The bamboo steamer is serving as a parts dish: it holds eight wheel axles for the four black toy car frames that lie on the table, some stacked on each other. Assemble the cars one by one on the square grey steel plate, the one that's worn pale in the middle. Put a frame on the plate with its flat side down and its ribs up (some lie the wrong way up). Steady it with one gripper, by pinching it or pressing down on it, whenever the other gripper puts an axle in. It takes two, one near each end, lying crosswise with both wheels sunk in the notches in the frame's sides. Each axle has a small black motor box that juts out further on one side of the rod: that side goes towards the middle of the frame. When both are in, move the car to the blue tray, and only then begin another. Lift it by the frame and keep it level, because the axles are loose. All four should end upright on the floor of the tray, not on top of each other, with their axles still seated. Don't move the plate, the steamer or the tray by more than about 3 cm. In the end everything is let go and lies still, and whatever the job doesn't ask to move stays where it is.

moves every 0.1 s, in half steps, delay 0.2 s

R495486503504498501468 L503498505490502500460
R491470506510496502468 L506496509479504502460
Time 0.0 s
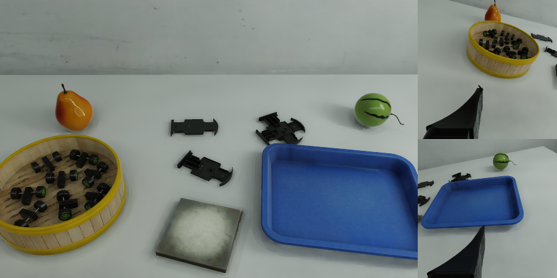C542 R582596295503538593599514492100 L433596292504541591598481504100

R465468519510482510481 L517490526463508502469
R440466532508472518500 L522486539454512505488
R415456546509464526500 L543488570445518509500
R403442553509462535500 L560494594441522510500
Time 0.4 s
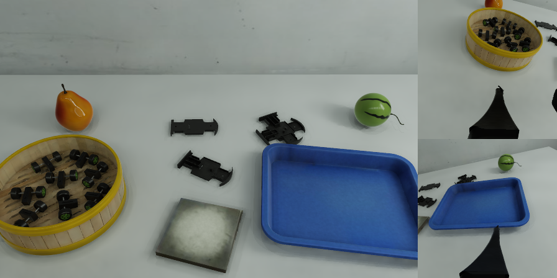C542 R577594297493536593598518500068 L435597295506558581598483505055

R398430558510466539500 L569500610450520512500
R396424560510470541500 L572504617460518514500
R398424560509474543500 L571508619473512513500
R398424560511476547500 L571508619479510512500
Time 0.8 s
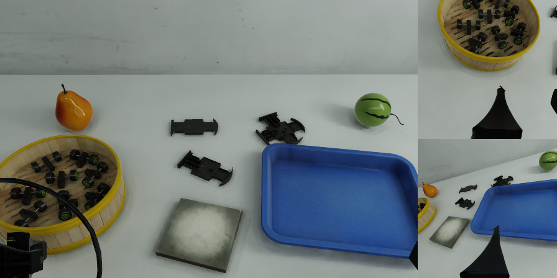C542 R561586305467531589591537521068 L446596312510580559599490497055

R395426562510476549500 L571510619487506512500
R390426559510472551500 L571510621492506511500
R388428558509472553500 L571512621496502509500
R390428559509472557500 L571512619500502508500
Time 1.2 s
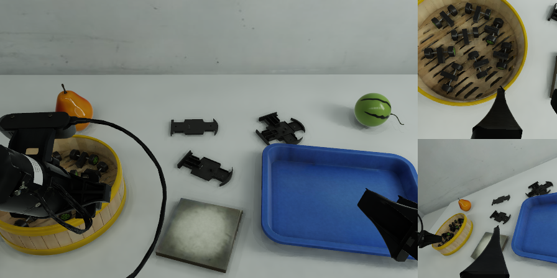C542 R545576315451517585575558531068 L457598333507586550600496493055

R401436555509474553500 L571514619503498507500
R412444549508476549500 L569514619505498505500
R433462539505482534500 L569516619509496506500
R451470531505488524500 L571518619511496504500
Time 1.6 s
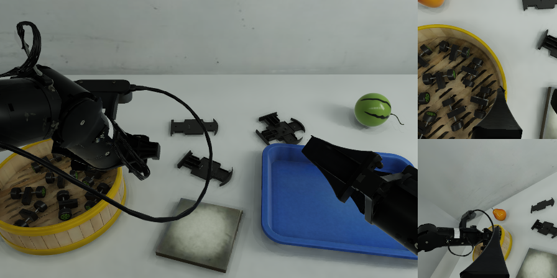C542 R529568325438500578551576540068 L469601353504586550600499493055

R467482522504492511500 L572520617514494503500
R476488517503496505500 L572520617516494501500
R483492511 L570524617518492500500
R489494504 L570528617521492498500
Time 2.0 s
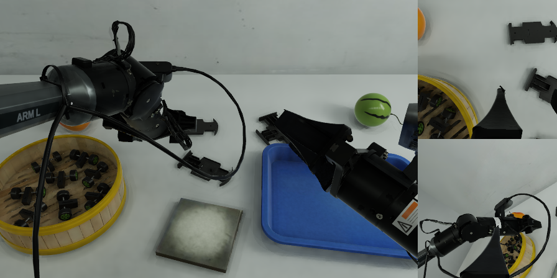C542 R523565330435493576541580543068 L481605374501582557600501496055

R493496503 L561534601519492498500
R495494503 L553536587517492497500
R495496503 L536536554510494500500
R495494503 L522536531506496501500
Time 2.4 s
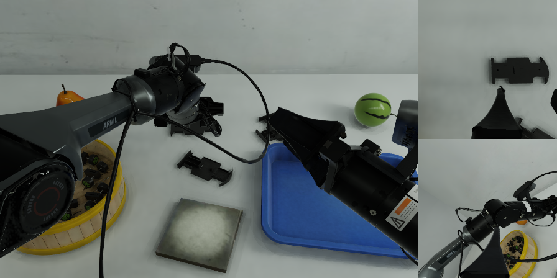C542 R522565330434493575541580543068 L491611392500576565600500501055

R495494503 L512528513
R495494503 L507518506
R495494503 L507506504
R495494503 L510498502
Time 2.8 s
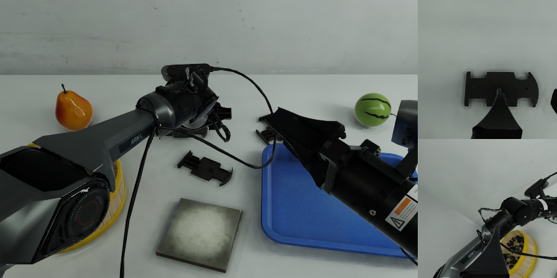C542 R522565330434493575541580543068 L493618396498575566600500503055

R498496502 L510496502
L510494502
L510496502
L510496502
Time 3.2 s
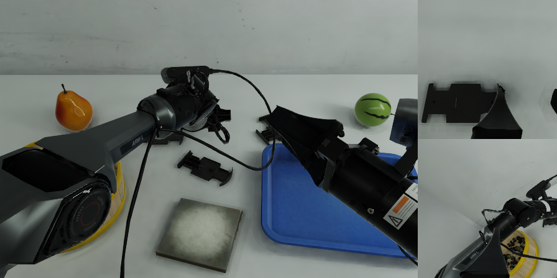C542 R521565330434492575541580544068 L492618396497575566600500504055

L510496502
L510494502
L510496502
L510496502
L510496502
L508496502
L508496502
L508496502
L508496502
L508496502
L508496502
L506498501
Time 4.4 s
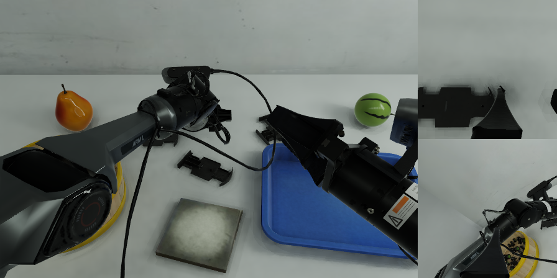C542 R521565330434492575541580544068 L493618396498575566600500503055

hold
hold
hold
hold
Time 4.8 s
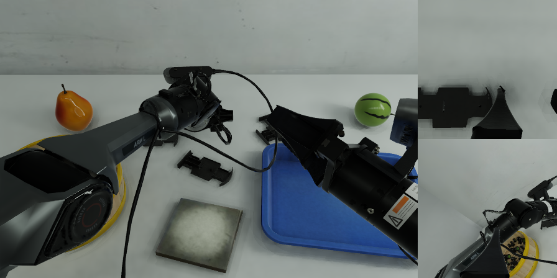C542 R521565330434492575541580544068 L494618396498574567600500503055

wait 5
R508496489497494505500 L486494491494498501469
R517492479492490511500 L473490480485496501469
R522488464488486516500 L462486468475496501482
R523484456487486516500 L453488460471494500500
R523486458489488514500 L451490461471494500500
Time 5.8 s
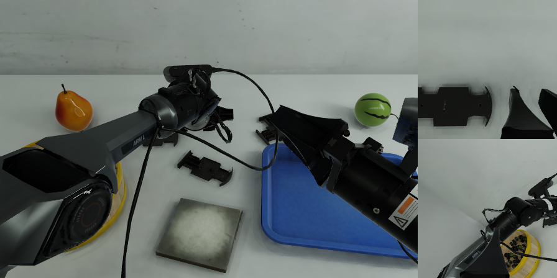C542 R523564328432491572535583543068 L493616394498577564600500502024

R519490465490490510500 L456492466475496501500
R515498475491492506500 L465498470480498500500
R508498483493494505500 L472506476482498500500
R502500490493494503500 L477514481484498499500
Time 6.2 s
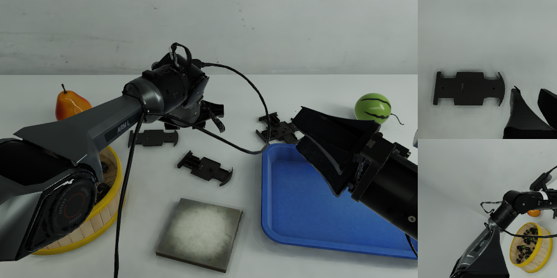C542 R525561323428489569527587542068 L488614390498584555600500504024

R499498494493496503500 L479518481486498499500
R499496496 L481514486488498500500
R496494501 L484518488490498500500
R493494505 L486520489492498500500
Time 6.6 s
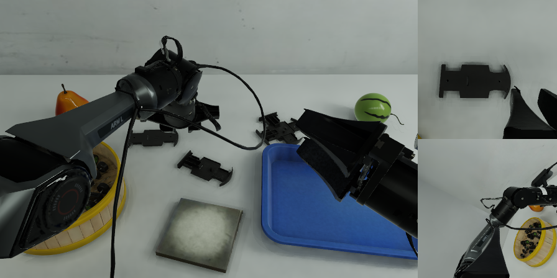C542 R525561322426490567524589540068 L487616388498586551600500504024

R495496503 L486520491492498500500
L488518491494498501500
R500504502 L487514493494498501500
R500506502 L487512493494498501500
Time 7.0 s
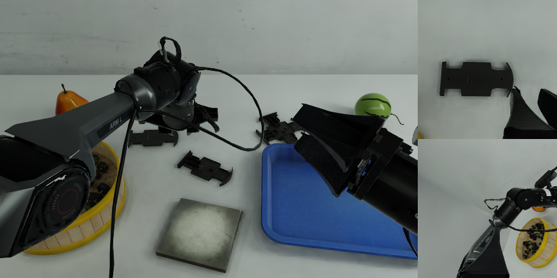C542 R524559322426489566523588540068 L486617388498587550600500504024

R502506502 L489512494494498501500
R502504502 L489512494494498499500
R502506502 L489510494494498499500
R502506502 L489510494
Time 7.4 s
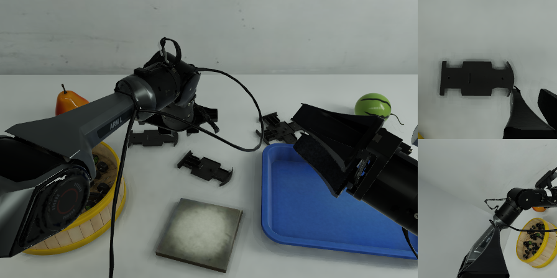C542 R524559322426489567523588540068 L486617388498587549600500504024

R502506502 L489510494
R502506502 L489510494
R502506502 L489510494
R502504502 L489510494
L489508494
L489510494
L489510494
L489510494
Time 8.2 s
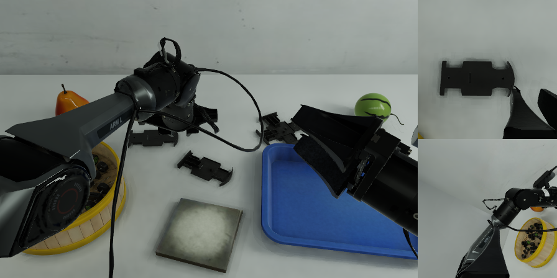C542 R524560323426491567524589539068 L486617388498587549600500504024

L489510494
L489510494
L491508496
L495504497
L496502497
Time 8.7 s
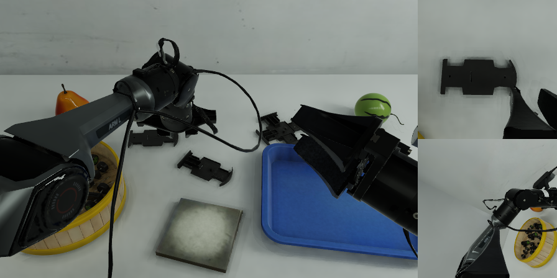C542 R524560323426491567525589539068 L485618387498588548600500505024

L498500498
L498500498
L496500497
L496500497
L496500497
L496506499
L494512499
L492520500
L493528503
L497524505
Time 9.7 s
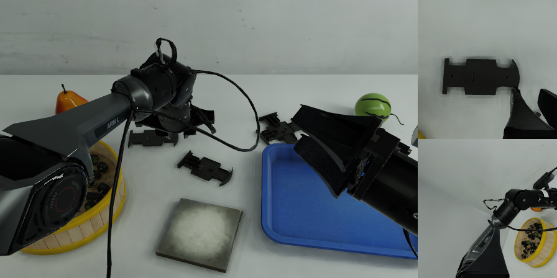C542 R524560323426491567524589539068 L484619387497588547600500505024

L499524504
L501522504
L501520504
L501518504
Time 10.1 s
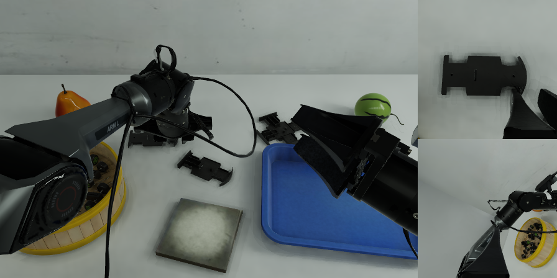C542 R524560323426491567524589539068 L484623387498588547600500505024

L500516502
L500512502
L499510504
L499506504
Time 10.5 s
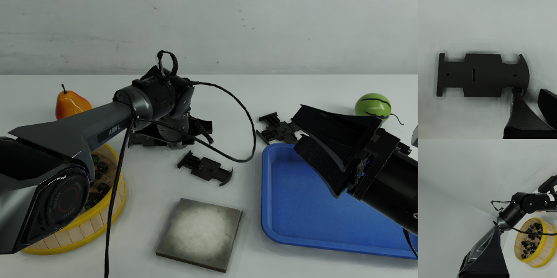C542 R524560323426491567524589539068 L484625387498589546600500504024

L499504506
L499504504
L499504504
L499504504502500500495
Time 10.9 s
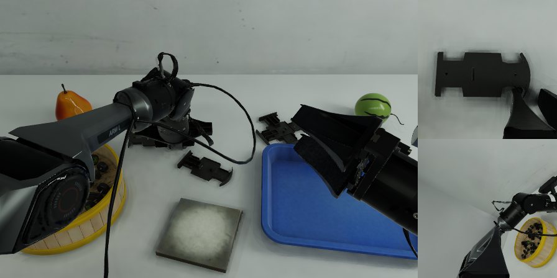C542 R524560323426491567524589539068 L484625387498589546600500504024

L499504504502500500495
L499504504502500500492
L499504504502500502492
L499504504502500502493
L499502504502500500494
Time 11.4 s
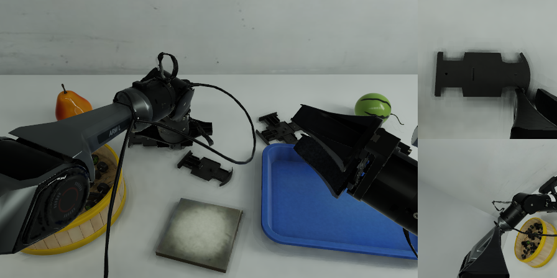C542 R524560323426491567524589539068 L484625387498588547600500504014

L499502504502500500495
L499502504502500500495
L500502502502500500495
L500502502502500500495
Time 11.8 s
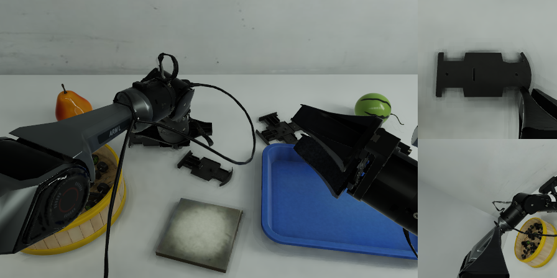C542 R524560323426491567524589539068 L484625387498588547600500504006

L500502502500500500495
L500502502500500500495
L500502500500500500506
hold
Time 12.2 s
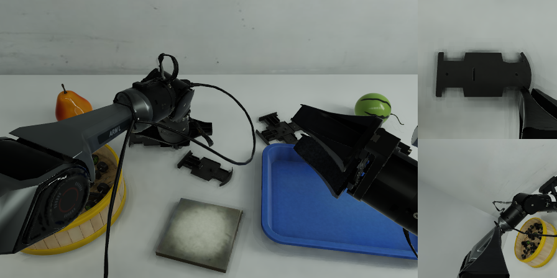C542 R524560323426491567524589539068 L484625387498588547600500504006

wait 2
L498492502
L498484500
L500470498499496496500
L500456498498494491500
L506434489495484474500
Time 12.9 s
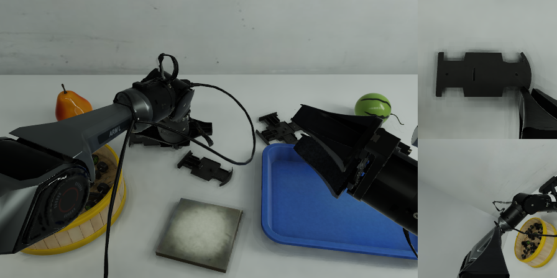C542 R524560323426491567524589539068 L484625387498589546600500505006

L514416481494476460500
L523400468487468444500
L527396457481464435500
L531398447476464430500
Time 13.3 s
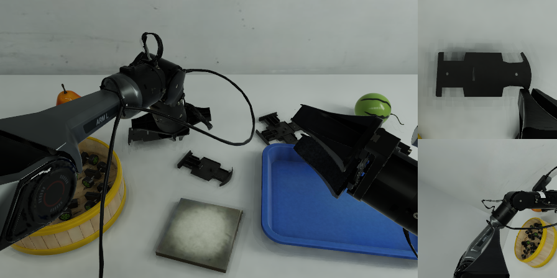C542 R524560323426491567524589539068 L485615385509589545597482515006

L535398442472464427500
L539398441470466426500
L541396439468468426500
L544394438466472426500
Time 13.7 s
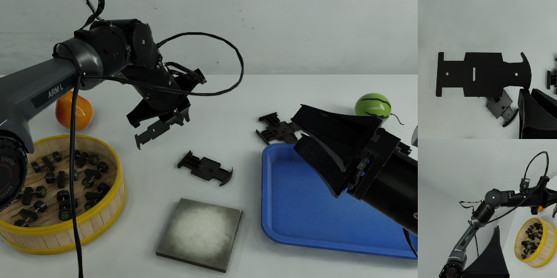C542 R524560323426491567524589539068 L490599378535586537578451539006

L544394438464474427500
L544392438462476427500
L544390436462478427500
L546390436460482426500
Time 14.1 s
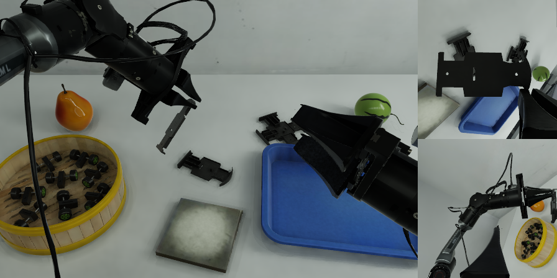C542 R524560323426491567524589539068 L495583369562572531545435561006

L546388436458484426500
L548388434456488426500
L551388433456492426500
L550396439459496432500
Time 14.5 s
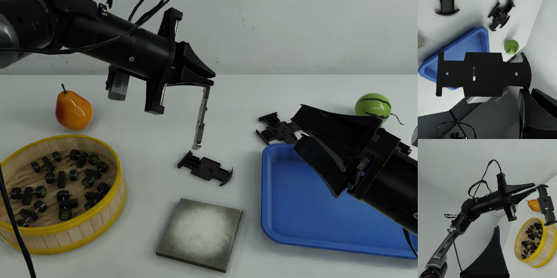C542 R524560323426491567524589539068 L502567360582549528510440579006

L546406446464500439500
L539424459474502456500
L538440465482506468500
L533456470492506482500
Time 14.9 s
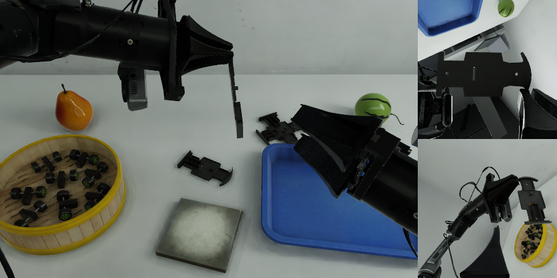C542 R524560323426491567524589539068 L508554354593525525487457590006

L528466473496506489500
L521474478499506494500
L515478485499506494500
L511480488501504496500
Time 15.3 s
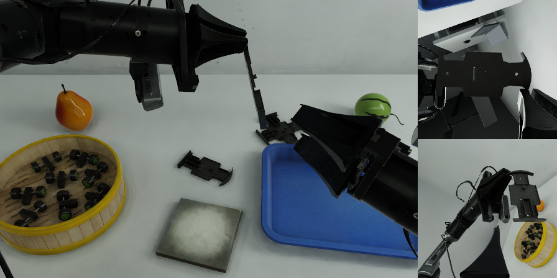C542 R524560323426491567524589539068 L511550352595521523486462591006

L511480488
L511480488501504496500
L511480488501504496500
L508480489503504496500
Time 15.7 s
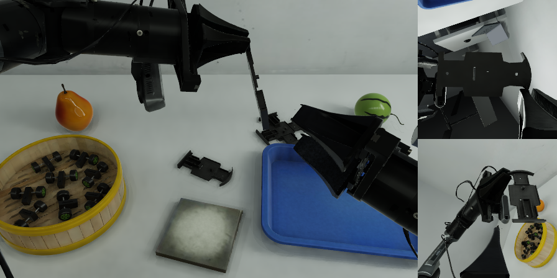C542 R524560323426491567524589539068 L511550352595521523486463592006

L508480489503504496500
R497504504500498502500 L511480488503504496500
R494510507499500504500 L508480489503504496500
R487514516499500506500 L508480489503504496500
R483520523496502507500 L508480489503504496500
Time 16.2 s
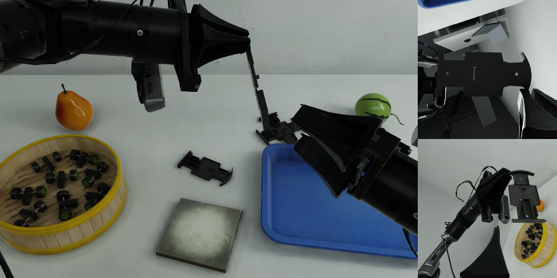C542 R524560323426490567524589539068 L511550352595521523486463592006

R480516527498502508500 L508480489503504496500
R479510524 L508480489503504496500
R481506523 L509482488503504496500
R484502519 L506488489
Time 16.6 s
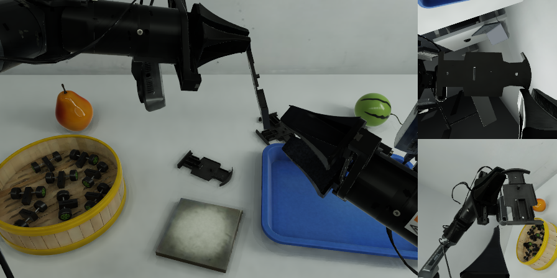C542 R521563326427489568521591537068 L512550351595520523486463592006

R484502517 L506490493
R485502515 L503494495
R487504514 L503494495
R489506512 L503496495
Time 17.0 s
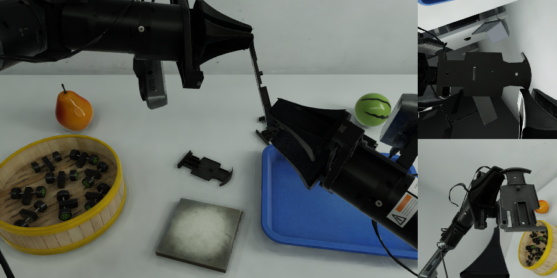C542 R518562329427487567520590538068 L512548351595519523486462592006

R492508511 L503496495
R494510511 L503496495
R496512509 L503496495
R496514507 L503496495
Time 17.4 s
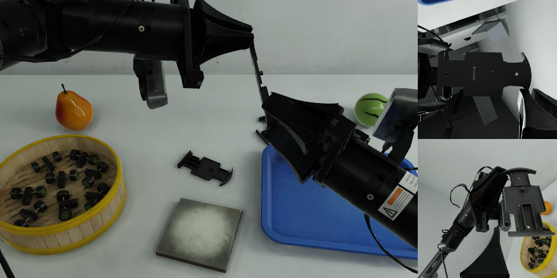C542 R517561330427486567519590539068 L512548351595519523486462592006

R499514506 L501496496
R499512504 L501498496
R499512504496502497495
R499512504496502497495
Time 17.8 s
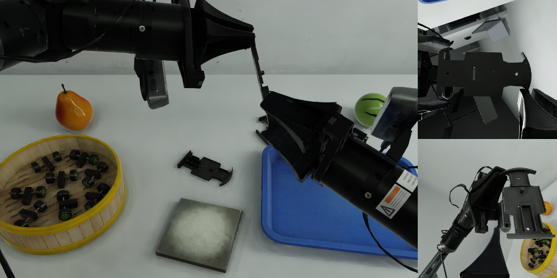C542 R517561330427487567519590539068 L513548350596519522486463592006

R499512504498502498492
R499510504498500498492
R499510504498500498492
R499510504498500500492
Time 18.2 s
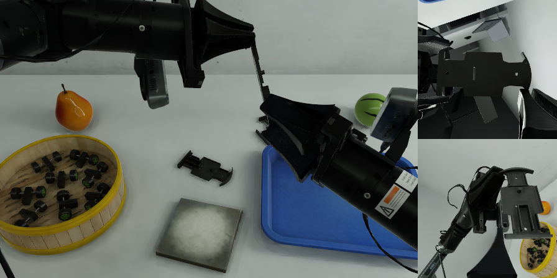C542 R517561330427487568519590538057 L513548350596519522486463592006

R498510502498500500492
R500510502498500500492
R499512504496500497492
R499512504496500497495
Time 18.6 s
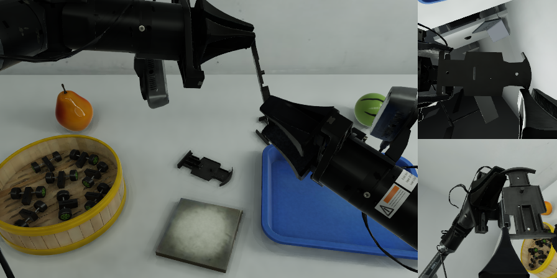C542 R517561330427487567519590538050 L513548350596519522486462591006

R500514502496500497495
R499514504496500497506
R499512504
R499512504
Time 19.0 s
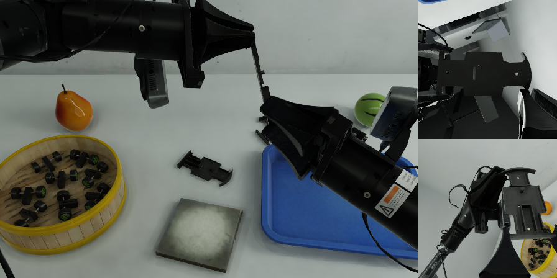C542 R517561330427487567519590538050 L513548350596519522486462591006

R499512504
R499512504
R499512504
R499512504
R500512502
R500512502
R500512502
R500512502
R500512502
R500512502
R500512502
R500510502
R500510502
R500508502
R500508502
R500508502
R500508502
R500508502
R500508502
R500508502
R500508502
R502508502
R502508500 L500498500500500500518
R502506500 L500498500500500500518
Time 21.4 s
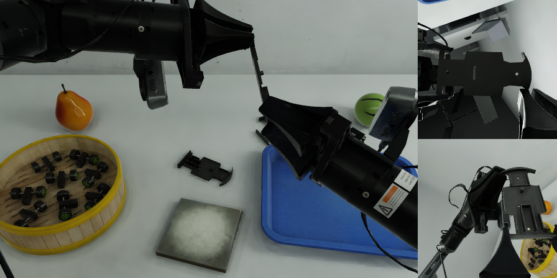C542 R516561330427487567519590538050 L512548350596519522486462592006

R502502500 L500498502502500500510
R503490496 L494500509
R501484494505500505500 L493502513
R503482495505500505500 L493502513
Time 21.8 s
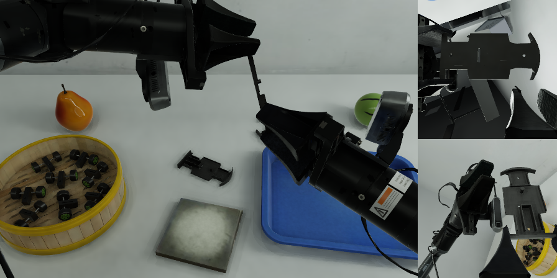C542 R516565331427491568522591535050 L514548349596519520488463592023

R501482494505500505500 L483500513
R501484494505500505500 L471500512504494501500
R501482494505500505500 L455498509504494501500
R503482495507500506500 L443500509502494502500
R503482495507500506500 L426520513514492519500
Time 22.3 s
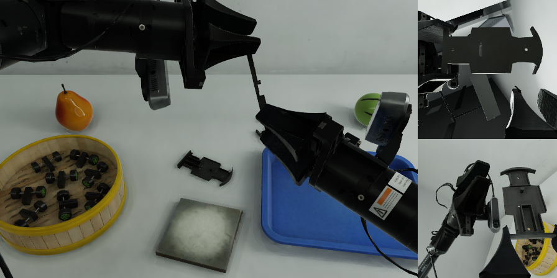C542 R516565331427491568522591535050 L512546347597518519488463592023

R503482495507500506500 L413538515528490534500
R500490492509502496500 L396568519538490555535
R496500489511506488500 L383588523543492568535
R491520486514510472500 L376602527542496574521
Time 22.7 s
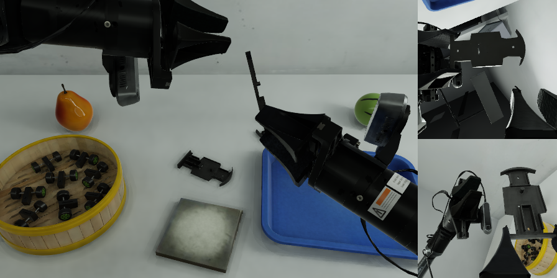C542 R516566331427492568523591535050 L501548347593527523492452588036

R487536485516512461500 L373606529541500578500
R483554482518510444500 L371608530537504577500
R481566482520510433500 L371606530535508579500
R479578481517504426500 L372606528530514580500
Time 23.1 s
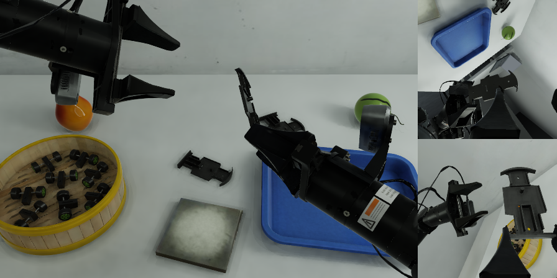C542 R513573329430504571544581539050 L484562348578555530516436575057

R479584483516500424500 L371604530526518579500
R477584483514494423500 L371606532523524578500
R474578486512490425500 L370610534518528579500
R474576486509484426500 L372612535514534579500
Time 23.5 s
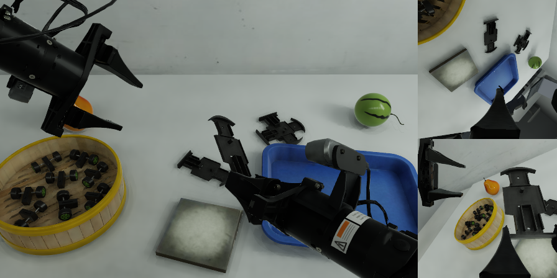C542 R510590325437531571574551544050 L468576349555578530551440562057

R474578488505478427500 L374608535510538578500
R476572489503476437500 L376606535506542577500
R479566492499476445500 L378602536503546574500
R484546497501482464500 L395592533501546566500
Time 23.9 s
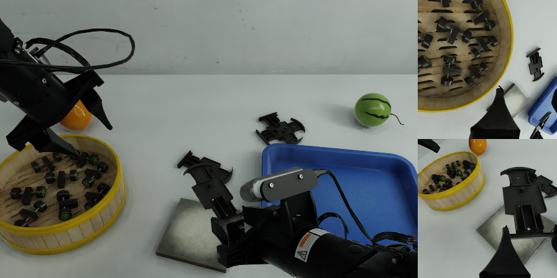C542 R506607323448556564583515554050 L451593351526594523582466546057

R490530500503488478500 L412582531498544557500
R493514505504494493500 L439564528500534541500
R492504507 L458550526500524529500
R492492509505500503500 L473536523505514517500
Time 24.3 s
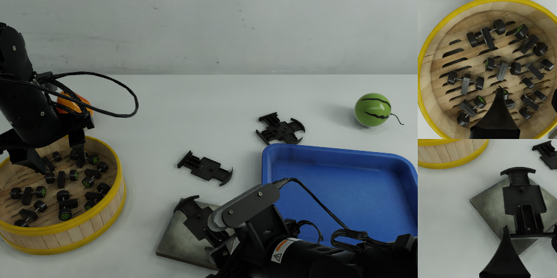C542 R505617321454568558579501561050 L439607353502599515597494525057

R492484509507502508500 L479530522506508509500
R492478511507502508500 L483520521507506506500
R492476511509504508500 L483520515505504505500
R494476511509502508500 L483518513503504505500
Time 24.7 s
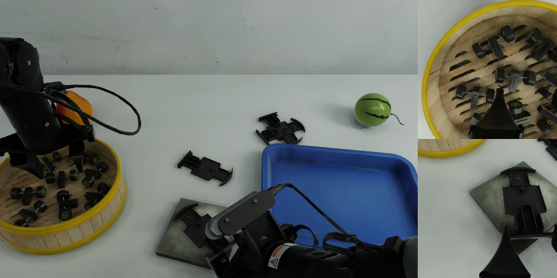C542 R505619320454569556578501562050 L437610354499599515598498521057

R493474513509504508500 L483516513503504505500
R494476511507504508500 L483516513503504505500
R494476511507504508500 L483514513505504505500
R494476511509502508500 L483512513505502505500
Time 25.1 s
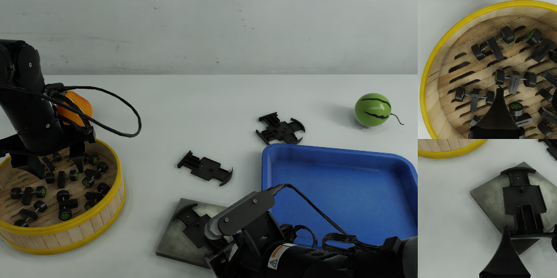C542 R505619320454569556578501562050 L437611354498599515598498521057

R494476511509502508500 L483514513505502505500
R494474511509502506500 L483512513503502505500
R496476511507504506500 L483512513503504505500
R496476511507504508500 L483512513503504505500
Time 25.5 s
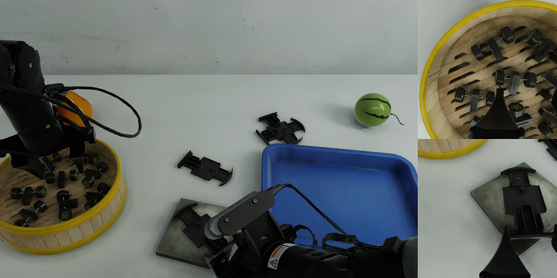C542 R505619320454569556578501562050 L437611354499599515598498520057

R494476511507502508500 L483512513503502505500
R494476511507502508500 L483512513503502505500
R492476511507502508500 L483512513505502505500
R492476509507502508500 L483512513505502505500
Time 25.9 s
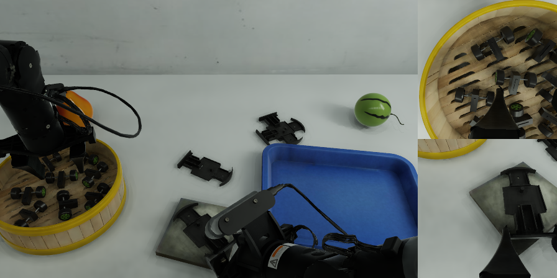C542 R505619320454569557578501562050 L437611354499599515598498520057

R492476509507502508500 L483512513503504505500
R494476511507502508500 L483512513503504505500
R494476511507502506500 L483512513503504505500
R494476509507502506500 L483512513503502505500
R492476509507502508500 L483512513503502505500
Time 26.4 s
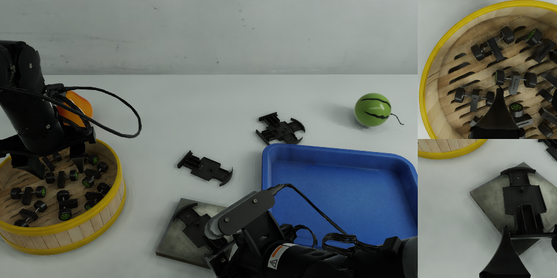C542 R505619320454569556578501562050 L437611354499599515598498520057

R494476509507502508500 L483510513503502505500
R494476509507504508500 L483510513505502505500
R494476509507502508500 L483510513505502505500
R494476511507502508500 L483512513503502505500
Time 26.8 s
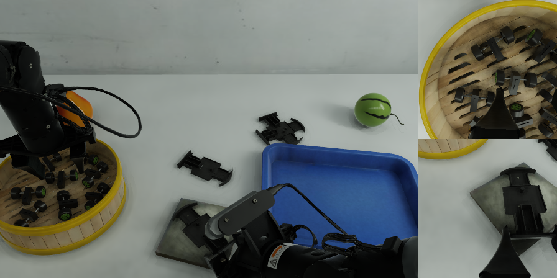C542 R505619321454569557578501563050 L437611354499599515598498520057

R494476511507504508500 L483512513503504505500
R494476509507502506500 L483510513505504505500
R494476509507502506500 L483510513505502505500
R496480511507504508500 L483510513503502505500
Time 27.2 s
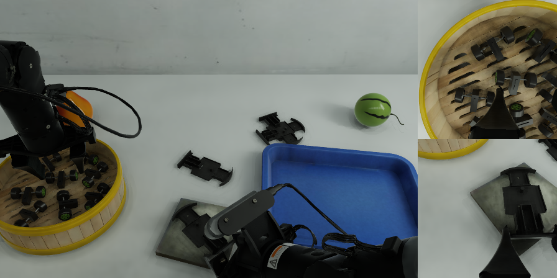C542 R505619321454569557578501563050 L437611354498599515598498520057

R497482514504504511500 L483510513503502505500
R494488517503504513500 L483512513503504505500
R492492521503504513500 L483510513505502505500
R494490521504504511500 L483510513505502505500
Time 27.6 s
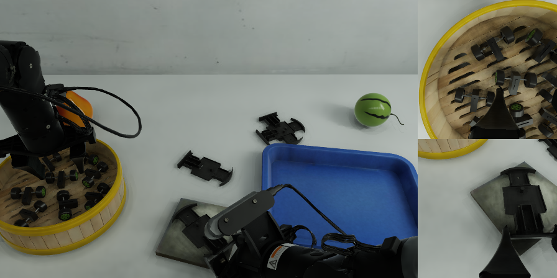C542 R504619320453569556578502562050 L437611354498599515598498520057

R495486515506502509500 L483512513503502505500
R493484513508502510500 L483512513503504505500
R494486509509502508500 L483510513505504505500
R496488507509504508500 L483510513503502505500
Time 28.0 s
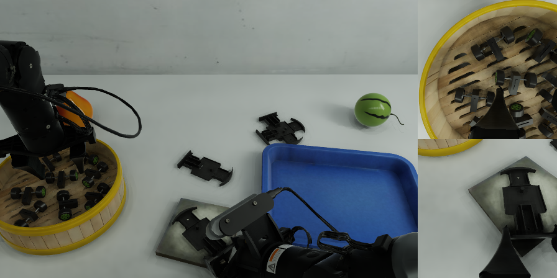C542 R504622321452569555578504562050 L437611354498599515598498520057

R499490506507504508500 L483510513503502505500
R499490504507502508500 L483510513505502505500
R499492504505502507500 L483510513505502505500
R500490502505502505500 L483512513503502505500
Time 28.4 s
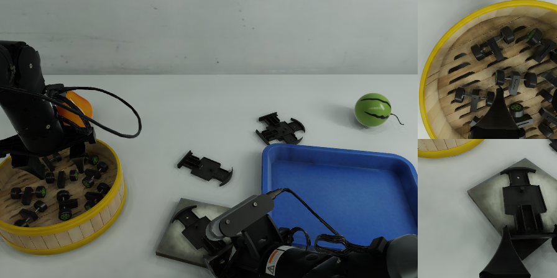C542 R504622322452567556578504562050 L437611354498599515598498520057

R500488502503502505500 L483510513503504505500
R500488502503502505500 L483510513505504505500
R502490502503502505500 L483510513505502505500
R502488502503502505500 L483510513503502505500
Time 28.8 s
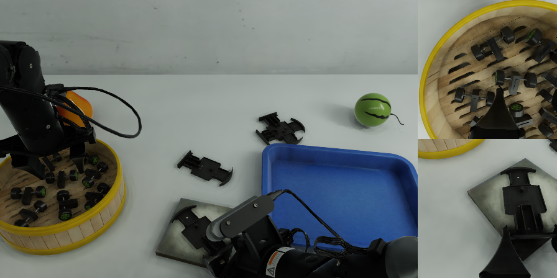C542 R504622322452567556578504562050 L437611354498599515598498520057

R500488502503502505500 L483512513503502505500
R500488502 L483510513505504505500
R500488502 L483510513505504505500
R500488502 L483510513503502505500
R500488502 L483512513503502505500
R500488502 L483512513503502505500
R500488502 L483510513505502505500
R500488500 L483510513503502505500
R500490500 L483510513503504505500
R500490502 L483510513503504505500
R500488502 L483510513505502505500
R500488502 L483510513505502505500
R500488502 L483510513503502505500
R500490502 L483510513503504505500
R498488502 L483510513505504505500
R498488502 L483510513505502505500
R500488502 L483510513503502505500
R500490502 L483510513503502505500
R500490502 L483510513505504505500
R500488502 L483510513505502505500
R500494502 L481512512503504505500
R500500500 L479512512503506505500
R500500500 L479512512505506505500
L479516512505508505500
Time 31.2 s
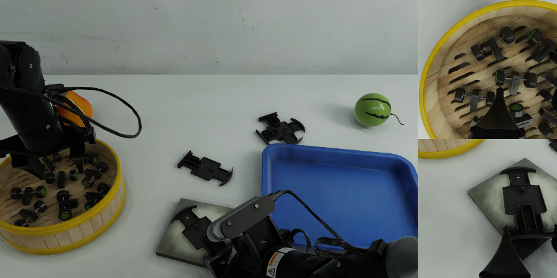C542 R504623322452567557579504562050 L437611354498599515598499520057

L479518512503510505500
L479520514503510505500
L479522514505508505500
L479522512505506505500
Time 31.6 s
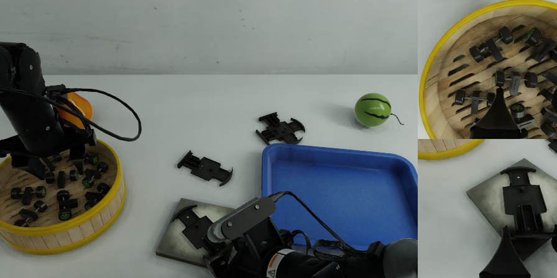C542 R504623322451566557579505561050 L437612354498599515599499515057

L479522512505502503500
L479518512
L479516512
L479514512
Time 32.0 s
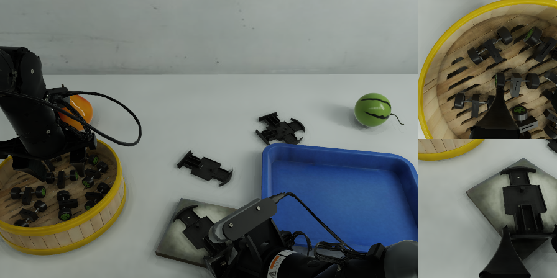C542 R504623322451566558579505561050 L437613354499599515599499514057

L479514512
L479514512
L479514512
L479514512
L484512509
L491508506
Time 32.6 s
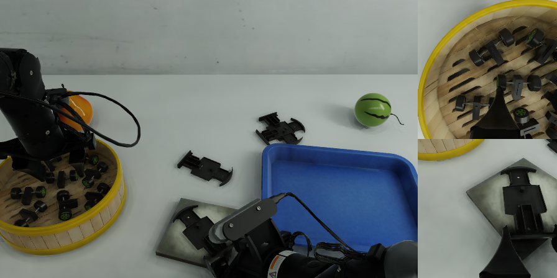C542 R504623322451566558579505561050 L436614355498599517599499514057

L495504503
L496502501
L496500501
L496500501
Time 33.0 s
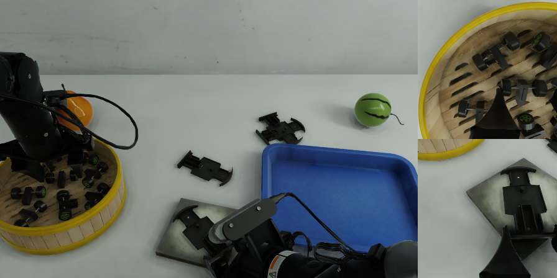C542 R504623322451566558579505561050 L436615355498599517599499514057

L496500501
L496500501
L496500501
L496500501
L496500501
hold
L500506500
L502512500
L502514500
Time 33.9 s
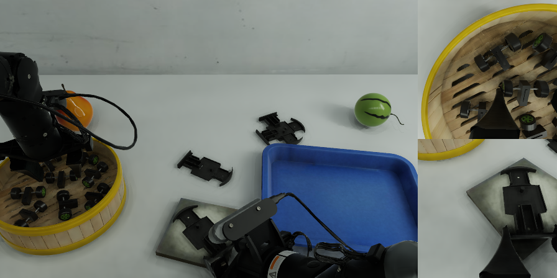C542 R504623322451566558579505561050 L435615356498598517599500514057

L502516498
L502514498
L502512498
L502510500
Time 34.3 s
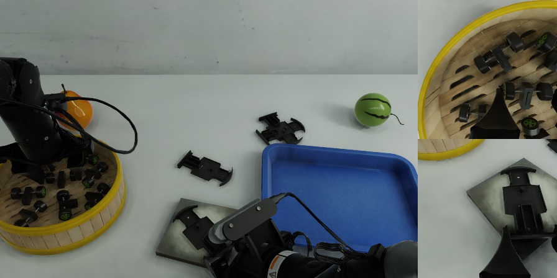C542 R504623322451566558579505561050 L435617355498598517599500514057

L502506500
L502504500
hold
L502502498
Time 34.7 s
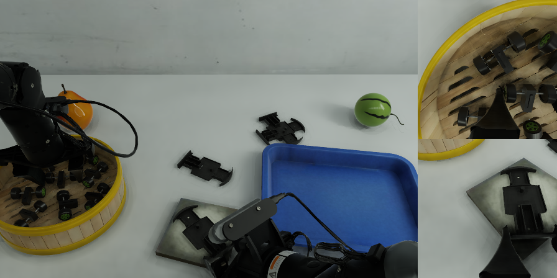C542 R504623322451566558579505561050 L435618356498598517599500514057

L502502498498502500495
L502502498498502500495
L502500498500500500492
L502498500500500500492
L502498500500500500492
L502498500500500500495
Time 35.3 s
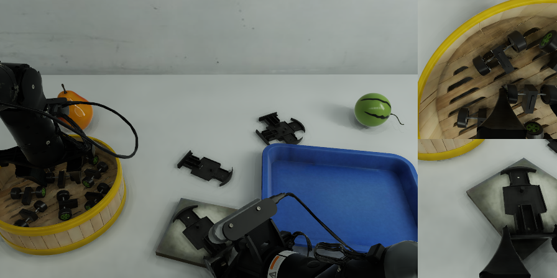C542 R504623322451566558579505561050 L435618355498599517599500513050

L502498500500500500495
L502498500500500500506
hold
hold
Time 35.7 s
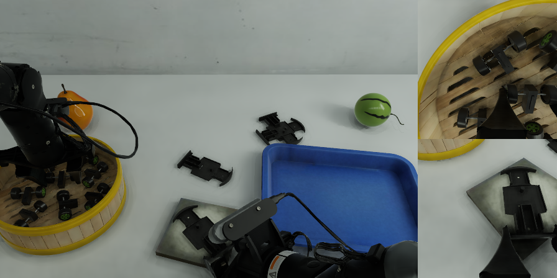C542 R504623322451566558579505561050 L435618355498599517599500513050

hold
R500500500 L502488500
R500502500 L500478500
L504462499502496498500
L509446498505490497500
L530432492508482493500
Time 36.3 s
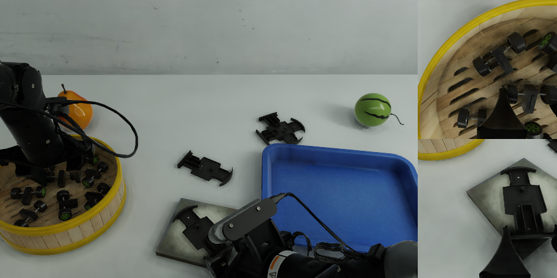C542 R504623322451566558579505561050 L435617356497598517599500513050

L550426488508478491500
L551440488506482491500
L561452484502486492500
L570462480500486492500
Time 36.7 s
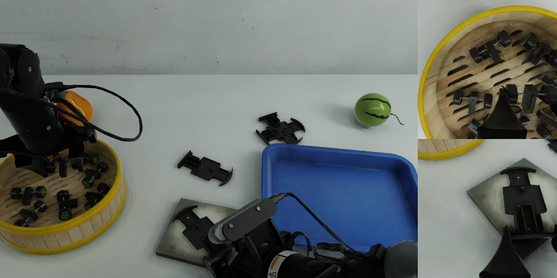C542 R504623322451565558579505561050 L440608354499598520597497523050

L585462477500484490500
L565468481500488492500
L567472481498488491500
L574478479496488491500
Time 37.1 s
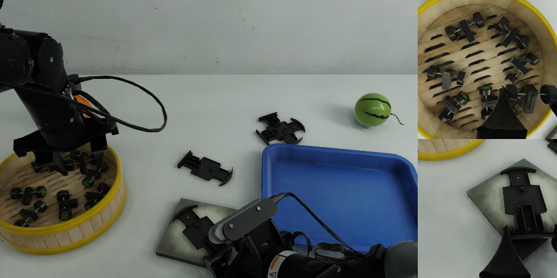C542 R504623322451565558579505561050 L451604351501598519595493530050

L587480473496484491500
L570484478495488493500
L568492477493488494500
L574500477491486494500
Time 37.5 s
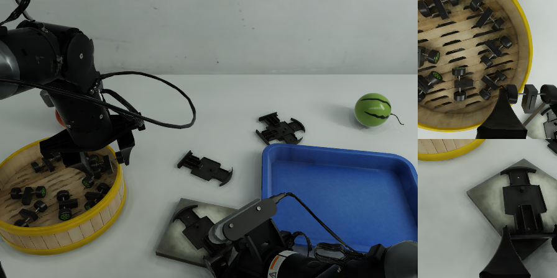C542 R504623322451565558579505561050 L463602348503598519593490536050

L585506473489484494500
L568504477491488496500
L566510477488486498500
L570518476488484498500
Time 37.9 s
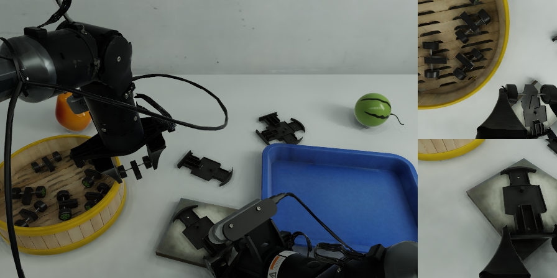C542 R504623322451565558579505561050 L475603345504599514590490543050

L579526472486482499500
L562520476488486500500
L549526480487486501500
L541528482487484501500
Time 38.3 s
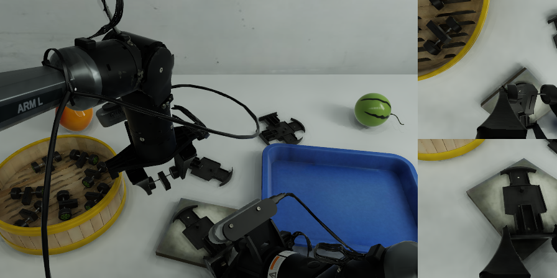C542 R504623322451565558579505561050 L485607342503599510587492549050

L536532483487484501500
L532528484487486501500
L523516486492490500500
L517512489494492501500
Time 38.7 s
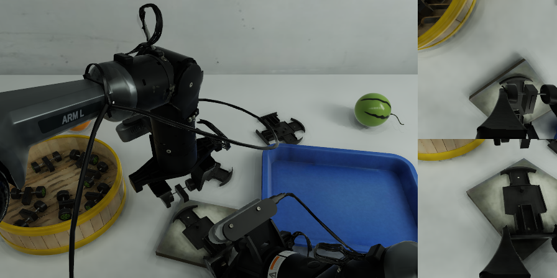C542 R504623322451565558579505561050 L490613341501600505583497556050

L512512490494494501500
L510514490494494501500
L510514490494494501500
L510510490494494501500
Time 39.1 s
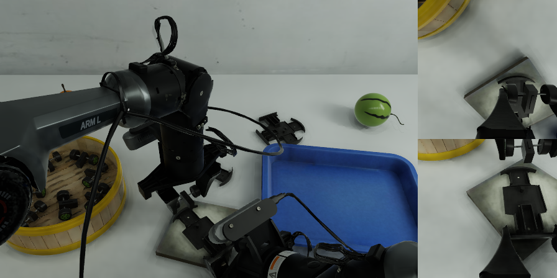C542 R504623322451565558579505561050 L491616341500600503581499559050

L510510492
L508510491
L508508491
L508504493
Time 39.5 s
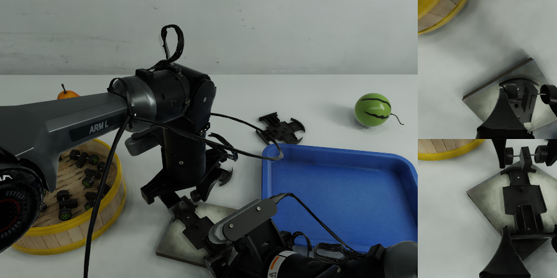C542 R504623322451565558579505561050 L491618340498600501579501561050

L508502493
L508502491
L508500491
L508500491
L508500491
L508500491
L508500491
L506500493
L505500495
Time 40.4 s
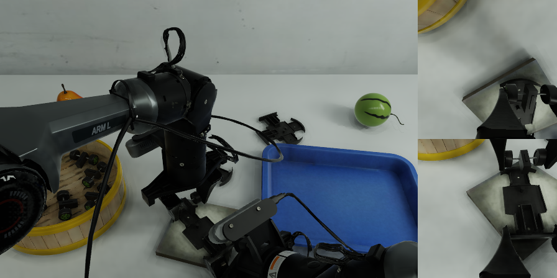C542 R504623322451565558579505561050 L492618340499600500579501561050

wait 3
L501504494
L502506488500496498500
L503510486
L503508486
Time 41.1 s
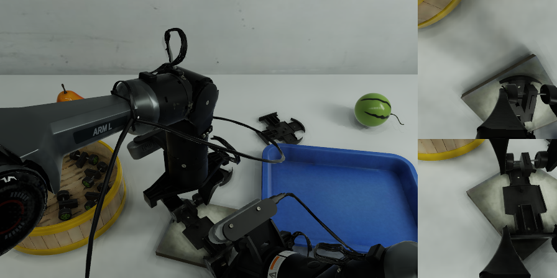C542 R504623322451565558579505561050 L492619339498600499579502561050

L504504493502496498500
L505502497
L504504501
L502504502
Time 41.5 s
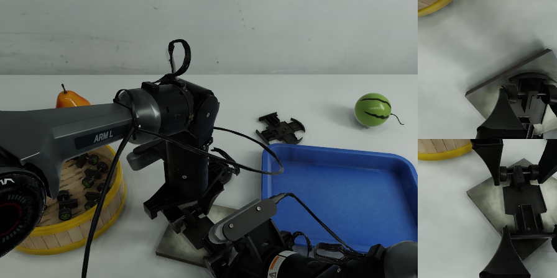C542 R504623322451565558579505561050 L492622336498600498577503563050

L502504502
hold
hold
hold
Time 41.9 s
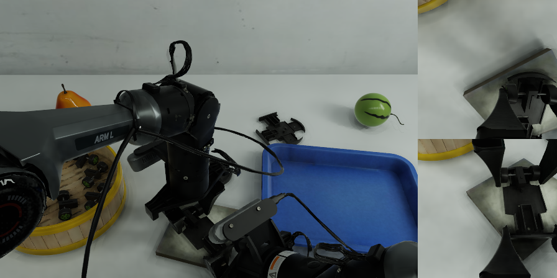C542 R504623322451565558579505561050 L492622337499600499577502563050

hold
hold
hold
hold
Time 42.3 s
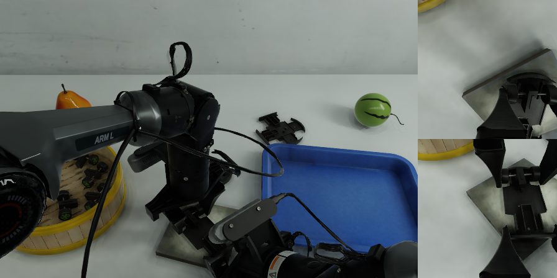C542 R504623322451565558579505561050 L492622337499600499577501563050

hold
L498500500500500500514
R498502500 L498500500500500500506
L500490500
L500480502
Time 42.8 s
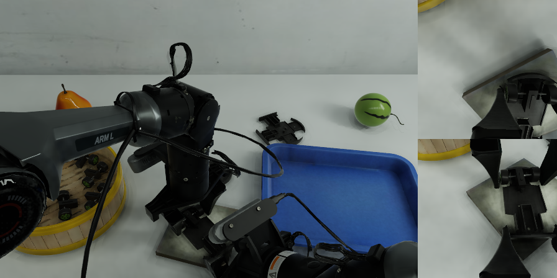C542 R504623322451565558579505561050 L492623336499600499577502563058

L492464507503498496500
L489450514505494495500
L468442528504486491500
L449440540504480489500
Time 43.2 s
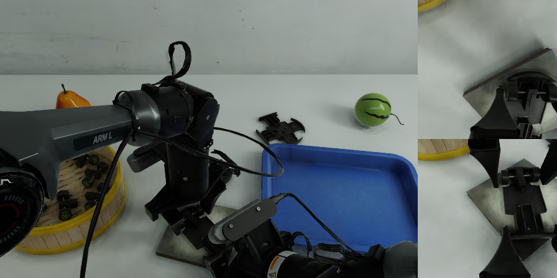C542 R504623322451565558579505561050 L492620337500600500577500564057

L451452539502482490500
L447456540504480491500
L442456541504478489500
L435452546505476487500
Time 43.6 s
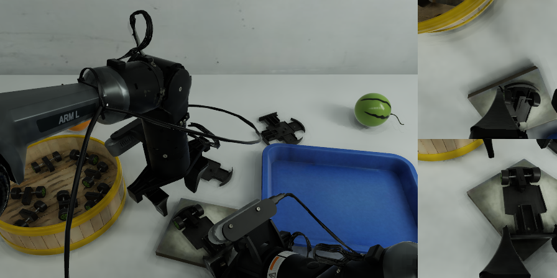C542 R504623322451565558579505561050 L485614343505600502569495572057

L450462535502484490500
L448462534504484491500
L442460535504482491500
L433454539504478489500
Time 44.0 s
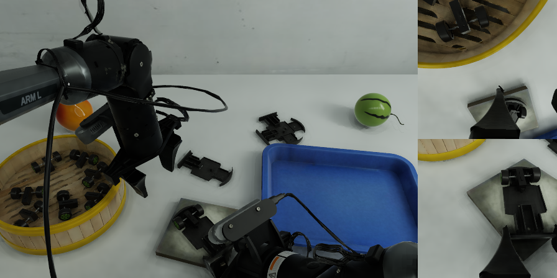C542 R504623322451565558579505561050 L476610348510599504560491580057

L446462532504484491500
L444462525504486491500
L436460523504484491500
L427454526504480489500
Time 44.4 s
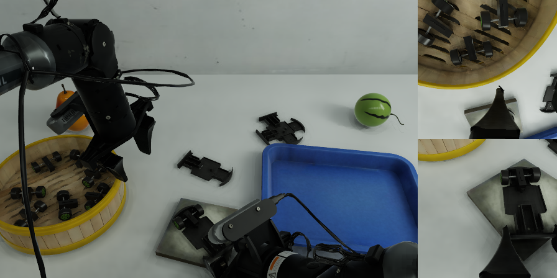C542 R504623322451565558579505561050 L467606354514599507550487586057

L443462521506484493500
L447476489497486493500
L449490463489486492500
L454496454486488491500
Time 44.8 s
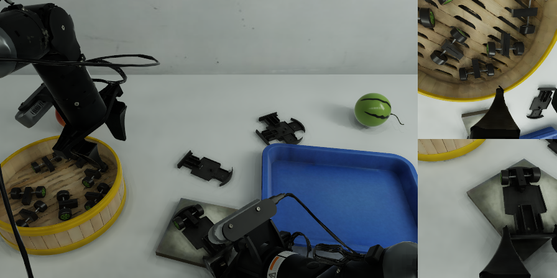C542 R504623322451565558579505561050 L457602356517598510540484590057

L468514457481492492500
L487526463481498494500
L499530465481500494500
L500530469483502494500
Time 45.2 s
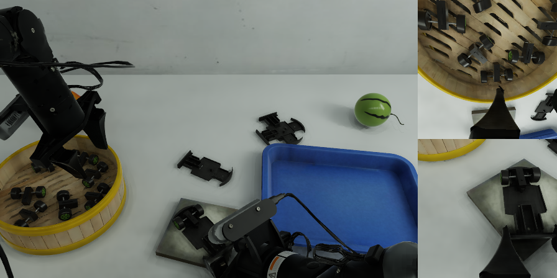C542 R504623322451565558579505561050 L452603350521598503533490594057

L500522480488502498500
L497520485490502498500
L496518489490500498500
L498520491490500498500
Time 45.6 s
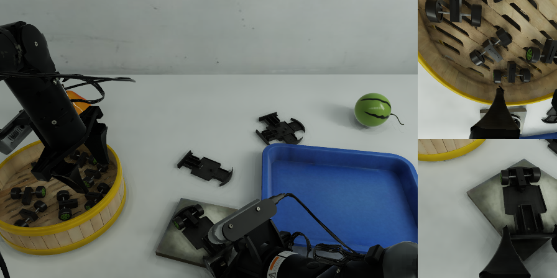C542 R504623322451565558579505561050 L453607347522597497533495594057

L496520491491500496500
L495514493491500496500
L495514493493500496500
L495514495
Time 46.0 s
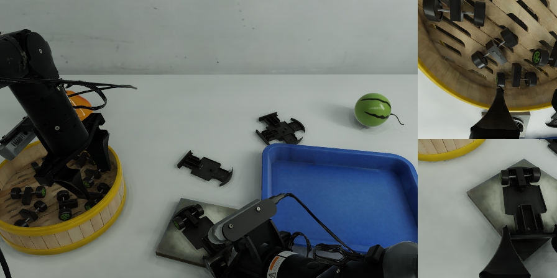C542 R504623322451565558579505561050 L453611346523597494533498594057

L495510497
L495508497
L495504497
L494502499
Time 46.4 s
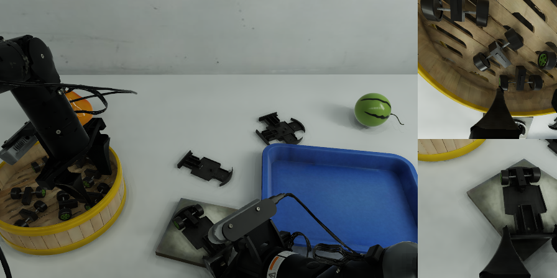C542 R504623322451565558579505561050 L453612345524597492533500594057

L494502501
L494502501
L494502501
L494502501
L494500501
L494502501
L496502501
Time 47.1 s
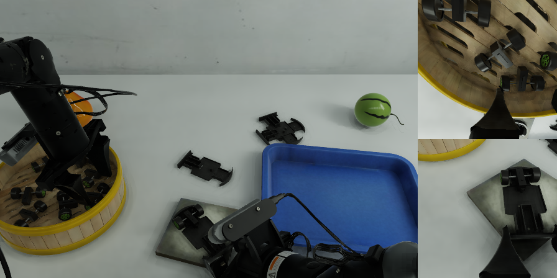C542 R504623322451565558579505561050 L453612345524597492533500594057

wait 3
L496506499500498500500
L495510497500496500500
L495516497
L496516499502494500500
L498516502
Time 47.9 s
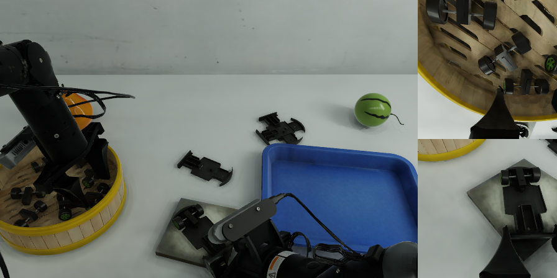C542 R504623322451565558579505561050 L452614344524597490532502595057

L497512504
L499510504
L499512504
L500512502
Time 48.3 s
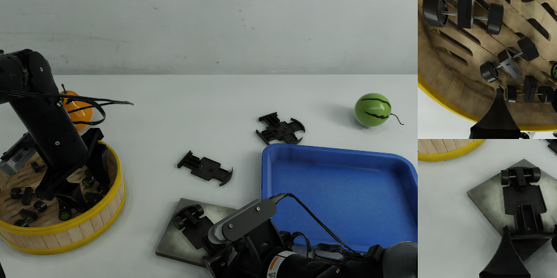C542 R504623322451565558579505561050 L452616344524597492531501595057

L500510500
L498506500
hold
hold
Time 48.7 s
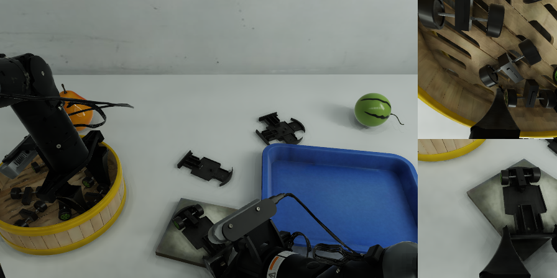C542 R504623322451565558579505561050 L452618344524597492530501595057

hold
L500500502500500500495
L500500502500500500495
L500500502500500500492
L500500502500500500492
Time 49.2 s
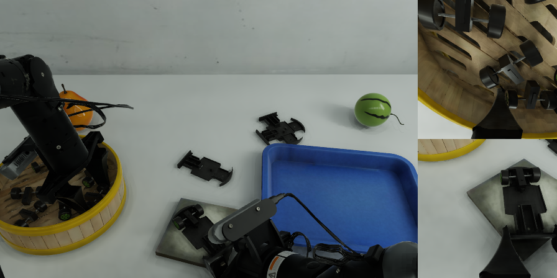C542 R504623322451565558579505561050 L452618344524597492530501595053

L500500502500500500492
L500498502500500500495
L499498504500500500495
L499500504500500500506
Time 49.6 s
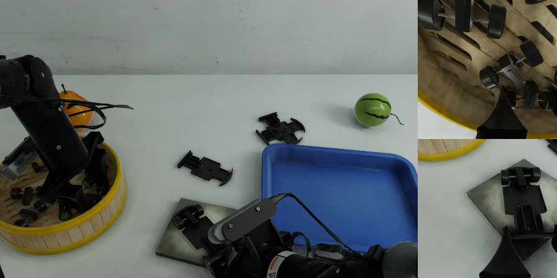C542 R504623322451565558579505561050 L452618344524597492530501595050

L499500504
L499500504
L499500504
L499500504
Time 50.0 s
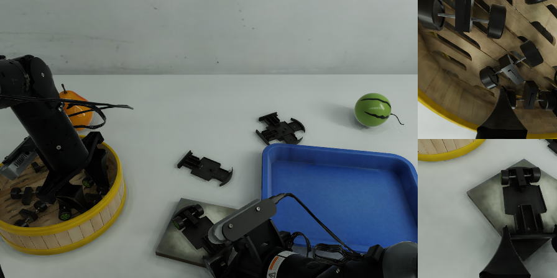C542 R504623322451565558579505561050 L452618344524597492530501595050

L499500504
L499500504
L499500504
hold
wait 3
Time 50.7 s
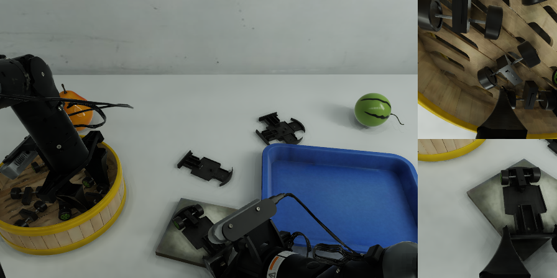C542 R504623322451565558579505561050 L452618345524597492530501595050

R502500500 L500490500
R502498500 L500482500
L500466498504500501500
L501452496506500501500
L498428502514500503500
L493410505522500504500
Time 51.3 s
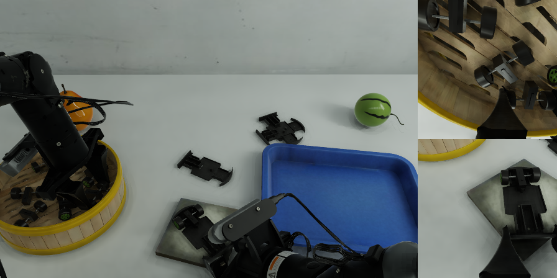C542 R504623322451565558579505561050 L452616345524597494530499595050

L493424505518500504500
L513430507519506506500
L534432511519512508500
L531446507515512507500
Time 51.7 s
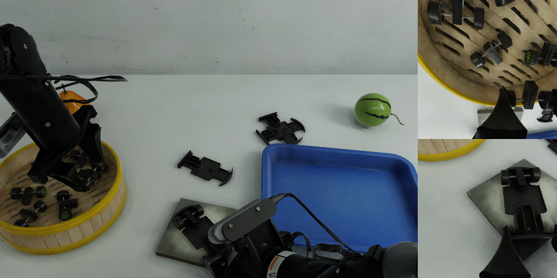C542 R504623322451565558579505561050 L451605348524597504530489595050

L549470490507516506500
L563496472499520506500
L577508465496524509500
L580514459494526509500
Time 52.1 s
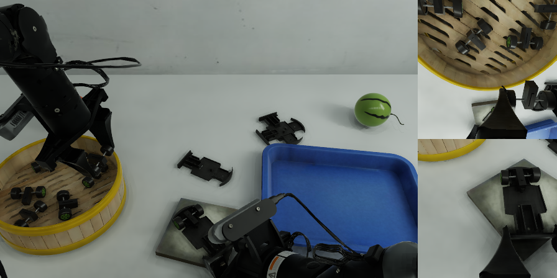C542 R504623322451565558579505561050 L459600348522597508538484591050

L578522457492526511500
L577524455492526511500
L575524452494526511500
L573522454496526511500
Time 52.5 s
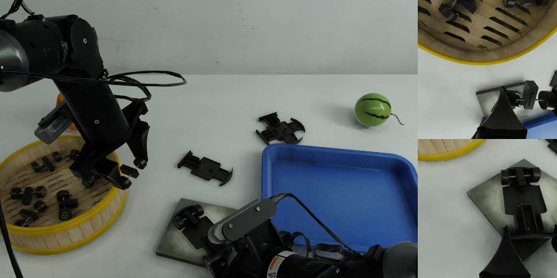C542 R504623322451565558579505561050 L472604343519598502552488585050

L573520454496526511500
L573522456496526511500
L573522456498526510500
L569520455498524510500
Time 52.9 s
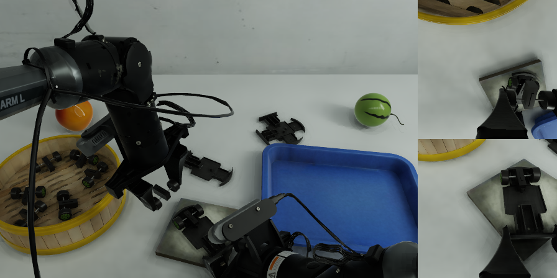C542 R504623322451565558579505561050 L485608336514599497565493576050

L548512467498516508500
L540510474501514506500
L534510476501514506500
L534510476500514508500
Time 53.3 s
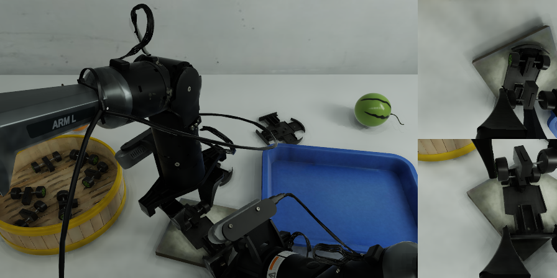C542 R504623322451565558579505561050 L495612331510599494573496569050

L531510478501512506500
L522504484501508506500
L513506486501506504500
L508506489
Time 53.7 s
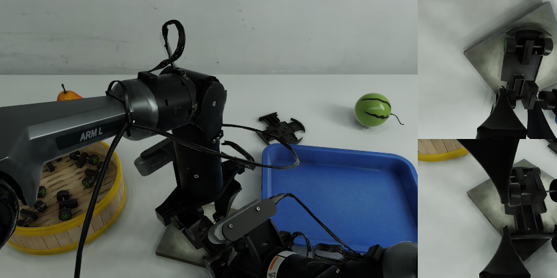C542 R504623322451565558579505561050 L500615328508599493577498564050

L508510491499504504500
L506512489499504504500
L506514491
L505512495
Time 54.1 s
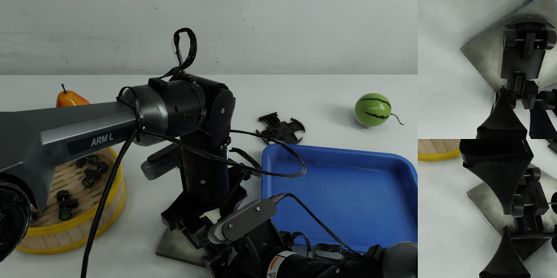C542 R504623322451565558579505561050 L501617327506599492578500562050

L503508495
L501504496
L499502494
L499502494
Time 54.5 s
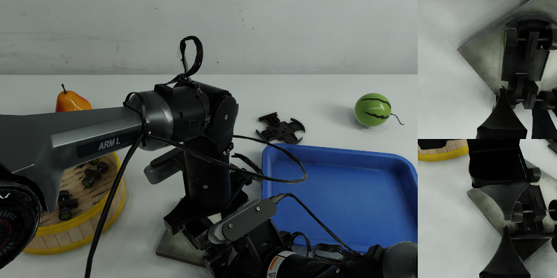C542 R504623322451565558579505561050 L502618327506599492578500562050

L499502494
L500502492
L500500492
L499500494
L499500494
L499500494
L499500494
L499500494
L499500494
L501498494
L501498496
L500496498
L500496500
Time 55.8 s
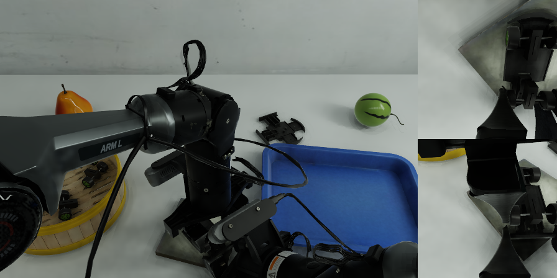C542 R504623322451565558579505561050 L502619326505600492579501561050

L500494500
L500494500
L500494500
L500494500
L500494500
L500496500
L500496500
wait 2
L498504502
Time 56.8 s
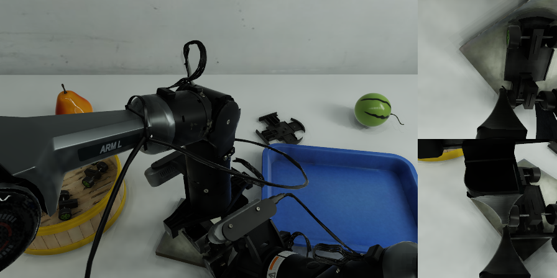C542 R504623322451565558579505561050 L502619326505600492579501561050

L496510501502498500500
L496514501
L495514503
L498514502
L500514502
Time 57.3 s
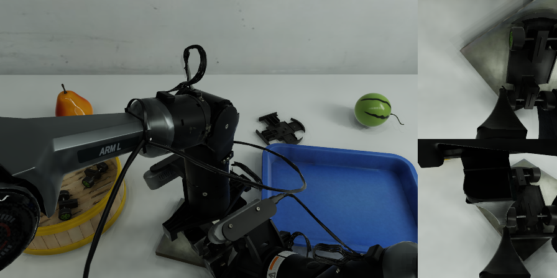C542 R504623322451565558579505561050 L501620326505600493579501562050

L498514500
L498510498
L498510498
L498508498
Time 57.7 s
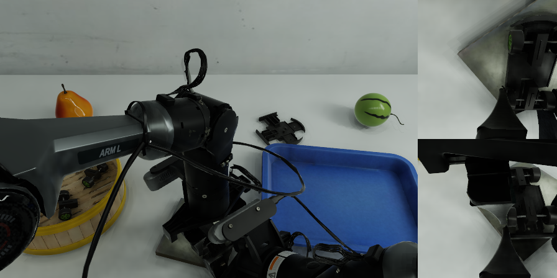C542 R504623322451565558579505561050 L501621326505600494579500562050

L498508498
L498508498
L498508498
L498508498
L498508498
L498508498
L498506498
L498504498
hold
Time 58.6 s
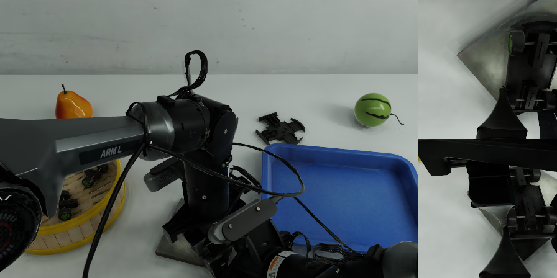C542 R504623322451565558579505561050 L501622326505600494579500562050

hold
hold
L500500500498498500514
L500500500498498500506
hold
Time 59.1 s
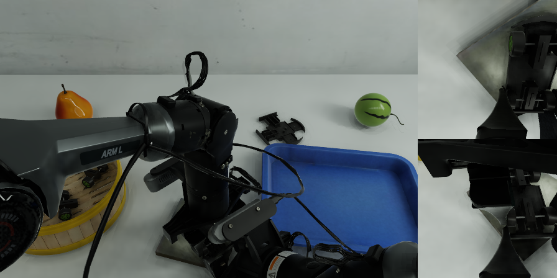C542 R504623322451565558579505561050 L501622326505600494579500562055

L502496502
L502494502
L502494502
L502494502
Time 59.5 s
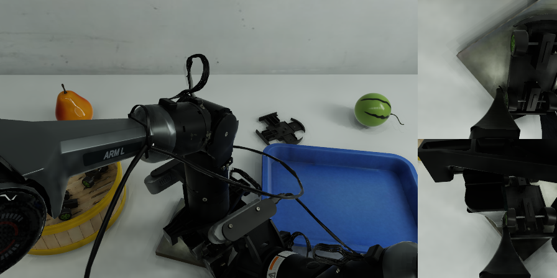C542 R504623322451565558579505561050 L501623326505600493578501562057

L502486502
L502476500
L495460503504502499500
L490448508511502498500
L469440520516502499500
L447442530520500502500
L445458529516500503500
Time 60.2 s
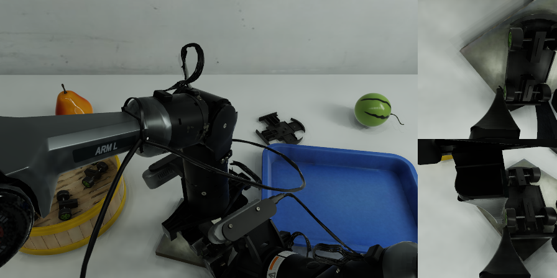C542 R504623322451565558579505561050 L501617327507600496578497562057

L438466534517500506500
L431468537517500506500
L422466543521498506500
L441472537518500504500
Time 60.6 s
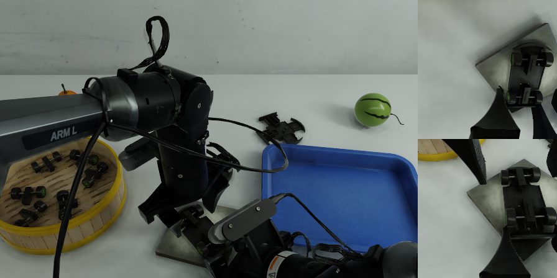C542 R504623322451565558579505561050 L491611330504600502577495563057

L441474539517500506500
L434474541517500508500
L425472546521498508500
L439478536517498508500
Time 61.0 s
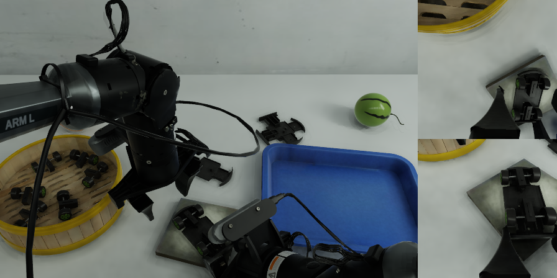C542 R504623322451565558579505561050 L479607337501599511576492565057

R502492502 L439480536517498508500
R501486504 L433480539516498510500
R501482504 L423476545518498510500
R501482504 L439480538514500509500
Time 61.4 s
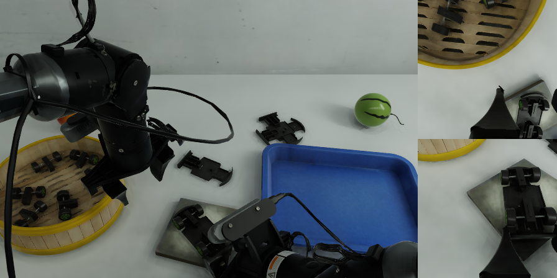C542 R504623322451566557579505561050 L469605342497598517574491567057

R501472506 L439482538514500509500
R500462510 L432482541514500511500
R500452512 L423480545518498514500
R497454514505502503500 L437482538514500511500
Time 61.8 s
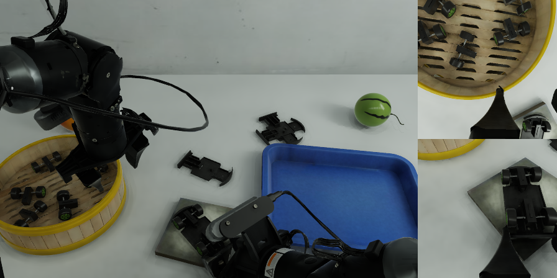C542 R504622321452568556579505562050 L460603347493597521573490568057

R502438521509506506500 L437484538514500511500
R507424526509508506500 L432486541514500513500
R510412531509510506500 L420486549515498515500
R509426526509508506500 L438488540512500513500
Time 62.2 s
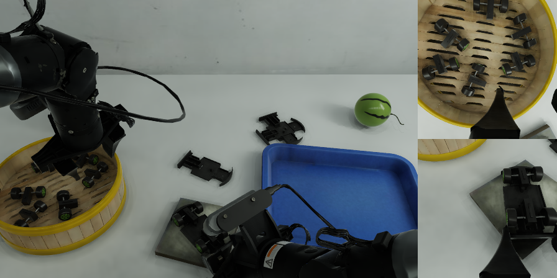C542 R504618322453569555579505561050 L450602352487596526571491570057

R528434530509514506500 L438494542510500512500
R546436534507520506500 L433498545509502514500
R559432539507522504500 L422502551511500517500
R548442533507518504500 L440498543509502514500
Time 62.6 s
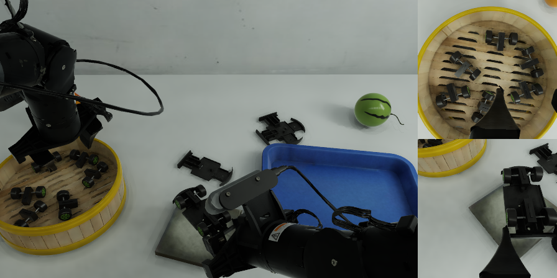C542 R506611324455568558582506557050 L439602357481594529570493571057

R559450533507522504500 L447508538505504513500
R572452535507528504500 L449518538503504513500
R577456534508528502500 L451522537501504513500
R589466535508532500500 L465522530502506511500
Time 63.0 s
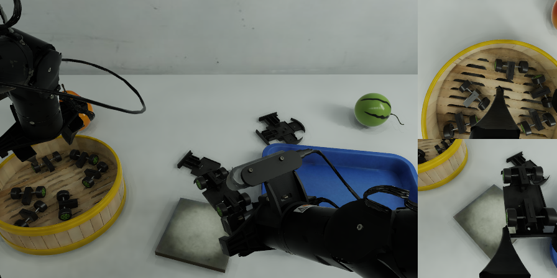C542 R514605329462568563588507546050 L429606362474592529570497572057

R599472535506534499500 L479522522502508511500
R593474532506532499500 L490516518502508509500
R596478530506532499500 L493514515503506507500
R598482529507534497500 L496512509503504505500
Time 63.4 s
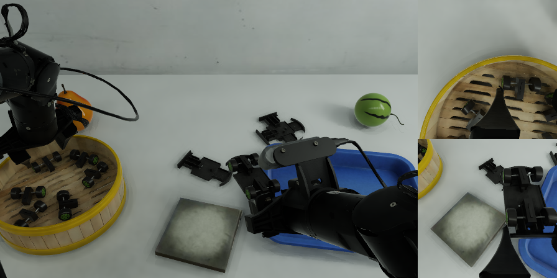C542 R525603333471568567594507534050 L426610364471592528571500571057

R593484525507532497500 L496510509504504503500
R595488526507532497500 L496506507
R601492525506534499500 L496502507
R593492523506532499500 L497500505
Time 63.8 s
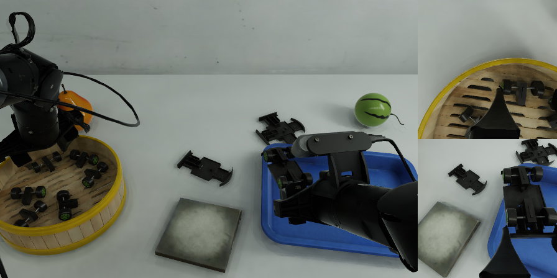C542 R538604337483568571598506517050 L426612365471591529572501570057

R595494524508532500500 L495500505
R597498524509532498500 L497500505
R592502521507532497500 L495498505
R582510519507528497500 L497498505
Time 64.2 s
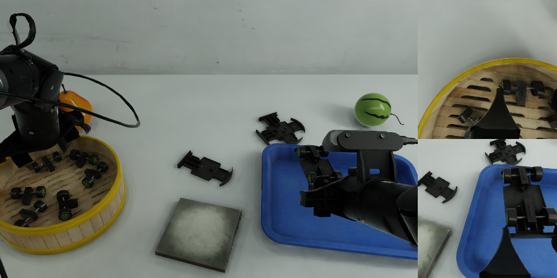C542 R549605340492568573600507504050 L426612365471591529572501570057

R570516515505524497500 L497498505
R563518513505520497500 L497498505
R553512511505518497500 L495500505
R541502509507514495500 L495498505
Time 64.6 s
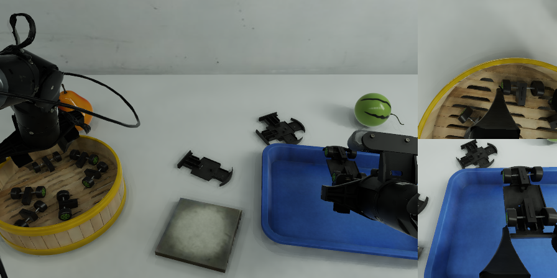C542 R559610342501569573599507492050 L426612365471591529572501570057

R533502507507510495500 L497500504
R529504506507508495500 L497500504
R527506506507506497500 L497500504
R525504505507506497500 L497498504
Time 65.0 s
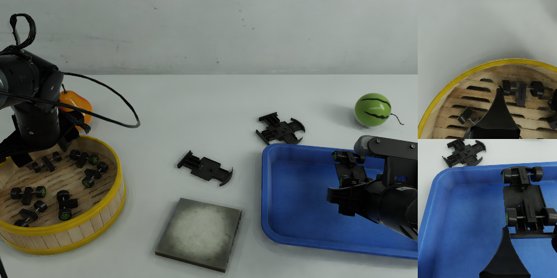C542 R561613343504569573599507488050 L426612365471591529572501569057

R523498505507506497500 L497498504
R521498506507506495500 L497500504
R521500506507506495500 L497498504
R521496506507506495500 L497498504
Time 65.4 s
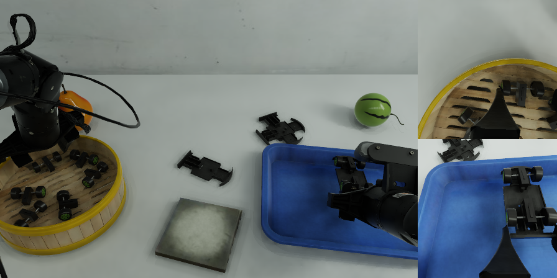C542 R562615343504569572599507488050 L426612365471591529572501569057

R519492506507506497500 L497498504
R519486506509504498500 L497498504
R517486506509504498500 L497500504
R520484504509504496500 L497500504
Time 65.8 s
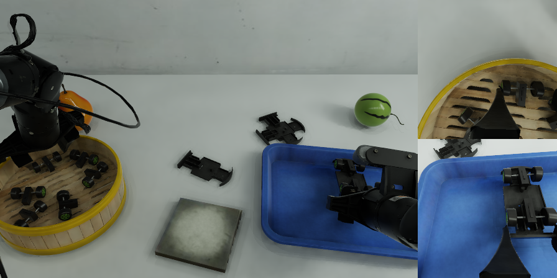C542 R562617343504569572599507487050 L426612365471591529572501569057

R520486504507506495500
R520486504507506495500
R517486506507504495500
R517484506507504495500
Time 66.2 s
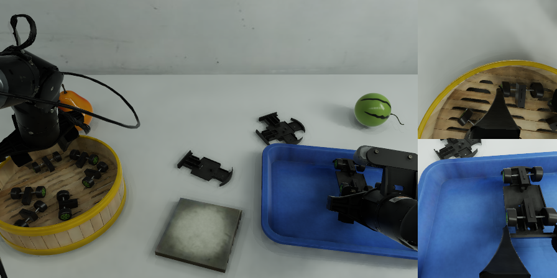C542 R563617343505569572599507487050 L425612365471591530572501569057

R517484506507504495500
R515484505507504495500
R515484505507504495500
R515484505509504498500
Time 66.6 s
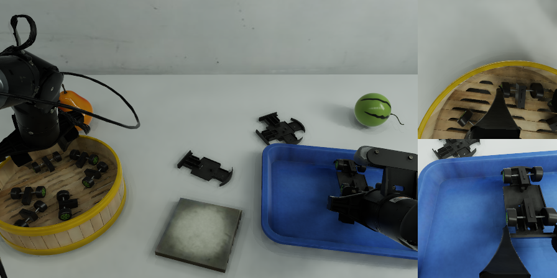C542 R563617342505569572599507486050 L425612365471591530573501569057

R517482508509504498500
R517482508509504496500
R515484505507502495500
R515484505507502495500
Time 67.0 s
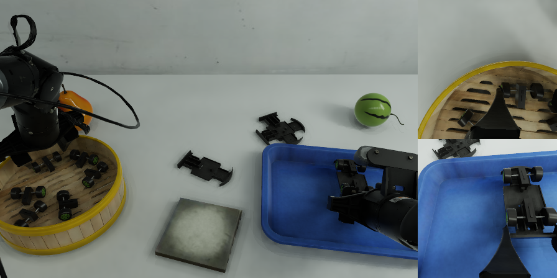C542 R563617342505569572599507487050 L425612365471591530572501569057

R515484505507504497500
R515484505507504497500
R515484505507504495500
R515484505507504495500
R515484505507504497500
R515484507509504498500
R515482507509502498500
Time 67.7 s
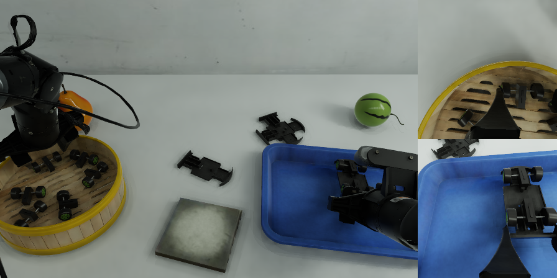C542 R563617342505569572599507486050 L425612365471591530572501569057

R515482507509502496500
R515484505507504495500
R517484506507504497500
R517484506507504497500
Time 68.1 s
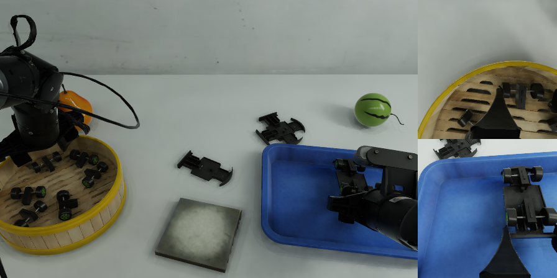C542 R563617343505569572599507487050 L425612365471591530572501569057

R515484505507504497500
R515484505507504497500
R521488508505504495500
R527494510503504495500
R530506512501504494500
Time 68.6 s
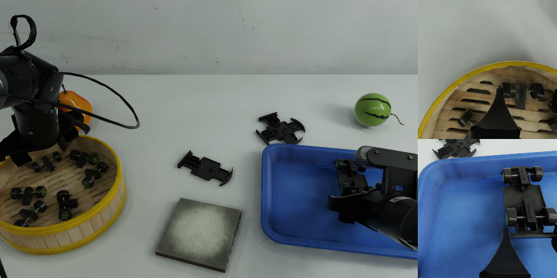C542 R563617343505569572599507487050 L425612365471591530572501569057

R528510512
R522508513
R514502511
R510500510507502497500
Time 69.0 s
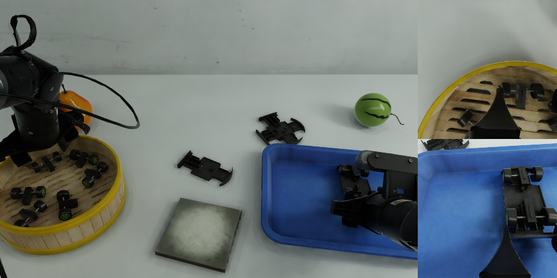C542 R565621343507571570599504486050 L425612365471591530572501569057

R510498510507502497500
R509494508509502498500
R505496505506504499500
R502498502506504499500
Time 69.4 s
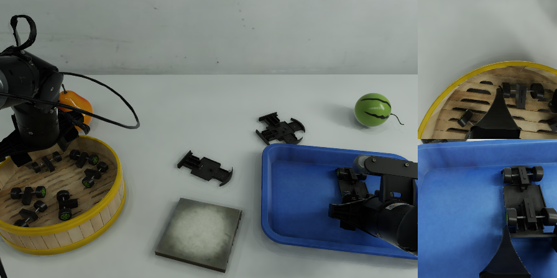C542 R565623343507571570599504487050 L425612365471591530572501569057

R502496502506502499500
R502498500
R504496501
R506496499
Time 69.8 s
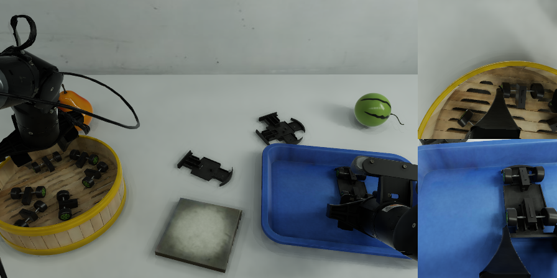C542 R565624344507570571599505486050 L425612365471591530572501569057

R506494499
R506494499
R506494499503502496514
R506494499503502496508
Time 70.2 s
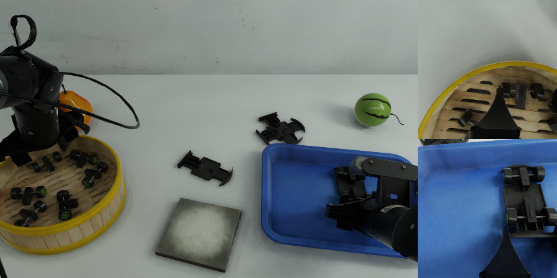C542 R565624344507570571599505486050 L425612365471591530572501569057

R508494500
R512494500
R512494500
R510494500
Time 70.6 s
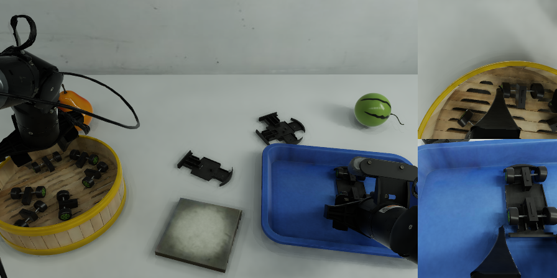C542 R564624344507570571599504486058 L425612365471591530572501569057

R510494500
R510494500
R510494500
R510494500
R510494500
R508494500
R506494499
R506494499
R508494500
R508494500
R506494499
R506494499
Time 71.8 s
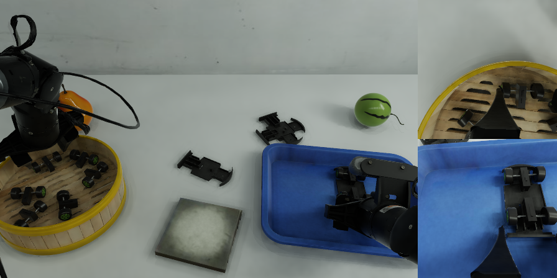C542 R564624344508570571599504485058 L425612365471591530572501569057

R506494499
R508494500
R508494500
R506494499
R506494499
R506494499
R506494499
R506494499
R506494499
R506494499
R506494499
R508494500
R508494500
R508494500
R507486497
R505476495
R504460491502498500500
R502446490503496505500
R472436498500480510500
R447434507497466514500
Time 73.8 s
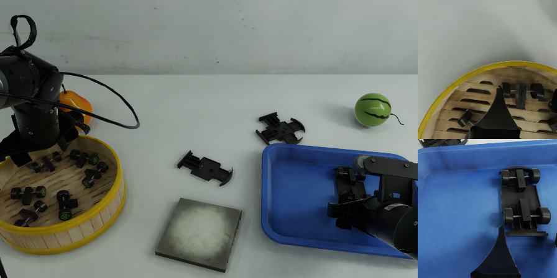C542 R564620343507570571599505486058 L425612365471591530572501569057

R413436527491446512509
R391440541488434508510
R378450548484424499506
R374464547480420490500
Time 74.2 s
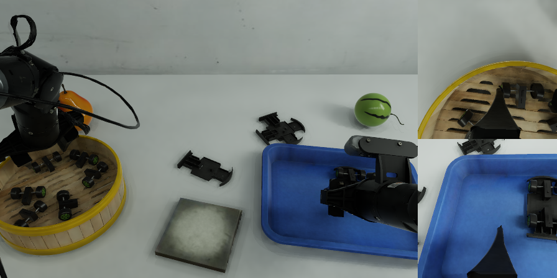C542 R552612346484574565599513510066 L425612365471591530572501569057

R378482544477420481500
R381490543479420475500
R381500541482422470500
R383506541485422464500
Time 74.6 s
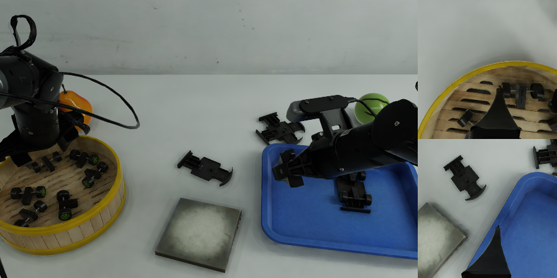C542 R530608355463582543586512550067 L425612365471591530572501569057

R402518537489432463500
R420528532492440461500
R455534519494460470500
R480532510497474477500
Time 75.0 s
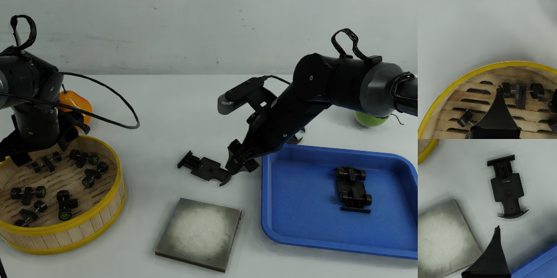C542 R511613362466592521560504580067 L425612365471591530572501569057

R499522506499488487500
R503512507503494495500
R505498507
R504490509
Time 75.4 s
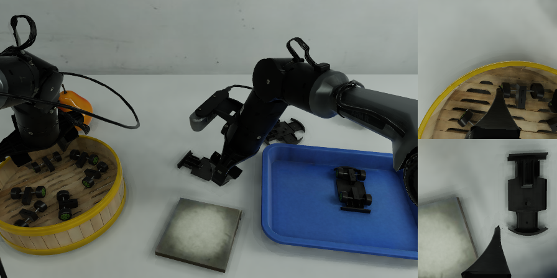C542 R508620362473595514551502586067 L425612365471591530572501569057

R504490509
R504490509
R504490509
R504490509
R504488509
R503490507
R501490504
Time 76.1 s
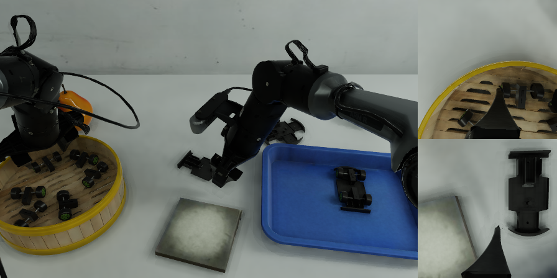C542 R508620362473595514550501587067 L425612365471591530572501569057

R501490504
R502490502
R502490502
R501490504
R501488504
R501488504
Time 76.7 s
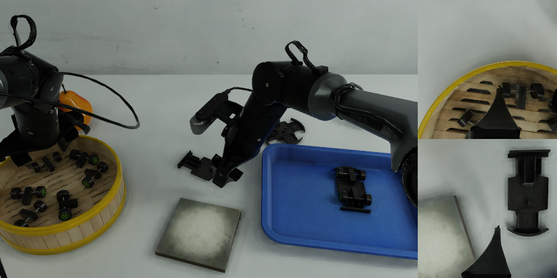C542 R508620362473595514550501587067 L425612365471591530572501569057

R501488504
R501488504
R501488504
R501488504
R501488504
R500488502
R500490502
R500494502
R500494502
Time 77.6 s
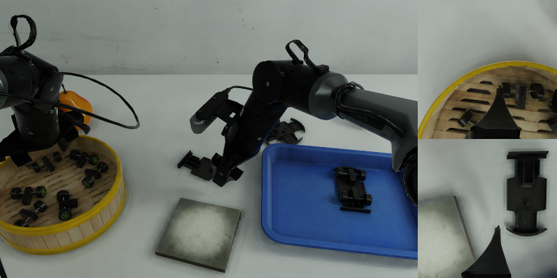C542 R508619362473595515550500587067 L425612365471591530572501569057

R500494502
R502502502500502500500 L498506500
R503510505 L496512499500502500500
R503516505500504502500 L496518499
R503522505 L496520499
R504526503 L498518502
R504522503 L498512502
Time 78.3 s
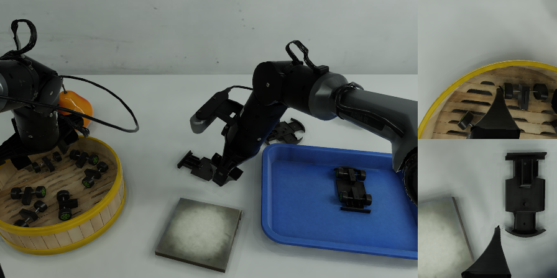C542 R508620363473595516550499586067 L425615365471591530573501568057

R504524501 L500512502
R502524500 L500512502
R502524500 L500510502
R502522500 L500508500
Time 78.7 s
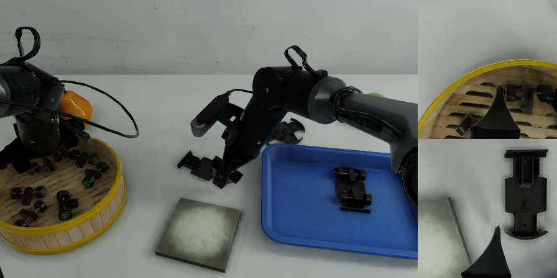C542 R508622363473595517550499586067 L425617365471591530573501568057

R502518498 L500504500
R502514498
R502512498
R502510500
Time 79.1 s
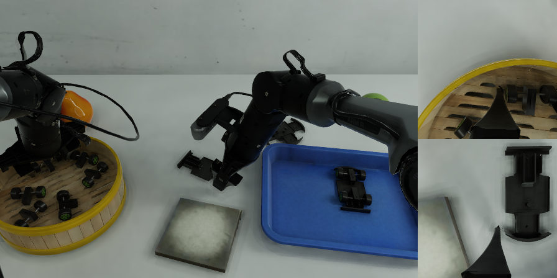C542 R508624363473595517550499586067 L425618365471591530573501568057

R502510500498502500495 L500500500500500500495
R502510500498502500495 L500500500500500500495
R502510500498502502492 L500500500500500500492
R502510498498502502492 L500500500500500500492
R502510498498502500492 L500500500500500500492
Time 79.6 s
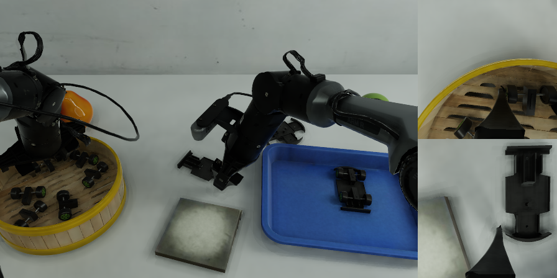C542 R508624363473595517550499586060 L425618365471591530573501568051

R502510498496502499492 L500500500500500500495
R500508500498502502492 L500500500500500500495
R502506500498502502492 L500500500500500500506
R502506500498502500492
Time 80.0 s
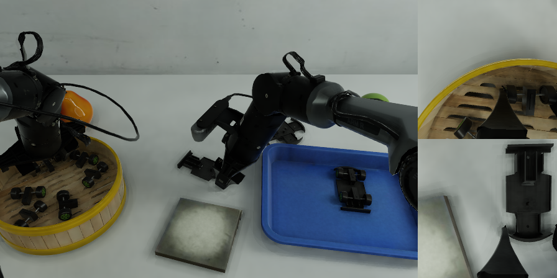C542 R509624363473595517550499586049 L425618365471591530573501568050

R502508500498502500492
R500506500498502502492
R500508500498502502495
R502508500498502502495
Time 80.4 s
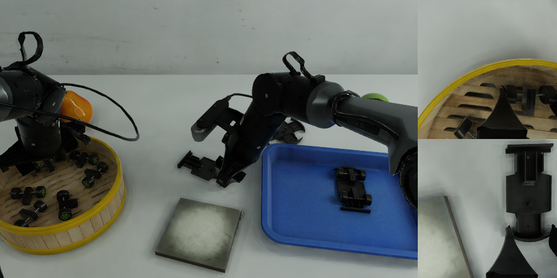C542 R509624363473595517550499586043 L425618365471591530573501568050

R502506500498502500506
R502508500
R500506500
R500506500
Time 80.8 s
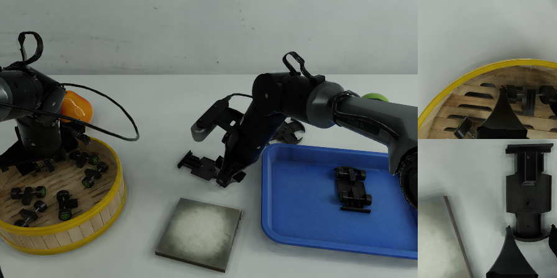C542 R509624363473595517550499586043 L425618365471591530573501568050

R500506500
R500506500
R500508500
R500506500
R500506498
R502506498
R502506498
R502506498
R502506498
R502506498
R502506498
R502506498
R502506498
R502506498
R502506498
R502506498
R500504498
R500504500
R502504500
R502504498
R502504498
R500496498
R502486498
R502470492498504500500
R498454489500508500500
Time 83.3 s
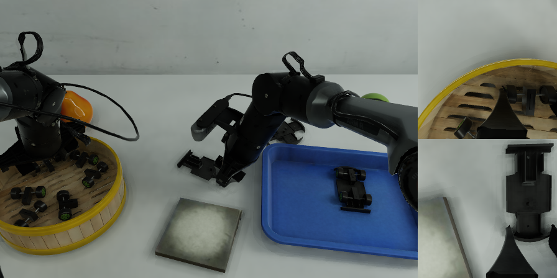C542 R508624363473595517551499586043 L425618365471591530573501568050

R495444464502514500500
R489436443502520500500
R487448446504518501500
R482456441505518503500
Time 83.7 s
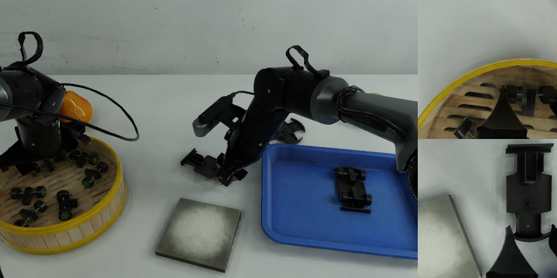C542 R510619359476596516558501581043 L425618365471591530573501568050

R483462433505518503500
R483462423505520503500
R483466443505514503500
R483472443505512503500
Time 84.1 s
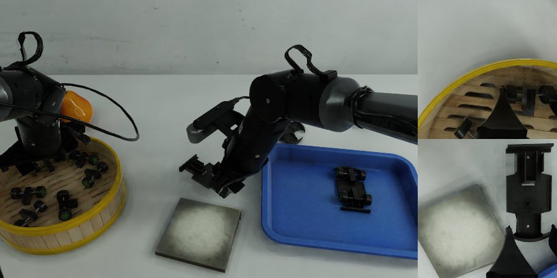C542 R508616347479596518567500574043 L425618365471591530573501568050

R483476435505512505500
R483476425505516505500
R483476443507512506500
R484482450505510505500
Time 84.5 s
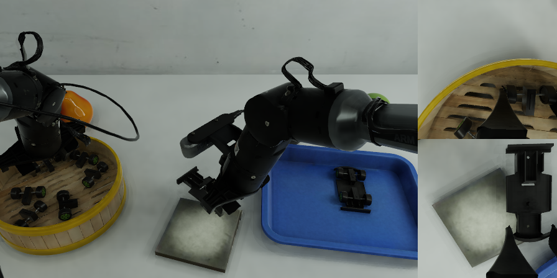C542 R507614336481596520573500569043 L425618365471591530573501568050

R487488456505508505500
R489492457505506505500
R487490463505504505500
R487488475505502505500
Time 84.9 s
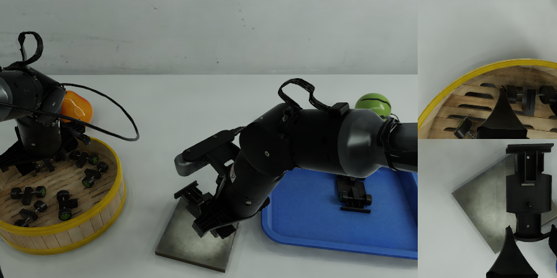C542 R505614327482596521577500564043 L425618365471591530573501568050

R489492485505502503500
R491496492504502503500
R493500494
R493502494504502503500
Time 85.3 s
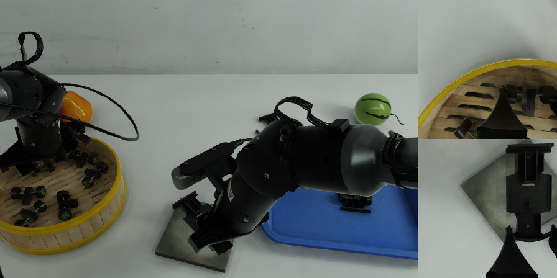C542 R505615324482596522579501562043 L425618365471591530573501568050

R493502494
R493504496
R492508498
R492506498
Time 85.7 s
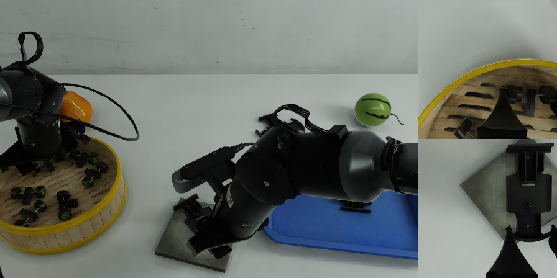C542 R505616323482596523580501560043 L425618365471591530573501568050

R494504499
R495500497
R495498497
R495498497
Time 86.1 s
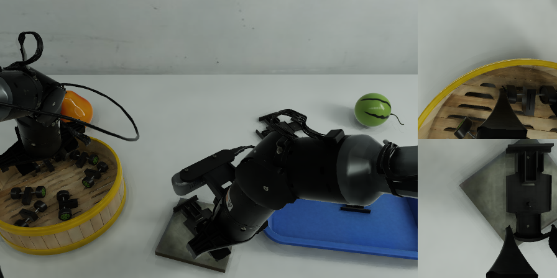C542 R504617323482596523580501560043 L425618365471591530573501568050

R494498499
R494498499
R496498499
R496498499
R496498497
R496498497
R496498499
R496498499
R496496499
R496496499
R496498499
R496498499
R496496499
R496496499
R496498499
R496498499
R496496499
R496496499
R496498499
R496496499
R496496499
R496504499
R498510500502496498500
R498512500
R496514499
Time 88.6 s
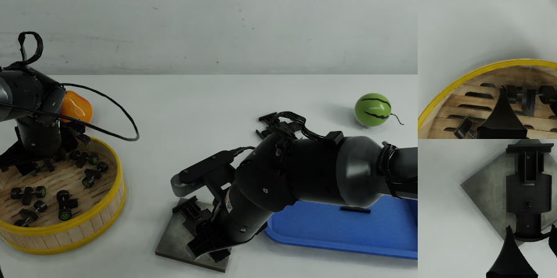C542 R504618323482595523580500561043 L425618365471591530573501568050

R496514499
R496510497
R496508499
R496504499
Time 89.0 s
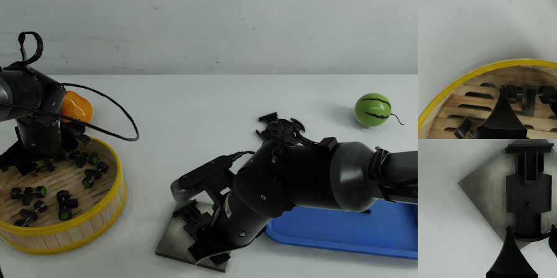C542 R504621323482596524579500561043 L425618365471591530573501568050

R496502499
hold
hold
R498500498500500498515
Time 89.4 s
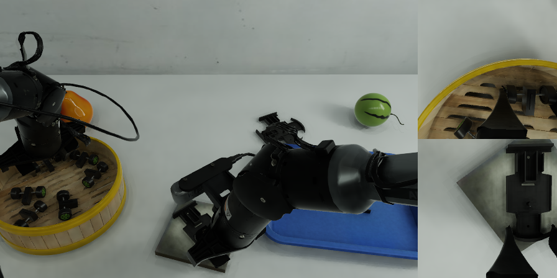C542 R504621323482595524579500561043 L425618365471591530573501568050

R498500498500500498515
R500500500500500498509
R500498500
hold
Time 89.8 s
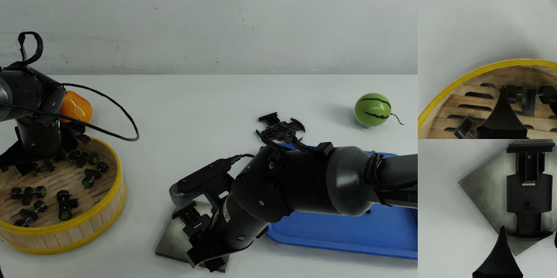C542 R504621323482595524579499562057 L425618365471591530573501568050

hold
hold
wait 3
R500490500 L500490500
R500482500 L500482500
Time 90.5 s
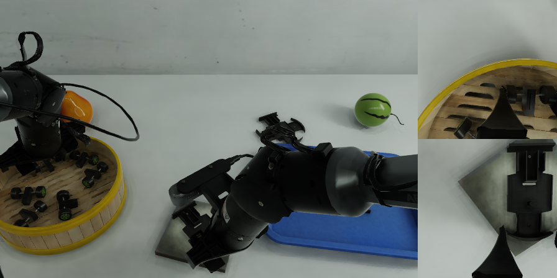C542 R504621323483596524579499562057 L425618365471591530573501568050

R500476502501500506500 L509468498
R502472502503500513500 L520454494502500498500
R500472502510500531500 L548442485505500495500
R500478502515500544500 L574438477506502491500
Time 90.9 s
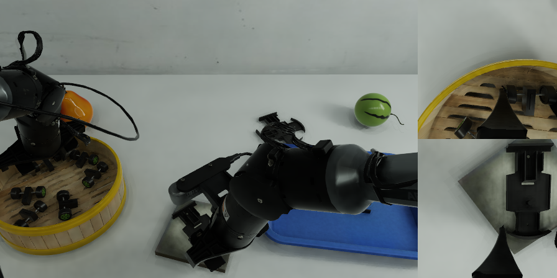C542 R504620323482595524579499562057 L424616365470591530573501569050

R499480504534502552500 L608442463504504489500
R497476505548504553500 L625452450500506488500
R492472507551504541500 L634460444499506487500
R496472511542506525500 L591474458498504491500
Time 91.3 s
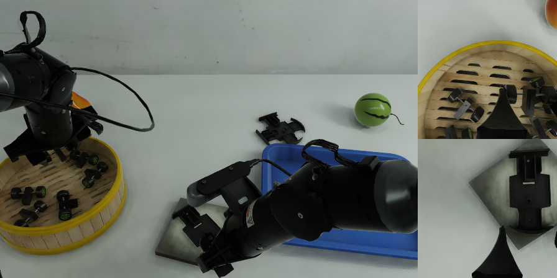C542 R505619321461585535578510562057 L438607361475590535575495566050

R498474512544506513500 L591476458496504491500
R504486511538508506500 L602480452494506491500
R506494509530506504500 L626478443494508489500
R506504509518504502511 L639480443495508487500
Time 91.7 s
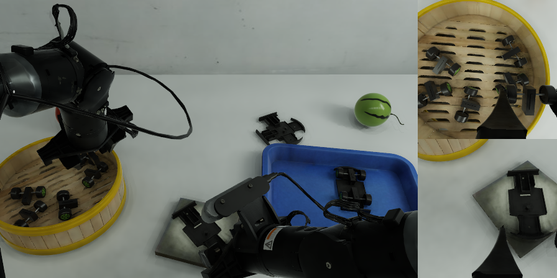C542 R503617322453569554578504562057 L457604354481592534578494562050

R507514508508502500511 L640484445494508489500
R505512503504502499506 L634504446489506492500
R506506501 L632526446487506495500
R505502503 L604552454482500500500
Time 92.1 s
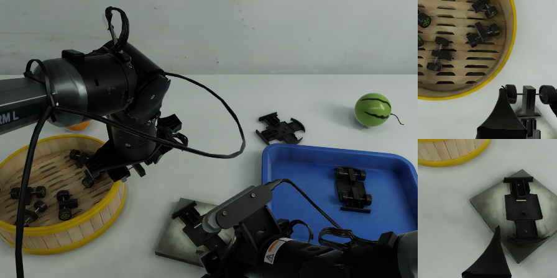C542 R503618322453567558578501562067 L477602347487594533581491558050

R507500504 L577566463479496504500
R507500504 L544560474483492505500
R507500504 L522550482487492505500
R507500504 L513532488493494503500
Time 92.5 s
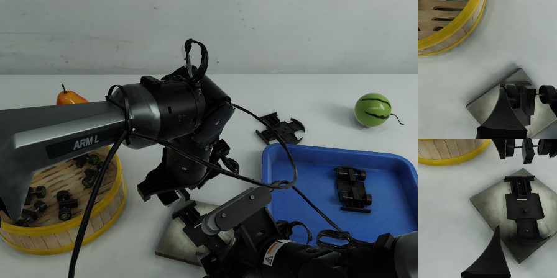C542 R503618322453567558578501562067 L490614341485596523580499560050

R507500504 L510520492
R507500504 L509508494
R507500504 L511502494
R505500503 L509500494
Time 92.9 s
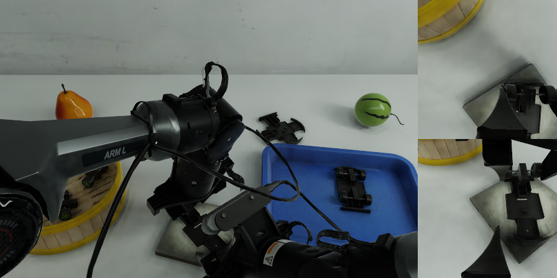C542 R503618322453567558578501562067 L490618340483596520579501562050

R504500503 L509498494
L509498494
L509498494
L509498494
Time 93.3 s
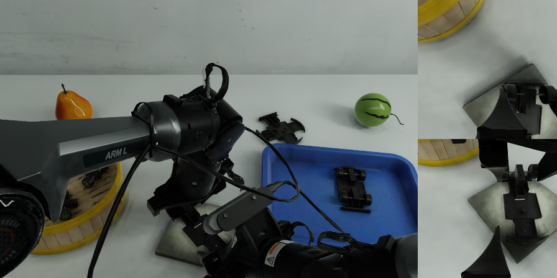C542 R504618323453566559579501561067 L490618340483596520579501562050

L509498494
L509498494
L509498494
L509498494
L509498496
L507498497
L504498499
L504498499
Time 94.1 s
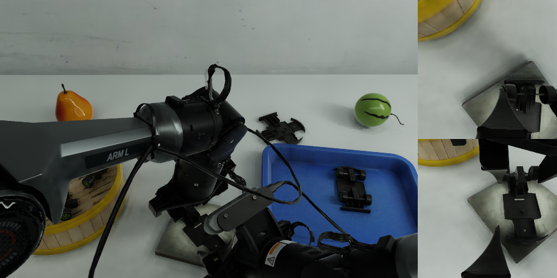C542 R504618323454566559579501561067 L491618340483596520579501561050

L504498499
L504498499
L504498499
L504498499
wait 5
R502506498
R502512498
R502512498500502502500
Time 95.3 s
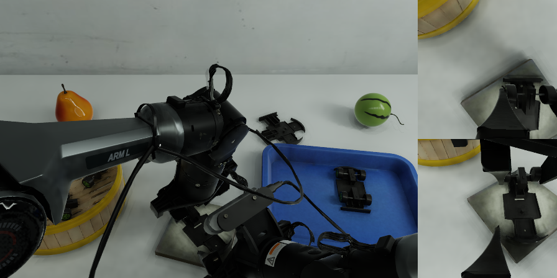C542 R504618323454566559579501561067 L492618340483597520579501561050

R500512500
R498510500
R498510500
R498506500
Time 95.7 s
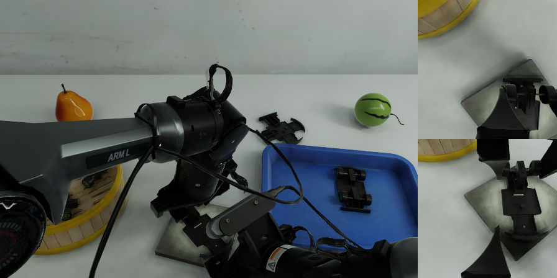C542 R505621323454566559580501561067 L492618340483597520579501561050

R498504500
hold
hold
hold
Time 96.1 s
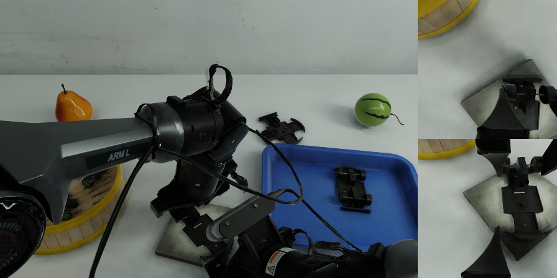C542 R505622323454566560580501561067 L492618340483597520579501561050

R498498500500500500495
R498500500500500500495
R498500500500500500492
R498498500500500500492
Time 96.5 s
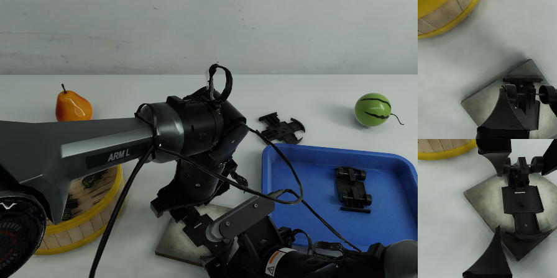C542 R505622323454566559580501561063 L492618340483597520579501561050

R498498500500500500492
R500498500500500500492
R498498500500500500492
R498498500500500500492
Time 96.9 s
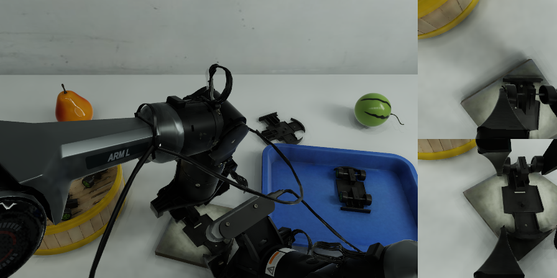C542 R505622323454566559580501561052 L492618340483597520579501561050

R498498500500500500492
R498498500500500500492
R498498500500500500492
R498498500500500500495
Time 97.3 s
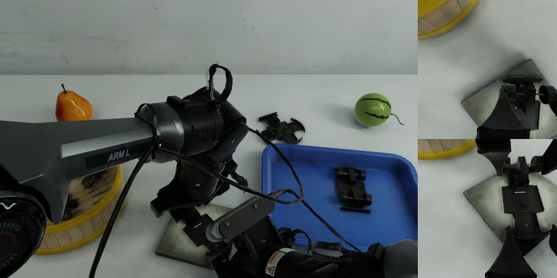C542 R505622323454566559580501560044 L492618340483597520579501561050

R498498500500500500495
R498498500500500500506
hold
hold
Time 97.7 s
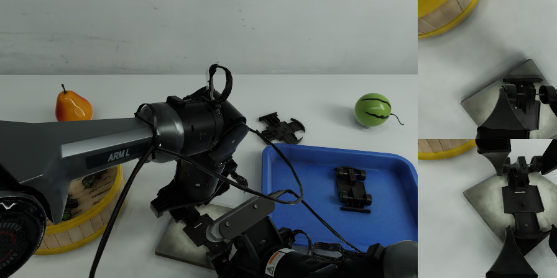C542 R505622322455566560580501560043 L492618340483597520579501561050

hold
R500500500 L500506500
L498512498
L501516496
L499522496
L498524498
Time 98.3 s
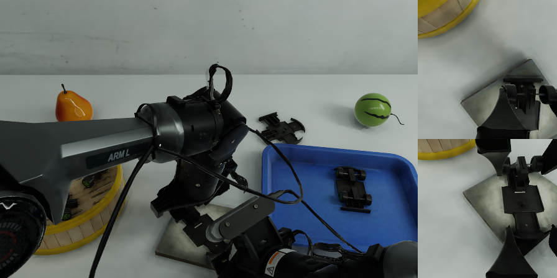C542 R505622322455566560580501560043 L492618339483597520579501562050

L496524497
L496524497
L496520497
L496516499
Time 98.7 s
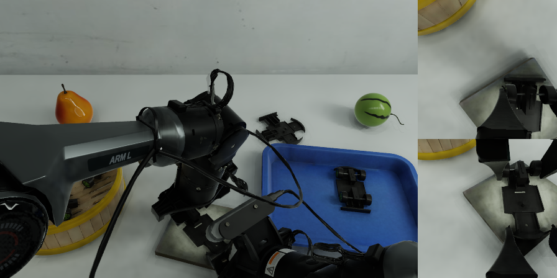C542 R505622322454566560580501560043 L492620339484597520578500562050

L494514499
L494514499
L494514499
L494514499
L494514499
L496510499
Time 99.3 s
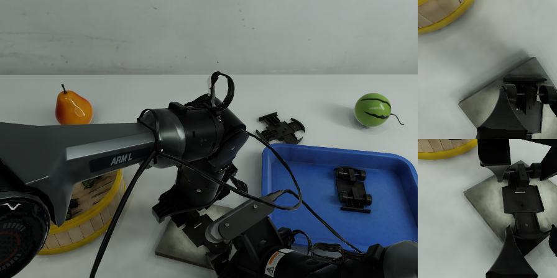C542 R505622322454566560580500561043 L492621339484597520579500562050

L496506499
hold
hold
hold
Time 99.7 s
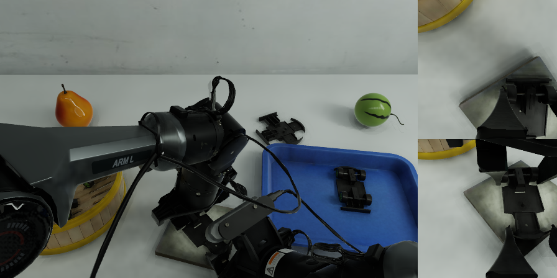C542 R505622322454566560580500560043 L492622339483597520579501562050

L498502502500500500514
L498502502500500500507
hold
hold
hold
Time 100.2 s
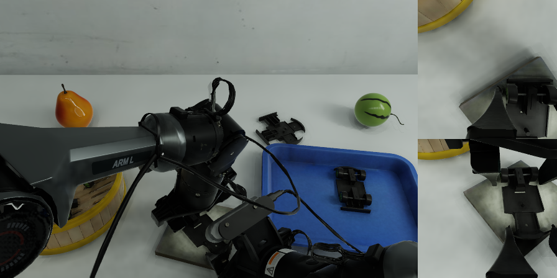C542 R505622322454566560580501560043 L492622339483597520579501562058

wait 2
L498488502
L500478500
L495462503501498496500
L491446506500496492500
L472432515499490485500
L455426519496484481500
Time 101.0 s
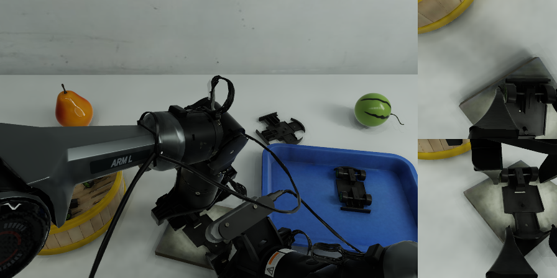C542 R505622322454566560580501560043 L491620339485597521579499562058

L458438516495486483500
L451446518495484483500
L445452521496482481500
L437450526494480478500
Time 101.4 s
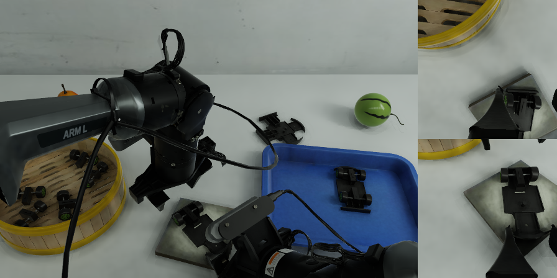C542 R505622322454566560580501560043 L484611343491598518573494568058

L451458518495484483500
L451464518495484485500
L445466521495482483500
L435464527496480479500
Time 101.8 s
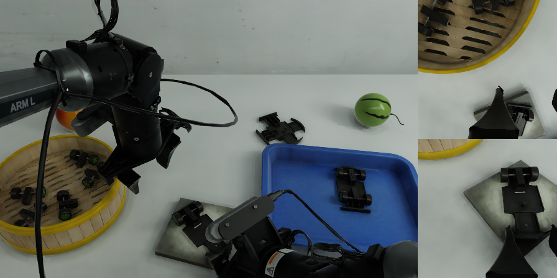C542 R505622322454566560580501560043 L473606348498599516564489576058

L448468522497484483500
L448476524497486483500
L444482525496486481500
L435486529494482478500
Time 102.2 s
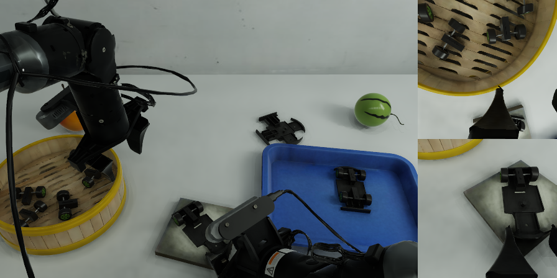C542 R505622322454566560580501560043 L462603353506599514553485583058

L448492522495486483500
L462508517493490484500
L473520513491494486500
L477524512489494485500
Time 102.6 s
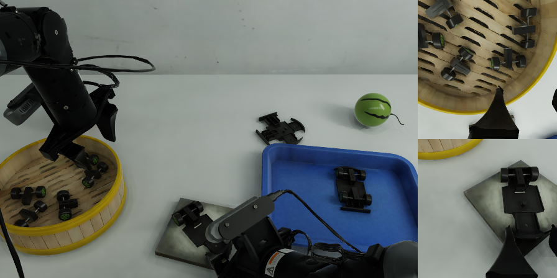C542 R505622322454566560580501560043 L452603357512598513545483588058

L478522510490494488500
L489508506494498491500
L499508504495500493500
L504508501495502493500
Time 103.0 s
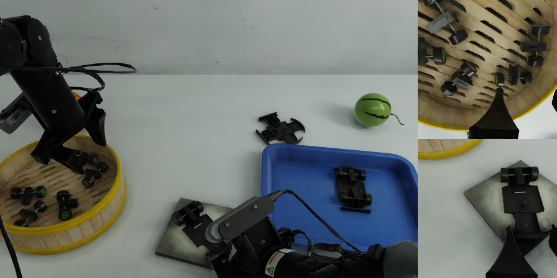C542 R505622322454566560580501560043 L448608359517598508540485590058

L506510501495500493500
L504510501495500493500
L504506501497500493500
L506506501
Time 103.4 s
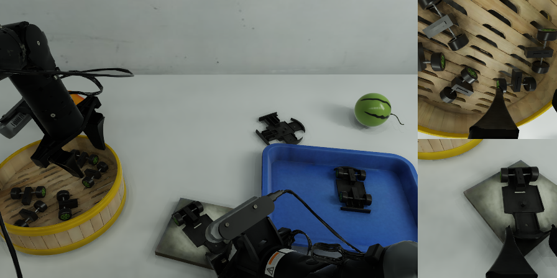C542 R505622322454566560580501560043 L447611359518598506540487591058

L506508501
L506508501
L504506499
L504502499
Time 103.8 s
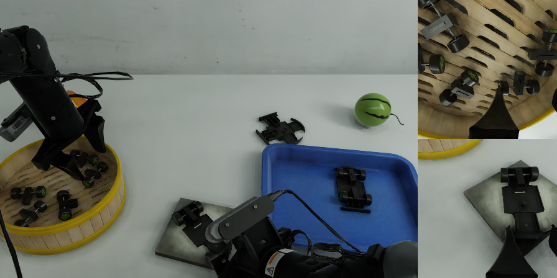C542 R505622322454566560580501560043 L447612358519598505540488591058

L504500501
L506500501
L506498501
L506498501
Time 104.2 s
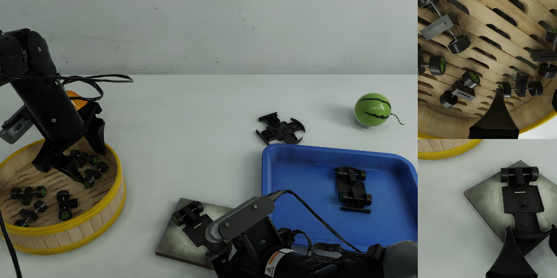C542 R505622322454566560580501560043 L447613358519598505540488591058

L506498501
L506498501
L506498501
L506498501
L506498501
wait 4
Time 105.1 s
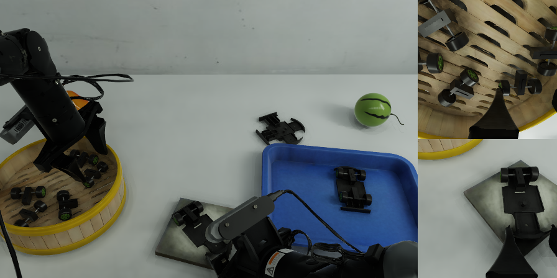C542 R505622322454566560580501560043 L448612358521598505540487591058

L500506498500502500500
L502512498500506500500
L502518498
L502520498
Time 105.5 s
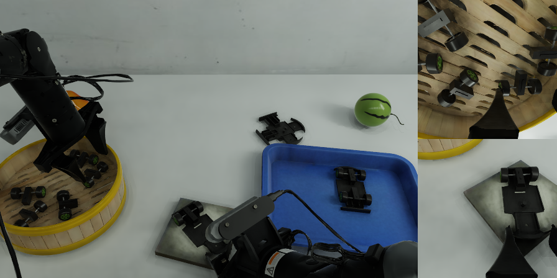C542 R505622322454566560580501560043 L448613358521598505541487590058

L502520498
L502514498
L502512500
L502512500
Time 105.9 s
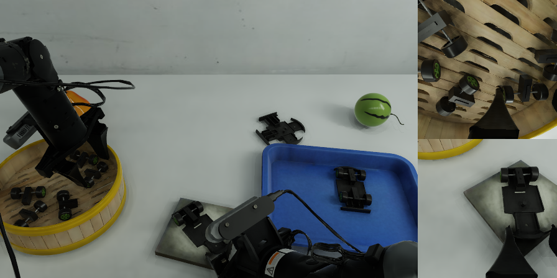C542 R505622322454566560580501560043 L448616358521598504542487590058

L502510498
L502510498
L502506498
L502504498
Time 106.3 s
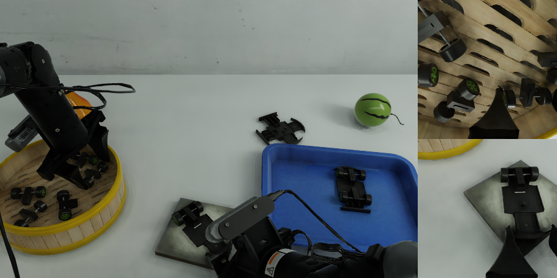C542 R505622322454566560580501560043 L448618358521598505542487590058

hold
hold
L502502498500502500495
L502502498500502500495
L502500500500502500492
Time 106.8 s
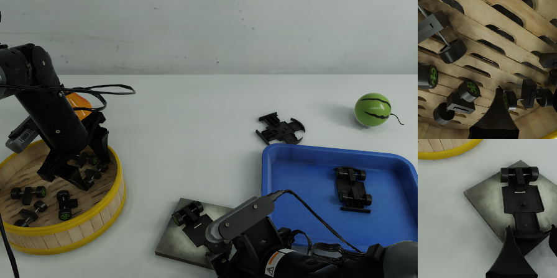C542 R505622322454566560580501560043 L448618358521598504542487590056

L502500500500500500492
L502500500500500500492
L502500500500500500495
L502500500500500500495
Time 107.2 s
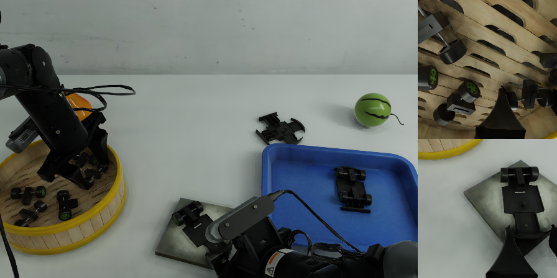C542 R505622322454566560580501560043 L448618358521598504543487589052

L502500500500500500506
hold
hold
hold
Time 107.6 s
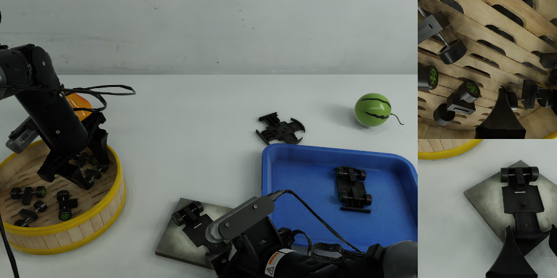C542 R505622322454566560580501560043 L448618358521598504543487589052

L500490500
L500482500
L500464500502500500500
L500448502508500502500
L496424509516498501500
L493408515524494503500
L491422512520496502500
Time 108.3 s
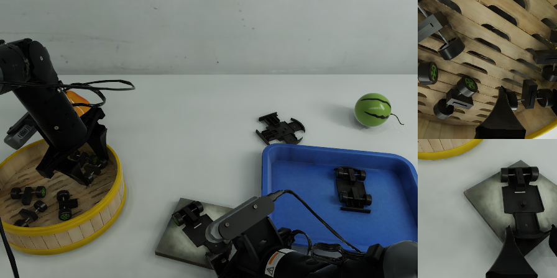C542 R505622322454566560580501560043 L448613359521597508542483589052

L519440498516502503500
L546458485512510502500
L564466479509514504500
L572480468507516504500
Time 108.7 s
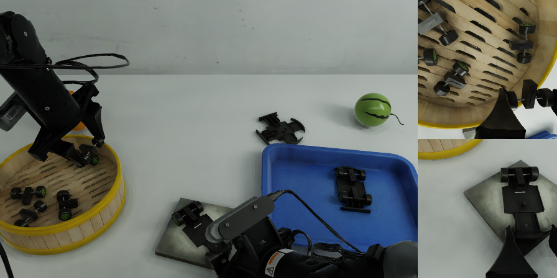C542 R505622322454566560580501560043 L451603359521596516542476587052

L572492460503516505500
L571500455501518504500
L549500469501512504500
L547502469501514504500
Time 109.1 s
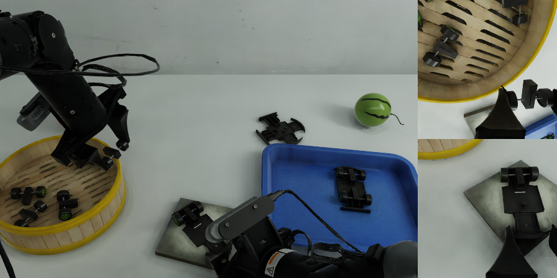C542 R505622322454566560580501560043 L464602353522596515551475583052

L552504464503514505500
L564506456501518504500
L550502467502514502500
L548502467502514502500
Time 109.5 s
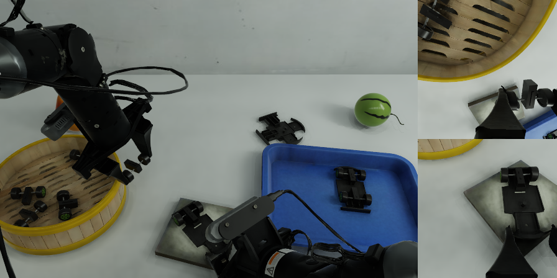C542 R505622322454566560580501560043 L473604347522597512558477578052

L552506464504516503500
L565510454503518505500
L548504467503514505500
L548506467503514505500
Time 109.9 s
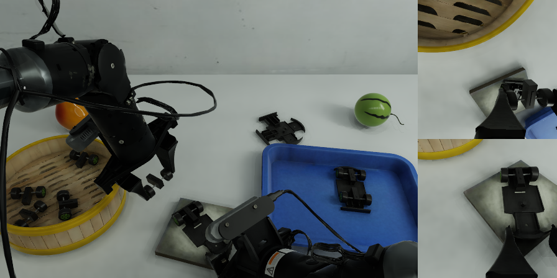C542 R505622322454566560580501560043 L482606341523597509565478573052

L550510464504516503500
L560516457501518504500
L546512467502514502500
L539516471501512504500
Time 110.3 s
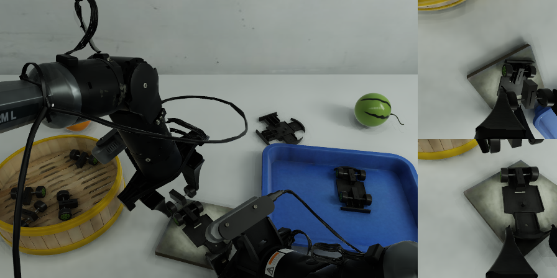C542 R505622322454566560580501560043 L491608334522597508571478567052

L534520476501512504500
L532522476499512506500
L527520477499510504500
L517514485501506504500
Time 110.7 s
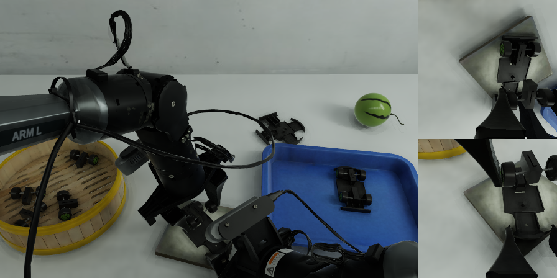C542 R505622322454566560580501560043 L498611330522597505575480562052

L512514492
L505518495501504504500
L503520496
L503520495
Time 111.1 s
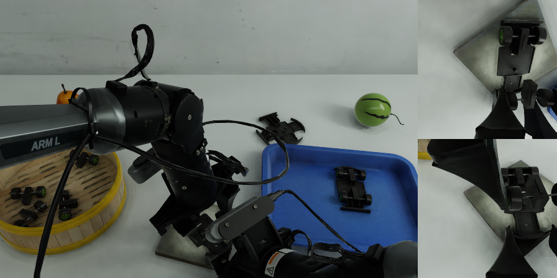C542 R505622322454566560580501560043 L501614328521598505577480561052

L503514496
L500514498
L500516498
L500514498
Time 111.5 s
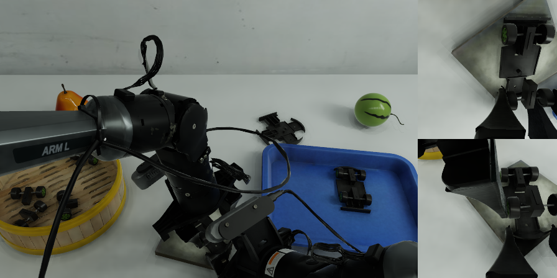C542 R505622322454566560580501560043 L501616327521598504577481561052

L500510498
L500504498
hold
hold
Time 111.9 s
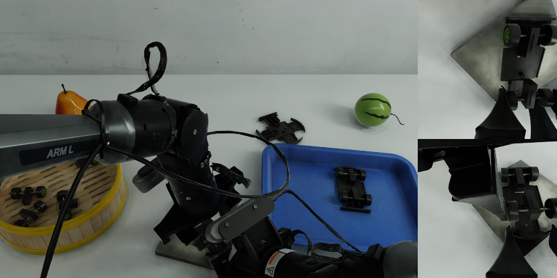C542 R505622322454566560580501560043 L501617327521598504577481561052

L501508496
L501514494
L501516494
L501516496
L500516498
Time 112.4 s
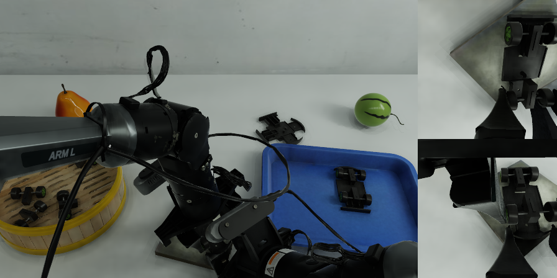C542 R505622322454566560580501560043 L502619327520598504578481560052

L500514498
L501514496
L499512496
L499510494
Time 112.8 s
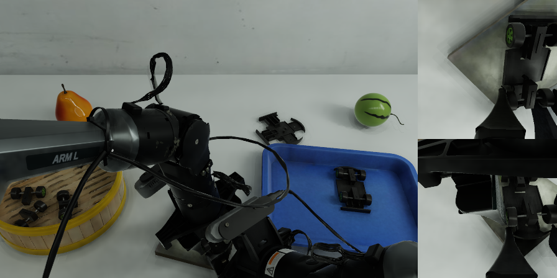C542 R505622322454566560580501560043 L502620327521598506577480560052

L499506494
L499504494
L499504494
L499504494
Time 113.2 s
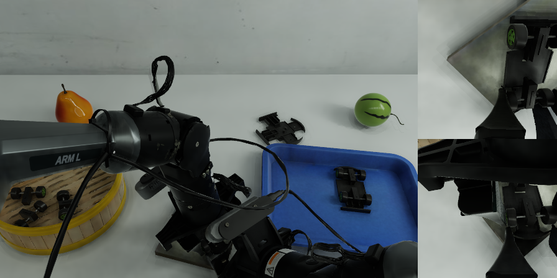C542 R505622322454566560580501560043 L502621327520598506578481560052

L499504494
L499504494
L499504494
L499504494
L501502496
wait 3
L502500498498502502514
L502500498498502502506
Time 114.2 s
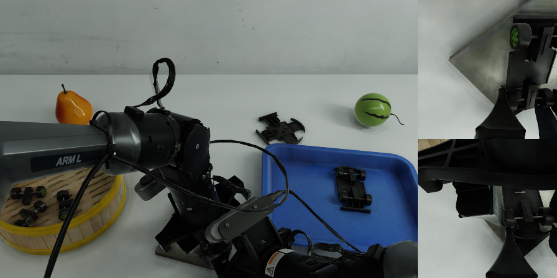C542 R505622322454566560580501560043 L501622327520598505578481560052

hold
hold
L497498504
L497498504
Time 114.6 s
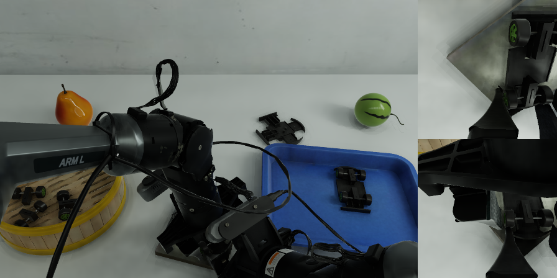C542 R505622322454566560580501560043 L502622326519598505578482559058

L497498504
L497488504
L497478504
L490464510505504497500
L482452517509510496500
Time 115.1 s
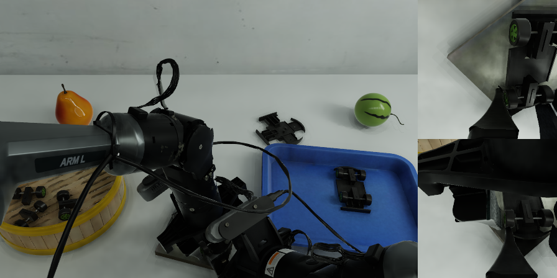C542 R505622322454566560580501560043 L502621326519598504579483559058

L460438535519520496500
L437434548523526497500
L409434563529532500500
L392436569532536505500
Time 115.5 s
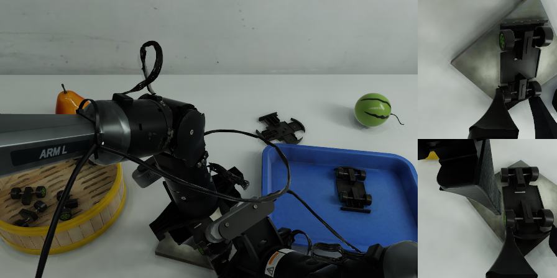C542 R505622322454566560580501560043 L498614330522597509583477550058

L383442574533540509500
L380446577534540511500
R500492500 L378452577534540515500
R500482500 L377454581533540517500
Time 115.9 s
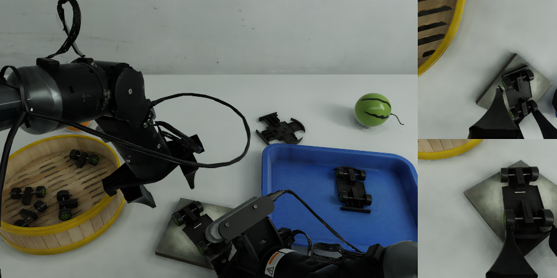C542 R505622322454566560580501560043 L481605342522596520592473527058

R504464503 L378458585532540521500
R507448506500502502500 L377460589534540523500
R526430512502510502500 L378480587527542526500
R547420520502518502500 L378502587523542529500
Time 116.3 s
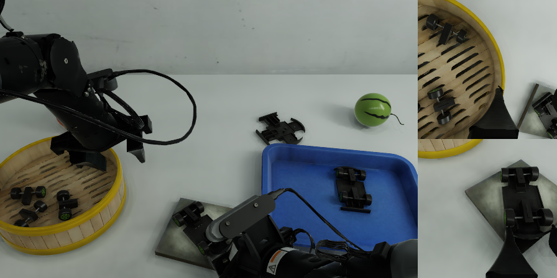C542 R505619321455568558579501561043 L461600354518594530598481501058

R578426527502526500500 L399530573515542528500
R598438529500532500500 L421550555507542526500
R615458528498536500500 L451550537503532517500
R621474525498538500500 L472542525502524511500
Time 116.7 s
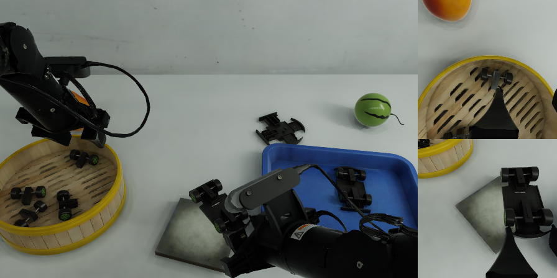C542 R515607325461567564586501551043 L444605365512594532597495477058

R621486525498538500500 L486526518505512505500
R621492525498538500500 L490514516508504502500
R625496528498538498500 L493502515508498500500
R627500527498538498500 L492500511506498499500
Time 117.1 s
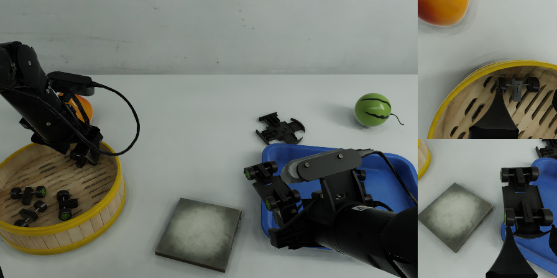C542 R534604329476568569595502531043 L442612367511595529594500465058

R625504526498540500500 L492498507
R624508524498542502500 L493498505
R620514523500540502500 L493498505
R620518523500536500500 L493498505
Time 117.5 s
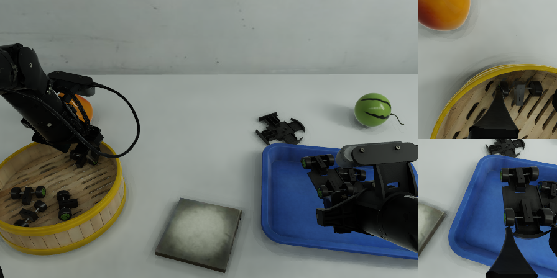C542 R557606335495570572600502506043 L442613367511595530593500464058

R610526521500532498500 L492496507
R600536519496530499500 L492496507
R569542512496522499500 L492496507
R545542509498514500500 L492496507
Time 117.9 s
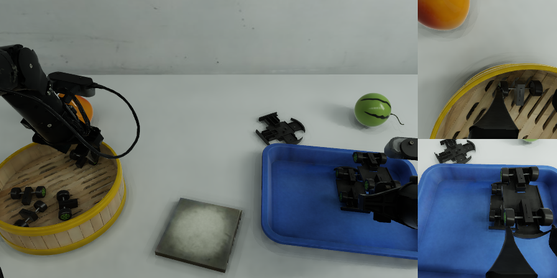C542 R573609338507570571599502489043 L442613367511595530593500464058

R523534505500508500500 L492496507
R516526503 L495496505
R510514502 L498496502
R509506504
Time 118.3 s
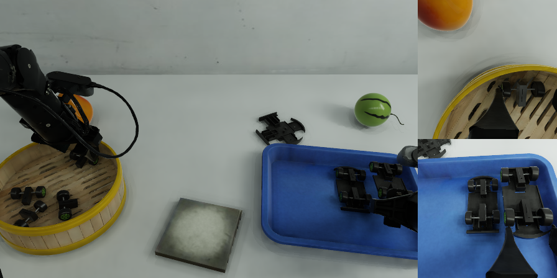C542 R578615338510571569599502484043 L441613368511594531594500465058

R509500504
R510500502 L500496502
R510500502 L500496502
R510500502 L500496502
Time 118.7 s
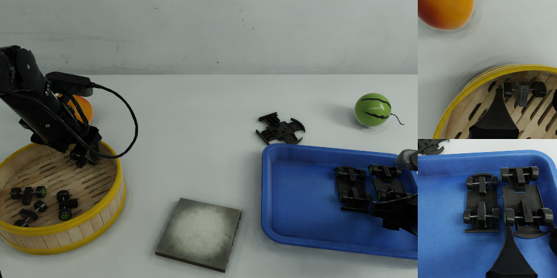C542 R578616339510571569599502484043 L441613368511594531594500466058

R510500502 L500496500
R510500502 L500496500
R510500502 L500496502
R508500502 L500494502
R504500501 L500494502
L500496502
L500496502
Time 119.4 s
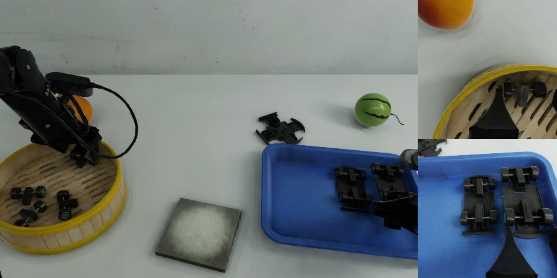C542 R579616339511571570598501483043 L441613368511594531594500466058

L500496502
L500494502
L500494502
L502496500
L502496500
L502496502
L502496500
L500496500
L502496500
L500496500
L500496500
L500496500
R498508502500498498500 L500496500
R495514503 L500496500
R495518503 L500496500
R495518503 L500496500
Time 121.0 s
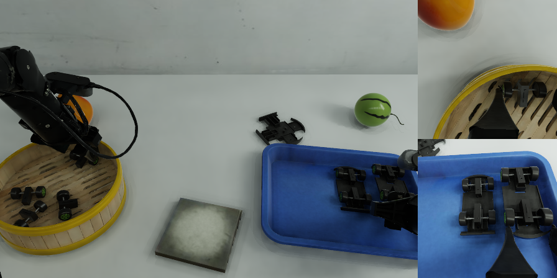C542 R580617339512571570598501482043 L441613368511594531594500466058

R496516501 L500496502
R496512501
R495510503
R495510503
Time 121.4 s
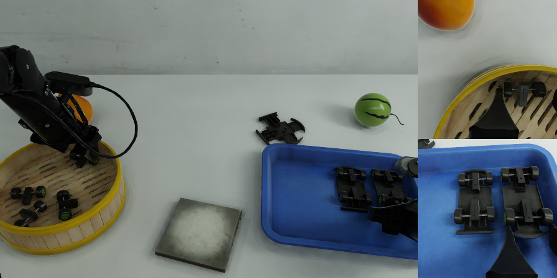C542 R580620339513571569598500482043 L441613368511594532594500466058

R496508501
R496506501
R496504501
R496502501
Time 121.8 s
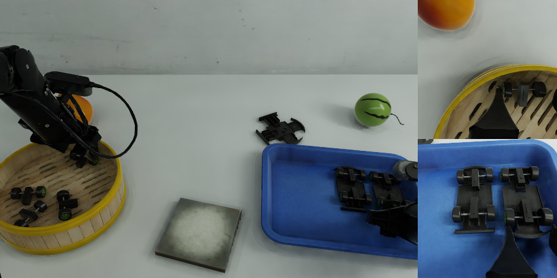C542 R580622339513571570598500482043 L441613368511594532594500466058

R496500499
R496500499
R496500499500498498514
R496500499500498500508
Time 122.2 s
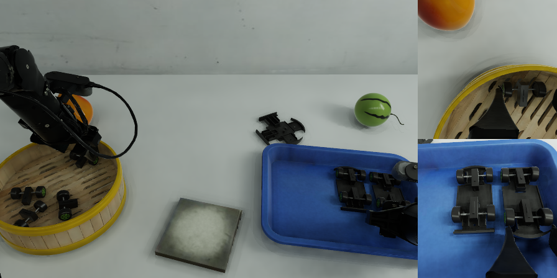C542 R580622339513570570598500482043 L441613368511594532594500466058

R496500499
R496502499
R496502499
R496502499
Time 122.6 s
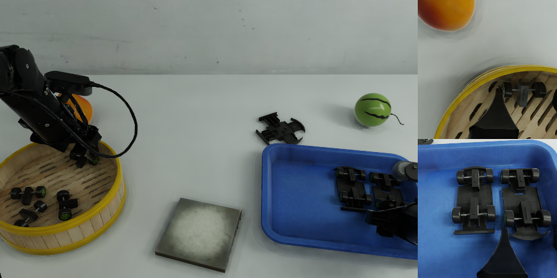C542 R580622339513570570598500482052 L441612368511594532594500466058

R494502499
R494502499
R496502499
R496502499
R496502499
R496502499
R496502499
R496502499
R496502499
R496502499
R496502499
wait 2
R497492495
R497482493
R496468491500498500500
R496452491504498501500
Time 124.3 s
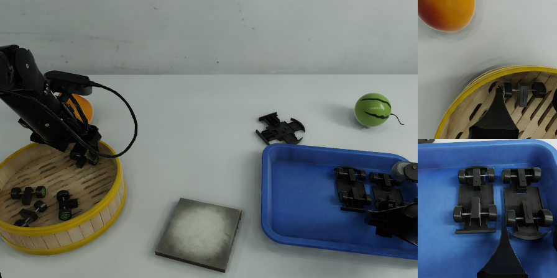C542 R579622339512571570598500483052 L441612368511594532594500466058

R480448516505492505500
R467448540506488509500
R471460543505488507500
R467466552503486505514
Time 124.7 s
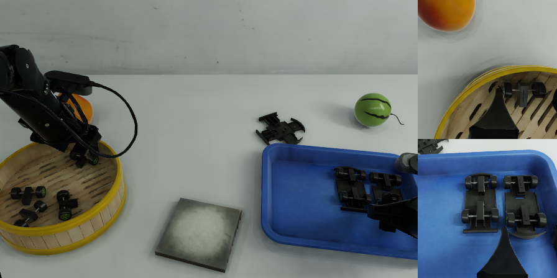C542 R576616340508570571599503485052 L441612368511594532594500466058

R463472562501484504514
R456476573499480504508
R469486551499486504500
R469490551498486502500
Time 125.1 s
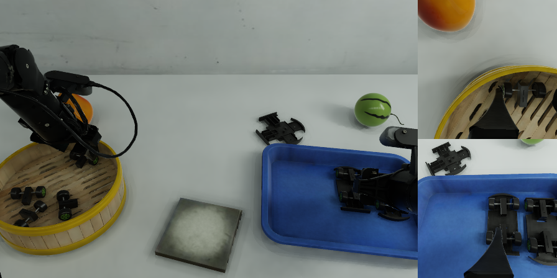C542 R570611350500569572600507494065 L441612368511594532594500466058

R465490560497486504500
R458488573497482504500
R469490553498486502500
R469492553498486502500
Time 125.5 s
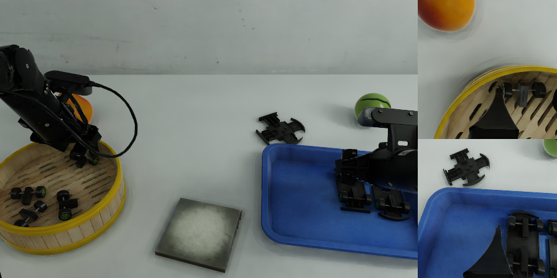C542 R563610360492570571600509502065 L441612368511594532594500466058

R465494560498484500500
R458492573498480500500
R471492551498484500500
R469494551498484498500
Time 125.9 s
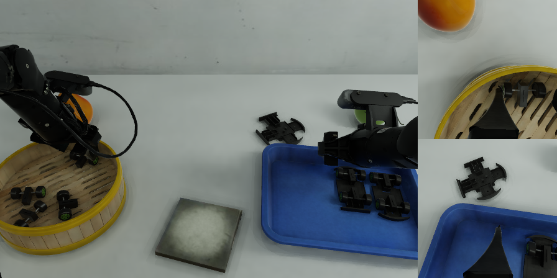C542 R558610370486571569599510510065 L441612368511594532594500466058

R465494560498484498500
R458492573500482498500
R471492551500488500500
R469494551500486498500
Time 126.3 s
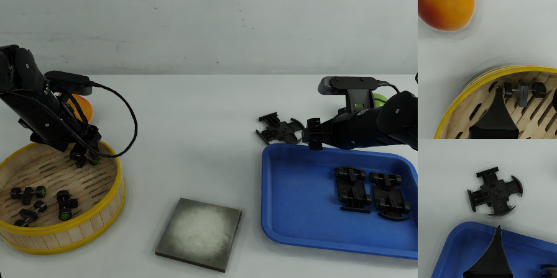C542 R552610381480572567598509519065 L441612368511594532594500466058

R463496560501484496500
R455496570503480496500
R467496548501486496500
R467496548503488496500
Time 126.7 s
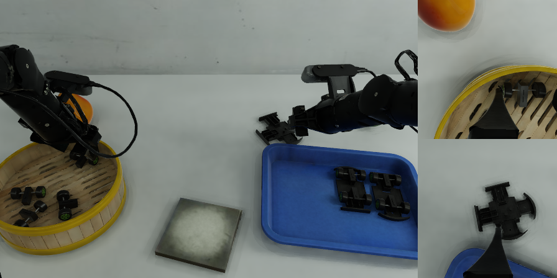C542 R547611390476572566596508526065 L441612368511594532594500466058

R463496560505486497500
R457496569505484497500
R467496548503488496500
R473500541503490496500
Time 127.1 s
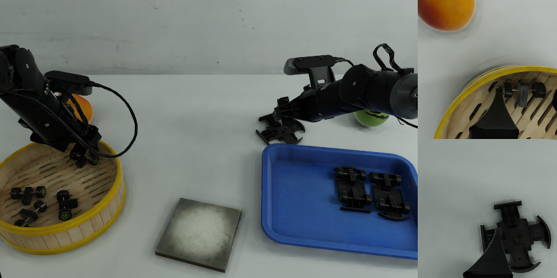C542 R541612400473571565594506534065 L441612368511594532594500466058

R475500540505490497500
R475500540505492497500
R479498532505492497500
R485494521504494499500
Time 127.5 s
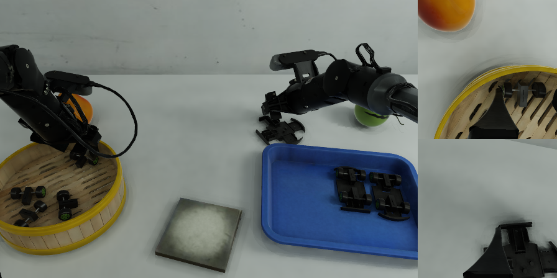C542 R537615407471571564592503539065 L441612368511594532594500466058

R489496514
R492500511502496498500
R494502511
R492502509
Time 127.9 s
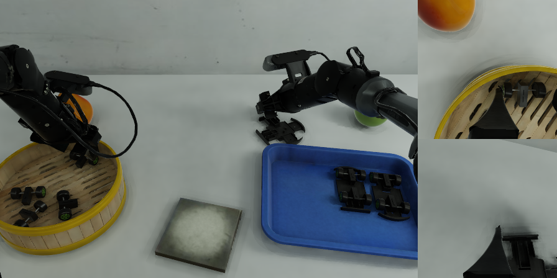C542 R535617410470570564591502541065 L441612368511594532594500466058

R494496507
R497496504
R497498504
R497496504
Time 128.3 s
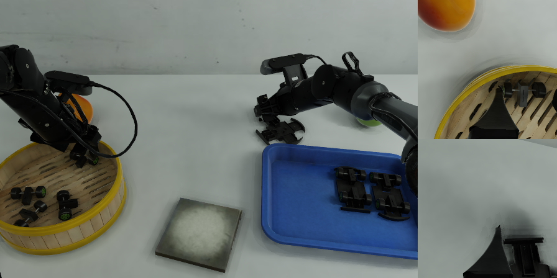C542 R535619410470571564591501541065 L441612368511594532594500466058

R497494504
R497490504
R497486504
R497486504
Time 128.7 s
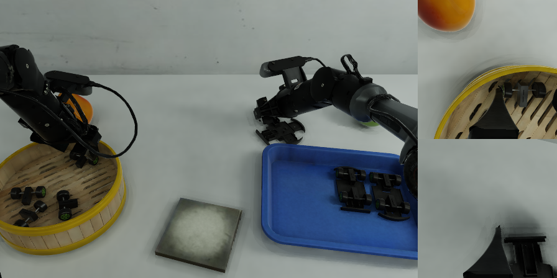C542 R535621410470571563591501542065 L441612368511594532594500466058

R497486504
R499486504
R499486504
R497486504
R497484504
R499486504
R499486504
R499486504
R499484506
R499484506
R499486504
R497486504
R497486504
R497486504
R499486504
R497486504
R497486504
R497486504
R497486504
R497486504
R499486504
R499494506 L500506500
R501504506 L500514498
R501510506 L500520500
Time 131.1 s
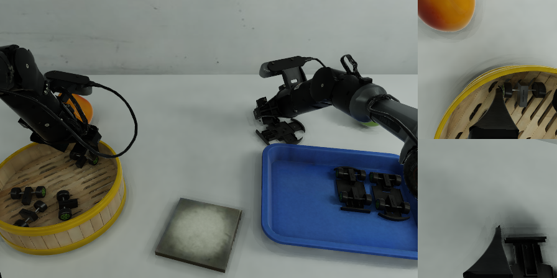C542 R534620410470571564591501542065 L441612368511594532594500466058

R501518506 L500524500500498500500
R501522504 L502528500
R502518502 L502524500
R502514502 L502522500
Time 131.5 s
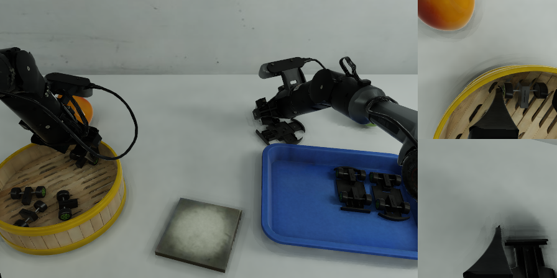C542 R534622411470571564591501542065 L441614368511594532594500466058

R504514501 L502522500
R504518499 L502522498
R505520497 L502520498
R505516497 L502516498
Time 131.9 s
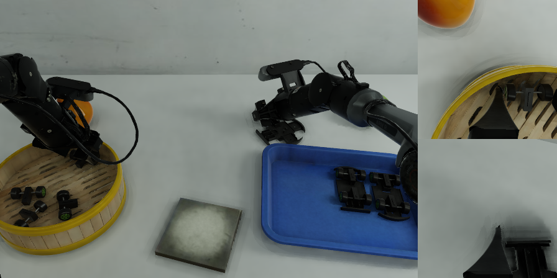C542 R534623411469570565591500542065 L441616368511594532594500466058

R505514497 L502512500
R504510499 L502512498
R504510499 L502512498
R504510499498500500495 L502510498500500500495
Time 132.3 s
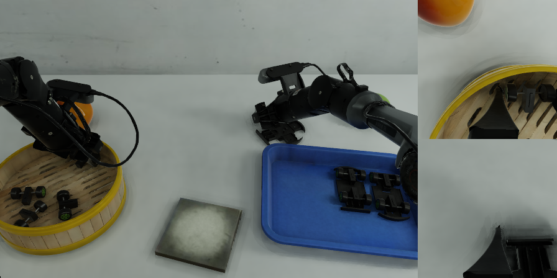C542 R534624411469570565591501542065 L441617368511594532594500466058

R504510499498500500495 L502510500500500500495
R504510499498500500492 L502510500500500500492
R504508499498500500492 L502510500500500500492
R504508499498500500492 L502508500500500500492
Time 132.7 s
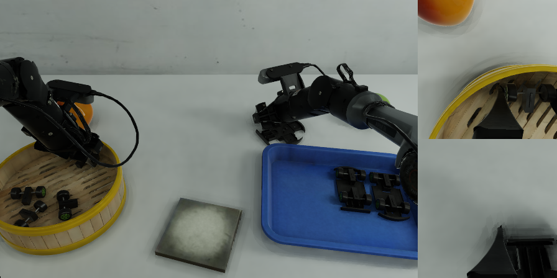C542 R534624411469570565590501543059 L441617368511594532594500466051

R502506498498500500492 L502508500500500500492
R502506498500500500492 L502508500500500500495
R502504498500500500492 L502508500500500500506
R502506498498500500495 L502508500
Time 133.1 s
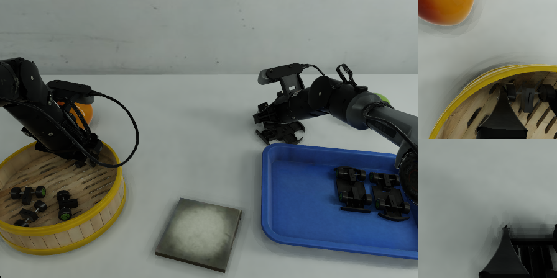C542 R534624411469570565590500543049 L441617368511594532594500466050

R502506498498502500495 L502508500
R502504498498502500506 L502508498
R502506498 L500508498
R504506499 L500506498
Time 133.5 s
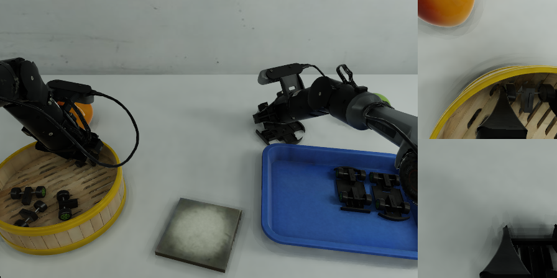C542 R534624411469570565590501543049 L441617369511594533594500467050

R504504499 L499508496
R504504499 L499508496
R504506499 L499506496
R504506499 L501508496
R504506499 L501508496
R504504499 L501508496
R504504499 L499508496
R502506498 L499506496
R502504498 L499506496
R502504498 L501506496
R504504499 L501506496
R504504499 L499506496
R502504498 L499506496
R502506498 L499506496
R502504498 L501506496
R504504499 L501506496
R502504498 L499506496
R502504498 L499506496
R502504498 L499506496
R504504499 L501506496
R502504498 L501506496
R502504498 L501506496
R502500498 L499506496
R502496498 L499506496
R503488496 L499506496
R503480496 L501506496
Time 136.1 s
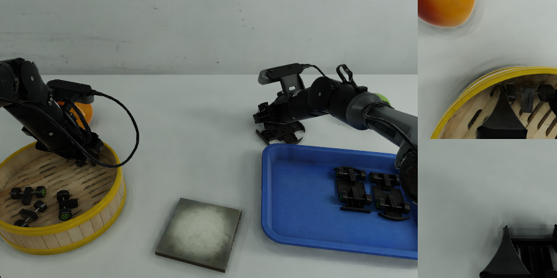C542 R534624411469570565591501542049 L441617369511594533594501467050

R499464494 L501506496
R496450491 L499506496
R495444493 L499506496
R495444493 L501506496
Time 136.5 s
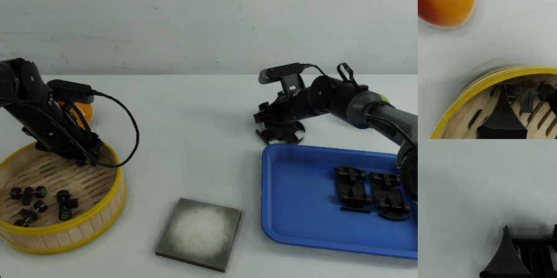C542 R535622410470571564591501542049 L441617369511594533594501467050

R495460495 L501506496
R495474495 L499506496
R496484497 L499506496
R496486497 L499506496
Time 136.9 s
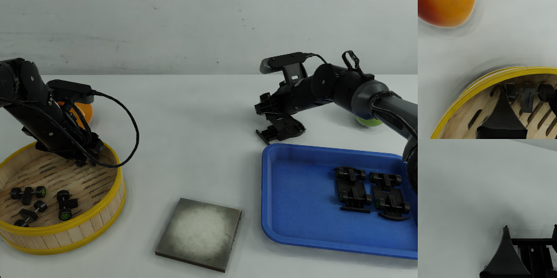C542 R534618410470570564591501542049 L441617369511594533594501467050

R496484497 L501506496
R496484497 L501506496
R496484497 L499506496
R496484497 L499506496
R496484497 L501506496
R496484497 L501506496
R496484497 L499506496
R496484497 L499506496
R498488500 L499506496
R498492500 L501506496
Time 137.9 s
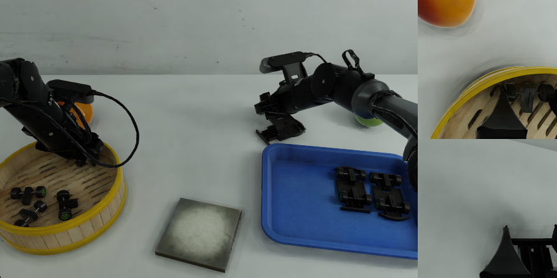C542 R534617410470570564591501542049 L441617369511594533594501467050

L501506496
L499506496
R500496500 L499506496
R500496502 L499506496
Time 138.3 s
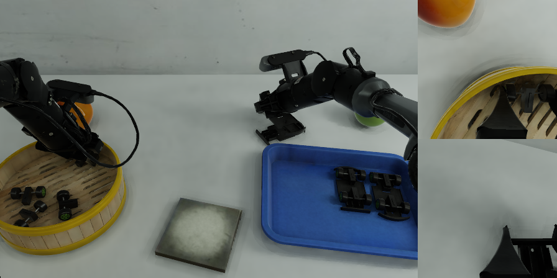C542 R534616410470570564591501542049 L441617369511594533594501467050

L501506496
L501506496
L501506496
R500488500 L499498496
R498480498 L499490496
R492470488500504500500 L499474496
R486464479498508500500 L499458496
R469468453494512499500 L502446482495486497500
R459476432490514498500 L502432472495470495500
R443484411489516496500 L501424455493448494500
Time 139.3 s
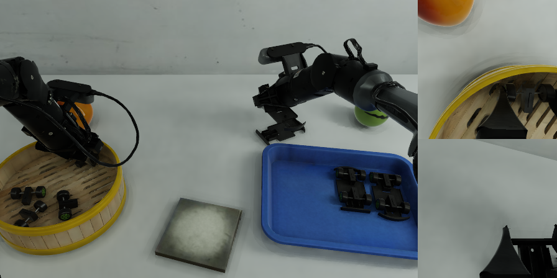C542 R532610407472571565592501539049 L441616367512595529595498468050

R435488401491518496500 L507428438489436494500
R432490394495516497500 L525432428487430493500
R430496394498514498500 L540430427489426494500
R430500394502512498500 L564432458495424495500
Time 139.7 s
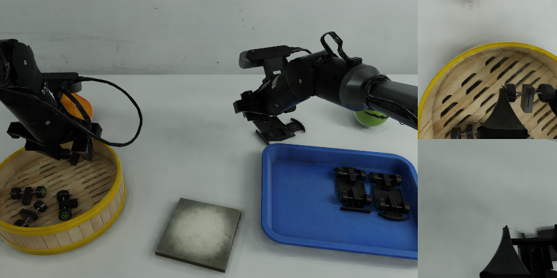C542 R521607390481577561595499530049 L442607359506596527600494501050

R430504395504510499500 L580436488501424494500
R428508393508504502500 L576450516507430495500
R428510393509502504500 L563464531509436498500
R428516393509498506500 L535486526504454499500
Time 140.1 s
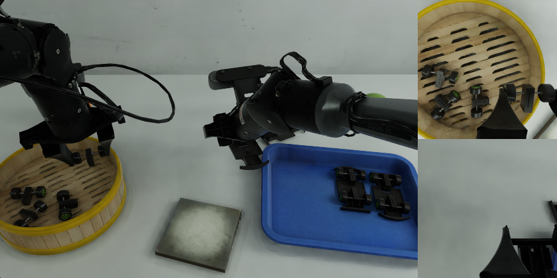C542 R509607371486576564597497525049 L455599355499597525591491541050

R426520393509496508500 L515500515502470500500
R436524405508494510500 L503502507502486502500
R444530417506492509500 L499498506504494503500
R462534445503494507500 L499490506505498503500
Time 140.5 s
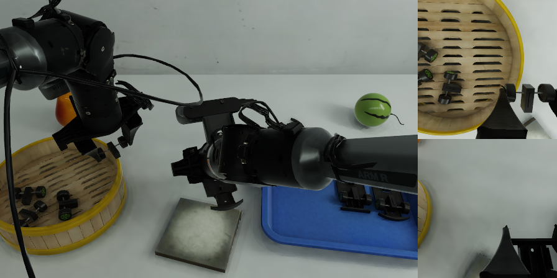C542 R497609353483572568597498526049 L460602358494597524580490559050

R480538467 L499484506505500503500
R495536487 L499484504
R503540495 L499484504
R505538497 L499484504
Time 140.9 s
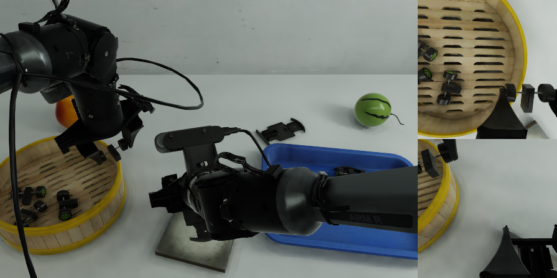C542 R492611347478568570596502528049 L459603358493597524580491559050

R505532495 L499484504
R505526495 L499484504
R507524495497498495500 L499484504
R507524495497498495500 L502486502
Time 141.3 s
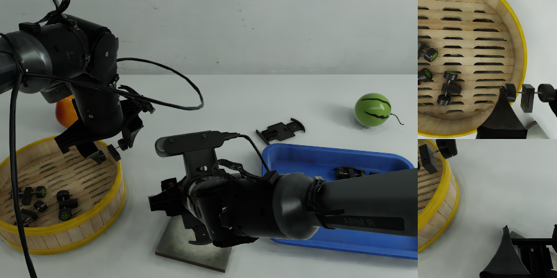C542 R491613347477568569596503528049 L459602358493597525580491559050

R507524495497498495500 L502486502
R507522497 L502486502
R507522497 L500486502
R507522497 L500486502
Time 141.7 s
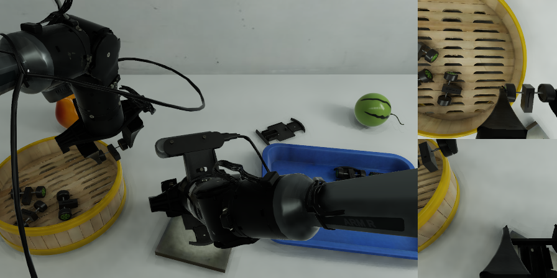C542 R491613346477568569596503529049 L459602358492597525580491559050

R507522495 L500486502
R507522495 L500488502
R507520497 L500488502
R504518499 L500488502
R504518499 L500490502
R505516497 L500490502
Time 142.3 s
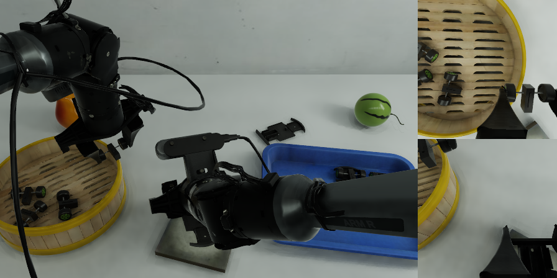C542 R491614346477569569596502529049 L459602358492596525580491559050

R505516497 L500490502
R504516499 L500490502
R504516499 L502490502
R505516497 L502492502
R505516497 L500494502
R505516497 L500496500
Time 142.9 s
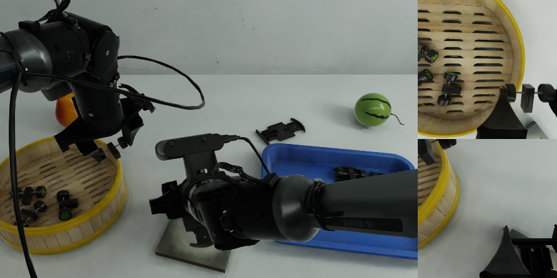C542 R491614346477569569596502529049 L459601358492596526580491559050

R504516499 L500496500
R504516499 L500496500
R504514499
R504510499
R502510498
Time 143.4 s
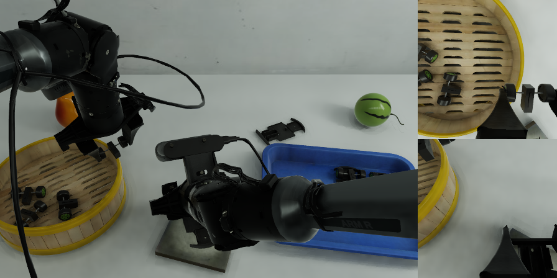C542 R491615346477569569596502529049 L460601358492596526580491559050

R503516495
R503522495498496498500
R503528495
R503530496
R503528496
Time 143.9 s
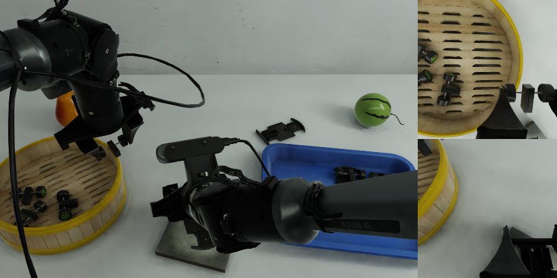C542 R491616346476569568595502531049 L460601358492596526580490559050

R503522496
R502520498
R502520498
R504520499
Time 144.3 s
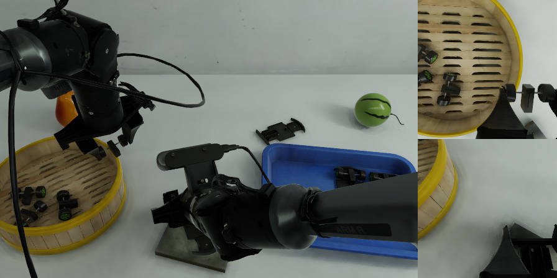C542 R491619345476569568595502531049 L460601358492596526580490559050

R504520499
R504516499
R504512499
R504510499
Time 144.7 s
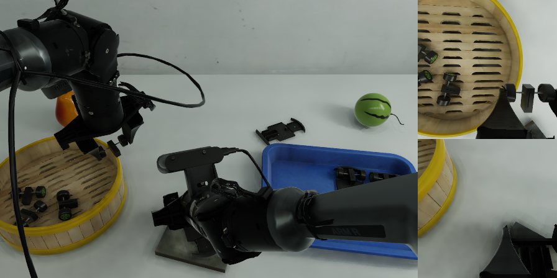C542 R491620345476569568595502531049 L460601358492596526580490559050

R504510499
R504510499498500498515
R504510499498500498515
R502510498498500498509
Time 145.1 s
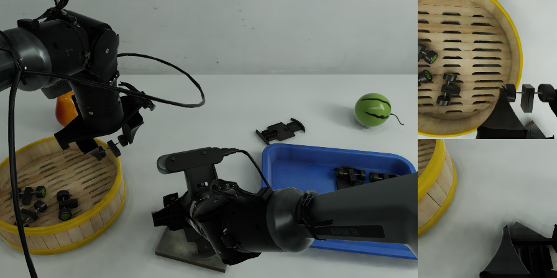C542 R491620345476569568595502531055 L460601358492596526580490559050

R502508498
R502508498
R504506499
R504506499
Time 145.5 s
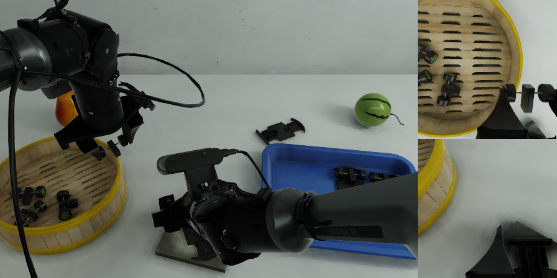C542 R492621345477570568595502531063 L460601358492596526580490559050

R502508498
R502508498
R504506499
R504506499
R502506498
R502506498
R504506499
R504506499
R504506499
R502506498
R504506499
R504506499
R504506499
R502506498
R502506498
R502506498
R504506499
R504506499
R502506498
R502506500
R502504500
R502504500
R502504498
R502504498
R502494498
R502486498
R504474499495498503500
R504460499490498508500
R504454491482494517500
R508458483477492524500
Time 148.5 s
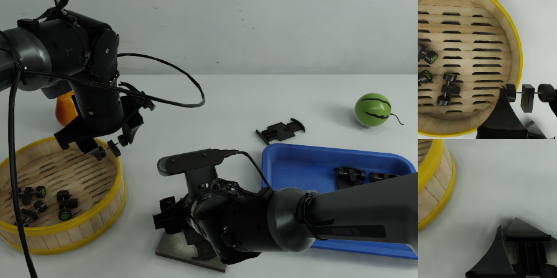C542 R492620344476572565595503532063 L460601358492596526580490559050

R508464473475490532510 L514504493498504500500
R507470465479488534510 L528506485498508500500
R509472457486490538505 L550512474496514501500
R512470451495492542500 L567518463493518503500
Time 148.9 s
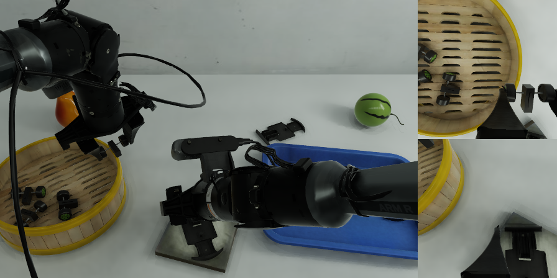C542 R494615340463576553592521533072 L461601358493596527581490558050

R507474469500496531500 L549518469493514503500
R501476476504496521496 L550522467491514502500
R501478486512504513500 L527520477493510503500
R505480477518506510500 L541526470491512504500
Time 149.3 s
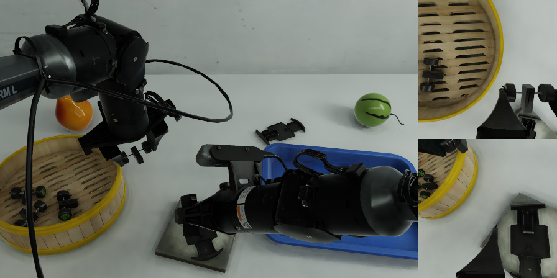C542 R496613333449572548586537536071 L471601354495596526586490550050

R508478469525508509500 L552534464489516504500
R511482466530510502500 L564540458489520506500
R514484470532512494500 L571544455489522506500
R515484477531512488500 L568544457489522506500
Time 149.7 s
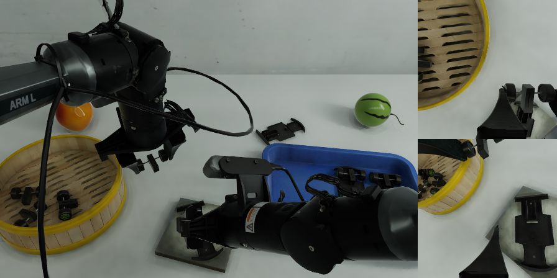C542 R497613327447566554585538536069 L480603350496597524590493543050

R514488481526512483500 L561546462489518506500
R514494482523512480500 L552546468491516506500
R513496486519510479500 L544540474491512504500
R512498492513508484500 L528530483493508503500
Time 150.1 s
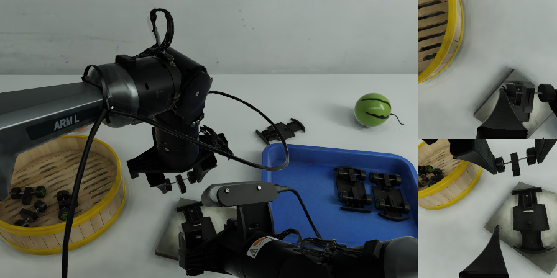C542 R498612322456562565589526537069 L491609343496598520594497533050

R511508494512510480500 L514530491495504503500
R511516494511512476500 L508534493495502503500
R509516496509510475500 L507534495495502503500
R506514501506510481500 L503532496
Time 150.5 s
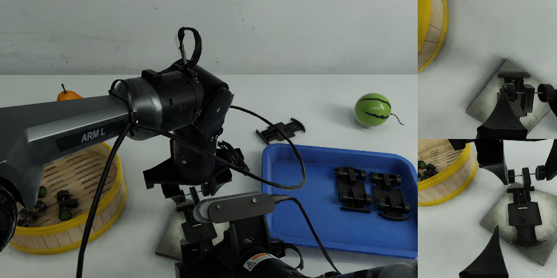C542 R499613320465561571593514534069 L494612341495598518596499530050

R501512504505508485500 L501528496
R499514504505508487500 L500526498
R499510504504504491500 L500524498
R499510504503502495500 L500522498
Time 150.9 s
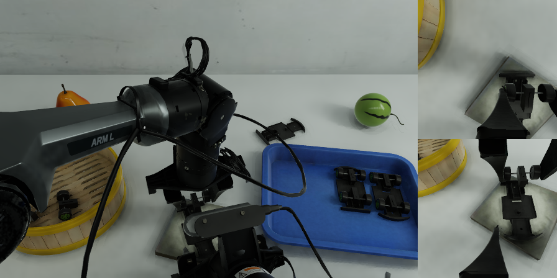C542 R500616319474563573595504530069 L495615341494598517596500529050

R499510504 L500520498
R499508504 L500518498
R497502504 L500518498
R497500504 L500518498
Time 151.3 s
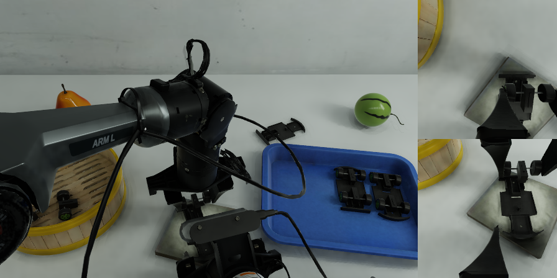C542 R500618319476563574595502530069 L495615341494598517596501529050

L500518498
R499498504 L498514498
R499498504 L498510498
R499498504 L500504498
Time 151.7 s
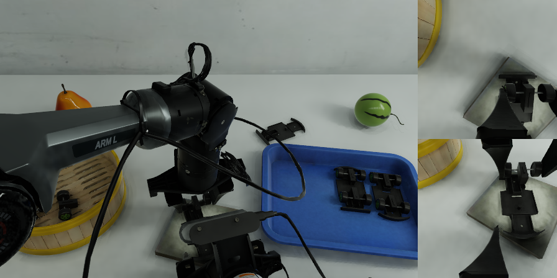C542 R500619319476563574595502530069 L495617341494598516596501529050

R499498504
R499498504
R499498504
hold
hold
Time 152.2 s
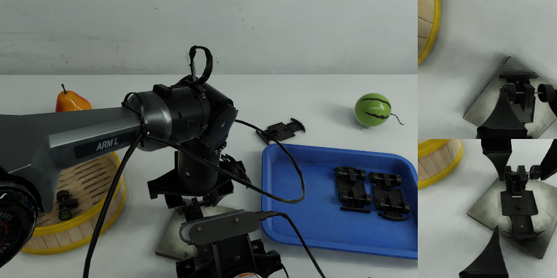C542 R500619320476563574595501530069 L495617341494598516596501529050

hold
hold
hold
hold
hold
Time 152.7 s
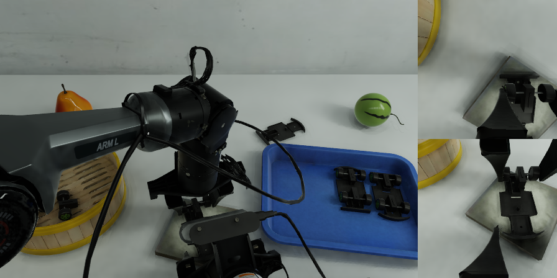C542 R500619320476563574596501530069 L495617341494598516596501529050

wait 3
R498504502
R497510505500502500500
R496512507
R499512506
R501512504
R502510502
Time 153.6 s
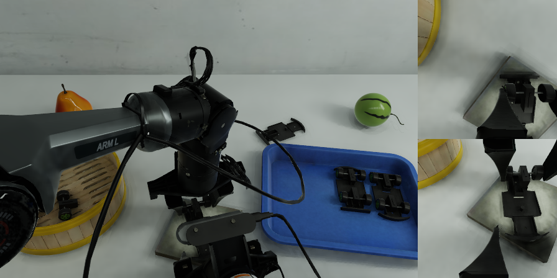C542 R499620320476563574596501529069 L495617341494598516596501529050

R502508502
R504504503
R504502503
R504502503
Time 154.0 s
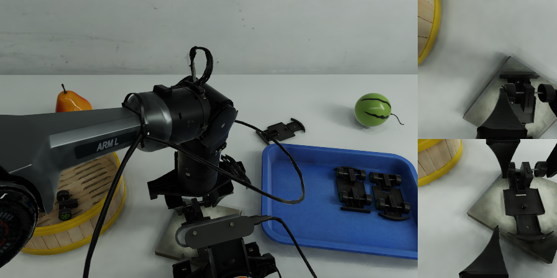C542 R499622320476562574596501529069 L495617341494598516596501529050

R504502503
R504500503500502500495
R504500501500502500495
R504500501500502500492
R504500503500502500492
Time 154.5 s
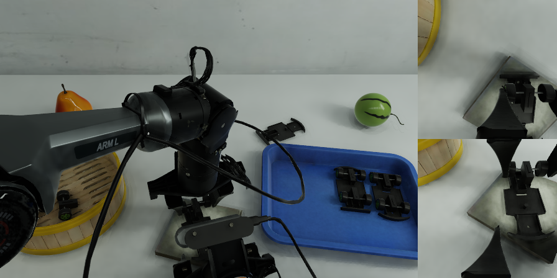C542 R499622320476562575596501529065 L495617341494598516596501529050

R504502503500502500492
R504502503500502500492
R504500503500502500492
R504500503500502500492
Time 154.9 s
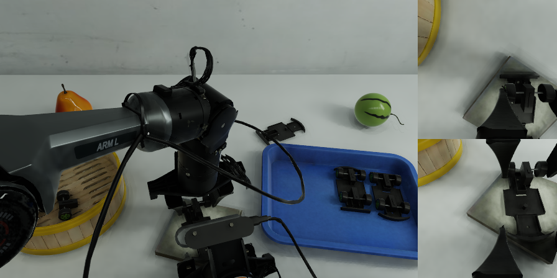C542 R499622321477562575596501529054 L495617341494598516596501529050

R504500503500500500492
R504500501500500500492
R504500501500502500492
R504500501500502500492
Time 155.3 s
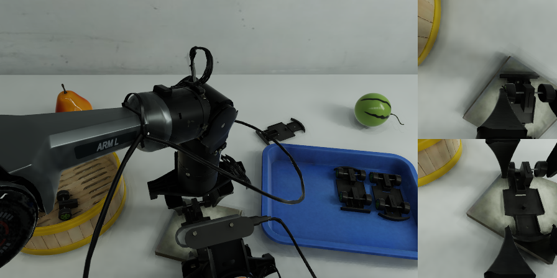C542 R499622321476562575596501529044 L495617341494598516596501529050

R506500501500502500495
R506502501498502500495
R506502501498502500506
R506502501
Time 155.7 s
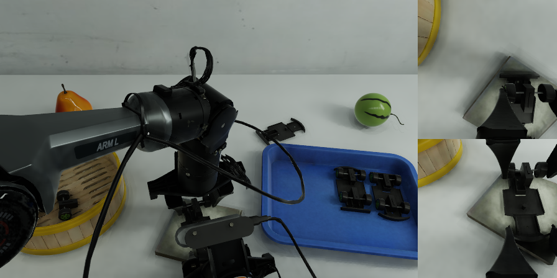C542 R499622321476562575596501529043 L495617341494598516596501529050

R504502501
R504502501
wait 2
L496506501
R500502500 L492510500
L487512501
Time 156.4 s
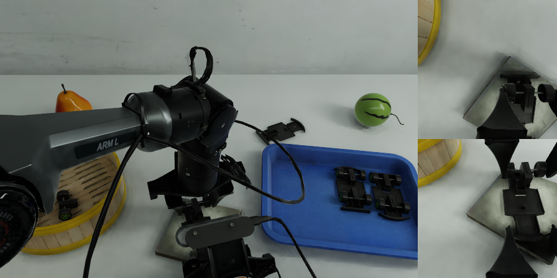C542 R499622321477562575596501529043 L495618341494598516596501529050

L489512502
L493512505
L495510505
L495508505
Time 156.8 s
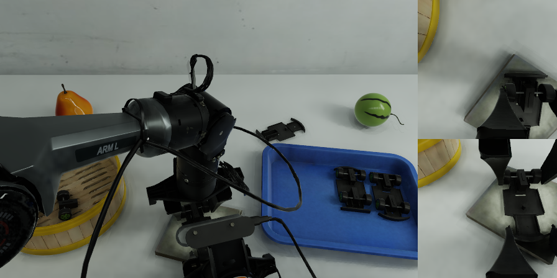C542 R499622321477562575596502528043 L494620340494599516596501528050

L495504505
L495502505
L495500505
L493500505
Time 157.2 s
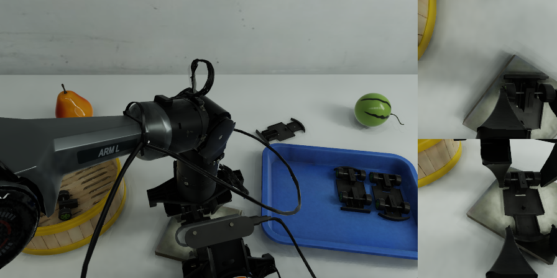C542 R499622321477562575596502529043 L494621340494598516596501528050

L495500505
L495500505
L495500505
L493500505
L495500505
L495500505
L495500505
L495500503
L495500505
L495500503
L495500503
L495500503
L495500503
L495500503
L495500503
L496500501
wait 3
L500500500500502500514
L500500500500502500507
hold
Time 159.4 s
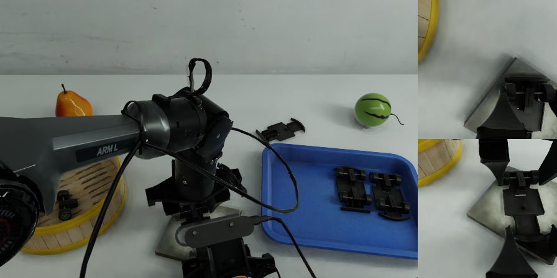C542 R499622321477562575596502529043 L494621340494598516596501529055

hold
hold
hold
hold
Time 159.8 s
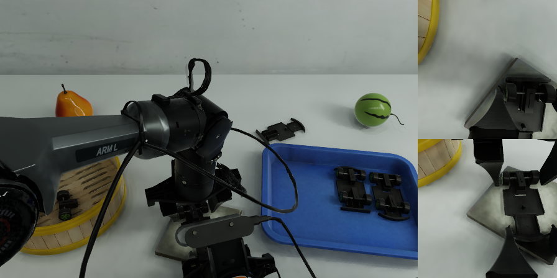C542 R499622321477562575596502529043 L493621341494598516596501528058

L500490498
L500480498
L494468499
L488452500502498498500
L463440500
L440434502502500498500
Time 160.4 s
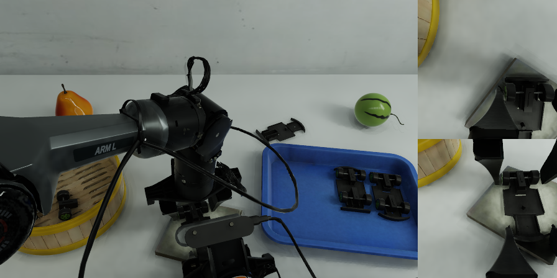C542 R499622321477562575596502529043 L493619341495598517596500528058

L408436499499512504500
L389442495496524507500
L381448494491544512500
L379454491488560516500
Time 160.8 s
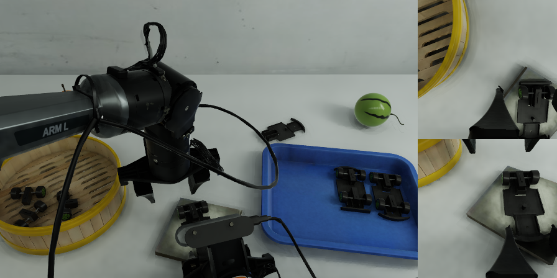C542 R499622321477562575596502529043 L480609343494598520597501522058

L390464489486572518500
L400474489484578517500
L414484490481580514500
L422490490479580512500
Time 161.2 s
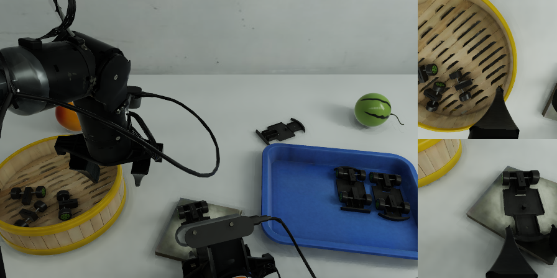C542 R499622321477562575596502529043 L458602343491598517597512480058

L433498488478580510500
L441504490478580508500
L453514492476578505500
L463524492473578503500
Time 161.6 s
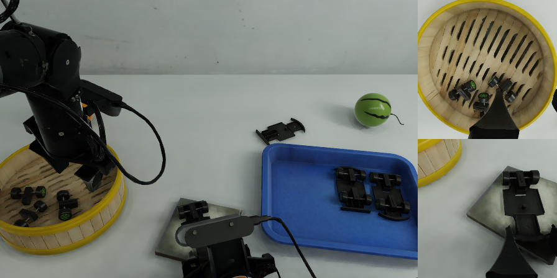C542 R499622321477562575596502529043 L447603342490599511580514442058

L479530494474570499500
L491530494476564497500
L501524496484544497500
L505522497489528496500
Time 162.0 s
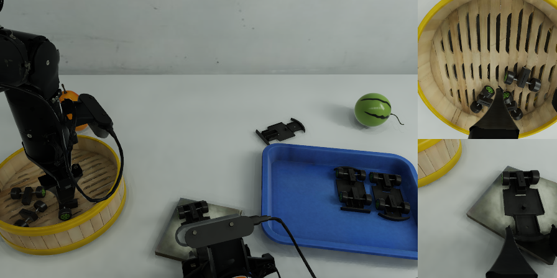C542 R499622321477562575596502529043 L441608342490600501549506413058

L507518497493512496500
L508518500496504497500
L508512500
L509506498
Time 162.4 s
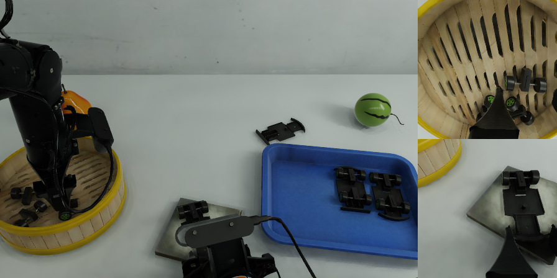C542 R499622321477562575596502529043 L441611341490599498538501407058

L507504497
L507504497
L509504498
L509504498
L507502495
L507502497
L507502497
L509502498
L509506496499502496500
L509510496
L509516496498504498500
L509518498
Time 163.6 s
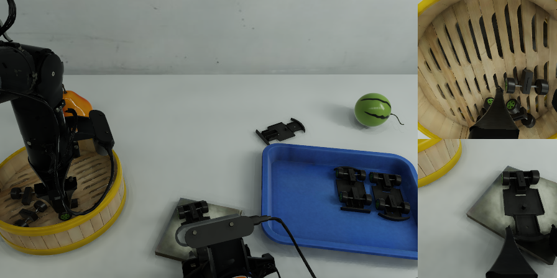C542 R499622321477562575596502529043 L441612341490599498537501407058

L509518498
L507516497
L505514497
L505512497
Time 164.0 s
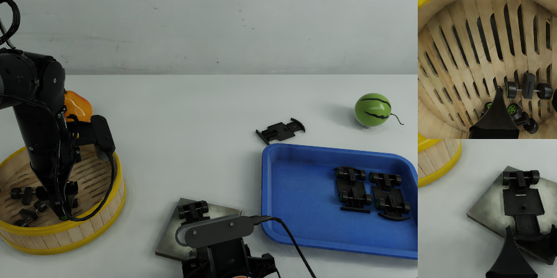C542 R499622321477562575596502529043 L441615341490600498536501407058

L505510497
L507508497
L507506497
L507504495
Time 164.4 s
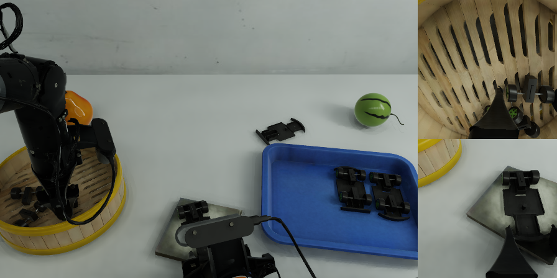C542 R499622321477562575596502529043 L441616341490600498536502407058

L507504495
L505504497
L505502497
L507502497
L507502497
L507502497
L507502497
L507502497
L505502497
L505502497
L502502498
hold
hold
L504500499
L504500499
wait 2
L500504498
L500506500
L500508500
L500508500
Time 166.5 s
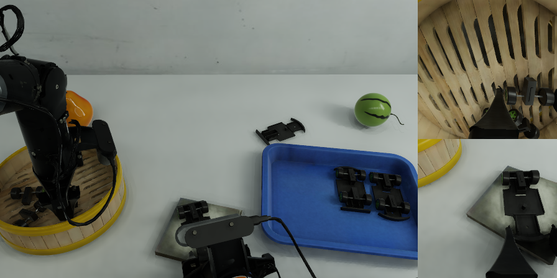C542 R499622321477562575596502529043 L441617341491600497536501407058

L500504500
hold
hold
hold
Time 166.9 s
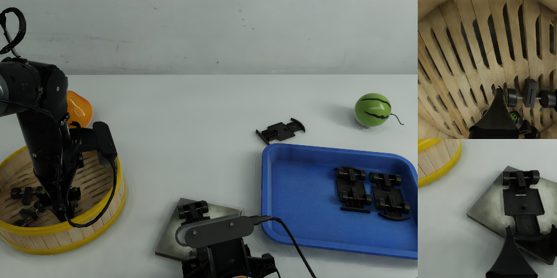C542 R499622321477562575596502529043 L441617341491600497536500407057

L502502500500500498495
L502502500500500498495
L500502500500500500492
L500500500500500500492
L500500500500500500492
L498502500500500500495
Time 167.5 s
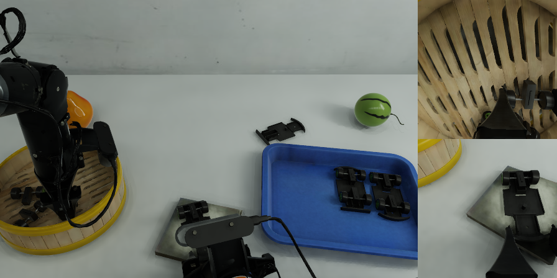C542 R499622321477562575596502529043 L442617341492600497536500407050

L498500500500500500495
L498500500500500500506
hold
hold
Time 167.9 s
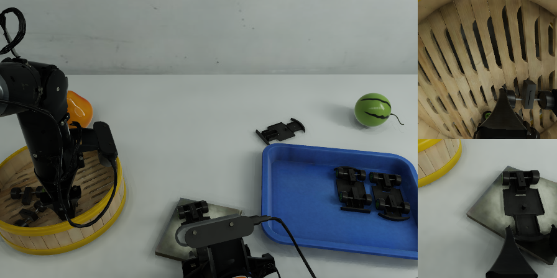C542 R499622321477562575596502529043 L442617341492600497536500407050

hold
L498492500
L498484500
L498470500502494500500
L500458502506486499500
L505438505513470497500
L509426506519456496500
L537420510524440491500
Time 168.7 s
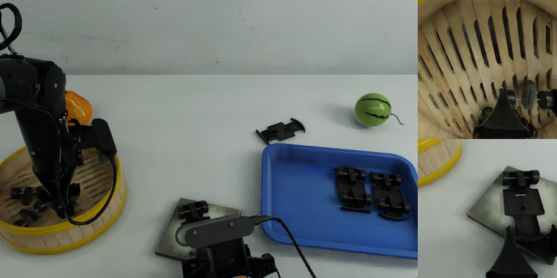C542 R499622321477562575596502529043 L442614341492600499541502409050

L563418511525430487500
L600442500517426485500
L621466488510426484500
L630490474501424484500
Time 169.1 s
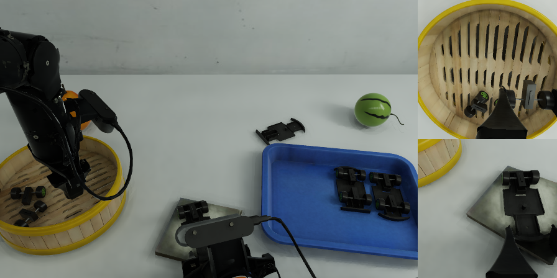C542 R499622321477562575596502529043 L449604343496599510570510430050

L630504466497424485500
L627516461494424489500
L624522456492424490500
L622526454491422492500
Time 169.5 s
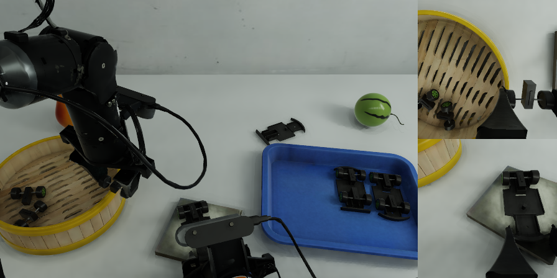C542 R499622321477562575596502529043 L470605338500600509593504464050

L620528452489422494500
L605530455491428496500
L590530460490434498500
L559528473494452501500
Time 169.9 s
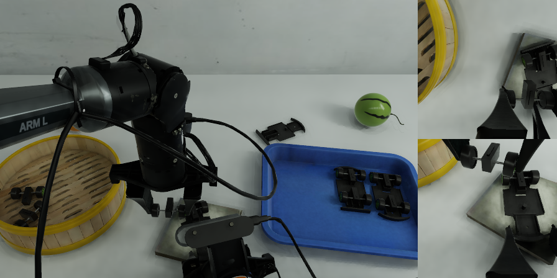C542 R499622321477562575596502529043 L490611331500600503600500505050

L534526485496468501500
L516520493498484502500
L511514498500492500500
L508506500
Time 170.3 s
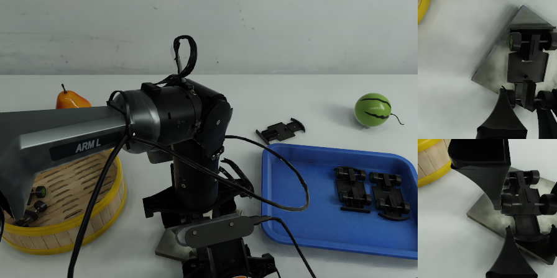C542 R499622321477562575596502529043 L496616327499600499596502526050

L508502500
L509500498
L507498497
L507498497
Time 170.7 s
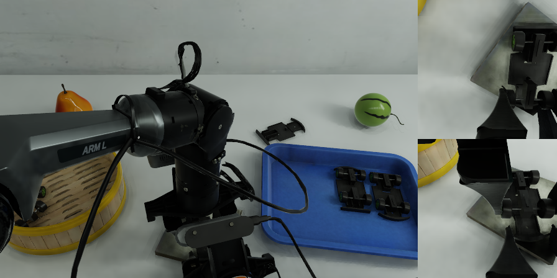C542 R499622321477562575596502529043 L496617327499600499596502528050

L507498497
L507498497
L507498497
L507498497
L506498499
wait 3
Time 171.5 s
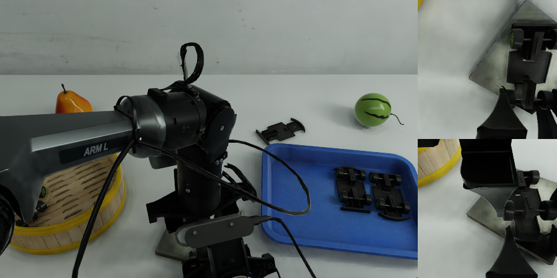C542 R499622321477562575596502529043 L497617327499600499596502528050

L504504499
L505510495
L505512495
L503516495
L501518496
L498516498
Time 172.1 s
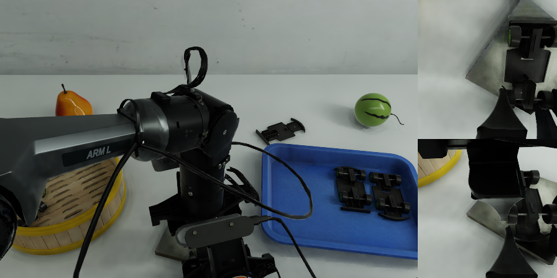C542 R499622321477562575596502529043 L498619326499600500596501528050

L496514497
L496512497
L495510495
L495510495
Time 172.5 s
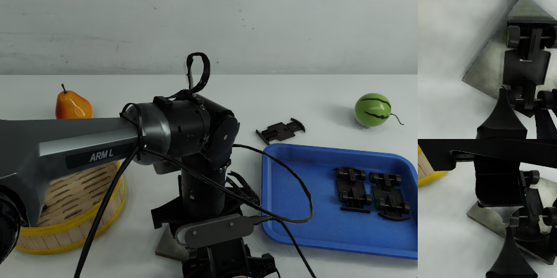C542 R499622321477562575596501529043 L498620327500600501596500528050

L493508494
L493508494
L493508494
L493508494
L493508494
L493508494
L495506495
L497504495
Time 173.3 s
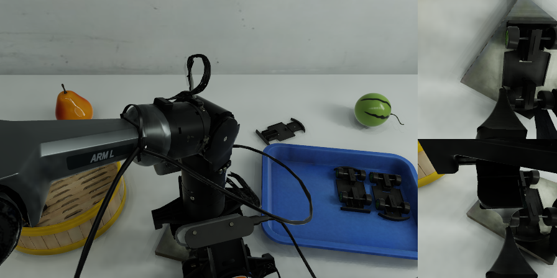C542 R499622321477562575596501529043 L498620327500600501596499528050

L497502495
L497502495
L496502497
L496502497
L497500495
L497500495
L496502497
L496502497
L497500495
L496500497
L496500497
L497500495
L497502495
L496500497
L497500495500500500514
L497500495500502500507
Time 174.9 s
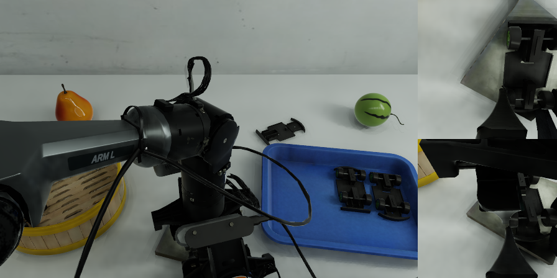C542 R499622321477562575596502529043 L498621327500600501596500528050

hold
L503492505
L505492505
L505490505
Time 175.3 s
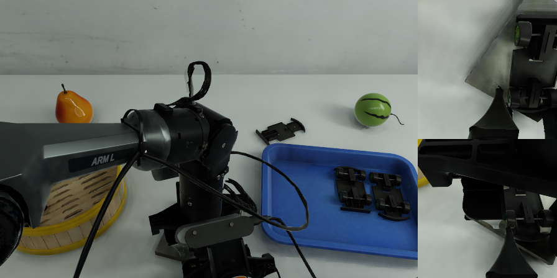C542 R499622321477562575596502529043 L497622325499600499596502528058

L505490505
L505482505
L505474505
L498460510
L489446512505504495500
L467434520507508495500
L446432525508510493500
L448448522505508495500
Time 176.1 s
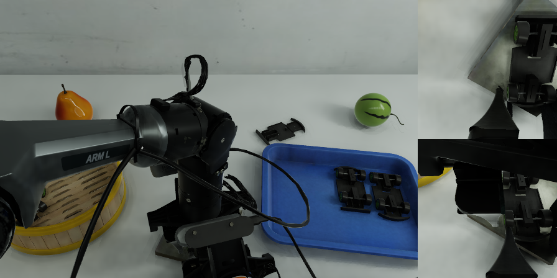C542 R499622321477562575596502529043 L496618326500600500597500526058

L441456520505506497500
L432458521504506499500
L424456521504508499500
L417454524507506497500
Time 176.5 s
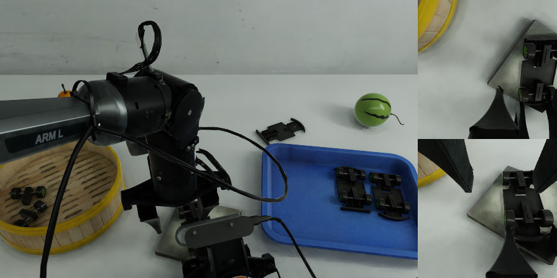C542 R499622321477562575596502529043 L487611329501600503597498522058

L415456523507506497500
L417458524507506497500
R498494500 L415462525506506499500
R500486502 L415464523506504499500
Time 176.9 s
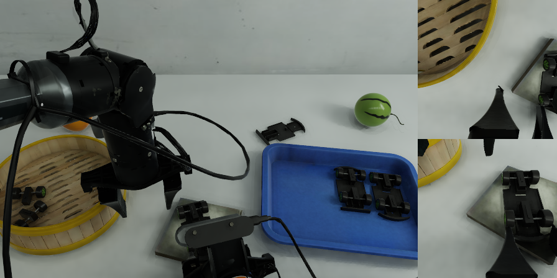C542 R499622321477562575596501529043 L472605333502600506598497519058

R500482502 L415464523506504499500
R501472504 L414466523506504501500
R500460508 L414468523506504501500
R500452510 L414470523506504501500
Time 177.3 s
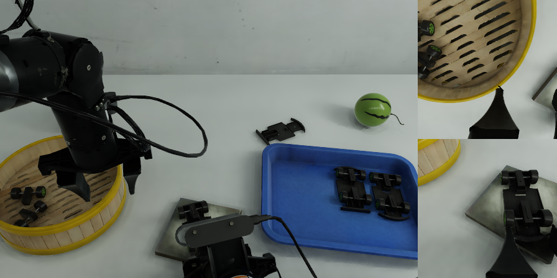C542 R500621321478563574596500528043 L459602337501600507598497518058

R516444520503504505500 L413474525506504501500
R530440525505508505500 L413476527506504501500
R541442529505512503500 L414476529506504501500
R555450530504514501500 L416484530504504501500
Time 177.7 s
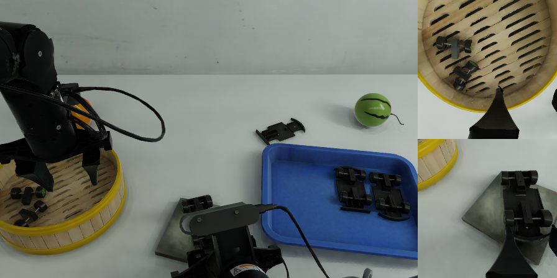C542 R502616323479564574596501526043 L445601340500600508599499516058

R567458530504514501500 L416498530502504502500
R571462531502516500500 L417506528498506502500
R575466532502516500500 L432520523494508501500
R577468532502516500500 L447530520492512500500
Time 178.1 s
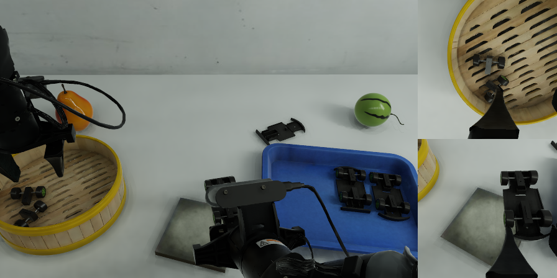C542 R512611328486564576598501518043 L431602344499600508599500515058

R572472529504514501500 L462532515492512500500
R571476531504514501500 L475528511494510499500
R573480532504514503500 L485520511496508497500
R569480531504512501500 L490514510
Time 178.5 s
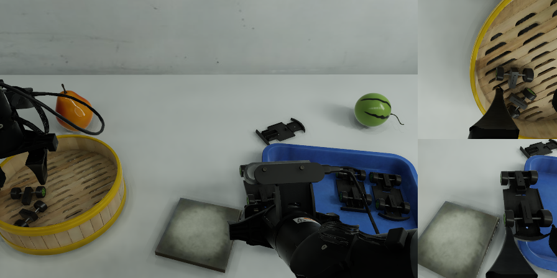C542 R527609334495564576600501506043 L424610345499600500600501508058

R569484531504514501500 L494508511
R571488531504514501500 L494504511
R567490530504514501500 L494504511
R560498527504512501500 L494502509
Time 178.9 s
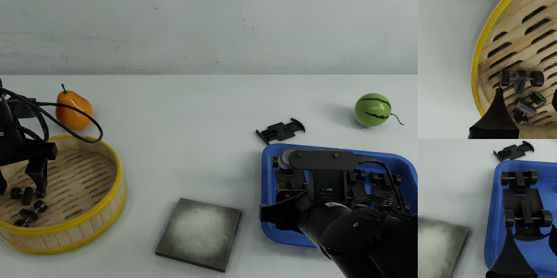C542 R538609338501565576600500498043 L424612345499600498600501506058

R548502522505508503500 L494498509
R539506518505506503500 L494494509
R529508516504506501500 L494494509
R518504512 L494494509
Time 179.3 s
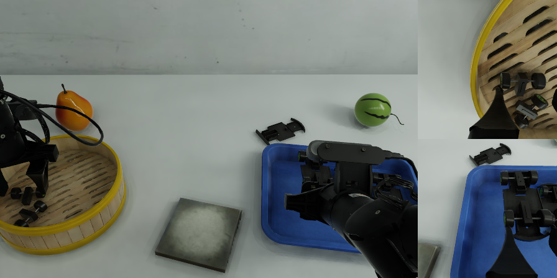C542 R547610342506564576600502491043 L424613345499600498600501506058

R509508508 L494494509
R505510505 L494494509
R503512505 L494494509
R505510505 L496494507
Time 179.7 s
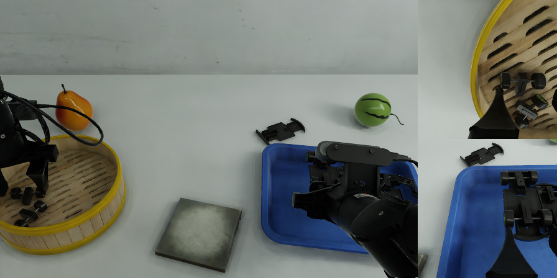C542 R550613343507565576599502489043 L424613345499600498600501506058

R505504505 L496494507
R503504505 L499494506
R503506505 L499494504
R503504505 L499494506
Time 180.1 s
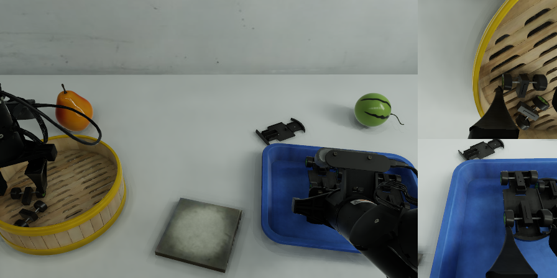C542 R550616343507565576599502489043 L424613345500600499600500506058

R503496507507502497500 L499494504
R505490507507502497500 L499494504
R505488507507502497500 L499494506
R501488506 L499494506
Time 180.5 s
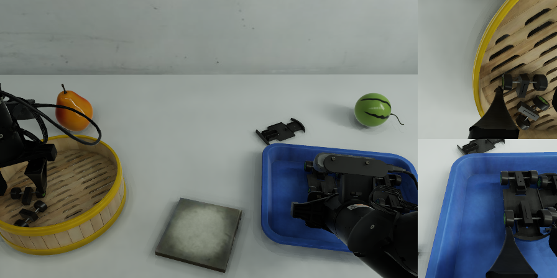C542 R550618343507565575599502489043 L424613345500600499600500506058

R501488506 L499494504
R501488506 L499494504
R501488506 L499494506
R501488506 L501494506
R501490504 L501494504
R499492504 L499494504
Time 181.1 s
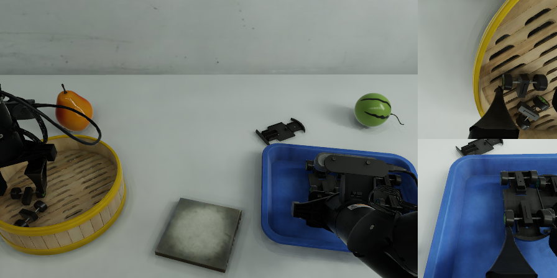C542 R551617343508565576599501488043 L424613345500600499600500506058

R500494502 L499494506
R500494502 L499494504
R500494502 L501494504
R500494502 L499494506
R500494502 L501494506
R498494502 L501494504
R498494502 L499494504
R498496502 L499494504
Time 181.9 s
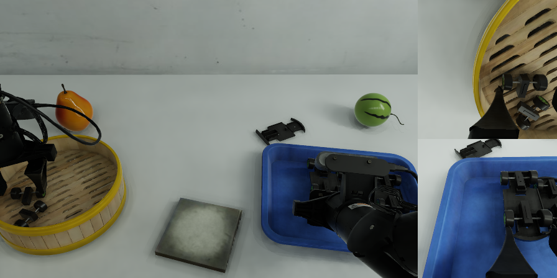C542 R551617343509564576599501488043 L424613345500600499600500506058

R498496502 L499494504
R498496502 L499494504
R498496502 L501494506
R498496502 L501494504
R498496502 L499496504
R498496502 L499496504
R498496502 L499496504
R498496502 L499496504
R498496502 L501496504
R496504501498498500500 L501496504
R494512501496498497500 L499496504
R493520503 L501496504
R493524503 L501496504
R496522501496500499500 L501496504
R497516504 L500496502
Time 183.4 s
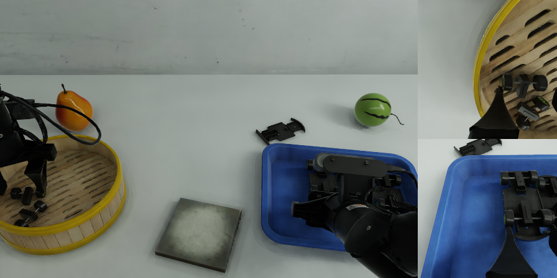C542 R551619343509565576599500488043 L423613346500600499600500506058

R497514504 L500496502
R497516504 L500496502
R497514504 L500496502
R500512502 L500496502
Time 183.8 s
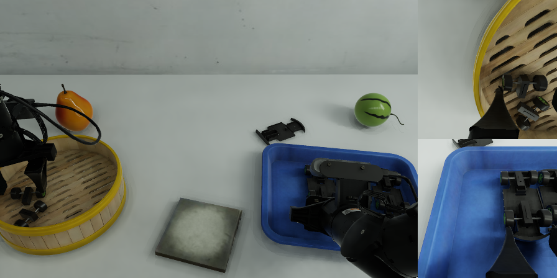C542 R550622343509566575599499488043 L423613346500600499600500506058

R500508502 L500496502
R500506502 L502496502
R500506500 L500496502
R500506500
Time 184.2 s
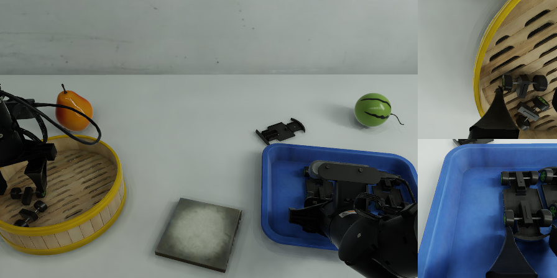C542 R550623344509565575599500488043 L423613346500600499600500506058

R500506500500500500514
R500504500498500500508
R500504500
R500506500
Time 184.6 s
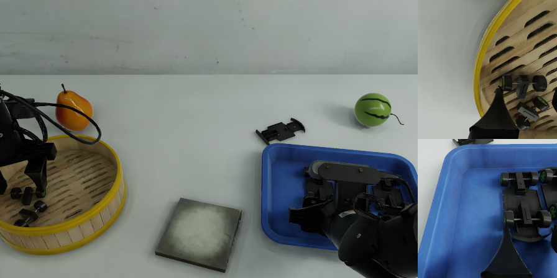C542 R550622344509565575599500488053 L423613346500600500600500506058

R500506500
R500506498
R498506498
R498506498
R500506498
R500506498
R500506498
R500506498
R500506498
R500506498
R498506498
R498506500
R498504500
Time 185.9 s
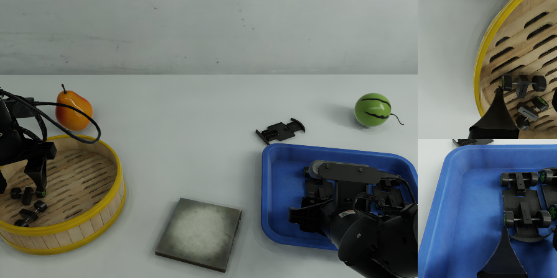C542 R550622344509565575599500488052 L423612346500600500600500506058

R498504500
R498504498
R498504498
R498504498
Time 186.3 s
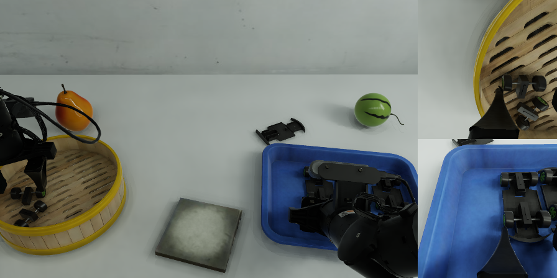C542 R550623344510565575599500488052 L423612346500600500600500506058

R498504498
R498504498
R498504498
R498504498
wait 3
R500494498
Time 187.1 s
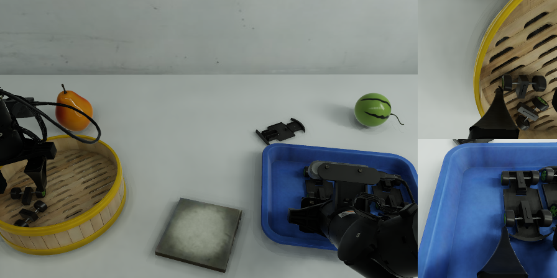C542 R550623344509566575599500488052 L423612346500600500600500506058

R501484496
R502468492502498502500
R500452492503498507500
R502442519501492516500
R505442544499488524500
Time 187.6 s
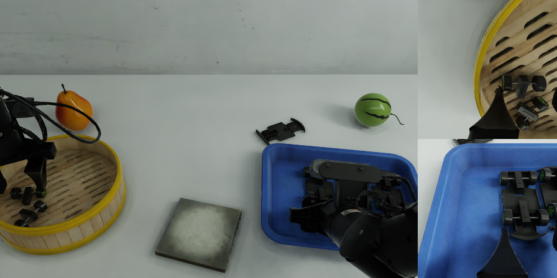C542 R550620343508566575599501489052 L423612346500600500600500506058

R508448581495480525495
R504452607493474523495
R505464622488468516492
R507484622482464508492
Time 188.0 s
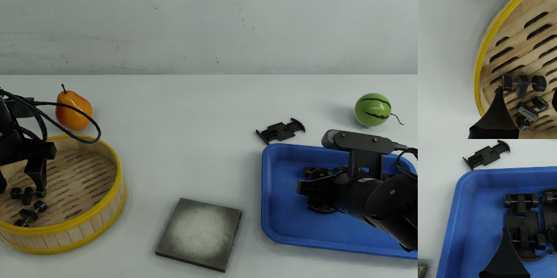C542 R551611357490568572599516499047 L423612346500600500600500506058

R510498619480460498492
R510504617479456492492
R512510617479456481492
R515514615481456474492
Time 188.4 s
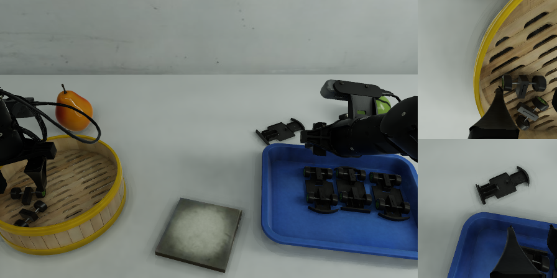C542 R551610376475574563597518517036 L423612346500600500600500506058

R514522599484462470492
R515528585486468469493
R512532551489480475500
R511534527492490482500
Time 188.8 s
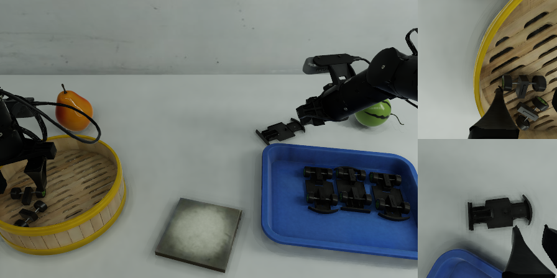C542 R552614396473582550591506540025 L423612346500600500600500506058

R510528510496498491500
R505518505
R504506503
R503496505
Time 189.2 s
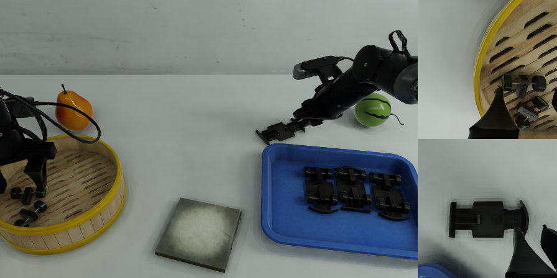C542 R553620398477587544589501545025 L423612346500600500600500506058

R503496505
R503494505
R503494505
R503494505
R503496505
R503496505
R503496505
R502496502
R502496502
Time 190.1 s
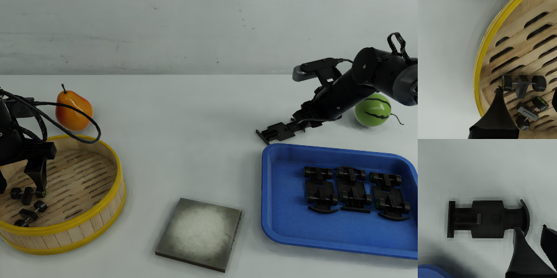C542 R553620399477586545590501544025 L423612346500600500600500506058

R502496502
R502496502
R502496502
R504496503
R504496503
R502496502
R502494502
R502496502
R502496502
R500494502
R500496502
R502496502
R502494502
R502494502
R502502500 L500508500
R502508500 L498514500500502502500
R502514500 L498520500
R502514500502502500500 L498526500
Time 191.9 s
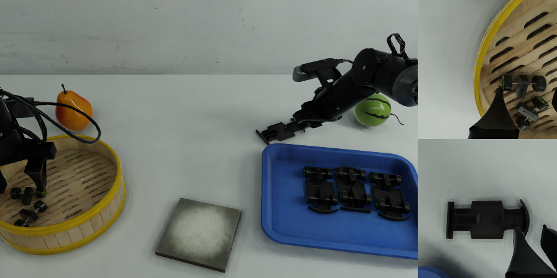C542 R553621399477586545590501544025 L423612346500600500600500506058

R500516502 L498530498
R500512502 L499528496
R500508502 L499528494
R500510500 L499526494
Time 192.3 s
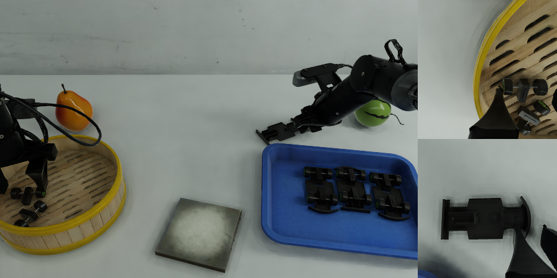C542 R554623399478586546590501543025 L423614347500600501600500506058

R498512500 L499526496
R498512500 L499524496
R498508500 L499522496
R498504502 L499518494
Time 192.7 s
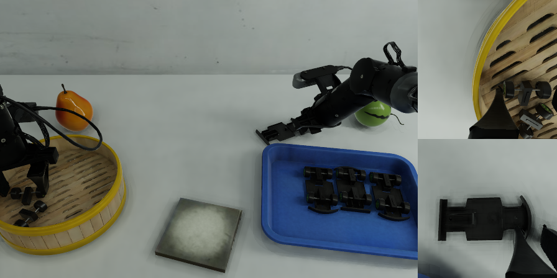C542 R554624399478586546591500542025 L423615347500600501600500506058

L499518494
L499516494
R498500502500500500495 L499516496496502501495
R498500502500500500495 L499516496496502501495
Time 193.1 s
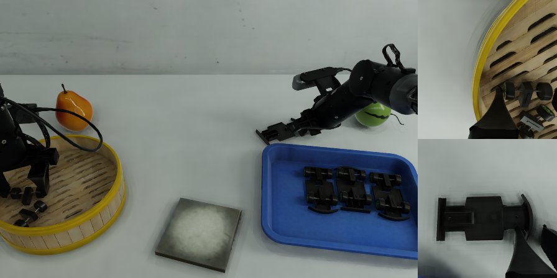C542 R554625398478586546591500542025 L423616347500600501600500506058

R498500502500500500492 L499516494496500501492
R500500500500500500492 L499514496498500500492
R500500500500500500492 L499514496498500500492
R500500500500500500494 L499514496498500502495
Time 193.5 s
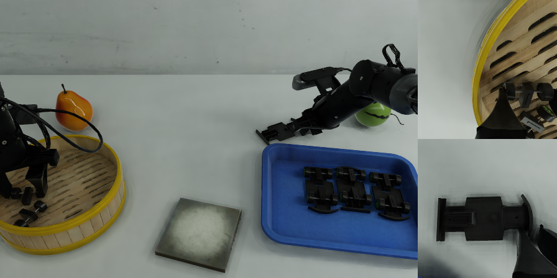C542 R554625399478586546591500542014 L423616347500600501600500506050

R500500500500500500495 L499514496498500502495
R500500500500500500495 L499512496498500502506
R500500500500500500495 L499514496
R500500500500500500495 L499514496
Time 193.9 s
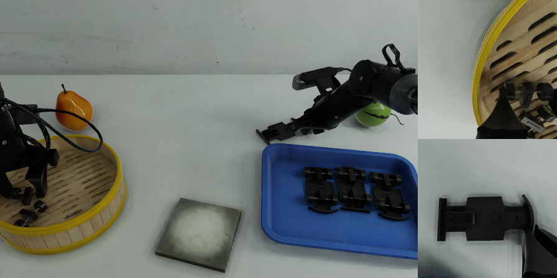C542 R554625399478586546591500542006 L423616347500600501600500506050

R500500500500500500495 L499514496
R500500500500500500495 L499512496
R500500500500500500506 L499514496
L499512496
L501512496
L501512496
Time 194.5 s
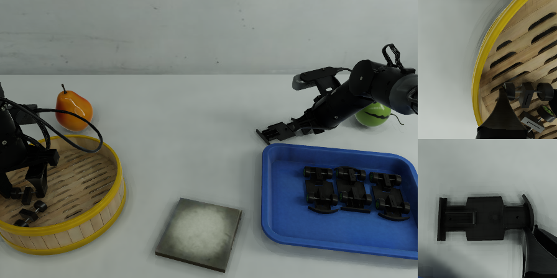C542 R554625399478586546591500542006 L423616347500600501600500506050

L499512496
L499512496
L499512496
L499512496
R500490500 L499504496
R500480500 L499494496
R496464499502496500500 L503478496500496500500
R490450498502492498500 L509462498500492500500
R459438489505476495500 L531444507506480499500
R430430483509460494500 L556428516511470498500
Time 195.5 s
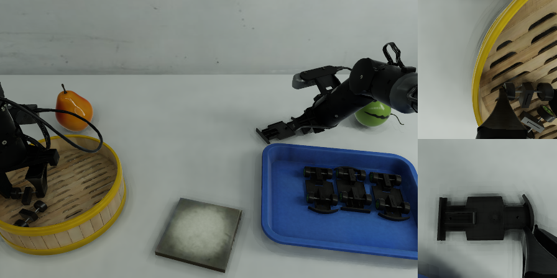C542 R554624398478586545590501543006 L423615347500600501600500507050

R394434468510442492500 L586424526513462497500
R371440453508432491500 L606424532513456495500
R364452435506426493500 L617432535514452493500
R367458423506424493500 L622440534512452490500
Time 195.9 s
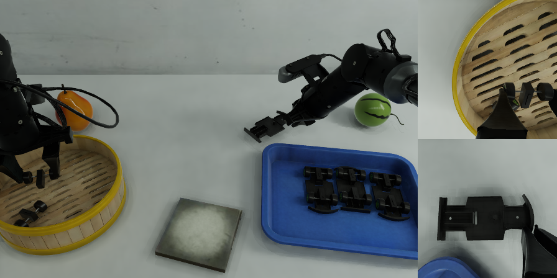C542 R540616395470586541576495565006 L435605351500600507597498526050

R375464413503424495500 L610458531508454489500
R383468404503424495500 L599474527504458491500
R394474392501424496500 L570494517497466493500
R400480383498424498500 L547508510495474497500
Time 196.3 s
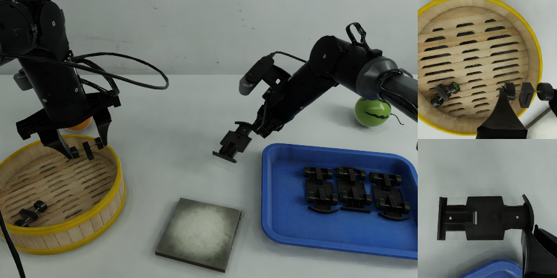C542 R519613382458587527542492591006 L454598357504599515587489549050

R412490371494424499500 L522514503494484499500
R422498363492424500500 L510514500498492502500
R441502371489430502500 L504506499
R453506382489438504500
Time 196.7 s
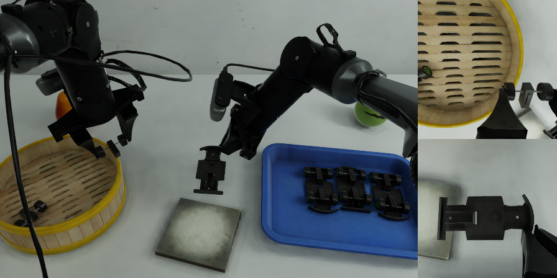C542 R504612363452588506501494600007 L459600358504599513580489559050

R473512415489456504500
R485516444491470504500
R494514468495484503500
R498516481496492501500
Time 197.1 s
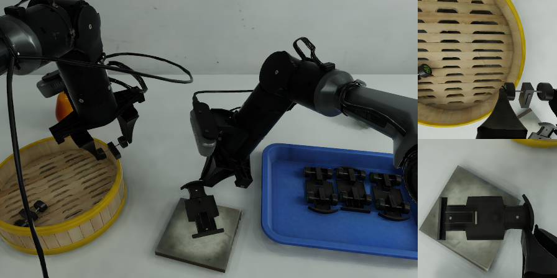C542 R498615349451587489474498597007 L460601358503599513580490559050

R499514487496496501500
R500506492
R500504492
R500502492
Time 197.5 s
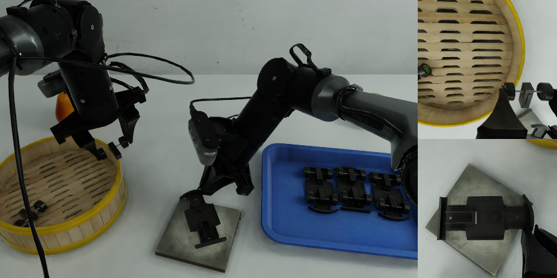C542 R498617347452586486471499596007 L460601358503599513580490559050

R499500494
R499500496
R499500496
R499500494
R497500493
R497500493
R499500496
R499500496
R499500496
R499500496
R499500496
R497500495
R497500495
R499500496
hold
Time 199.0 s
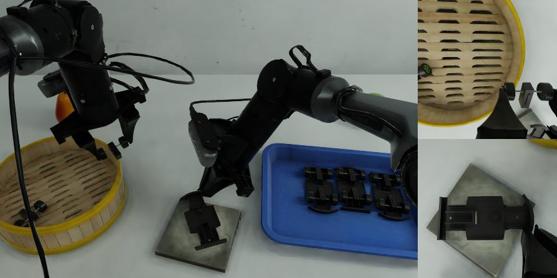C542 R498617347452586486471500596007 L460601358503599513580490559050

hold
R499500496
R499500496
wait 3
R499506496
R499510494500498500500
R499514496
R498516498
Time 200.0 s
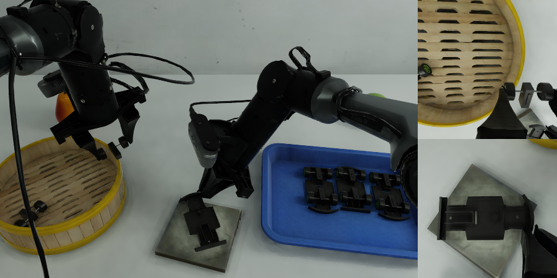C542 R498618346451586485471501596007 L460601358503599513580490559050

R496516499
R496516499
R496516499
R496512497
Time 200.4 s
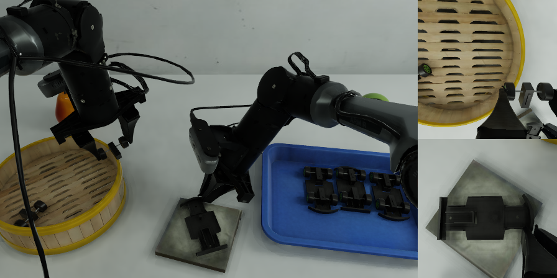C542 R498620346451586485470500595007 L460601358503599513580490559050

R498510498
R498506498
R496504499
hold
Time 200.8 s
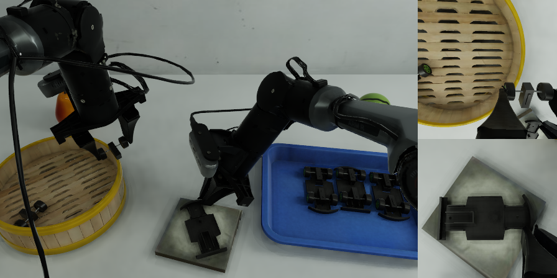C542 R498622346451586485470500595007 L460601358503599513580490559050

hold
R498500500500498498514
R496498499500498498514
R498498502500500500509
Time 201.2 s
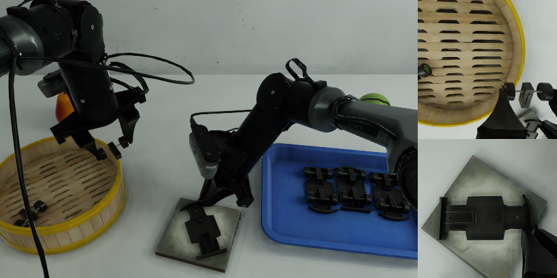C542 R498622345451586484470500595011 L460601358503599513580490559050

hold
hold
hold
hold
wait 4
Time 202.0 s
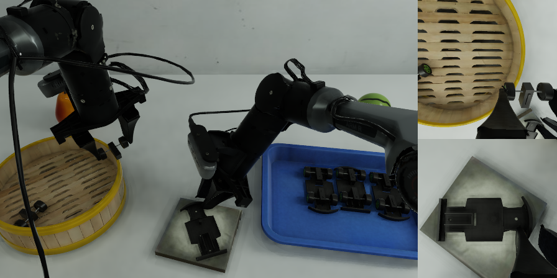C542 R498622346451586485470500595020 L460601358503599513580490559050

hold
R500492498
R500482498
R502472498500506500500
R504464499500510502500
R506462493496528507500
R503466484495544513500
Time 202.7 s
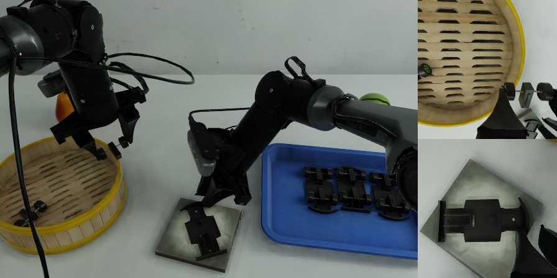C542 R498620346451586486472500596020 L460601358503599513580490559050

R499470477494562517540
R497472475496574520540
R498474471496580520533 L511494494500504500500
R497474467498582518514 L523490488500506498500
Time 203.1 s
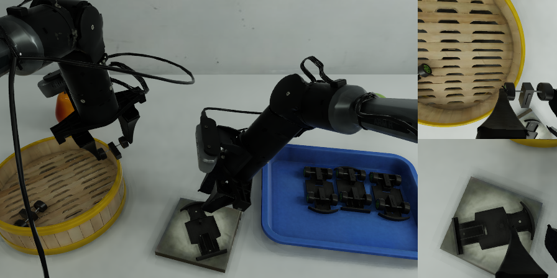C542 R499617341443582497501504600053 L460601358503599513580490559050

R498476463501584516500 L546496477498512500500
R500478459503584517500 L564502468498518500500
R505482458507584516500 L585516456494524501500
R509486455509586514500 L596526451491528502500
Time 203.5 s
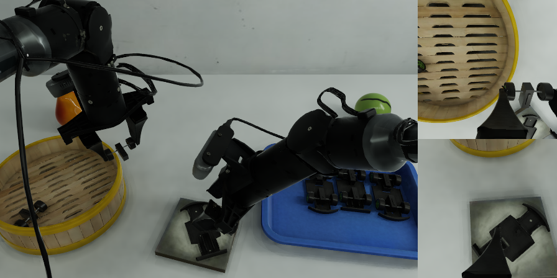C542 R498614333443577527550507586067 L468601355504599512585491553050

R512490453514584509500 L601536447489530504500
R516494450519582506500 L601548447489530506500
R517500457519576506500 L587552453489526506500
R520504463519572506500 L575550463491522506500
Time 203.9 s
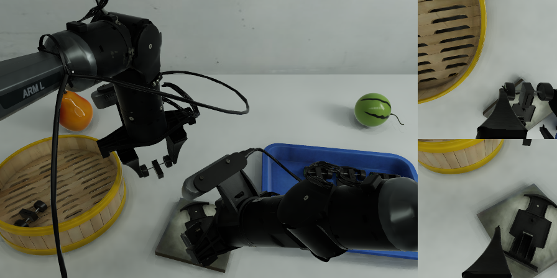C542 R497614325456573552580504560067 L483605347504600507592494540050

R519512479513552505500 L552540476493516505500
R520524492508536500500 L533532487495510505500
R515524499504518499500 L518524493495506503500
R510522502504508499500 L509518498
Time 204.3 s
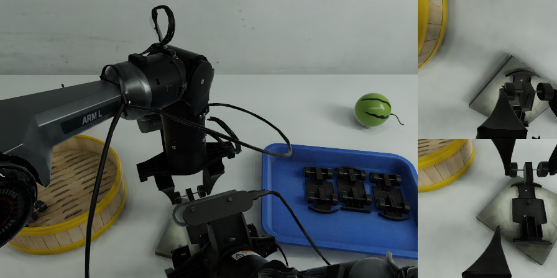C542 R498615320473567569594503533067 L494613341501600501595499530050

R504512503 L504510501
R504506501 L502504502
R504502499
R506502499
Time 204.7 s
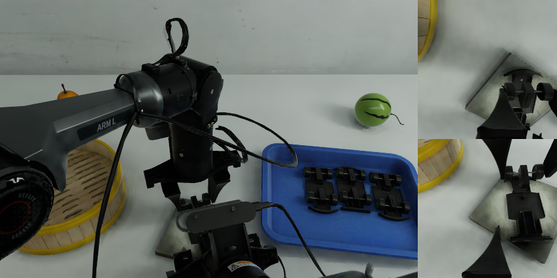C542 R499618321476567571596504529067 L494616341500600500596500529050

R506502499
R506502499
R506502501
R508502502
R506502499
R506502499
R508502502
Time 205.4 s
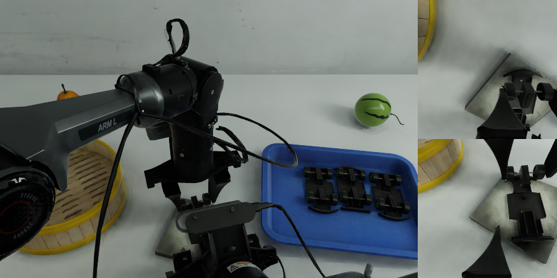C542 R499618321476566571596504529067 L495616341500600500596500529050

R508502502
R508502502
R508502500
R508502500
R506502501
R504502501
R504500501
R504500501
R504500501
R504500501
R504500501
R504500499
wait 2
R506506501500502498500
R510512502
R512514502500504498500
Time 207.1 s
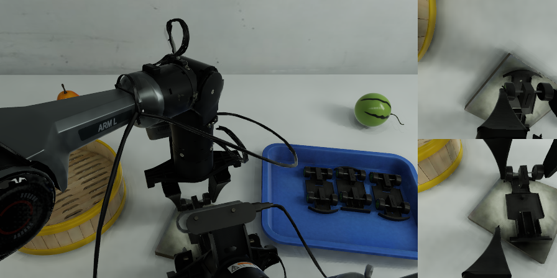C542 R500618321476566571596503529067 L495616341500600500596500529050

R510516502
R505516503
R504514503
R504510501
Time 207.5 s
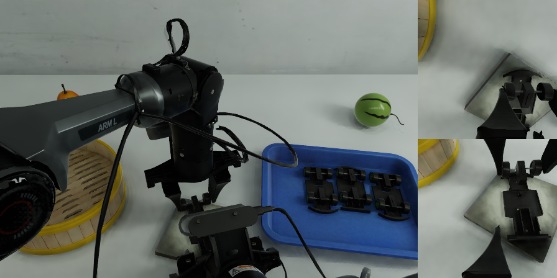C542 R500620321478566572596502528067 L495616341500600500596500529050

R504506501
R504504501
R504504501
R504502501
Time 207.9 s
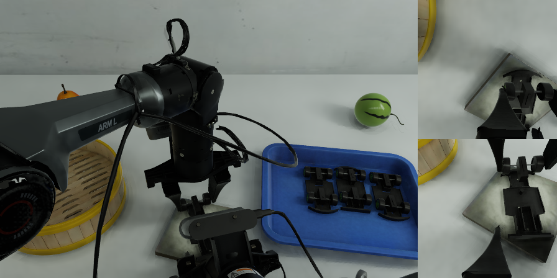C542 R500621321478566572596502528067 L495616341500600500596500529050

R504502503500500498495
R504502501500500498495
R504502501500500498492
R504502501500500498492
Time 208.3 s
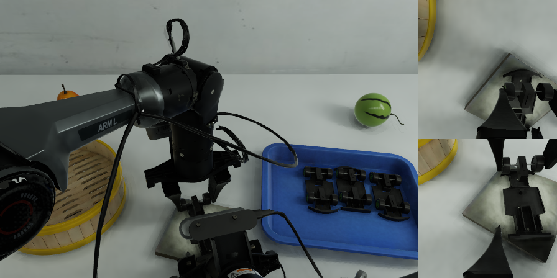C542 R500621321478566572596502528063 L495616341500600500596500529050

R504502501500500500492
R504502501500500500492
R504502501500500498492
R502502500500500498492
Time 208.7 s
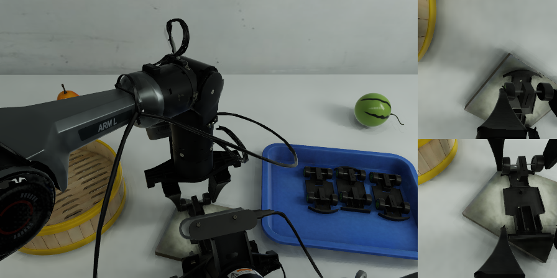C542 R500621321478566572596502528051 L495616341500600500596500529050

R502502500500500498492
R502502500500500500495
R504502503500500500495
R504502503500502500506
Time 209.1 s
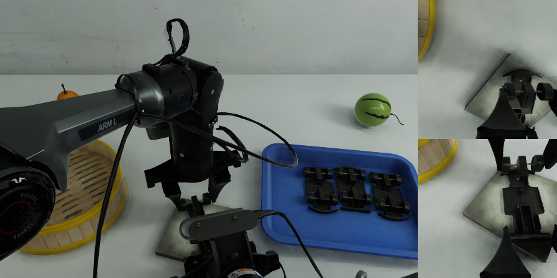C542 R500621321478566572596502528049 L495616341500600500596500529050

hold
hold
hold
hold
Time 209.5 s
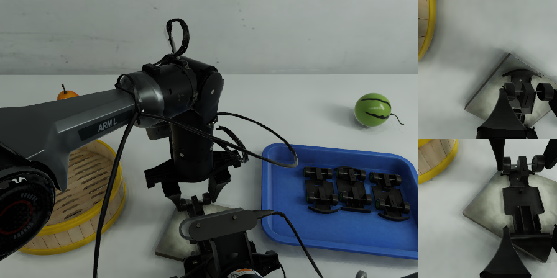C542 R500621321478566572596502528049 L495616341500600500596500529050

R500502500 L500506498500502502500
L500512498
R498502498 L501514496500504502500
L501516496
L501520496
L501520496
L501518496
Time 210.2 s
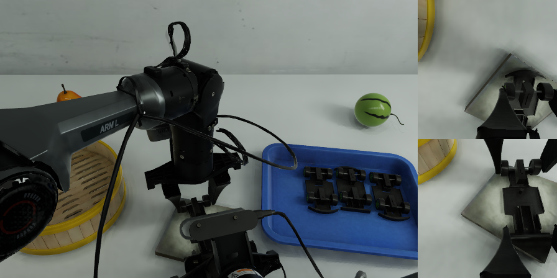C542 R501621321478566572596502528049 L495617341500600500596500528050

L501512496
L499510496
L499508496
L499508496
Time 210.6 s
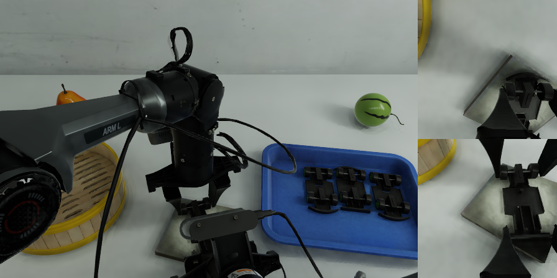C542 R501621321479566572596502527049 L495619341500600499596501528050

L501506496
L501506496
L501506496
L501506496
L501506496
L501506496
L499504496
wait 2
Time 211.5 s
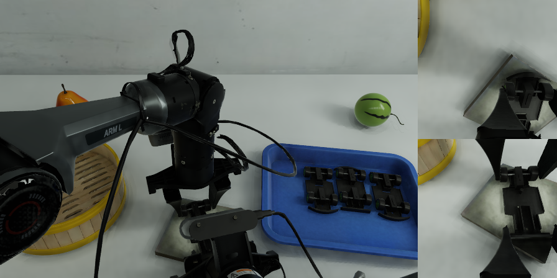C542 R501621321479566572596502527049 L495620341499600499596501527050

hold
L502500502500502500500
L505498505500504500500
L505498505
L505498505
L505496505
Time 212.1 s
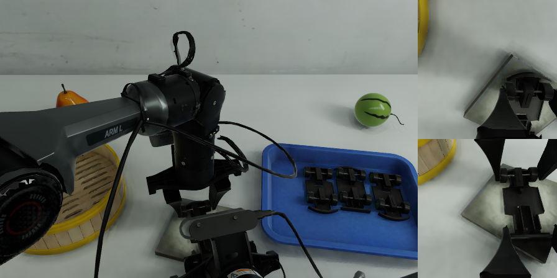C542 R501621321479566572596502527049 L495620341499600500597501526050

L503496505
L504496503
L502496502
L502496502
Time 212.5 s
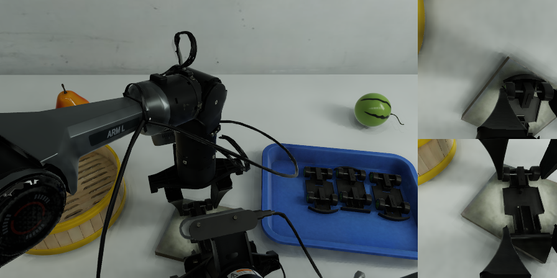C542 R501621321479566572596502527049 L495620342500600500597500526050

L502496502
L502496502
L502496502
hold
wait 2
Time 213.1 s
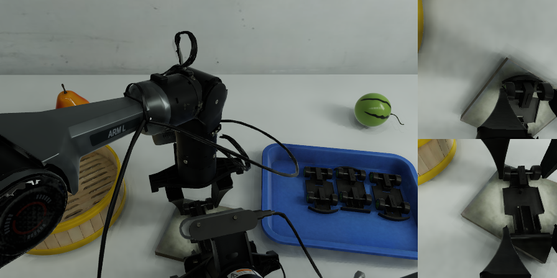C542 R501621321479566572596502527049 L496620342500600500597500526050

hold
hold
hold
L500500498
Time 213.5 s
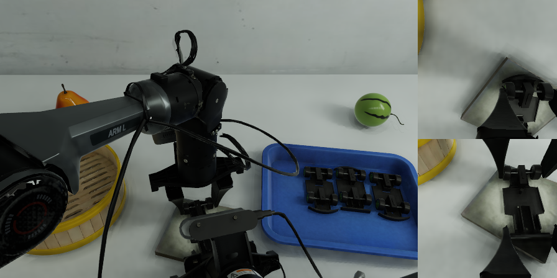C542 R501621321479566572596502527049 L496619342499600500597501526050

L499500496
L499500496
L499500494
L499500494
L499500496
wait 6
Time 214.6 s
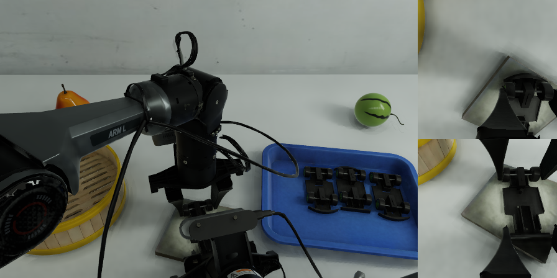C542 R501621321479566572596502527049 L495620341499600499597501526050

hold
hold
hold
hold
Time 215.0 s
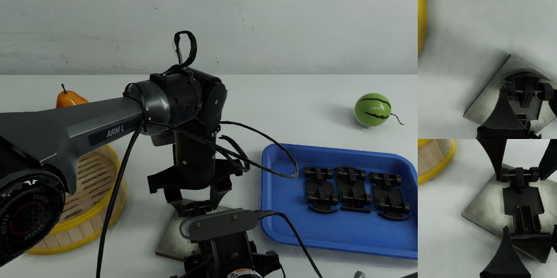C542 R501621321479566572596502527049 L495619341499600499597501526050

L502500500500500498514
L502500500500500498507
L502490500
L502482500
L496468501502496498500
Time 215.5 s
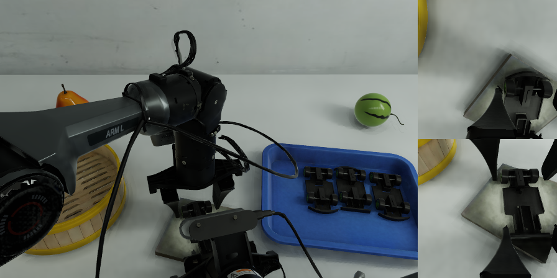C542 R501621321479566572596502527049 L495619341499600499597501526058

L491456504503494496500
L465450501503488496495
L441448500501482496495
L443464498498482498492
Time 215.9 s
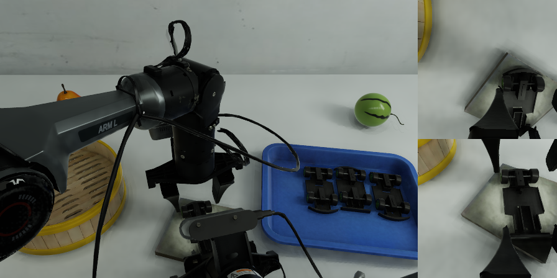C542 R501621321479566572596502527049 L495613341501600502597498526055

L435476497496478497492
L426482493495476497492
L418480493495472497492
L413480496496470497492
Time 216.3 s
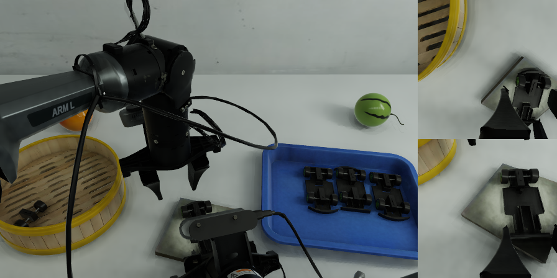C542 R501621321479566572596502527049 L484608340501600503594498535045

L411484496496468497492
L413488494495468495492
L413490496497466495492
L415492497497466495492
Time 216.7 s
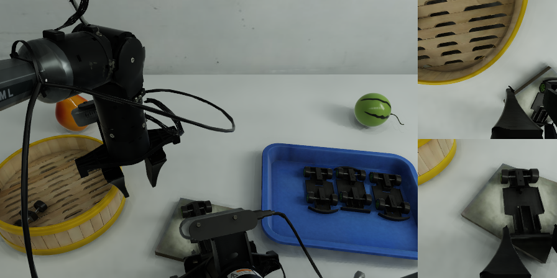C542 R501621321479566572596502527049 L467604339502600501586498551031

L415492497499466496492
L415496499499466494493
L415498499499464494500
L415500499499464494500
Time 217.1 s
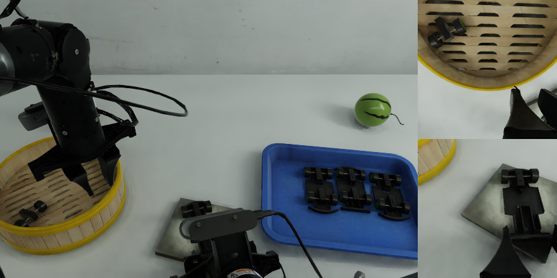C542 R501621321479566572596502527049 L454602338502600500577498564022

L415504499497462495500
L415508499497462495500
L416510499497464495500
L443508500499474496500
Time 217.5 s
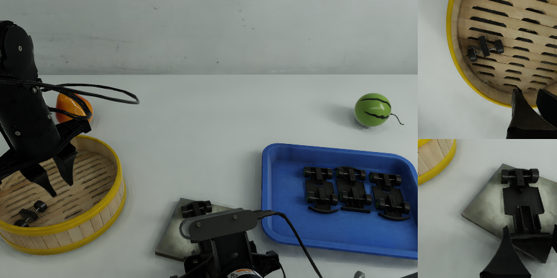C542 R501621321478566572596502527049 L439603338504600500564498577021

L453514500497476495500
L461518500497478495500
L461522500495478495500
L463526500495480495500
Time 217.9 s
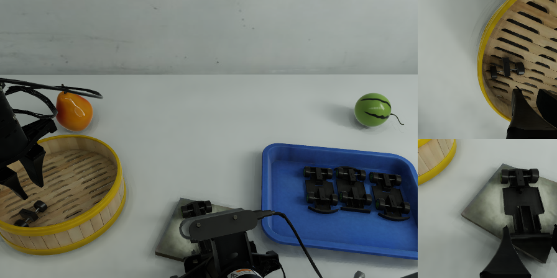C542 R501621321478566572596502527049 L430604337504600500553498585021

L478522499495486495500
L487524501495490495500
L494526501495492497500
L494528501495494497500
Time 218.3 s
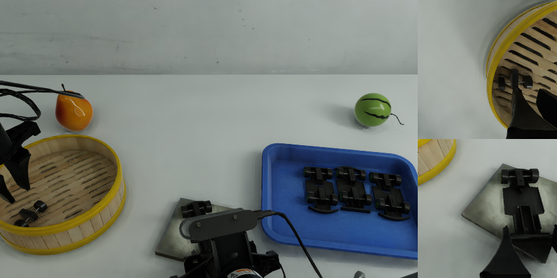C542 R501621321478566572596502527049 L426606337506600498548499588021

L494528501495494497500
L494524501496494497500
L496524501496494497500
L498526502498494498500
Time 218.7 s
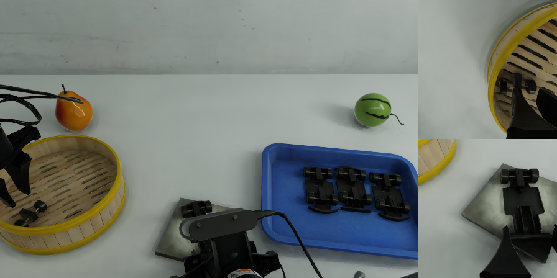C542 R501621321478566572596502527049 L425609337506600496547501588021

L498522502498494498500
L498518502498494498500
L498512502496496497500
L498510500496496497500
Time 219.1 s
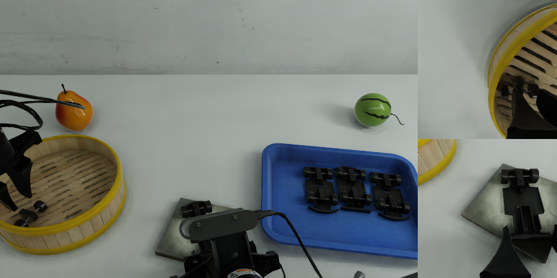C542 R501621321478566572596502527049 L425610337506600497546500589021

L498510500496496497500
L498508502
L498508502
L498508502
L498508502
L498508502
L500506502
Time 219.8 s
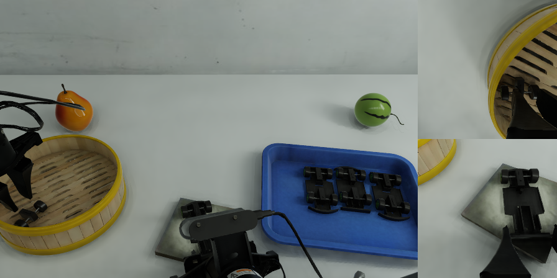C542 R501621321478566572596502527049 L425611337506600496546501589021

hold
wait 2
L495504503500496498500
L489508504500494498500
L487516505500492498500
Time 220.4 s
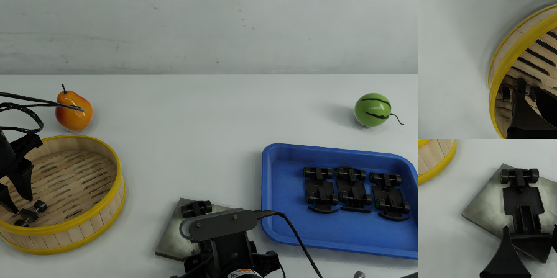C542 R501621321478566572596502527049 L425612337507600495545501589021

L487522505502494500500
L489522504
L496520501
L500520498
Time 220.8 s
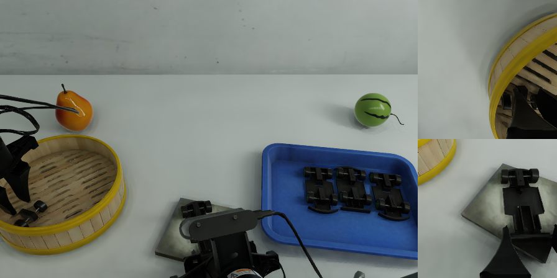C542 R501621321478566572596502527049 L423614338507600496542500591021

L503520496
L505518495
L509516494
L509512494
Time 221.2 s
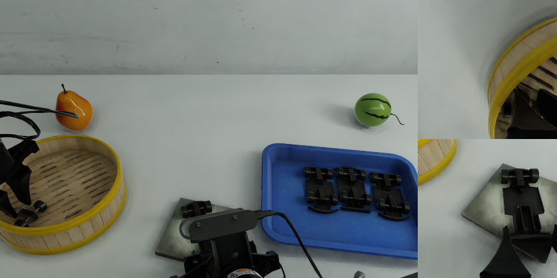C542 R501621321478566572596502527049 L422617338507600496542500591021

L509510494
L509508496
L509506496
L507504497
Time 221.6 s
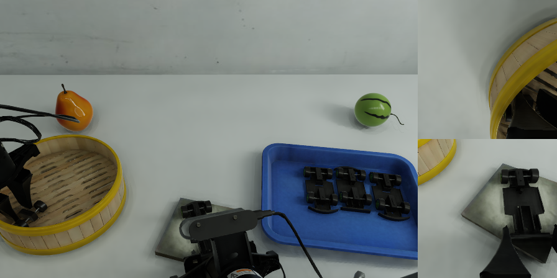C542 R501621321478566572596502527049 L423618337507600496541501591021

L507504497
L507504497498500500495
L507504497498500500495
L507504497498500500492
L507502497500502500493
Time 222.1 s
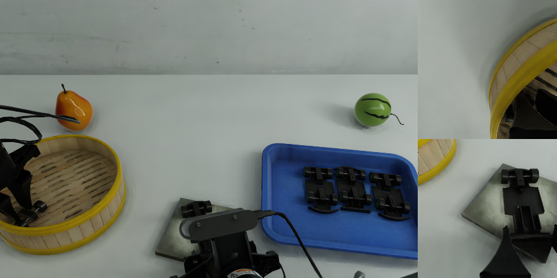C542 R501621321478566572596502527049 L423618337507600496541501591017

L507502497500502500494
L507502497500502500495
L507502497500502500495
L507502497500502500495
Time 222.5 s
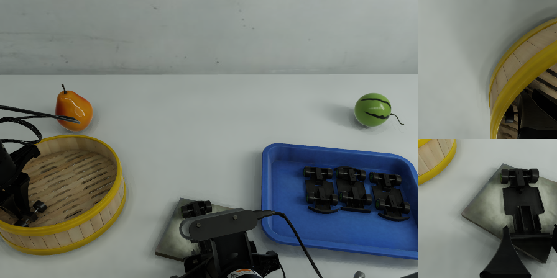C542 R501621321478566572596502527049 L423618337507600496541501591008

L507502497500502500495
L507502497500502500495
L507502497498502500506
L505502497
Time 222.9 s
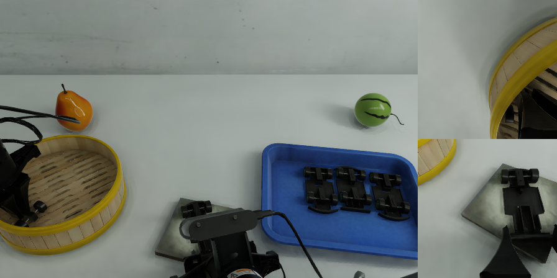C542 R501621321478566572596502527049 L423618337507600496541501591007

hold
hold
hold
hold
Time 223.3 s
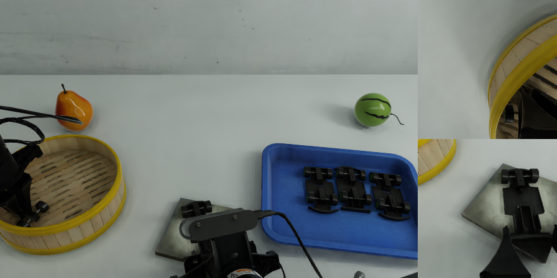C542 R501621321478566572596502527049 L424618337507600496542501591008

L498492498
L498484498
L500468502504500501500
L502452502508502502500
L518432514516508503500
L534422523520514504500
L530438523516514503500
L540450523514518503500
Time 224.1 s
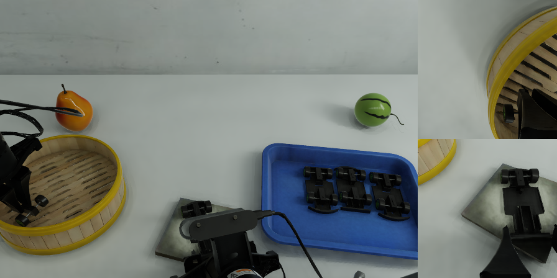C542 R501621321478566572596502527049 L427611338507600501545496589008

L554456526512522502500
L568456528513526505500
L574462526511528504500
L575470522509528504500
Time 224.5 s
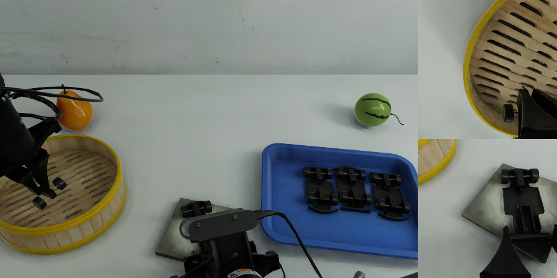C542 R501621321478566572596502527049 L437605342507600507554490584008

L576474520507528504500
L577486514505530505500
L578494508503530507500
L578496506503530507500
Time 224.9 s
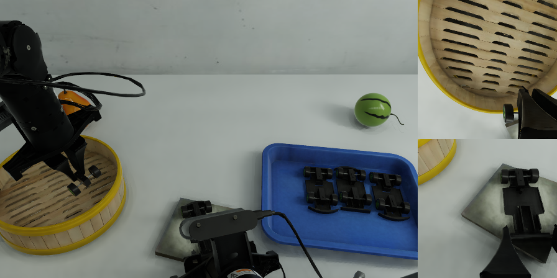C542 R501621321478566572596502527049 L451602345508599510567487574008

L578498500501528506500
L577502496501528506500
L575504493501528506500
L576506489499528506500
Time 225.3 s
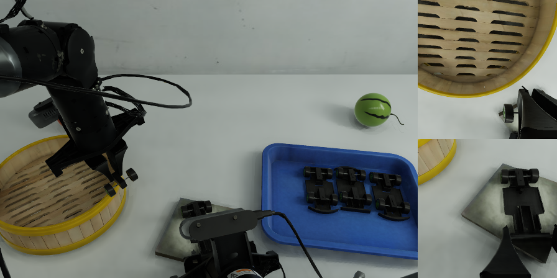C542 R501621321478566572596502527049 L468604344508599509579489560008

L575508485499528506500
L574510481499528506500
L570512476498528508500
L569514473498528508500
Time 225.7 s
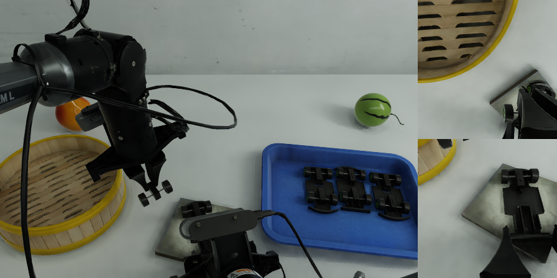C542 R501621321478566572596502527049 L480606341507600506586491549008

L563514472498528508500
L541508482501520506500
L532508484501516506500
L527510487501514506500
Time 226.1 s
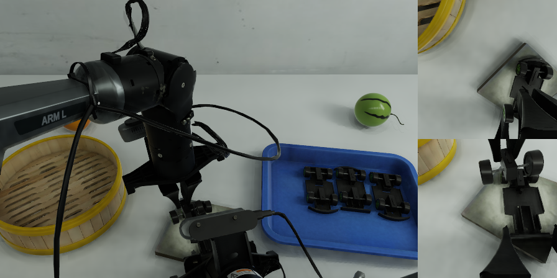C542 R501621321478566572596502527049 L491610335505600502593495537008

L527510487498514508500
L525508489499514506500
L513502495501510504500
L506504499501508504500
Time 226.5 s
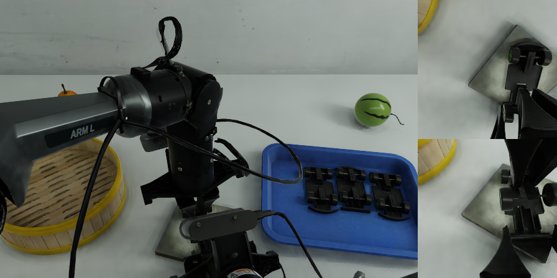C542 R501621321478566572596502527049 L497613331502600500595498530008

L502506502501506504500
L501510504501504504500
L501510504501504504500
L501504506
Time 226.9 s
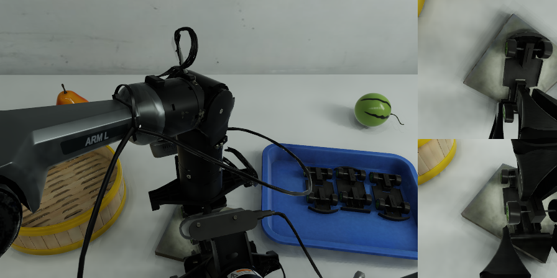C542 R501621321478566572596502527049 L498615330501600499596499528008

L500504508
L498506512
L498504512
L496502509
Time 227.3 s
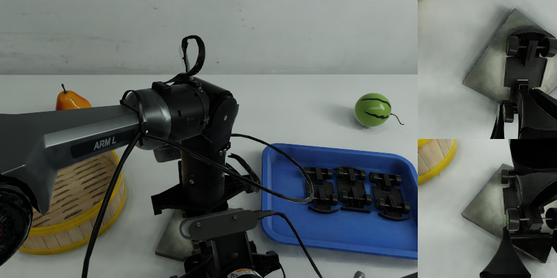C542 R501621321478566572596502527049 L498617329500600498596501527008

L496500509
L496500509
L496500509
L496500509
L496500509
L496500509
L496498507
L499496506
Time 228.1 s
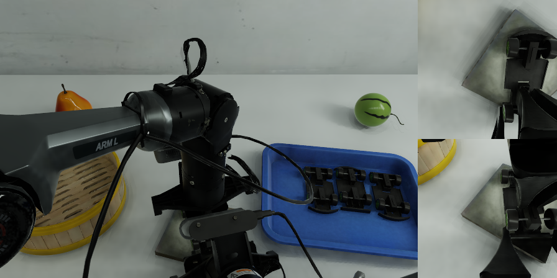C542 R501621321478566572596502527049 L498618330499600498596501527008

L499496504
L499496504
L499496504
L499496504
L499496504
L499496504
L499496504
L499496504
L499498504
L502498502
hold
hold
L500496502
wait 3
L501504504
L503510505
L503514505
L502518502
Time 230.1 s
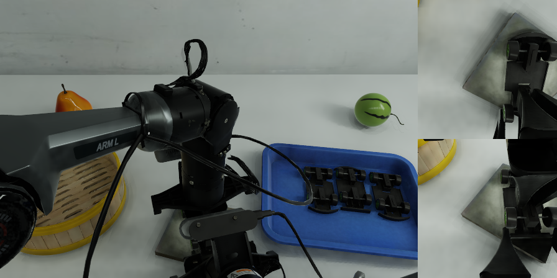C542 R501621321478566572596502527049 L498618330499600499597501526008

L502520502
L500520500
L496518497
L496514497
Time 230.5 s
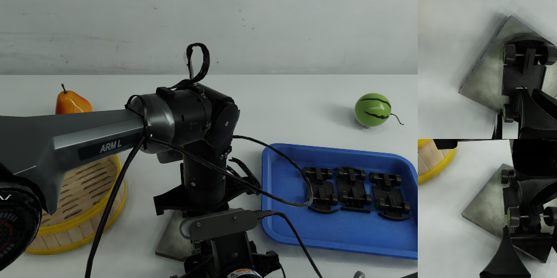C542 R501621321478566572596502527049 L499620331500600500597500526008

L495512495
L495512495
L495512495
L495510493
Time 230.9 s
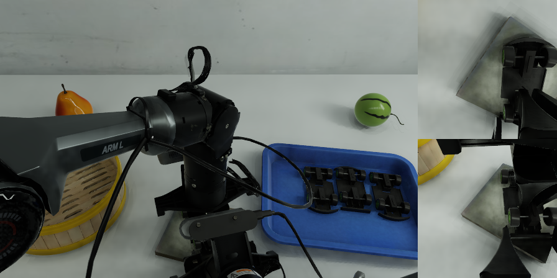C542 R501621321478566572596502527049 L499620332500600501597500526008

L495510493
L495510493
L495510493
L495510493
L495510493
L495508495
L497508495
L499506496
L499502496
L499502496
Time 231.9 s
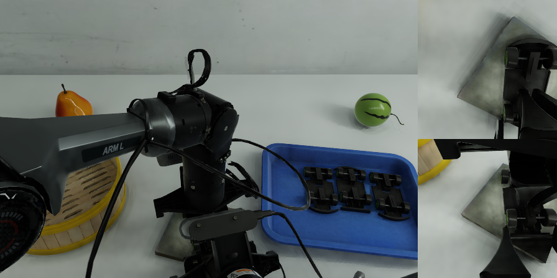C542 R501621321478566572596502527049 L498621331499600500597500526008

L499502496
hold
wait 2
L500500498500498500514
L500500498500498500507
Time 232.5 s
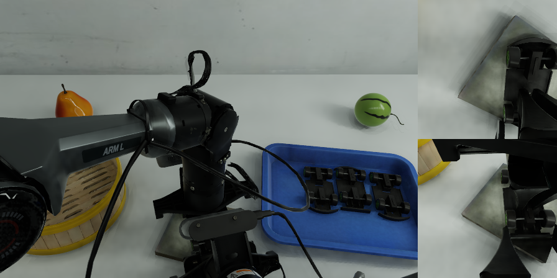C542 R501621321478566572596502527049 L498621331499600500597501526008

hold
hold
L504496501
L504498501
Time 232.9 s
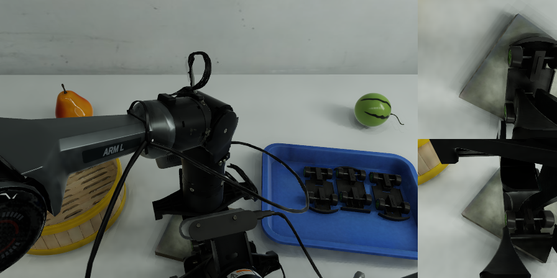C542 R501621321478566572596502527049 L498622331499600499596501526015

L502498500
L504488501
L502480500
L500466502503500496500
L497454505505498495500
L476440509510494492540
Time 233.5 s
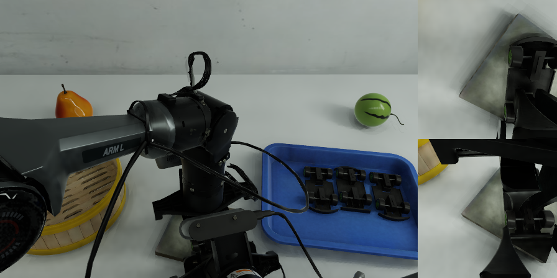C542 R501621321478566572596502527049 L498621331499600500596501527015

L455434511515488489540
L434438513515484489531
L427446516517480487511
L435454517517482489500
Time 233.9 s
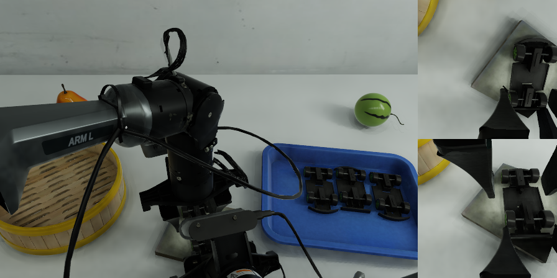C542 R501621321478566572596502527049 L492612331503600504595496531057

L434458513517480489500
L429458510517480489500
L433462508516480491500
R499490504 L434464505516480491500
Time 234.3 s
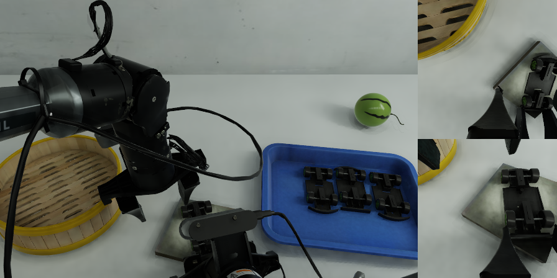C542 R501621321478566572596502527049 L478605332507599513590488542059

R501482506 L433466496516480491500
R500466510 L445472491514486493500
R499448514 L460478486511492494500
R515430528502506500500 L478484489507496495500
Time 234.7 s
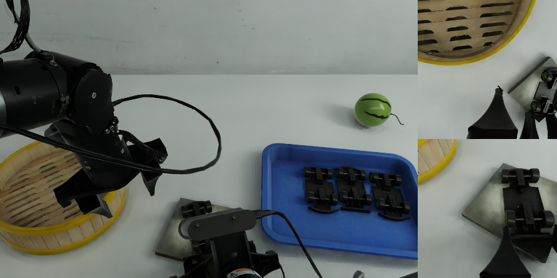C542 R501621321479567571596501528049 L468601330508598520586483549059

R530414541504512503500 L485486493505498497500
R531424539505514503500 L492488498
R544432542505516503500 L498490502
R558438545504520501500 L500492502
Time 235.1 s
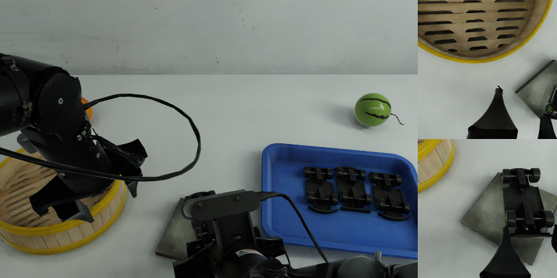C542 R503614324481569570597501525049 L465600328508597522584482550059

R562442546509518504500 L501492504
R544454534507514504500 L501492504
R527468520506508501500 L501492504
R516474512506504499500 L501492504
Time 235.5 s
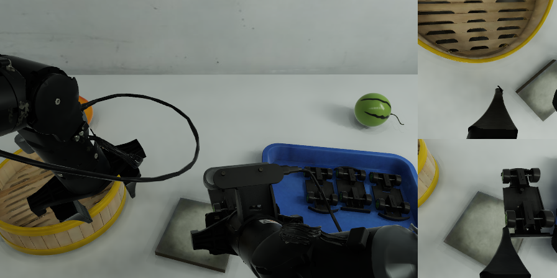C542 R510608330485568572598503517049 L465600328508597522584482550059

R511476508506504499500 L501492504
R511476508506504501500 L501494504
R511476508506504501500 L502496502
R511476508506504501500 L502496502
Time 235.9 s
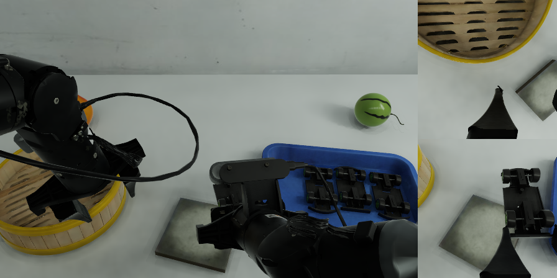C542 R511608330486568572598503517049 L465599328509597522585481550059

R511476508506504501500
R511476508506504501500
R511476508506504501500
R511480508506504501500
R509486506
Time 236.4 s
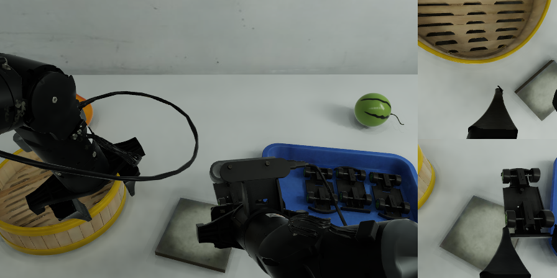C542 R511607330485567572598503517049 L465599328509597523584481550059

R507494504
R504496503
R504496503
R504494503
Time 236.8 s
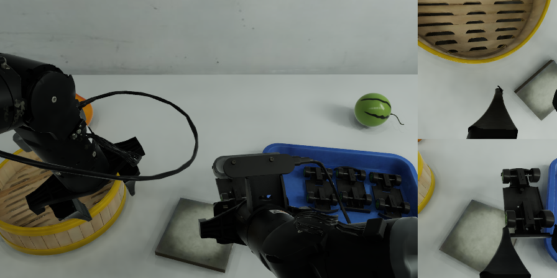C542 R512606330486567573599503516049 L465599328509597523584480550059

R504496503
R504496503
R503496505
R501496504
R501494504
R501494504
R502496502
R502494502
R501494504
R502496502
R514494511506506499500
R529492518510510500500
R553494531508518500500
R568494539506522499500
R577496543504524499500
R579498543502524500500
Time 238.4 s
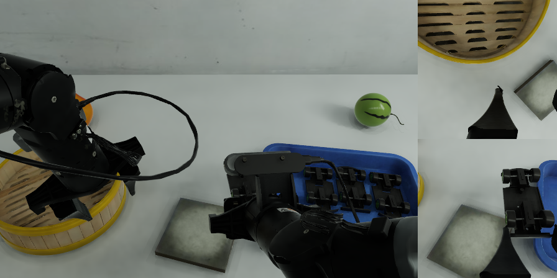C542 R518606334492565576600502509049 L465599328509597523584480550059

R562500535502520500500
R551508529500516500500
R540514525498512500500
R534520521496510499500
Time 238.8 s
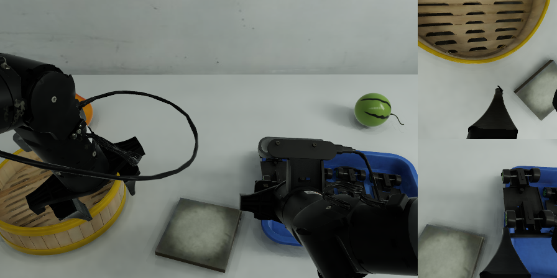C542 R530606340502565576600502496049 L465599328509597523584480550059

R527524516494508499500
R514528509494504501500
R505528507494502501500
R501528504494500501500
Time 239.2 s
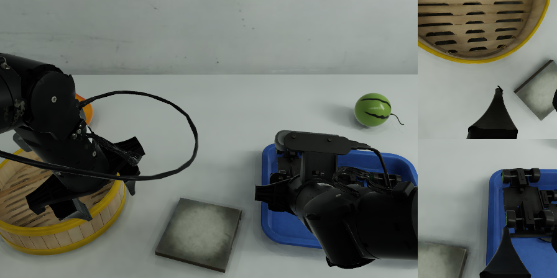C542 R536608343506566575600501490049 L465599328509597523584480550059

R499528504494498501500
R497520504
R496522501494500501500
R496524501494500501500
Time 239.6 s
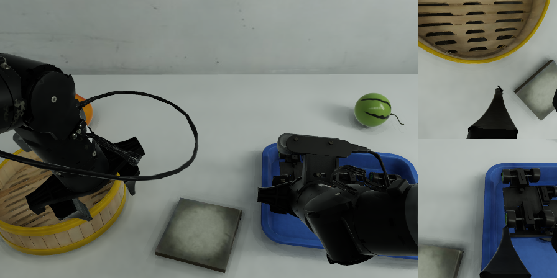C542 R536611344506568573599501490049 L465599328509597523584480550059

R496522501
R495514503
R493510503
R493508503
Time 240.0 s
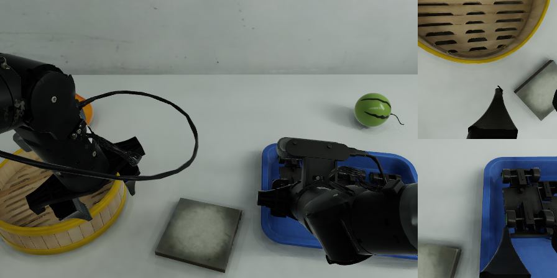C542 R537613343507569572599501490049 L465599328509597523584480550059

R493506503
R493506503
R493506503
R493506503
R493506503
R493506503
R493506503
R493506503
R495504503
R495502503
hold
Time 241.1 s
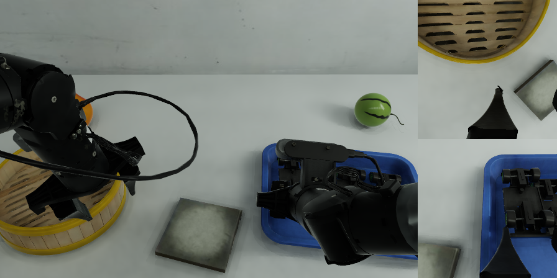C542 R536614343507570571599501490049 L465599328509597523584480550059

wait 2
R498508502
R496516499
R496522499
R496524497498498500500
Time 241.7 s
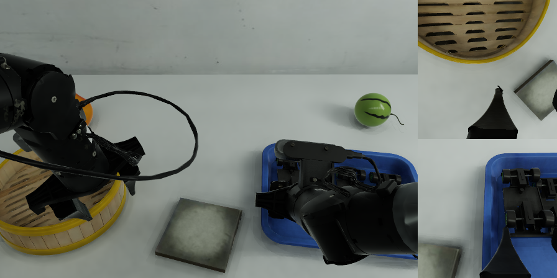C542 R536615344506570571599502489049 L465599328509597523584480550059

R497524495
R499522494
R501520494
R503520495
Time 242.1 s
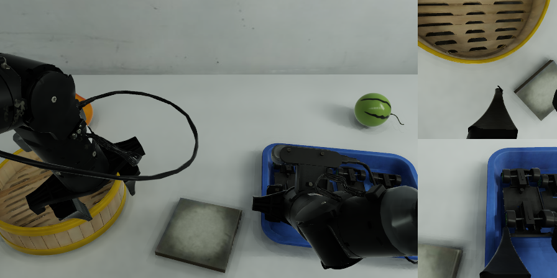C542 R535618344506570571599502490049 L465599328509597523584480550059

R503520495
R503516495
R506512493
R506508493
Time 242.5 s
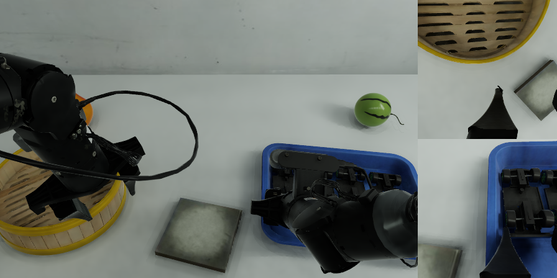C542 R535621344505570571599502490049 L465599328509597523584480550059

R506508493
R505506495
R505506495498500498514
R506506493498500498508
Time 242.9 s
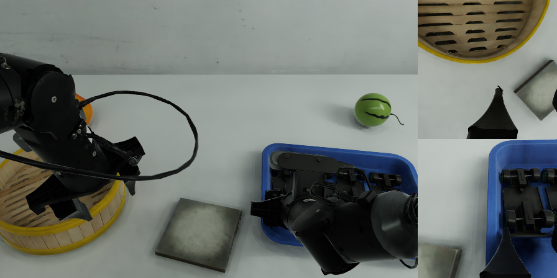C542 R535621344505570571599502490049 L465599328509597523584480550059

R506506493
R502508492
R502506492
R502506492
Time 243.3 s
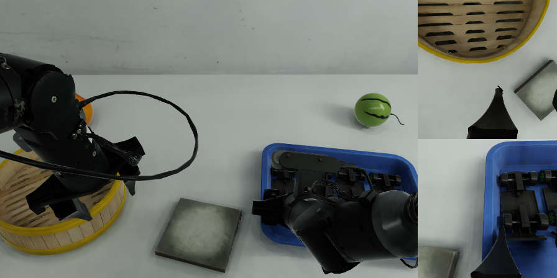C542 R535621344506570571599502489058 L465599328509597523584480550059

R502508492
R502508492
R502506492
R502506492
R502506492
R502506492
R502506492
R502506492
R501506494
R500502498
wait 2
R499494496
R499488494
R498474489
R498460489
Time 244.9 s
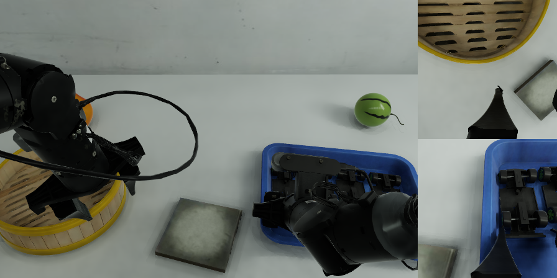C542 R536622343507571570599501489058 L465599328509597523584480550059

R506444479509500504500
R512432472519502508500
R525420456526504512507
R535412450532504513507
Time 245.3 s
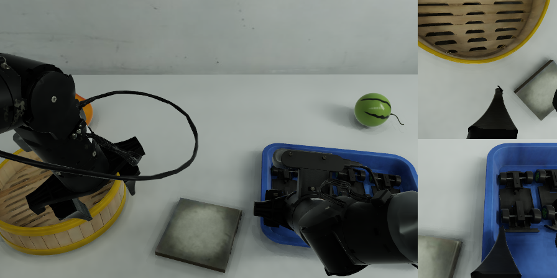C542 R536615340505569572599503490058 L465599328509597523584480550059

R537420449532502515500
R535432450530502514500
R526452465522500511496
R517468477515500507500
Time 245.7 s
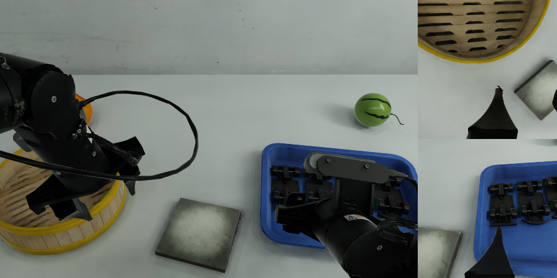C542 R541604331501558581599512491064 L465599328509597523584480550059

R513478486509500504500
R510480490508500502500
R510482490506502501500
R510482490
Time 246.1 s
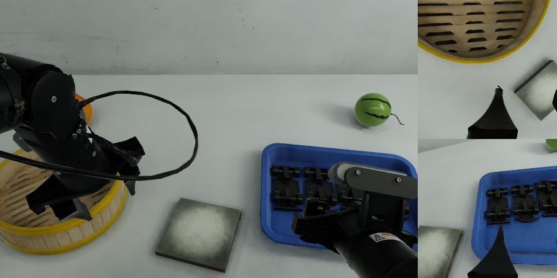C542 R543601327498555584599515492061 L465599328509597523584480550059

R509486494
R509488498
R506490499
R506490499
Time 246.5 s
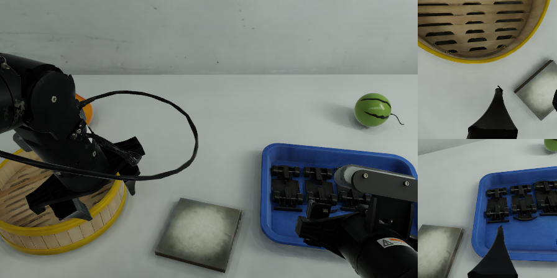C542 R543601326498554584598516492061 L465599328509597523584480550059

R506490501
R508490502
R508490502
R508490502
R508490502
R508490502
R506492501
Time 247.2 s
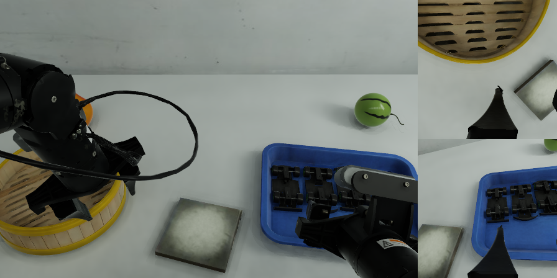C542 R544600325498554584598516492061 L465599328509597523584480550059

R504494501
hold
hold
hold
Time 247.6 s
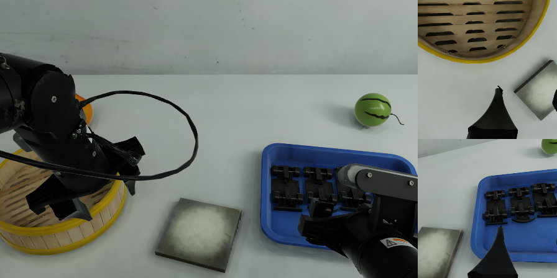C542 R544599326499553585598515492061 L465599328509597523584480550059

hold
hold
hold
hold
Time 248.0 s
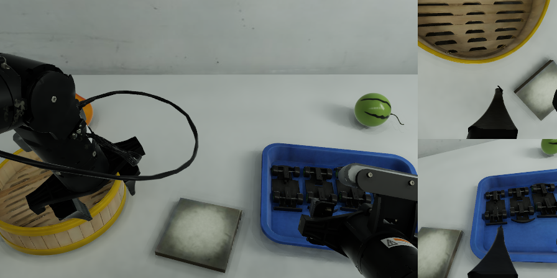C542 R544599326499553585598515492061 L465599328509597523584480550059

hold
hold
hold
hold
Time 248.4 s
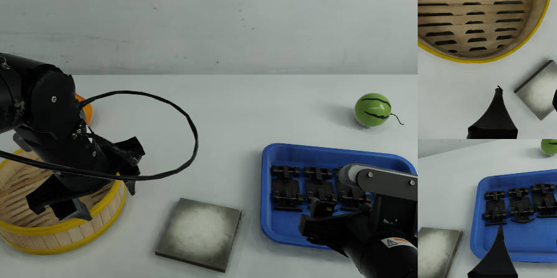C542 R544599326499553585598515491061 L465599328509597523584480550059

hold
hold
hold
hold
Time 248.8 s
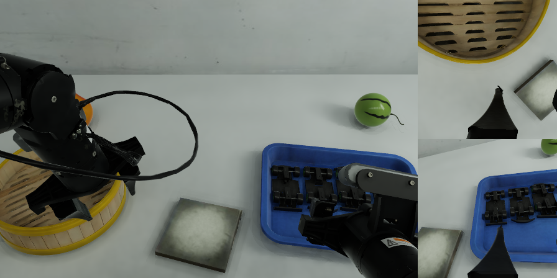C542 R544599326499553585598515492061 L465599328509597523584480550059

done
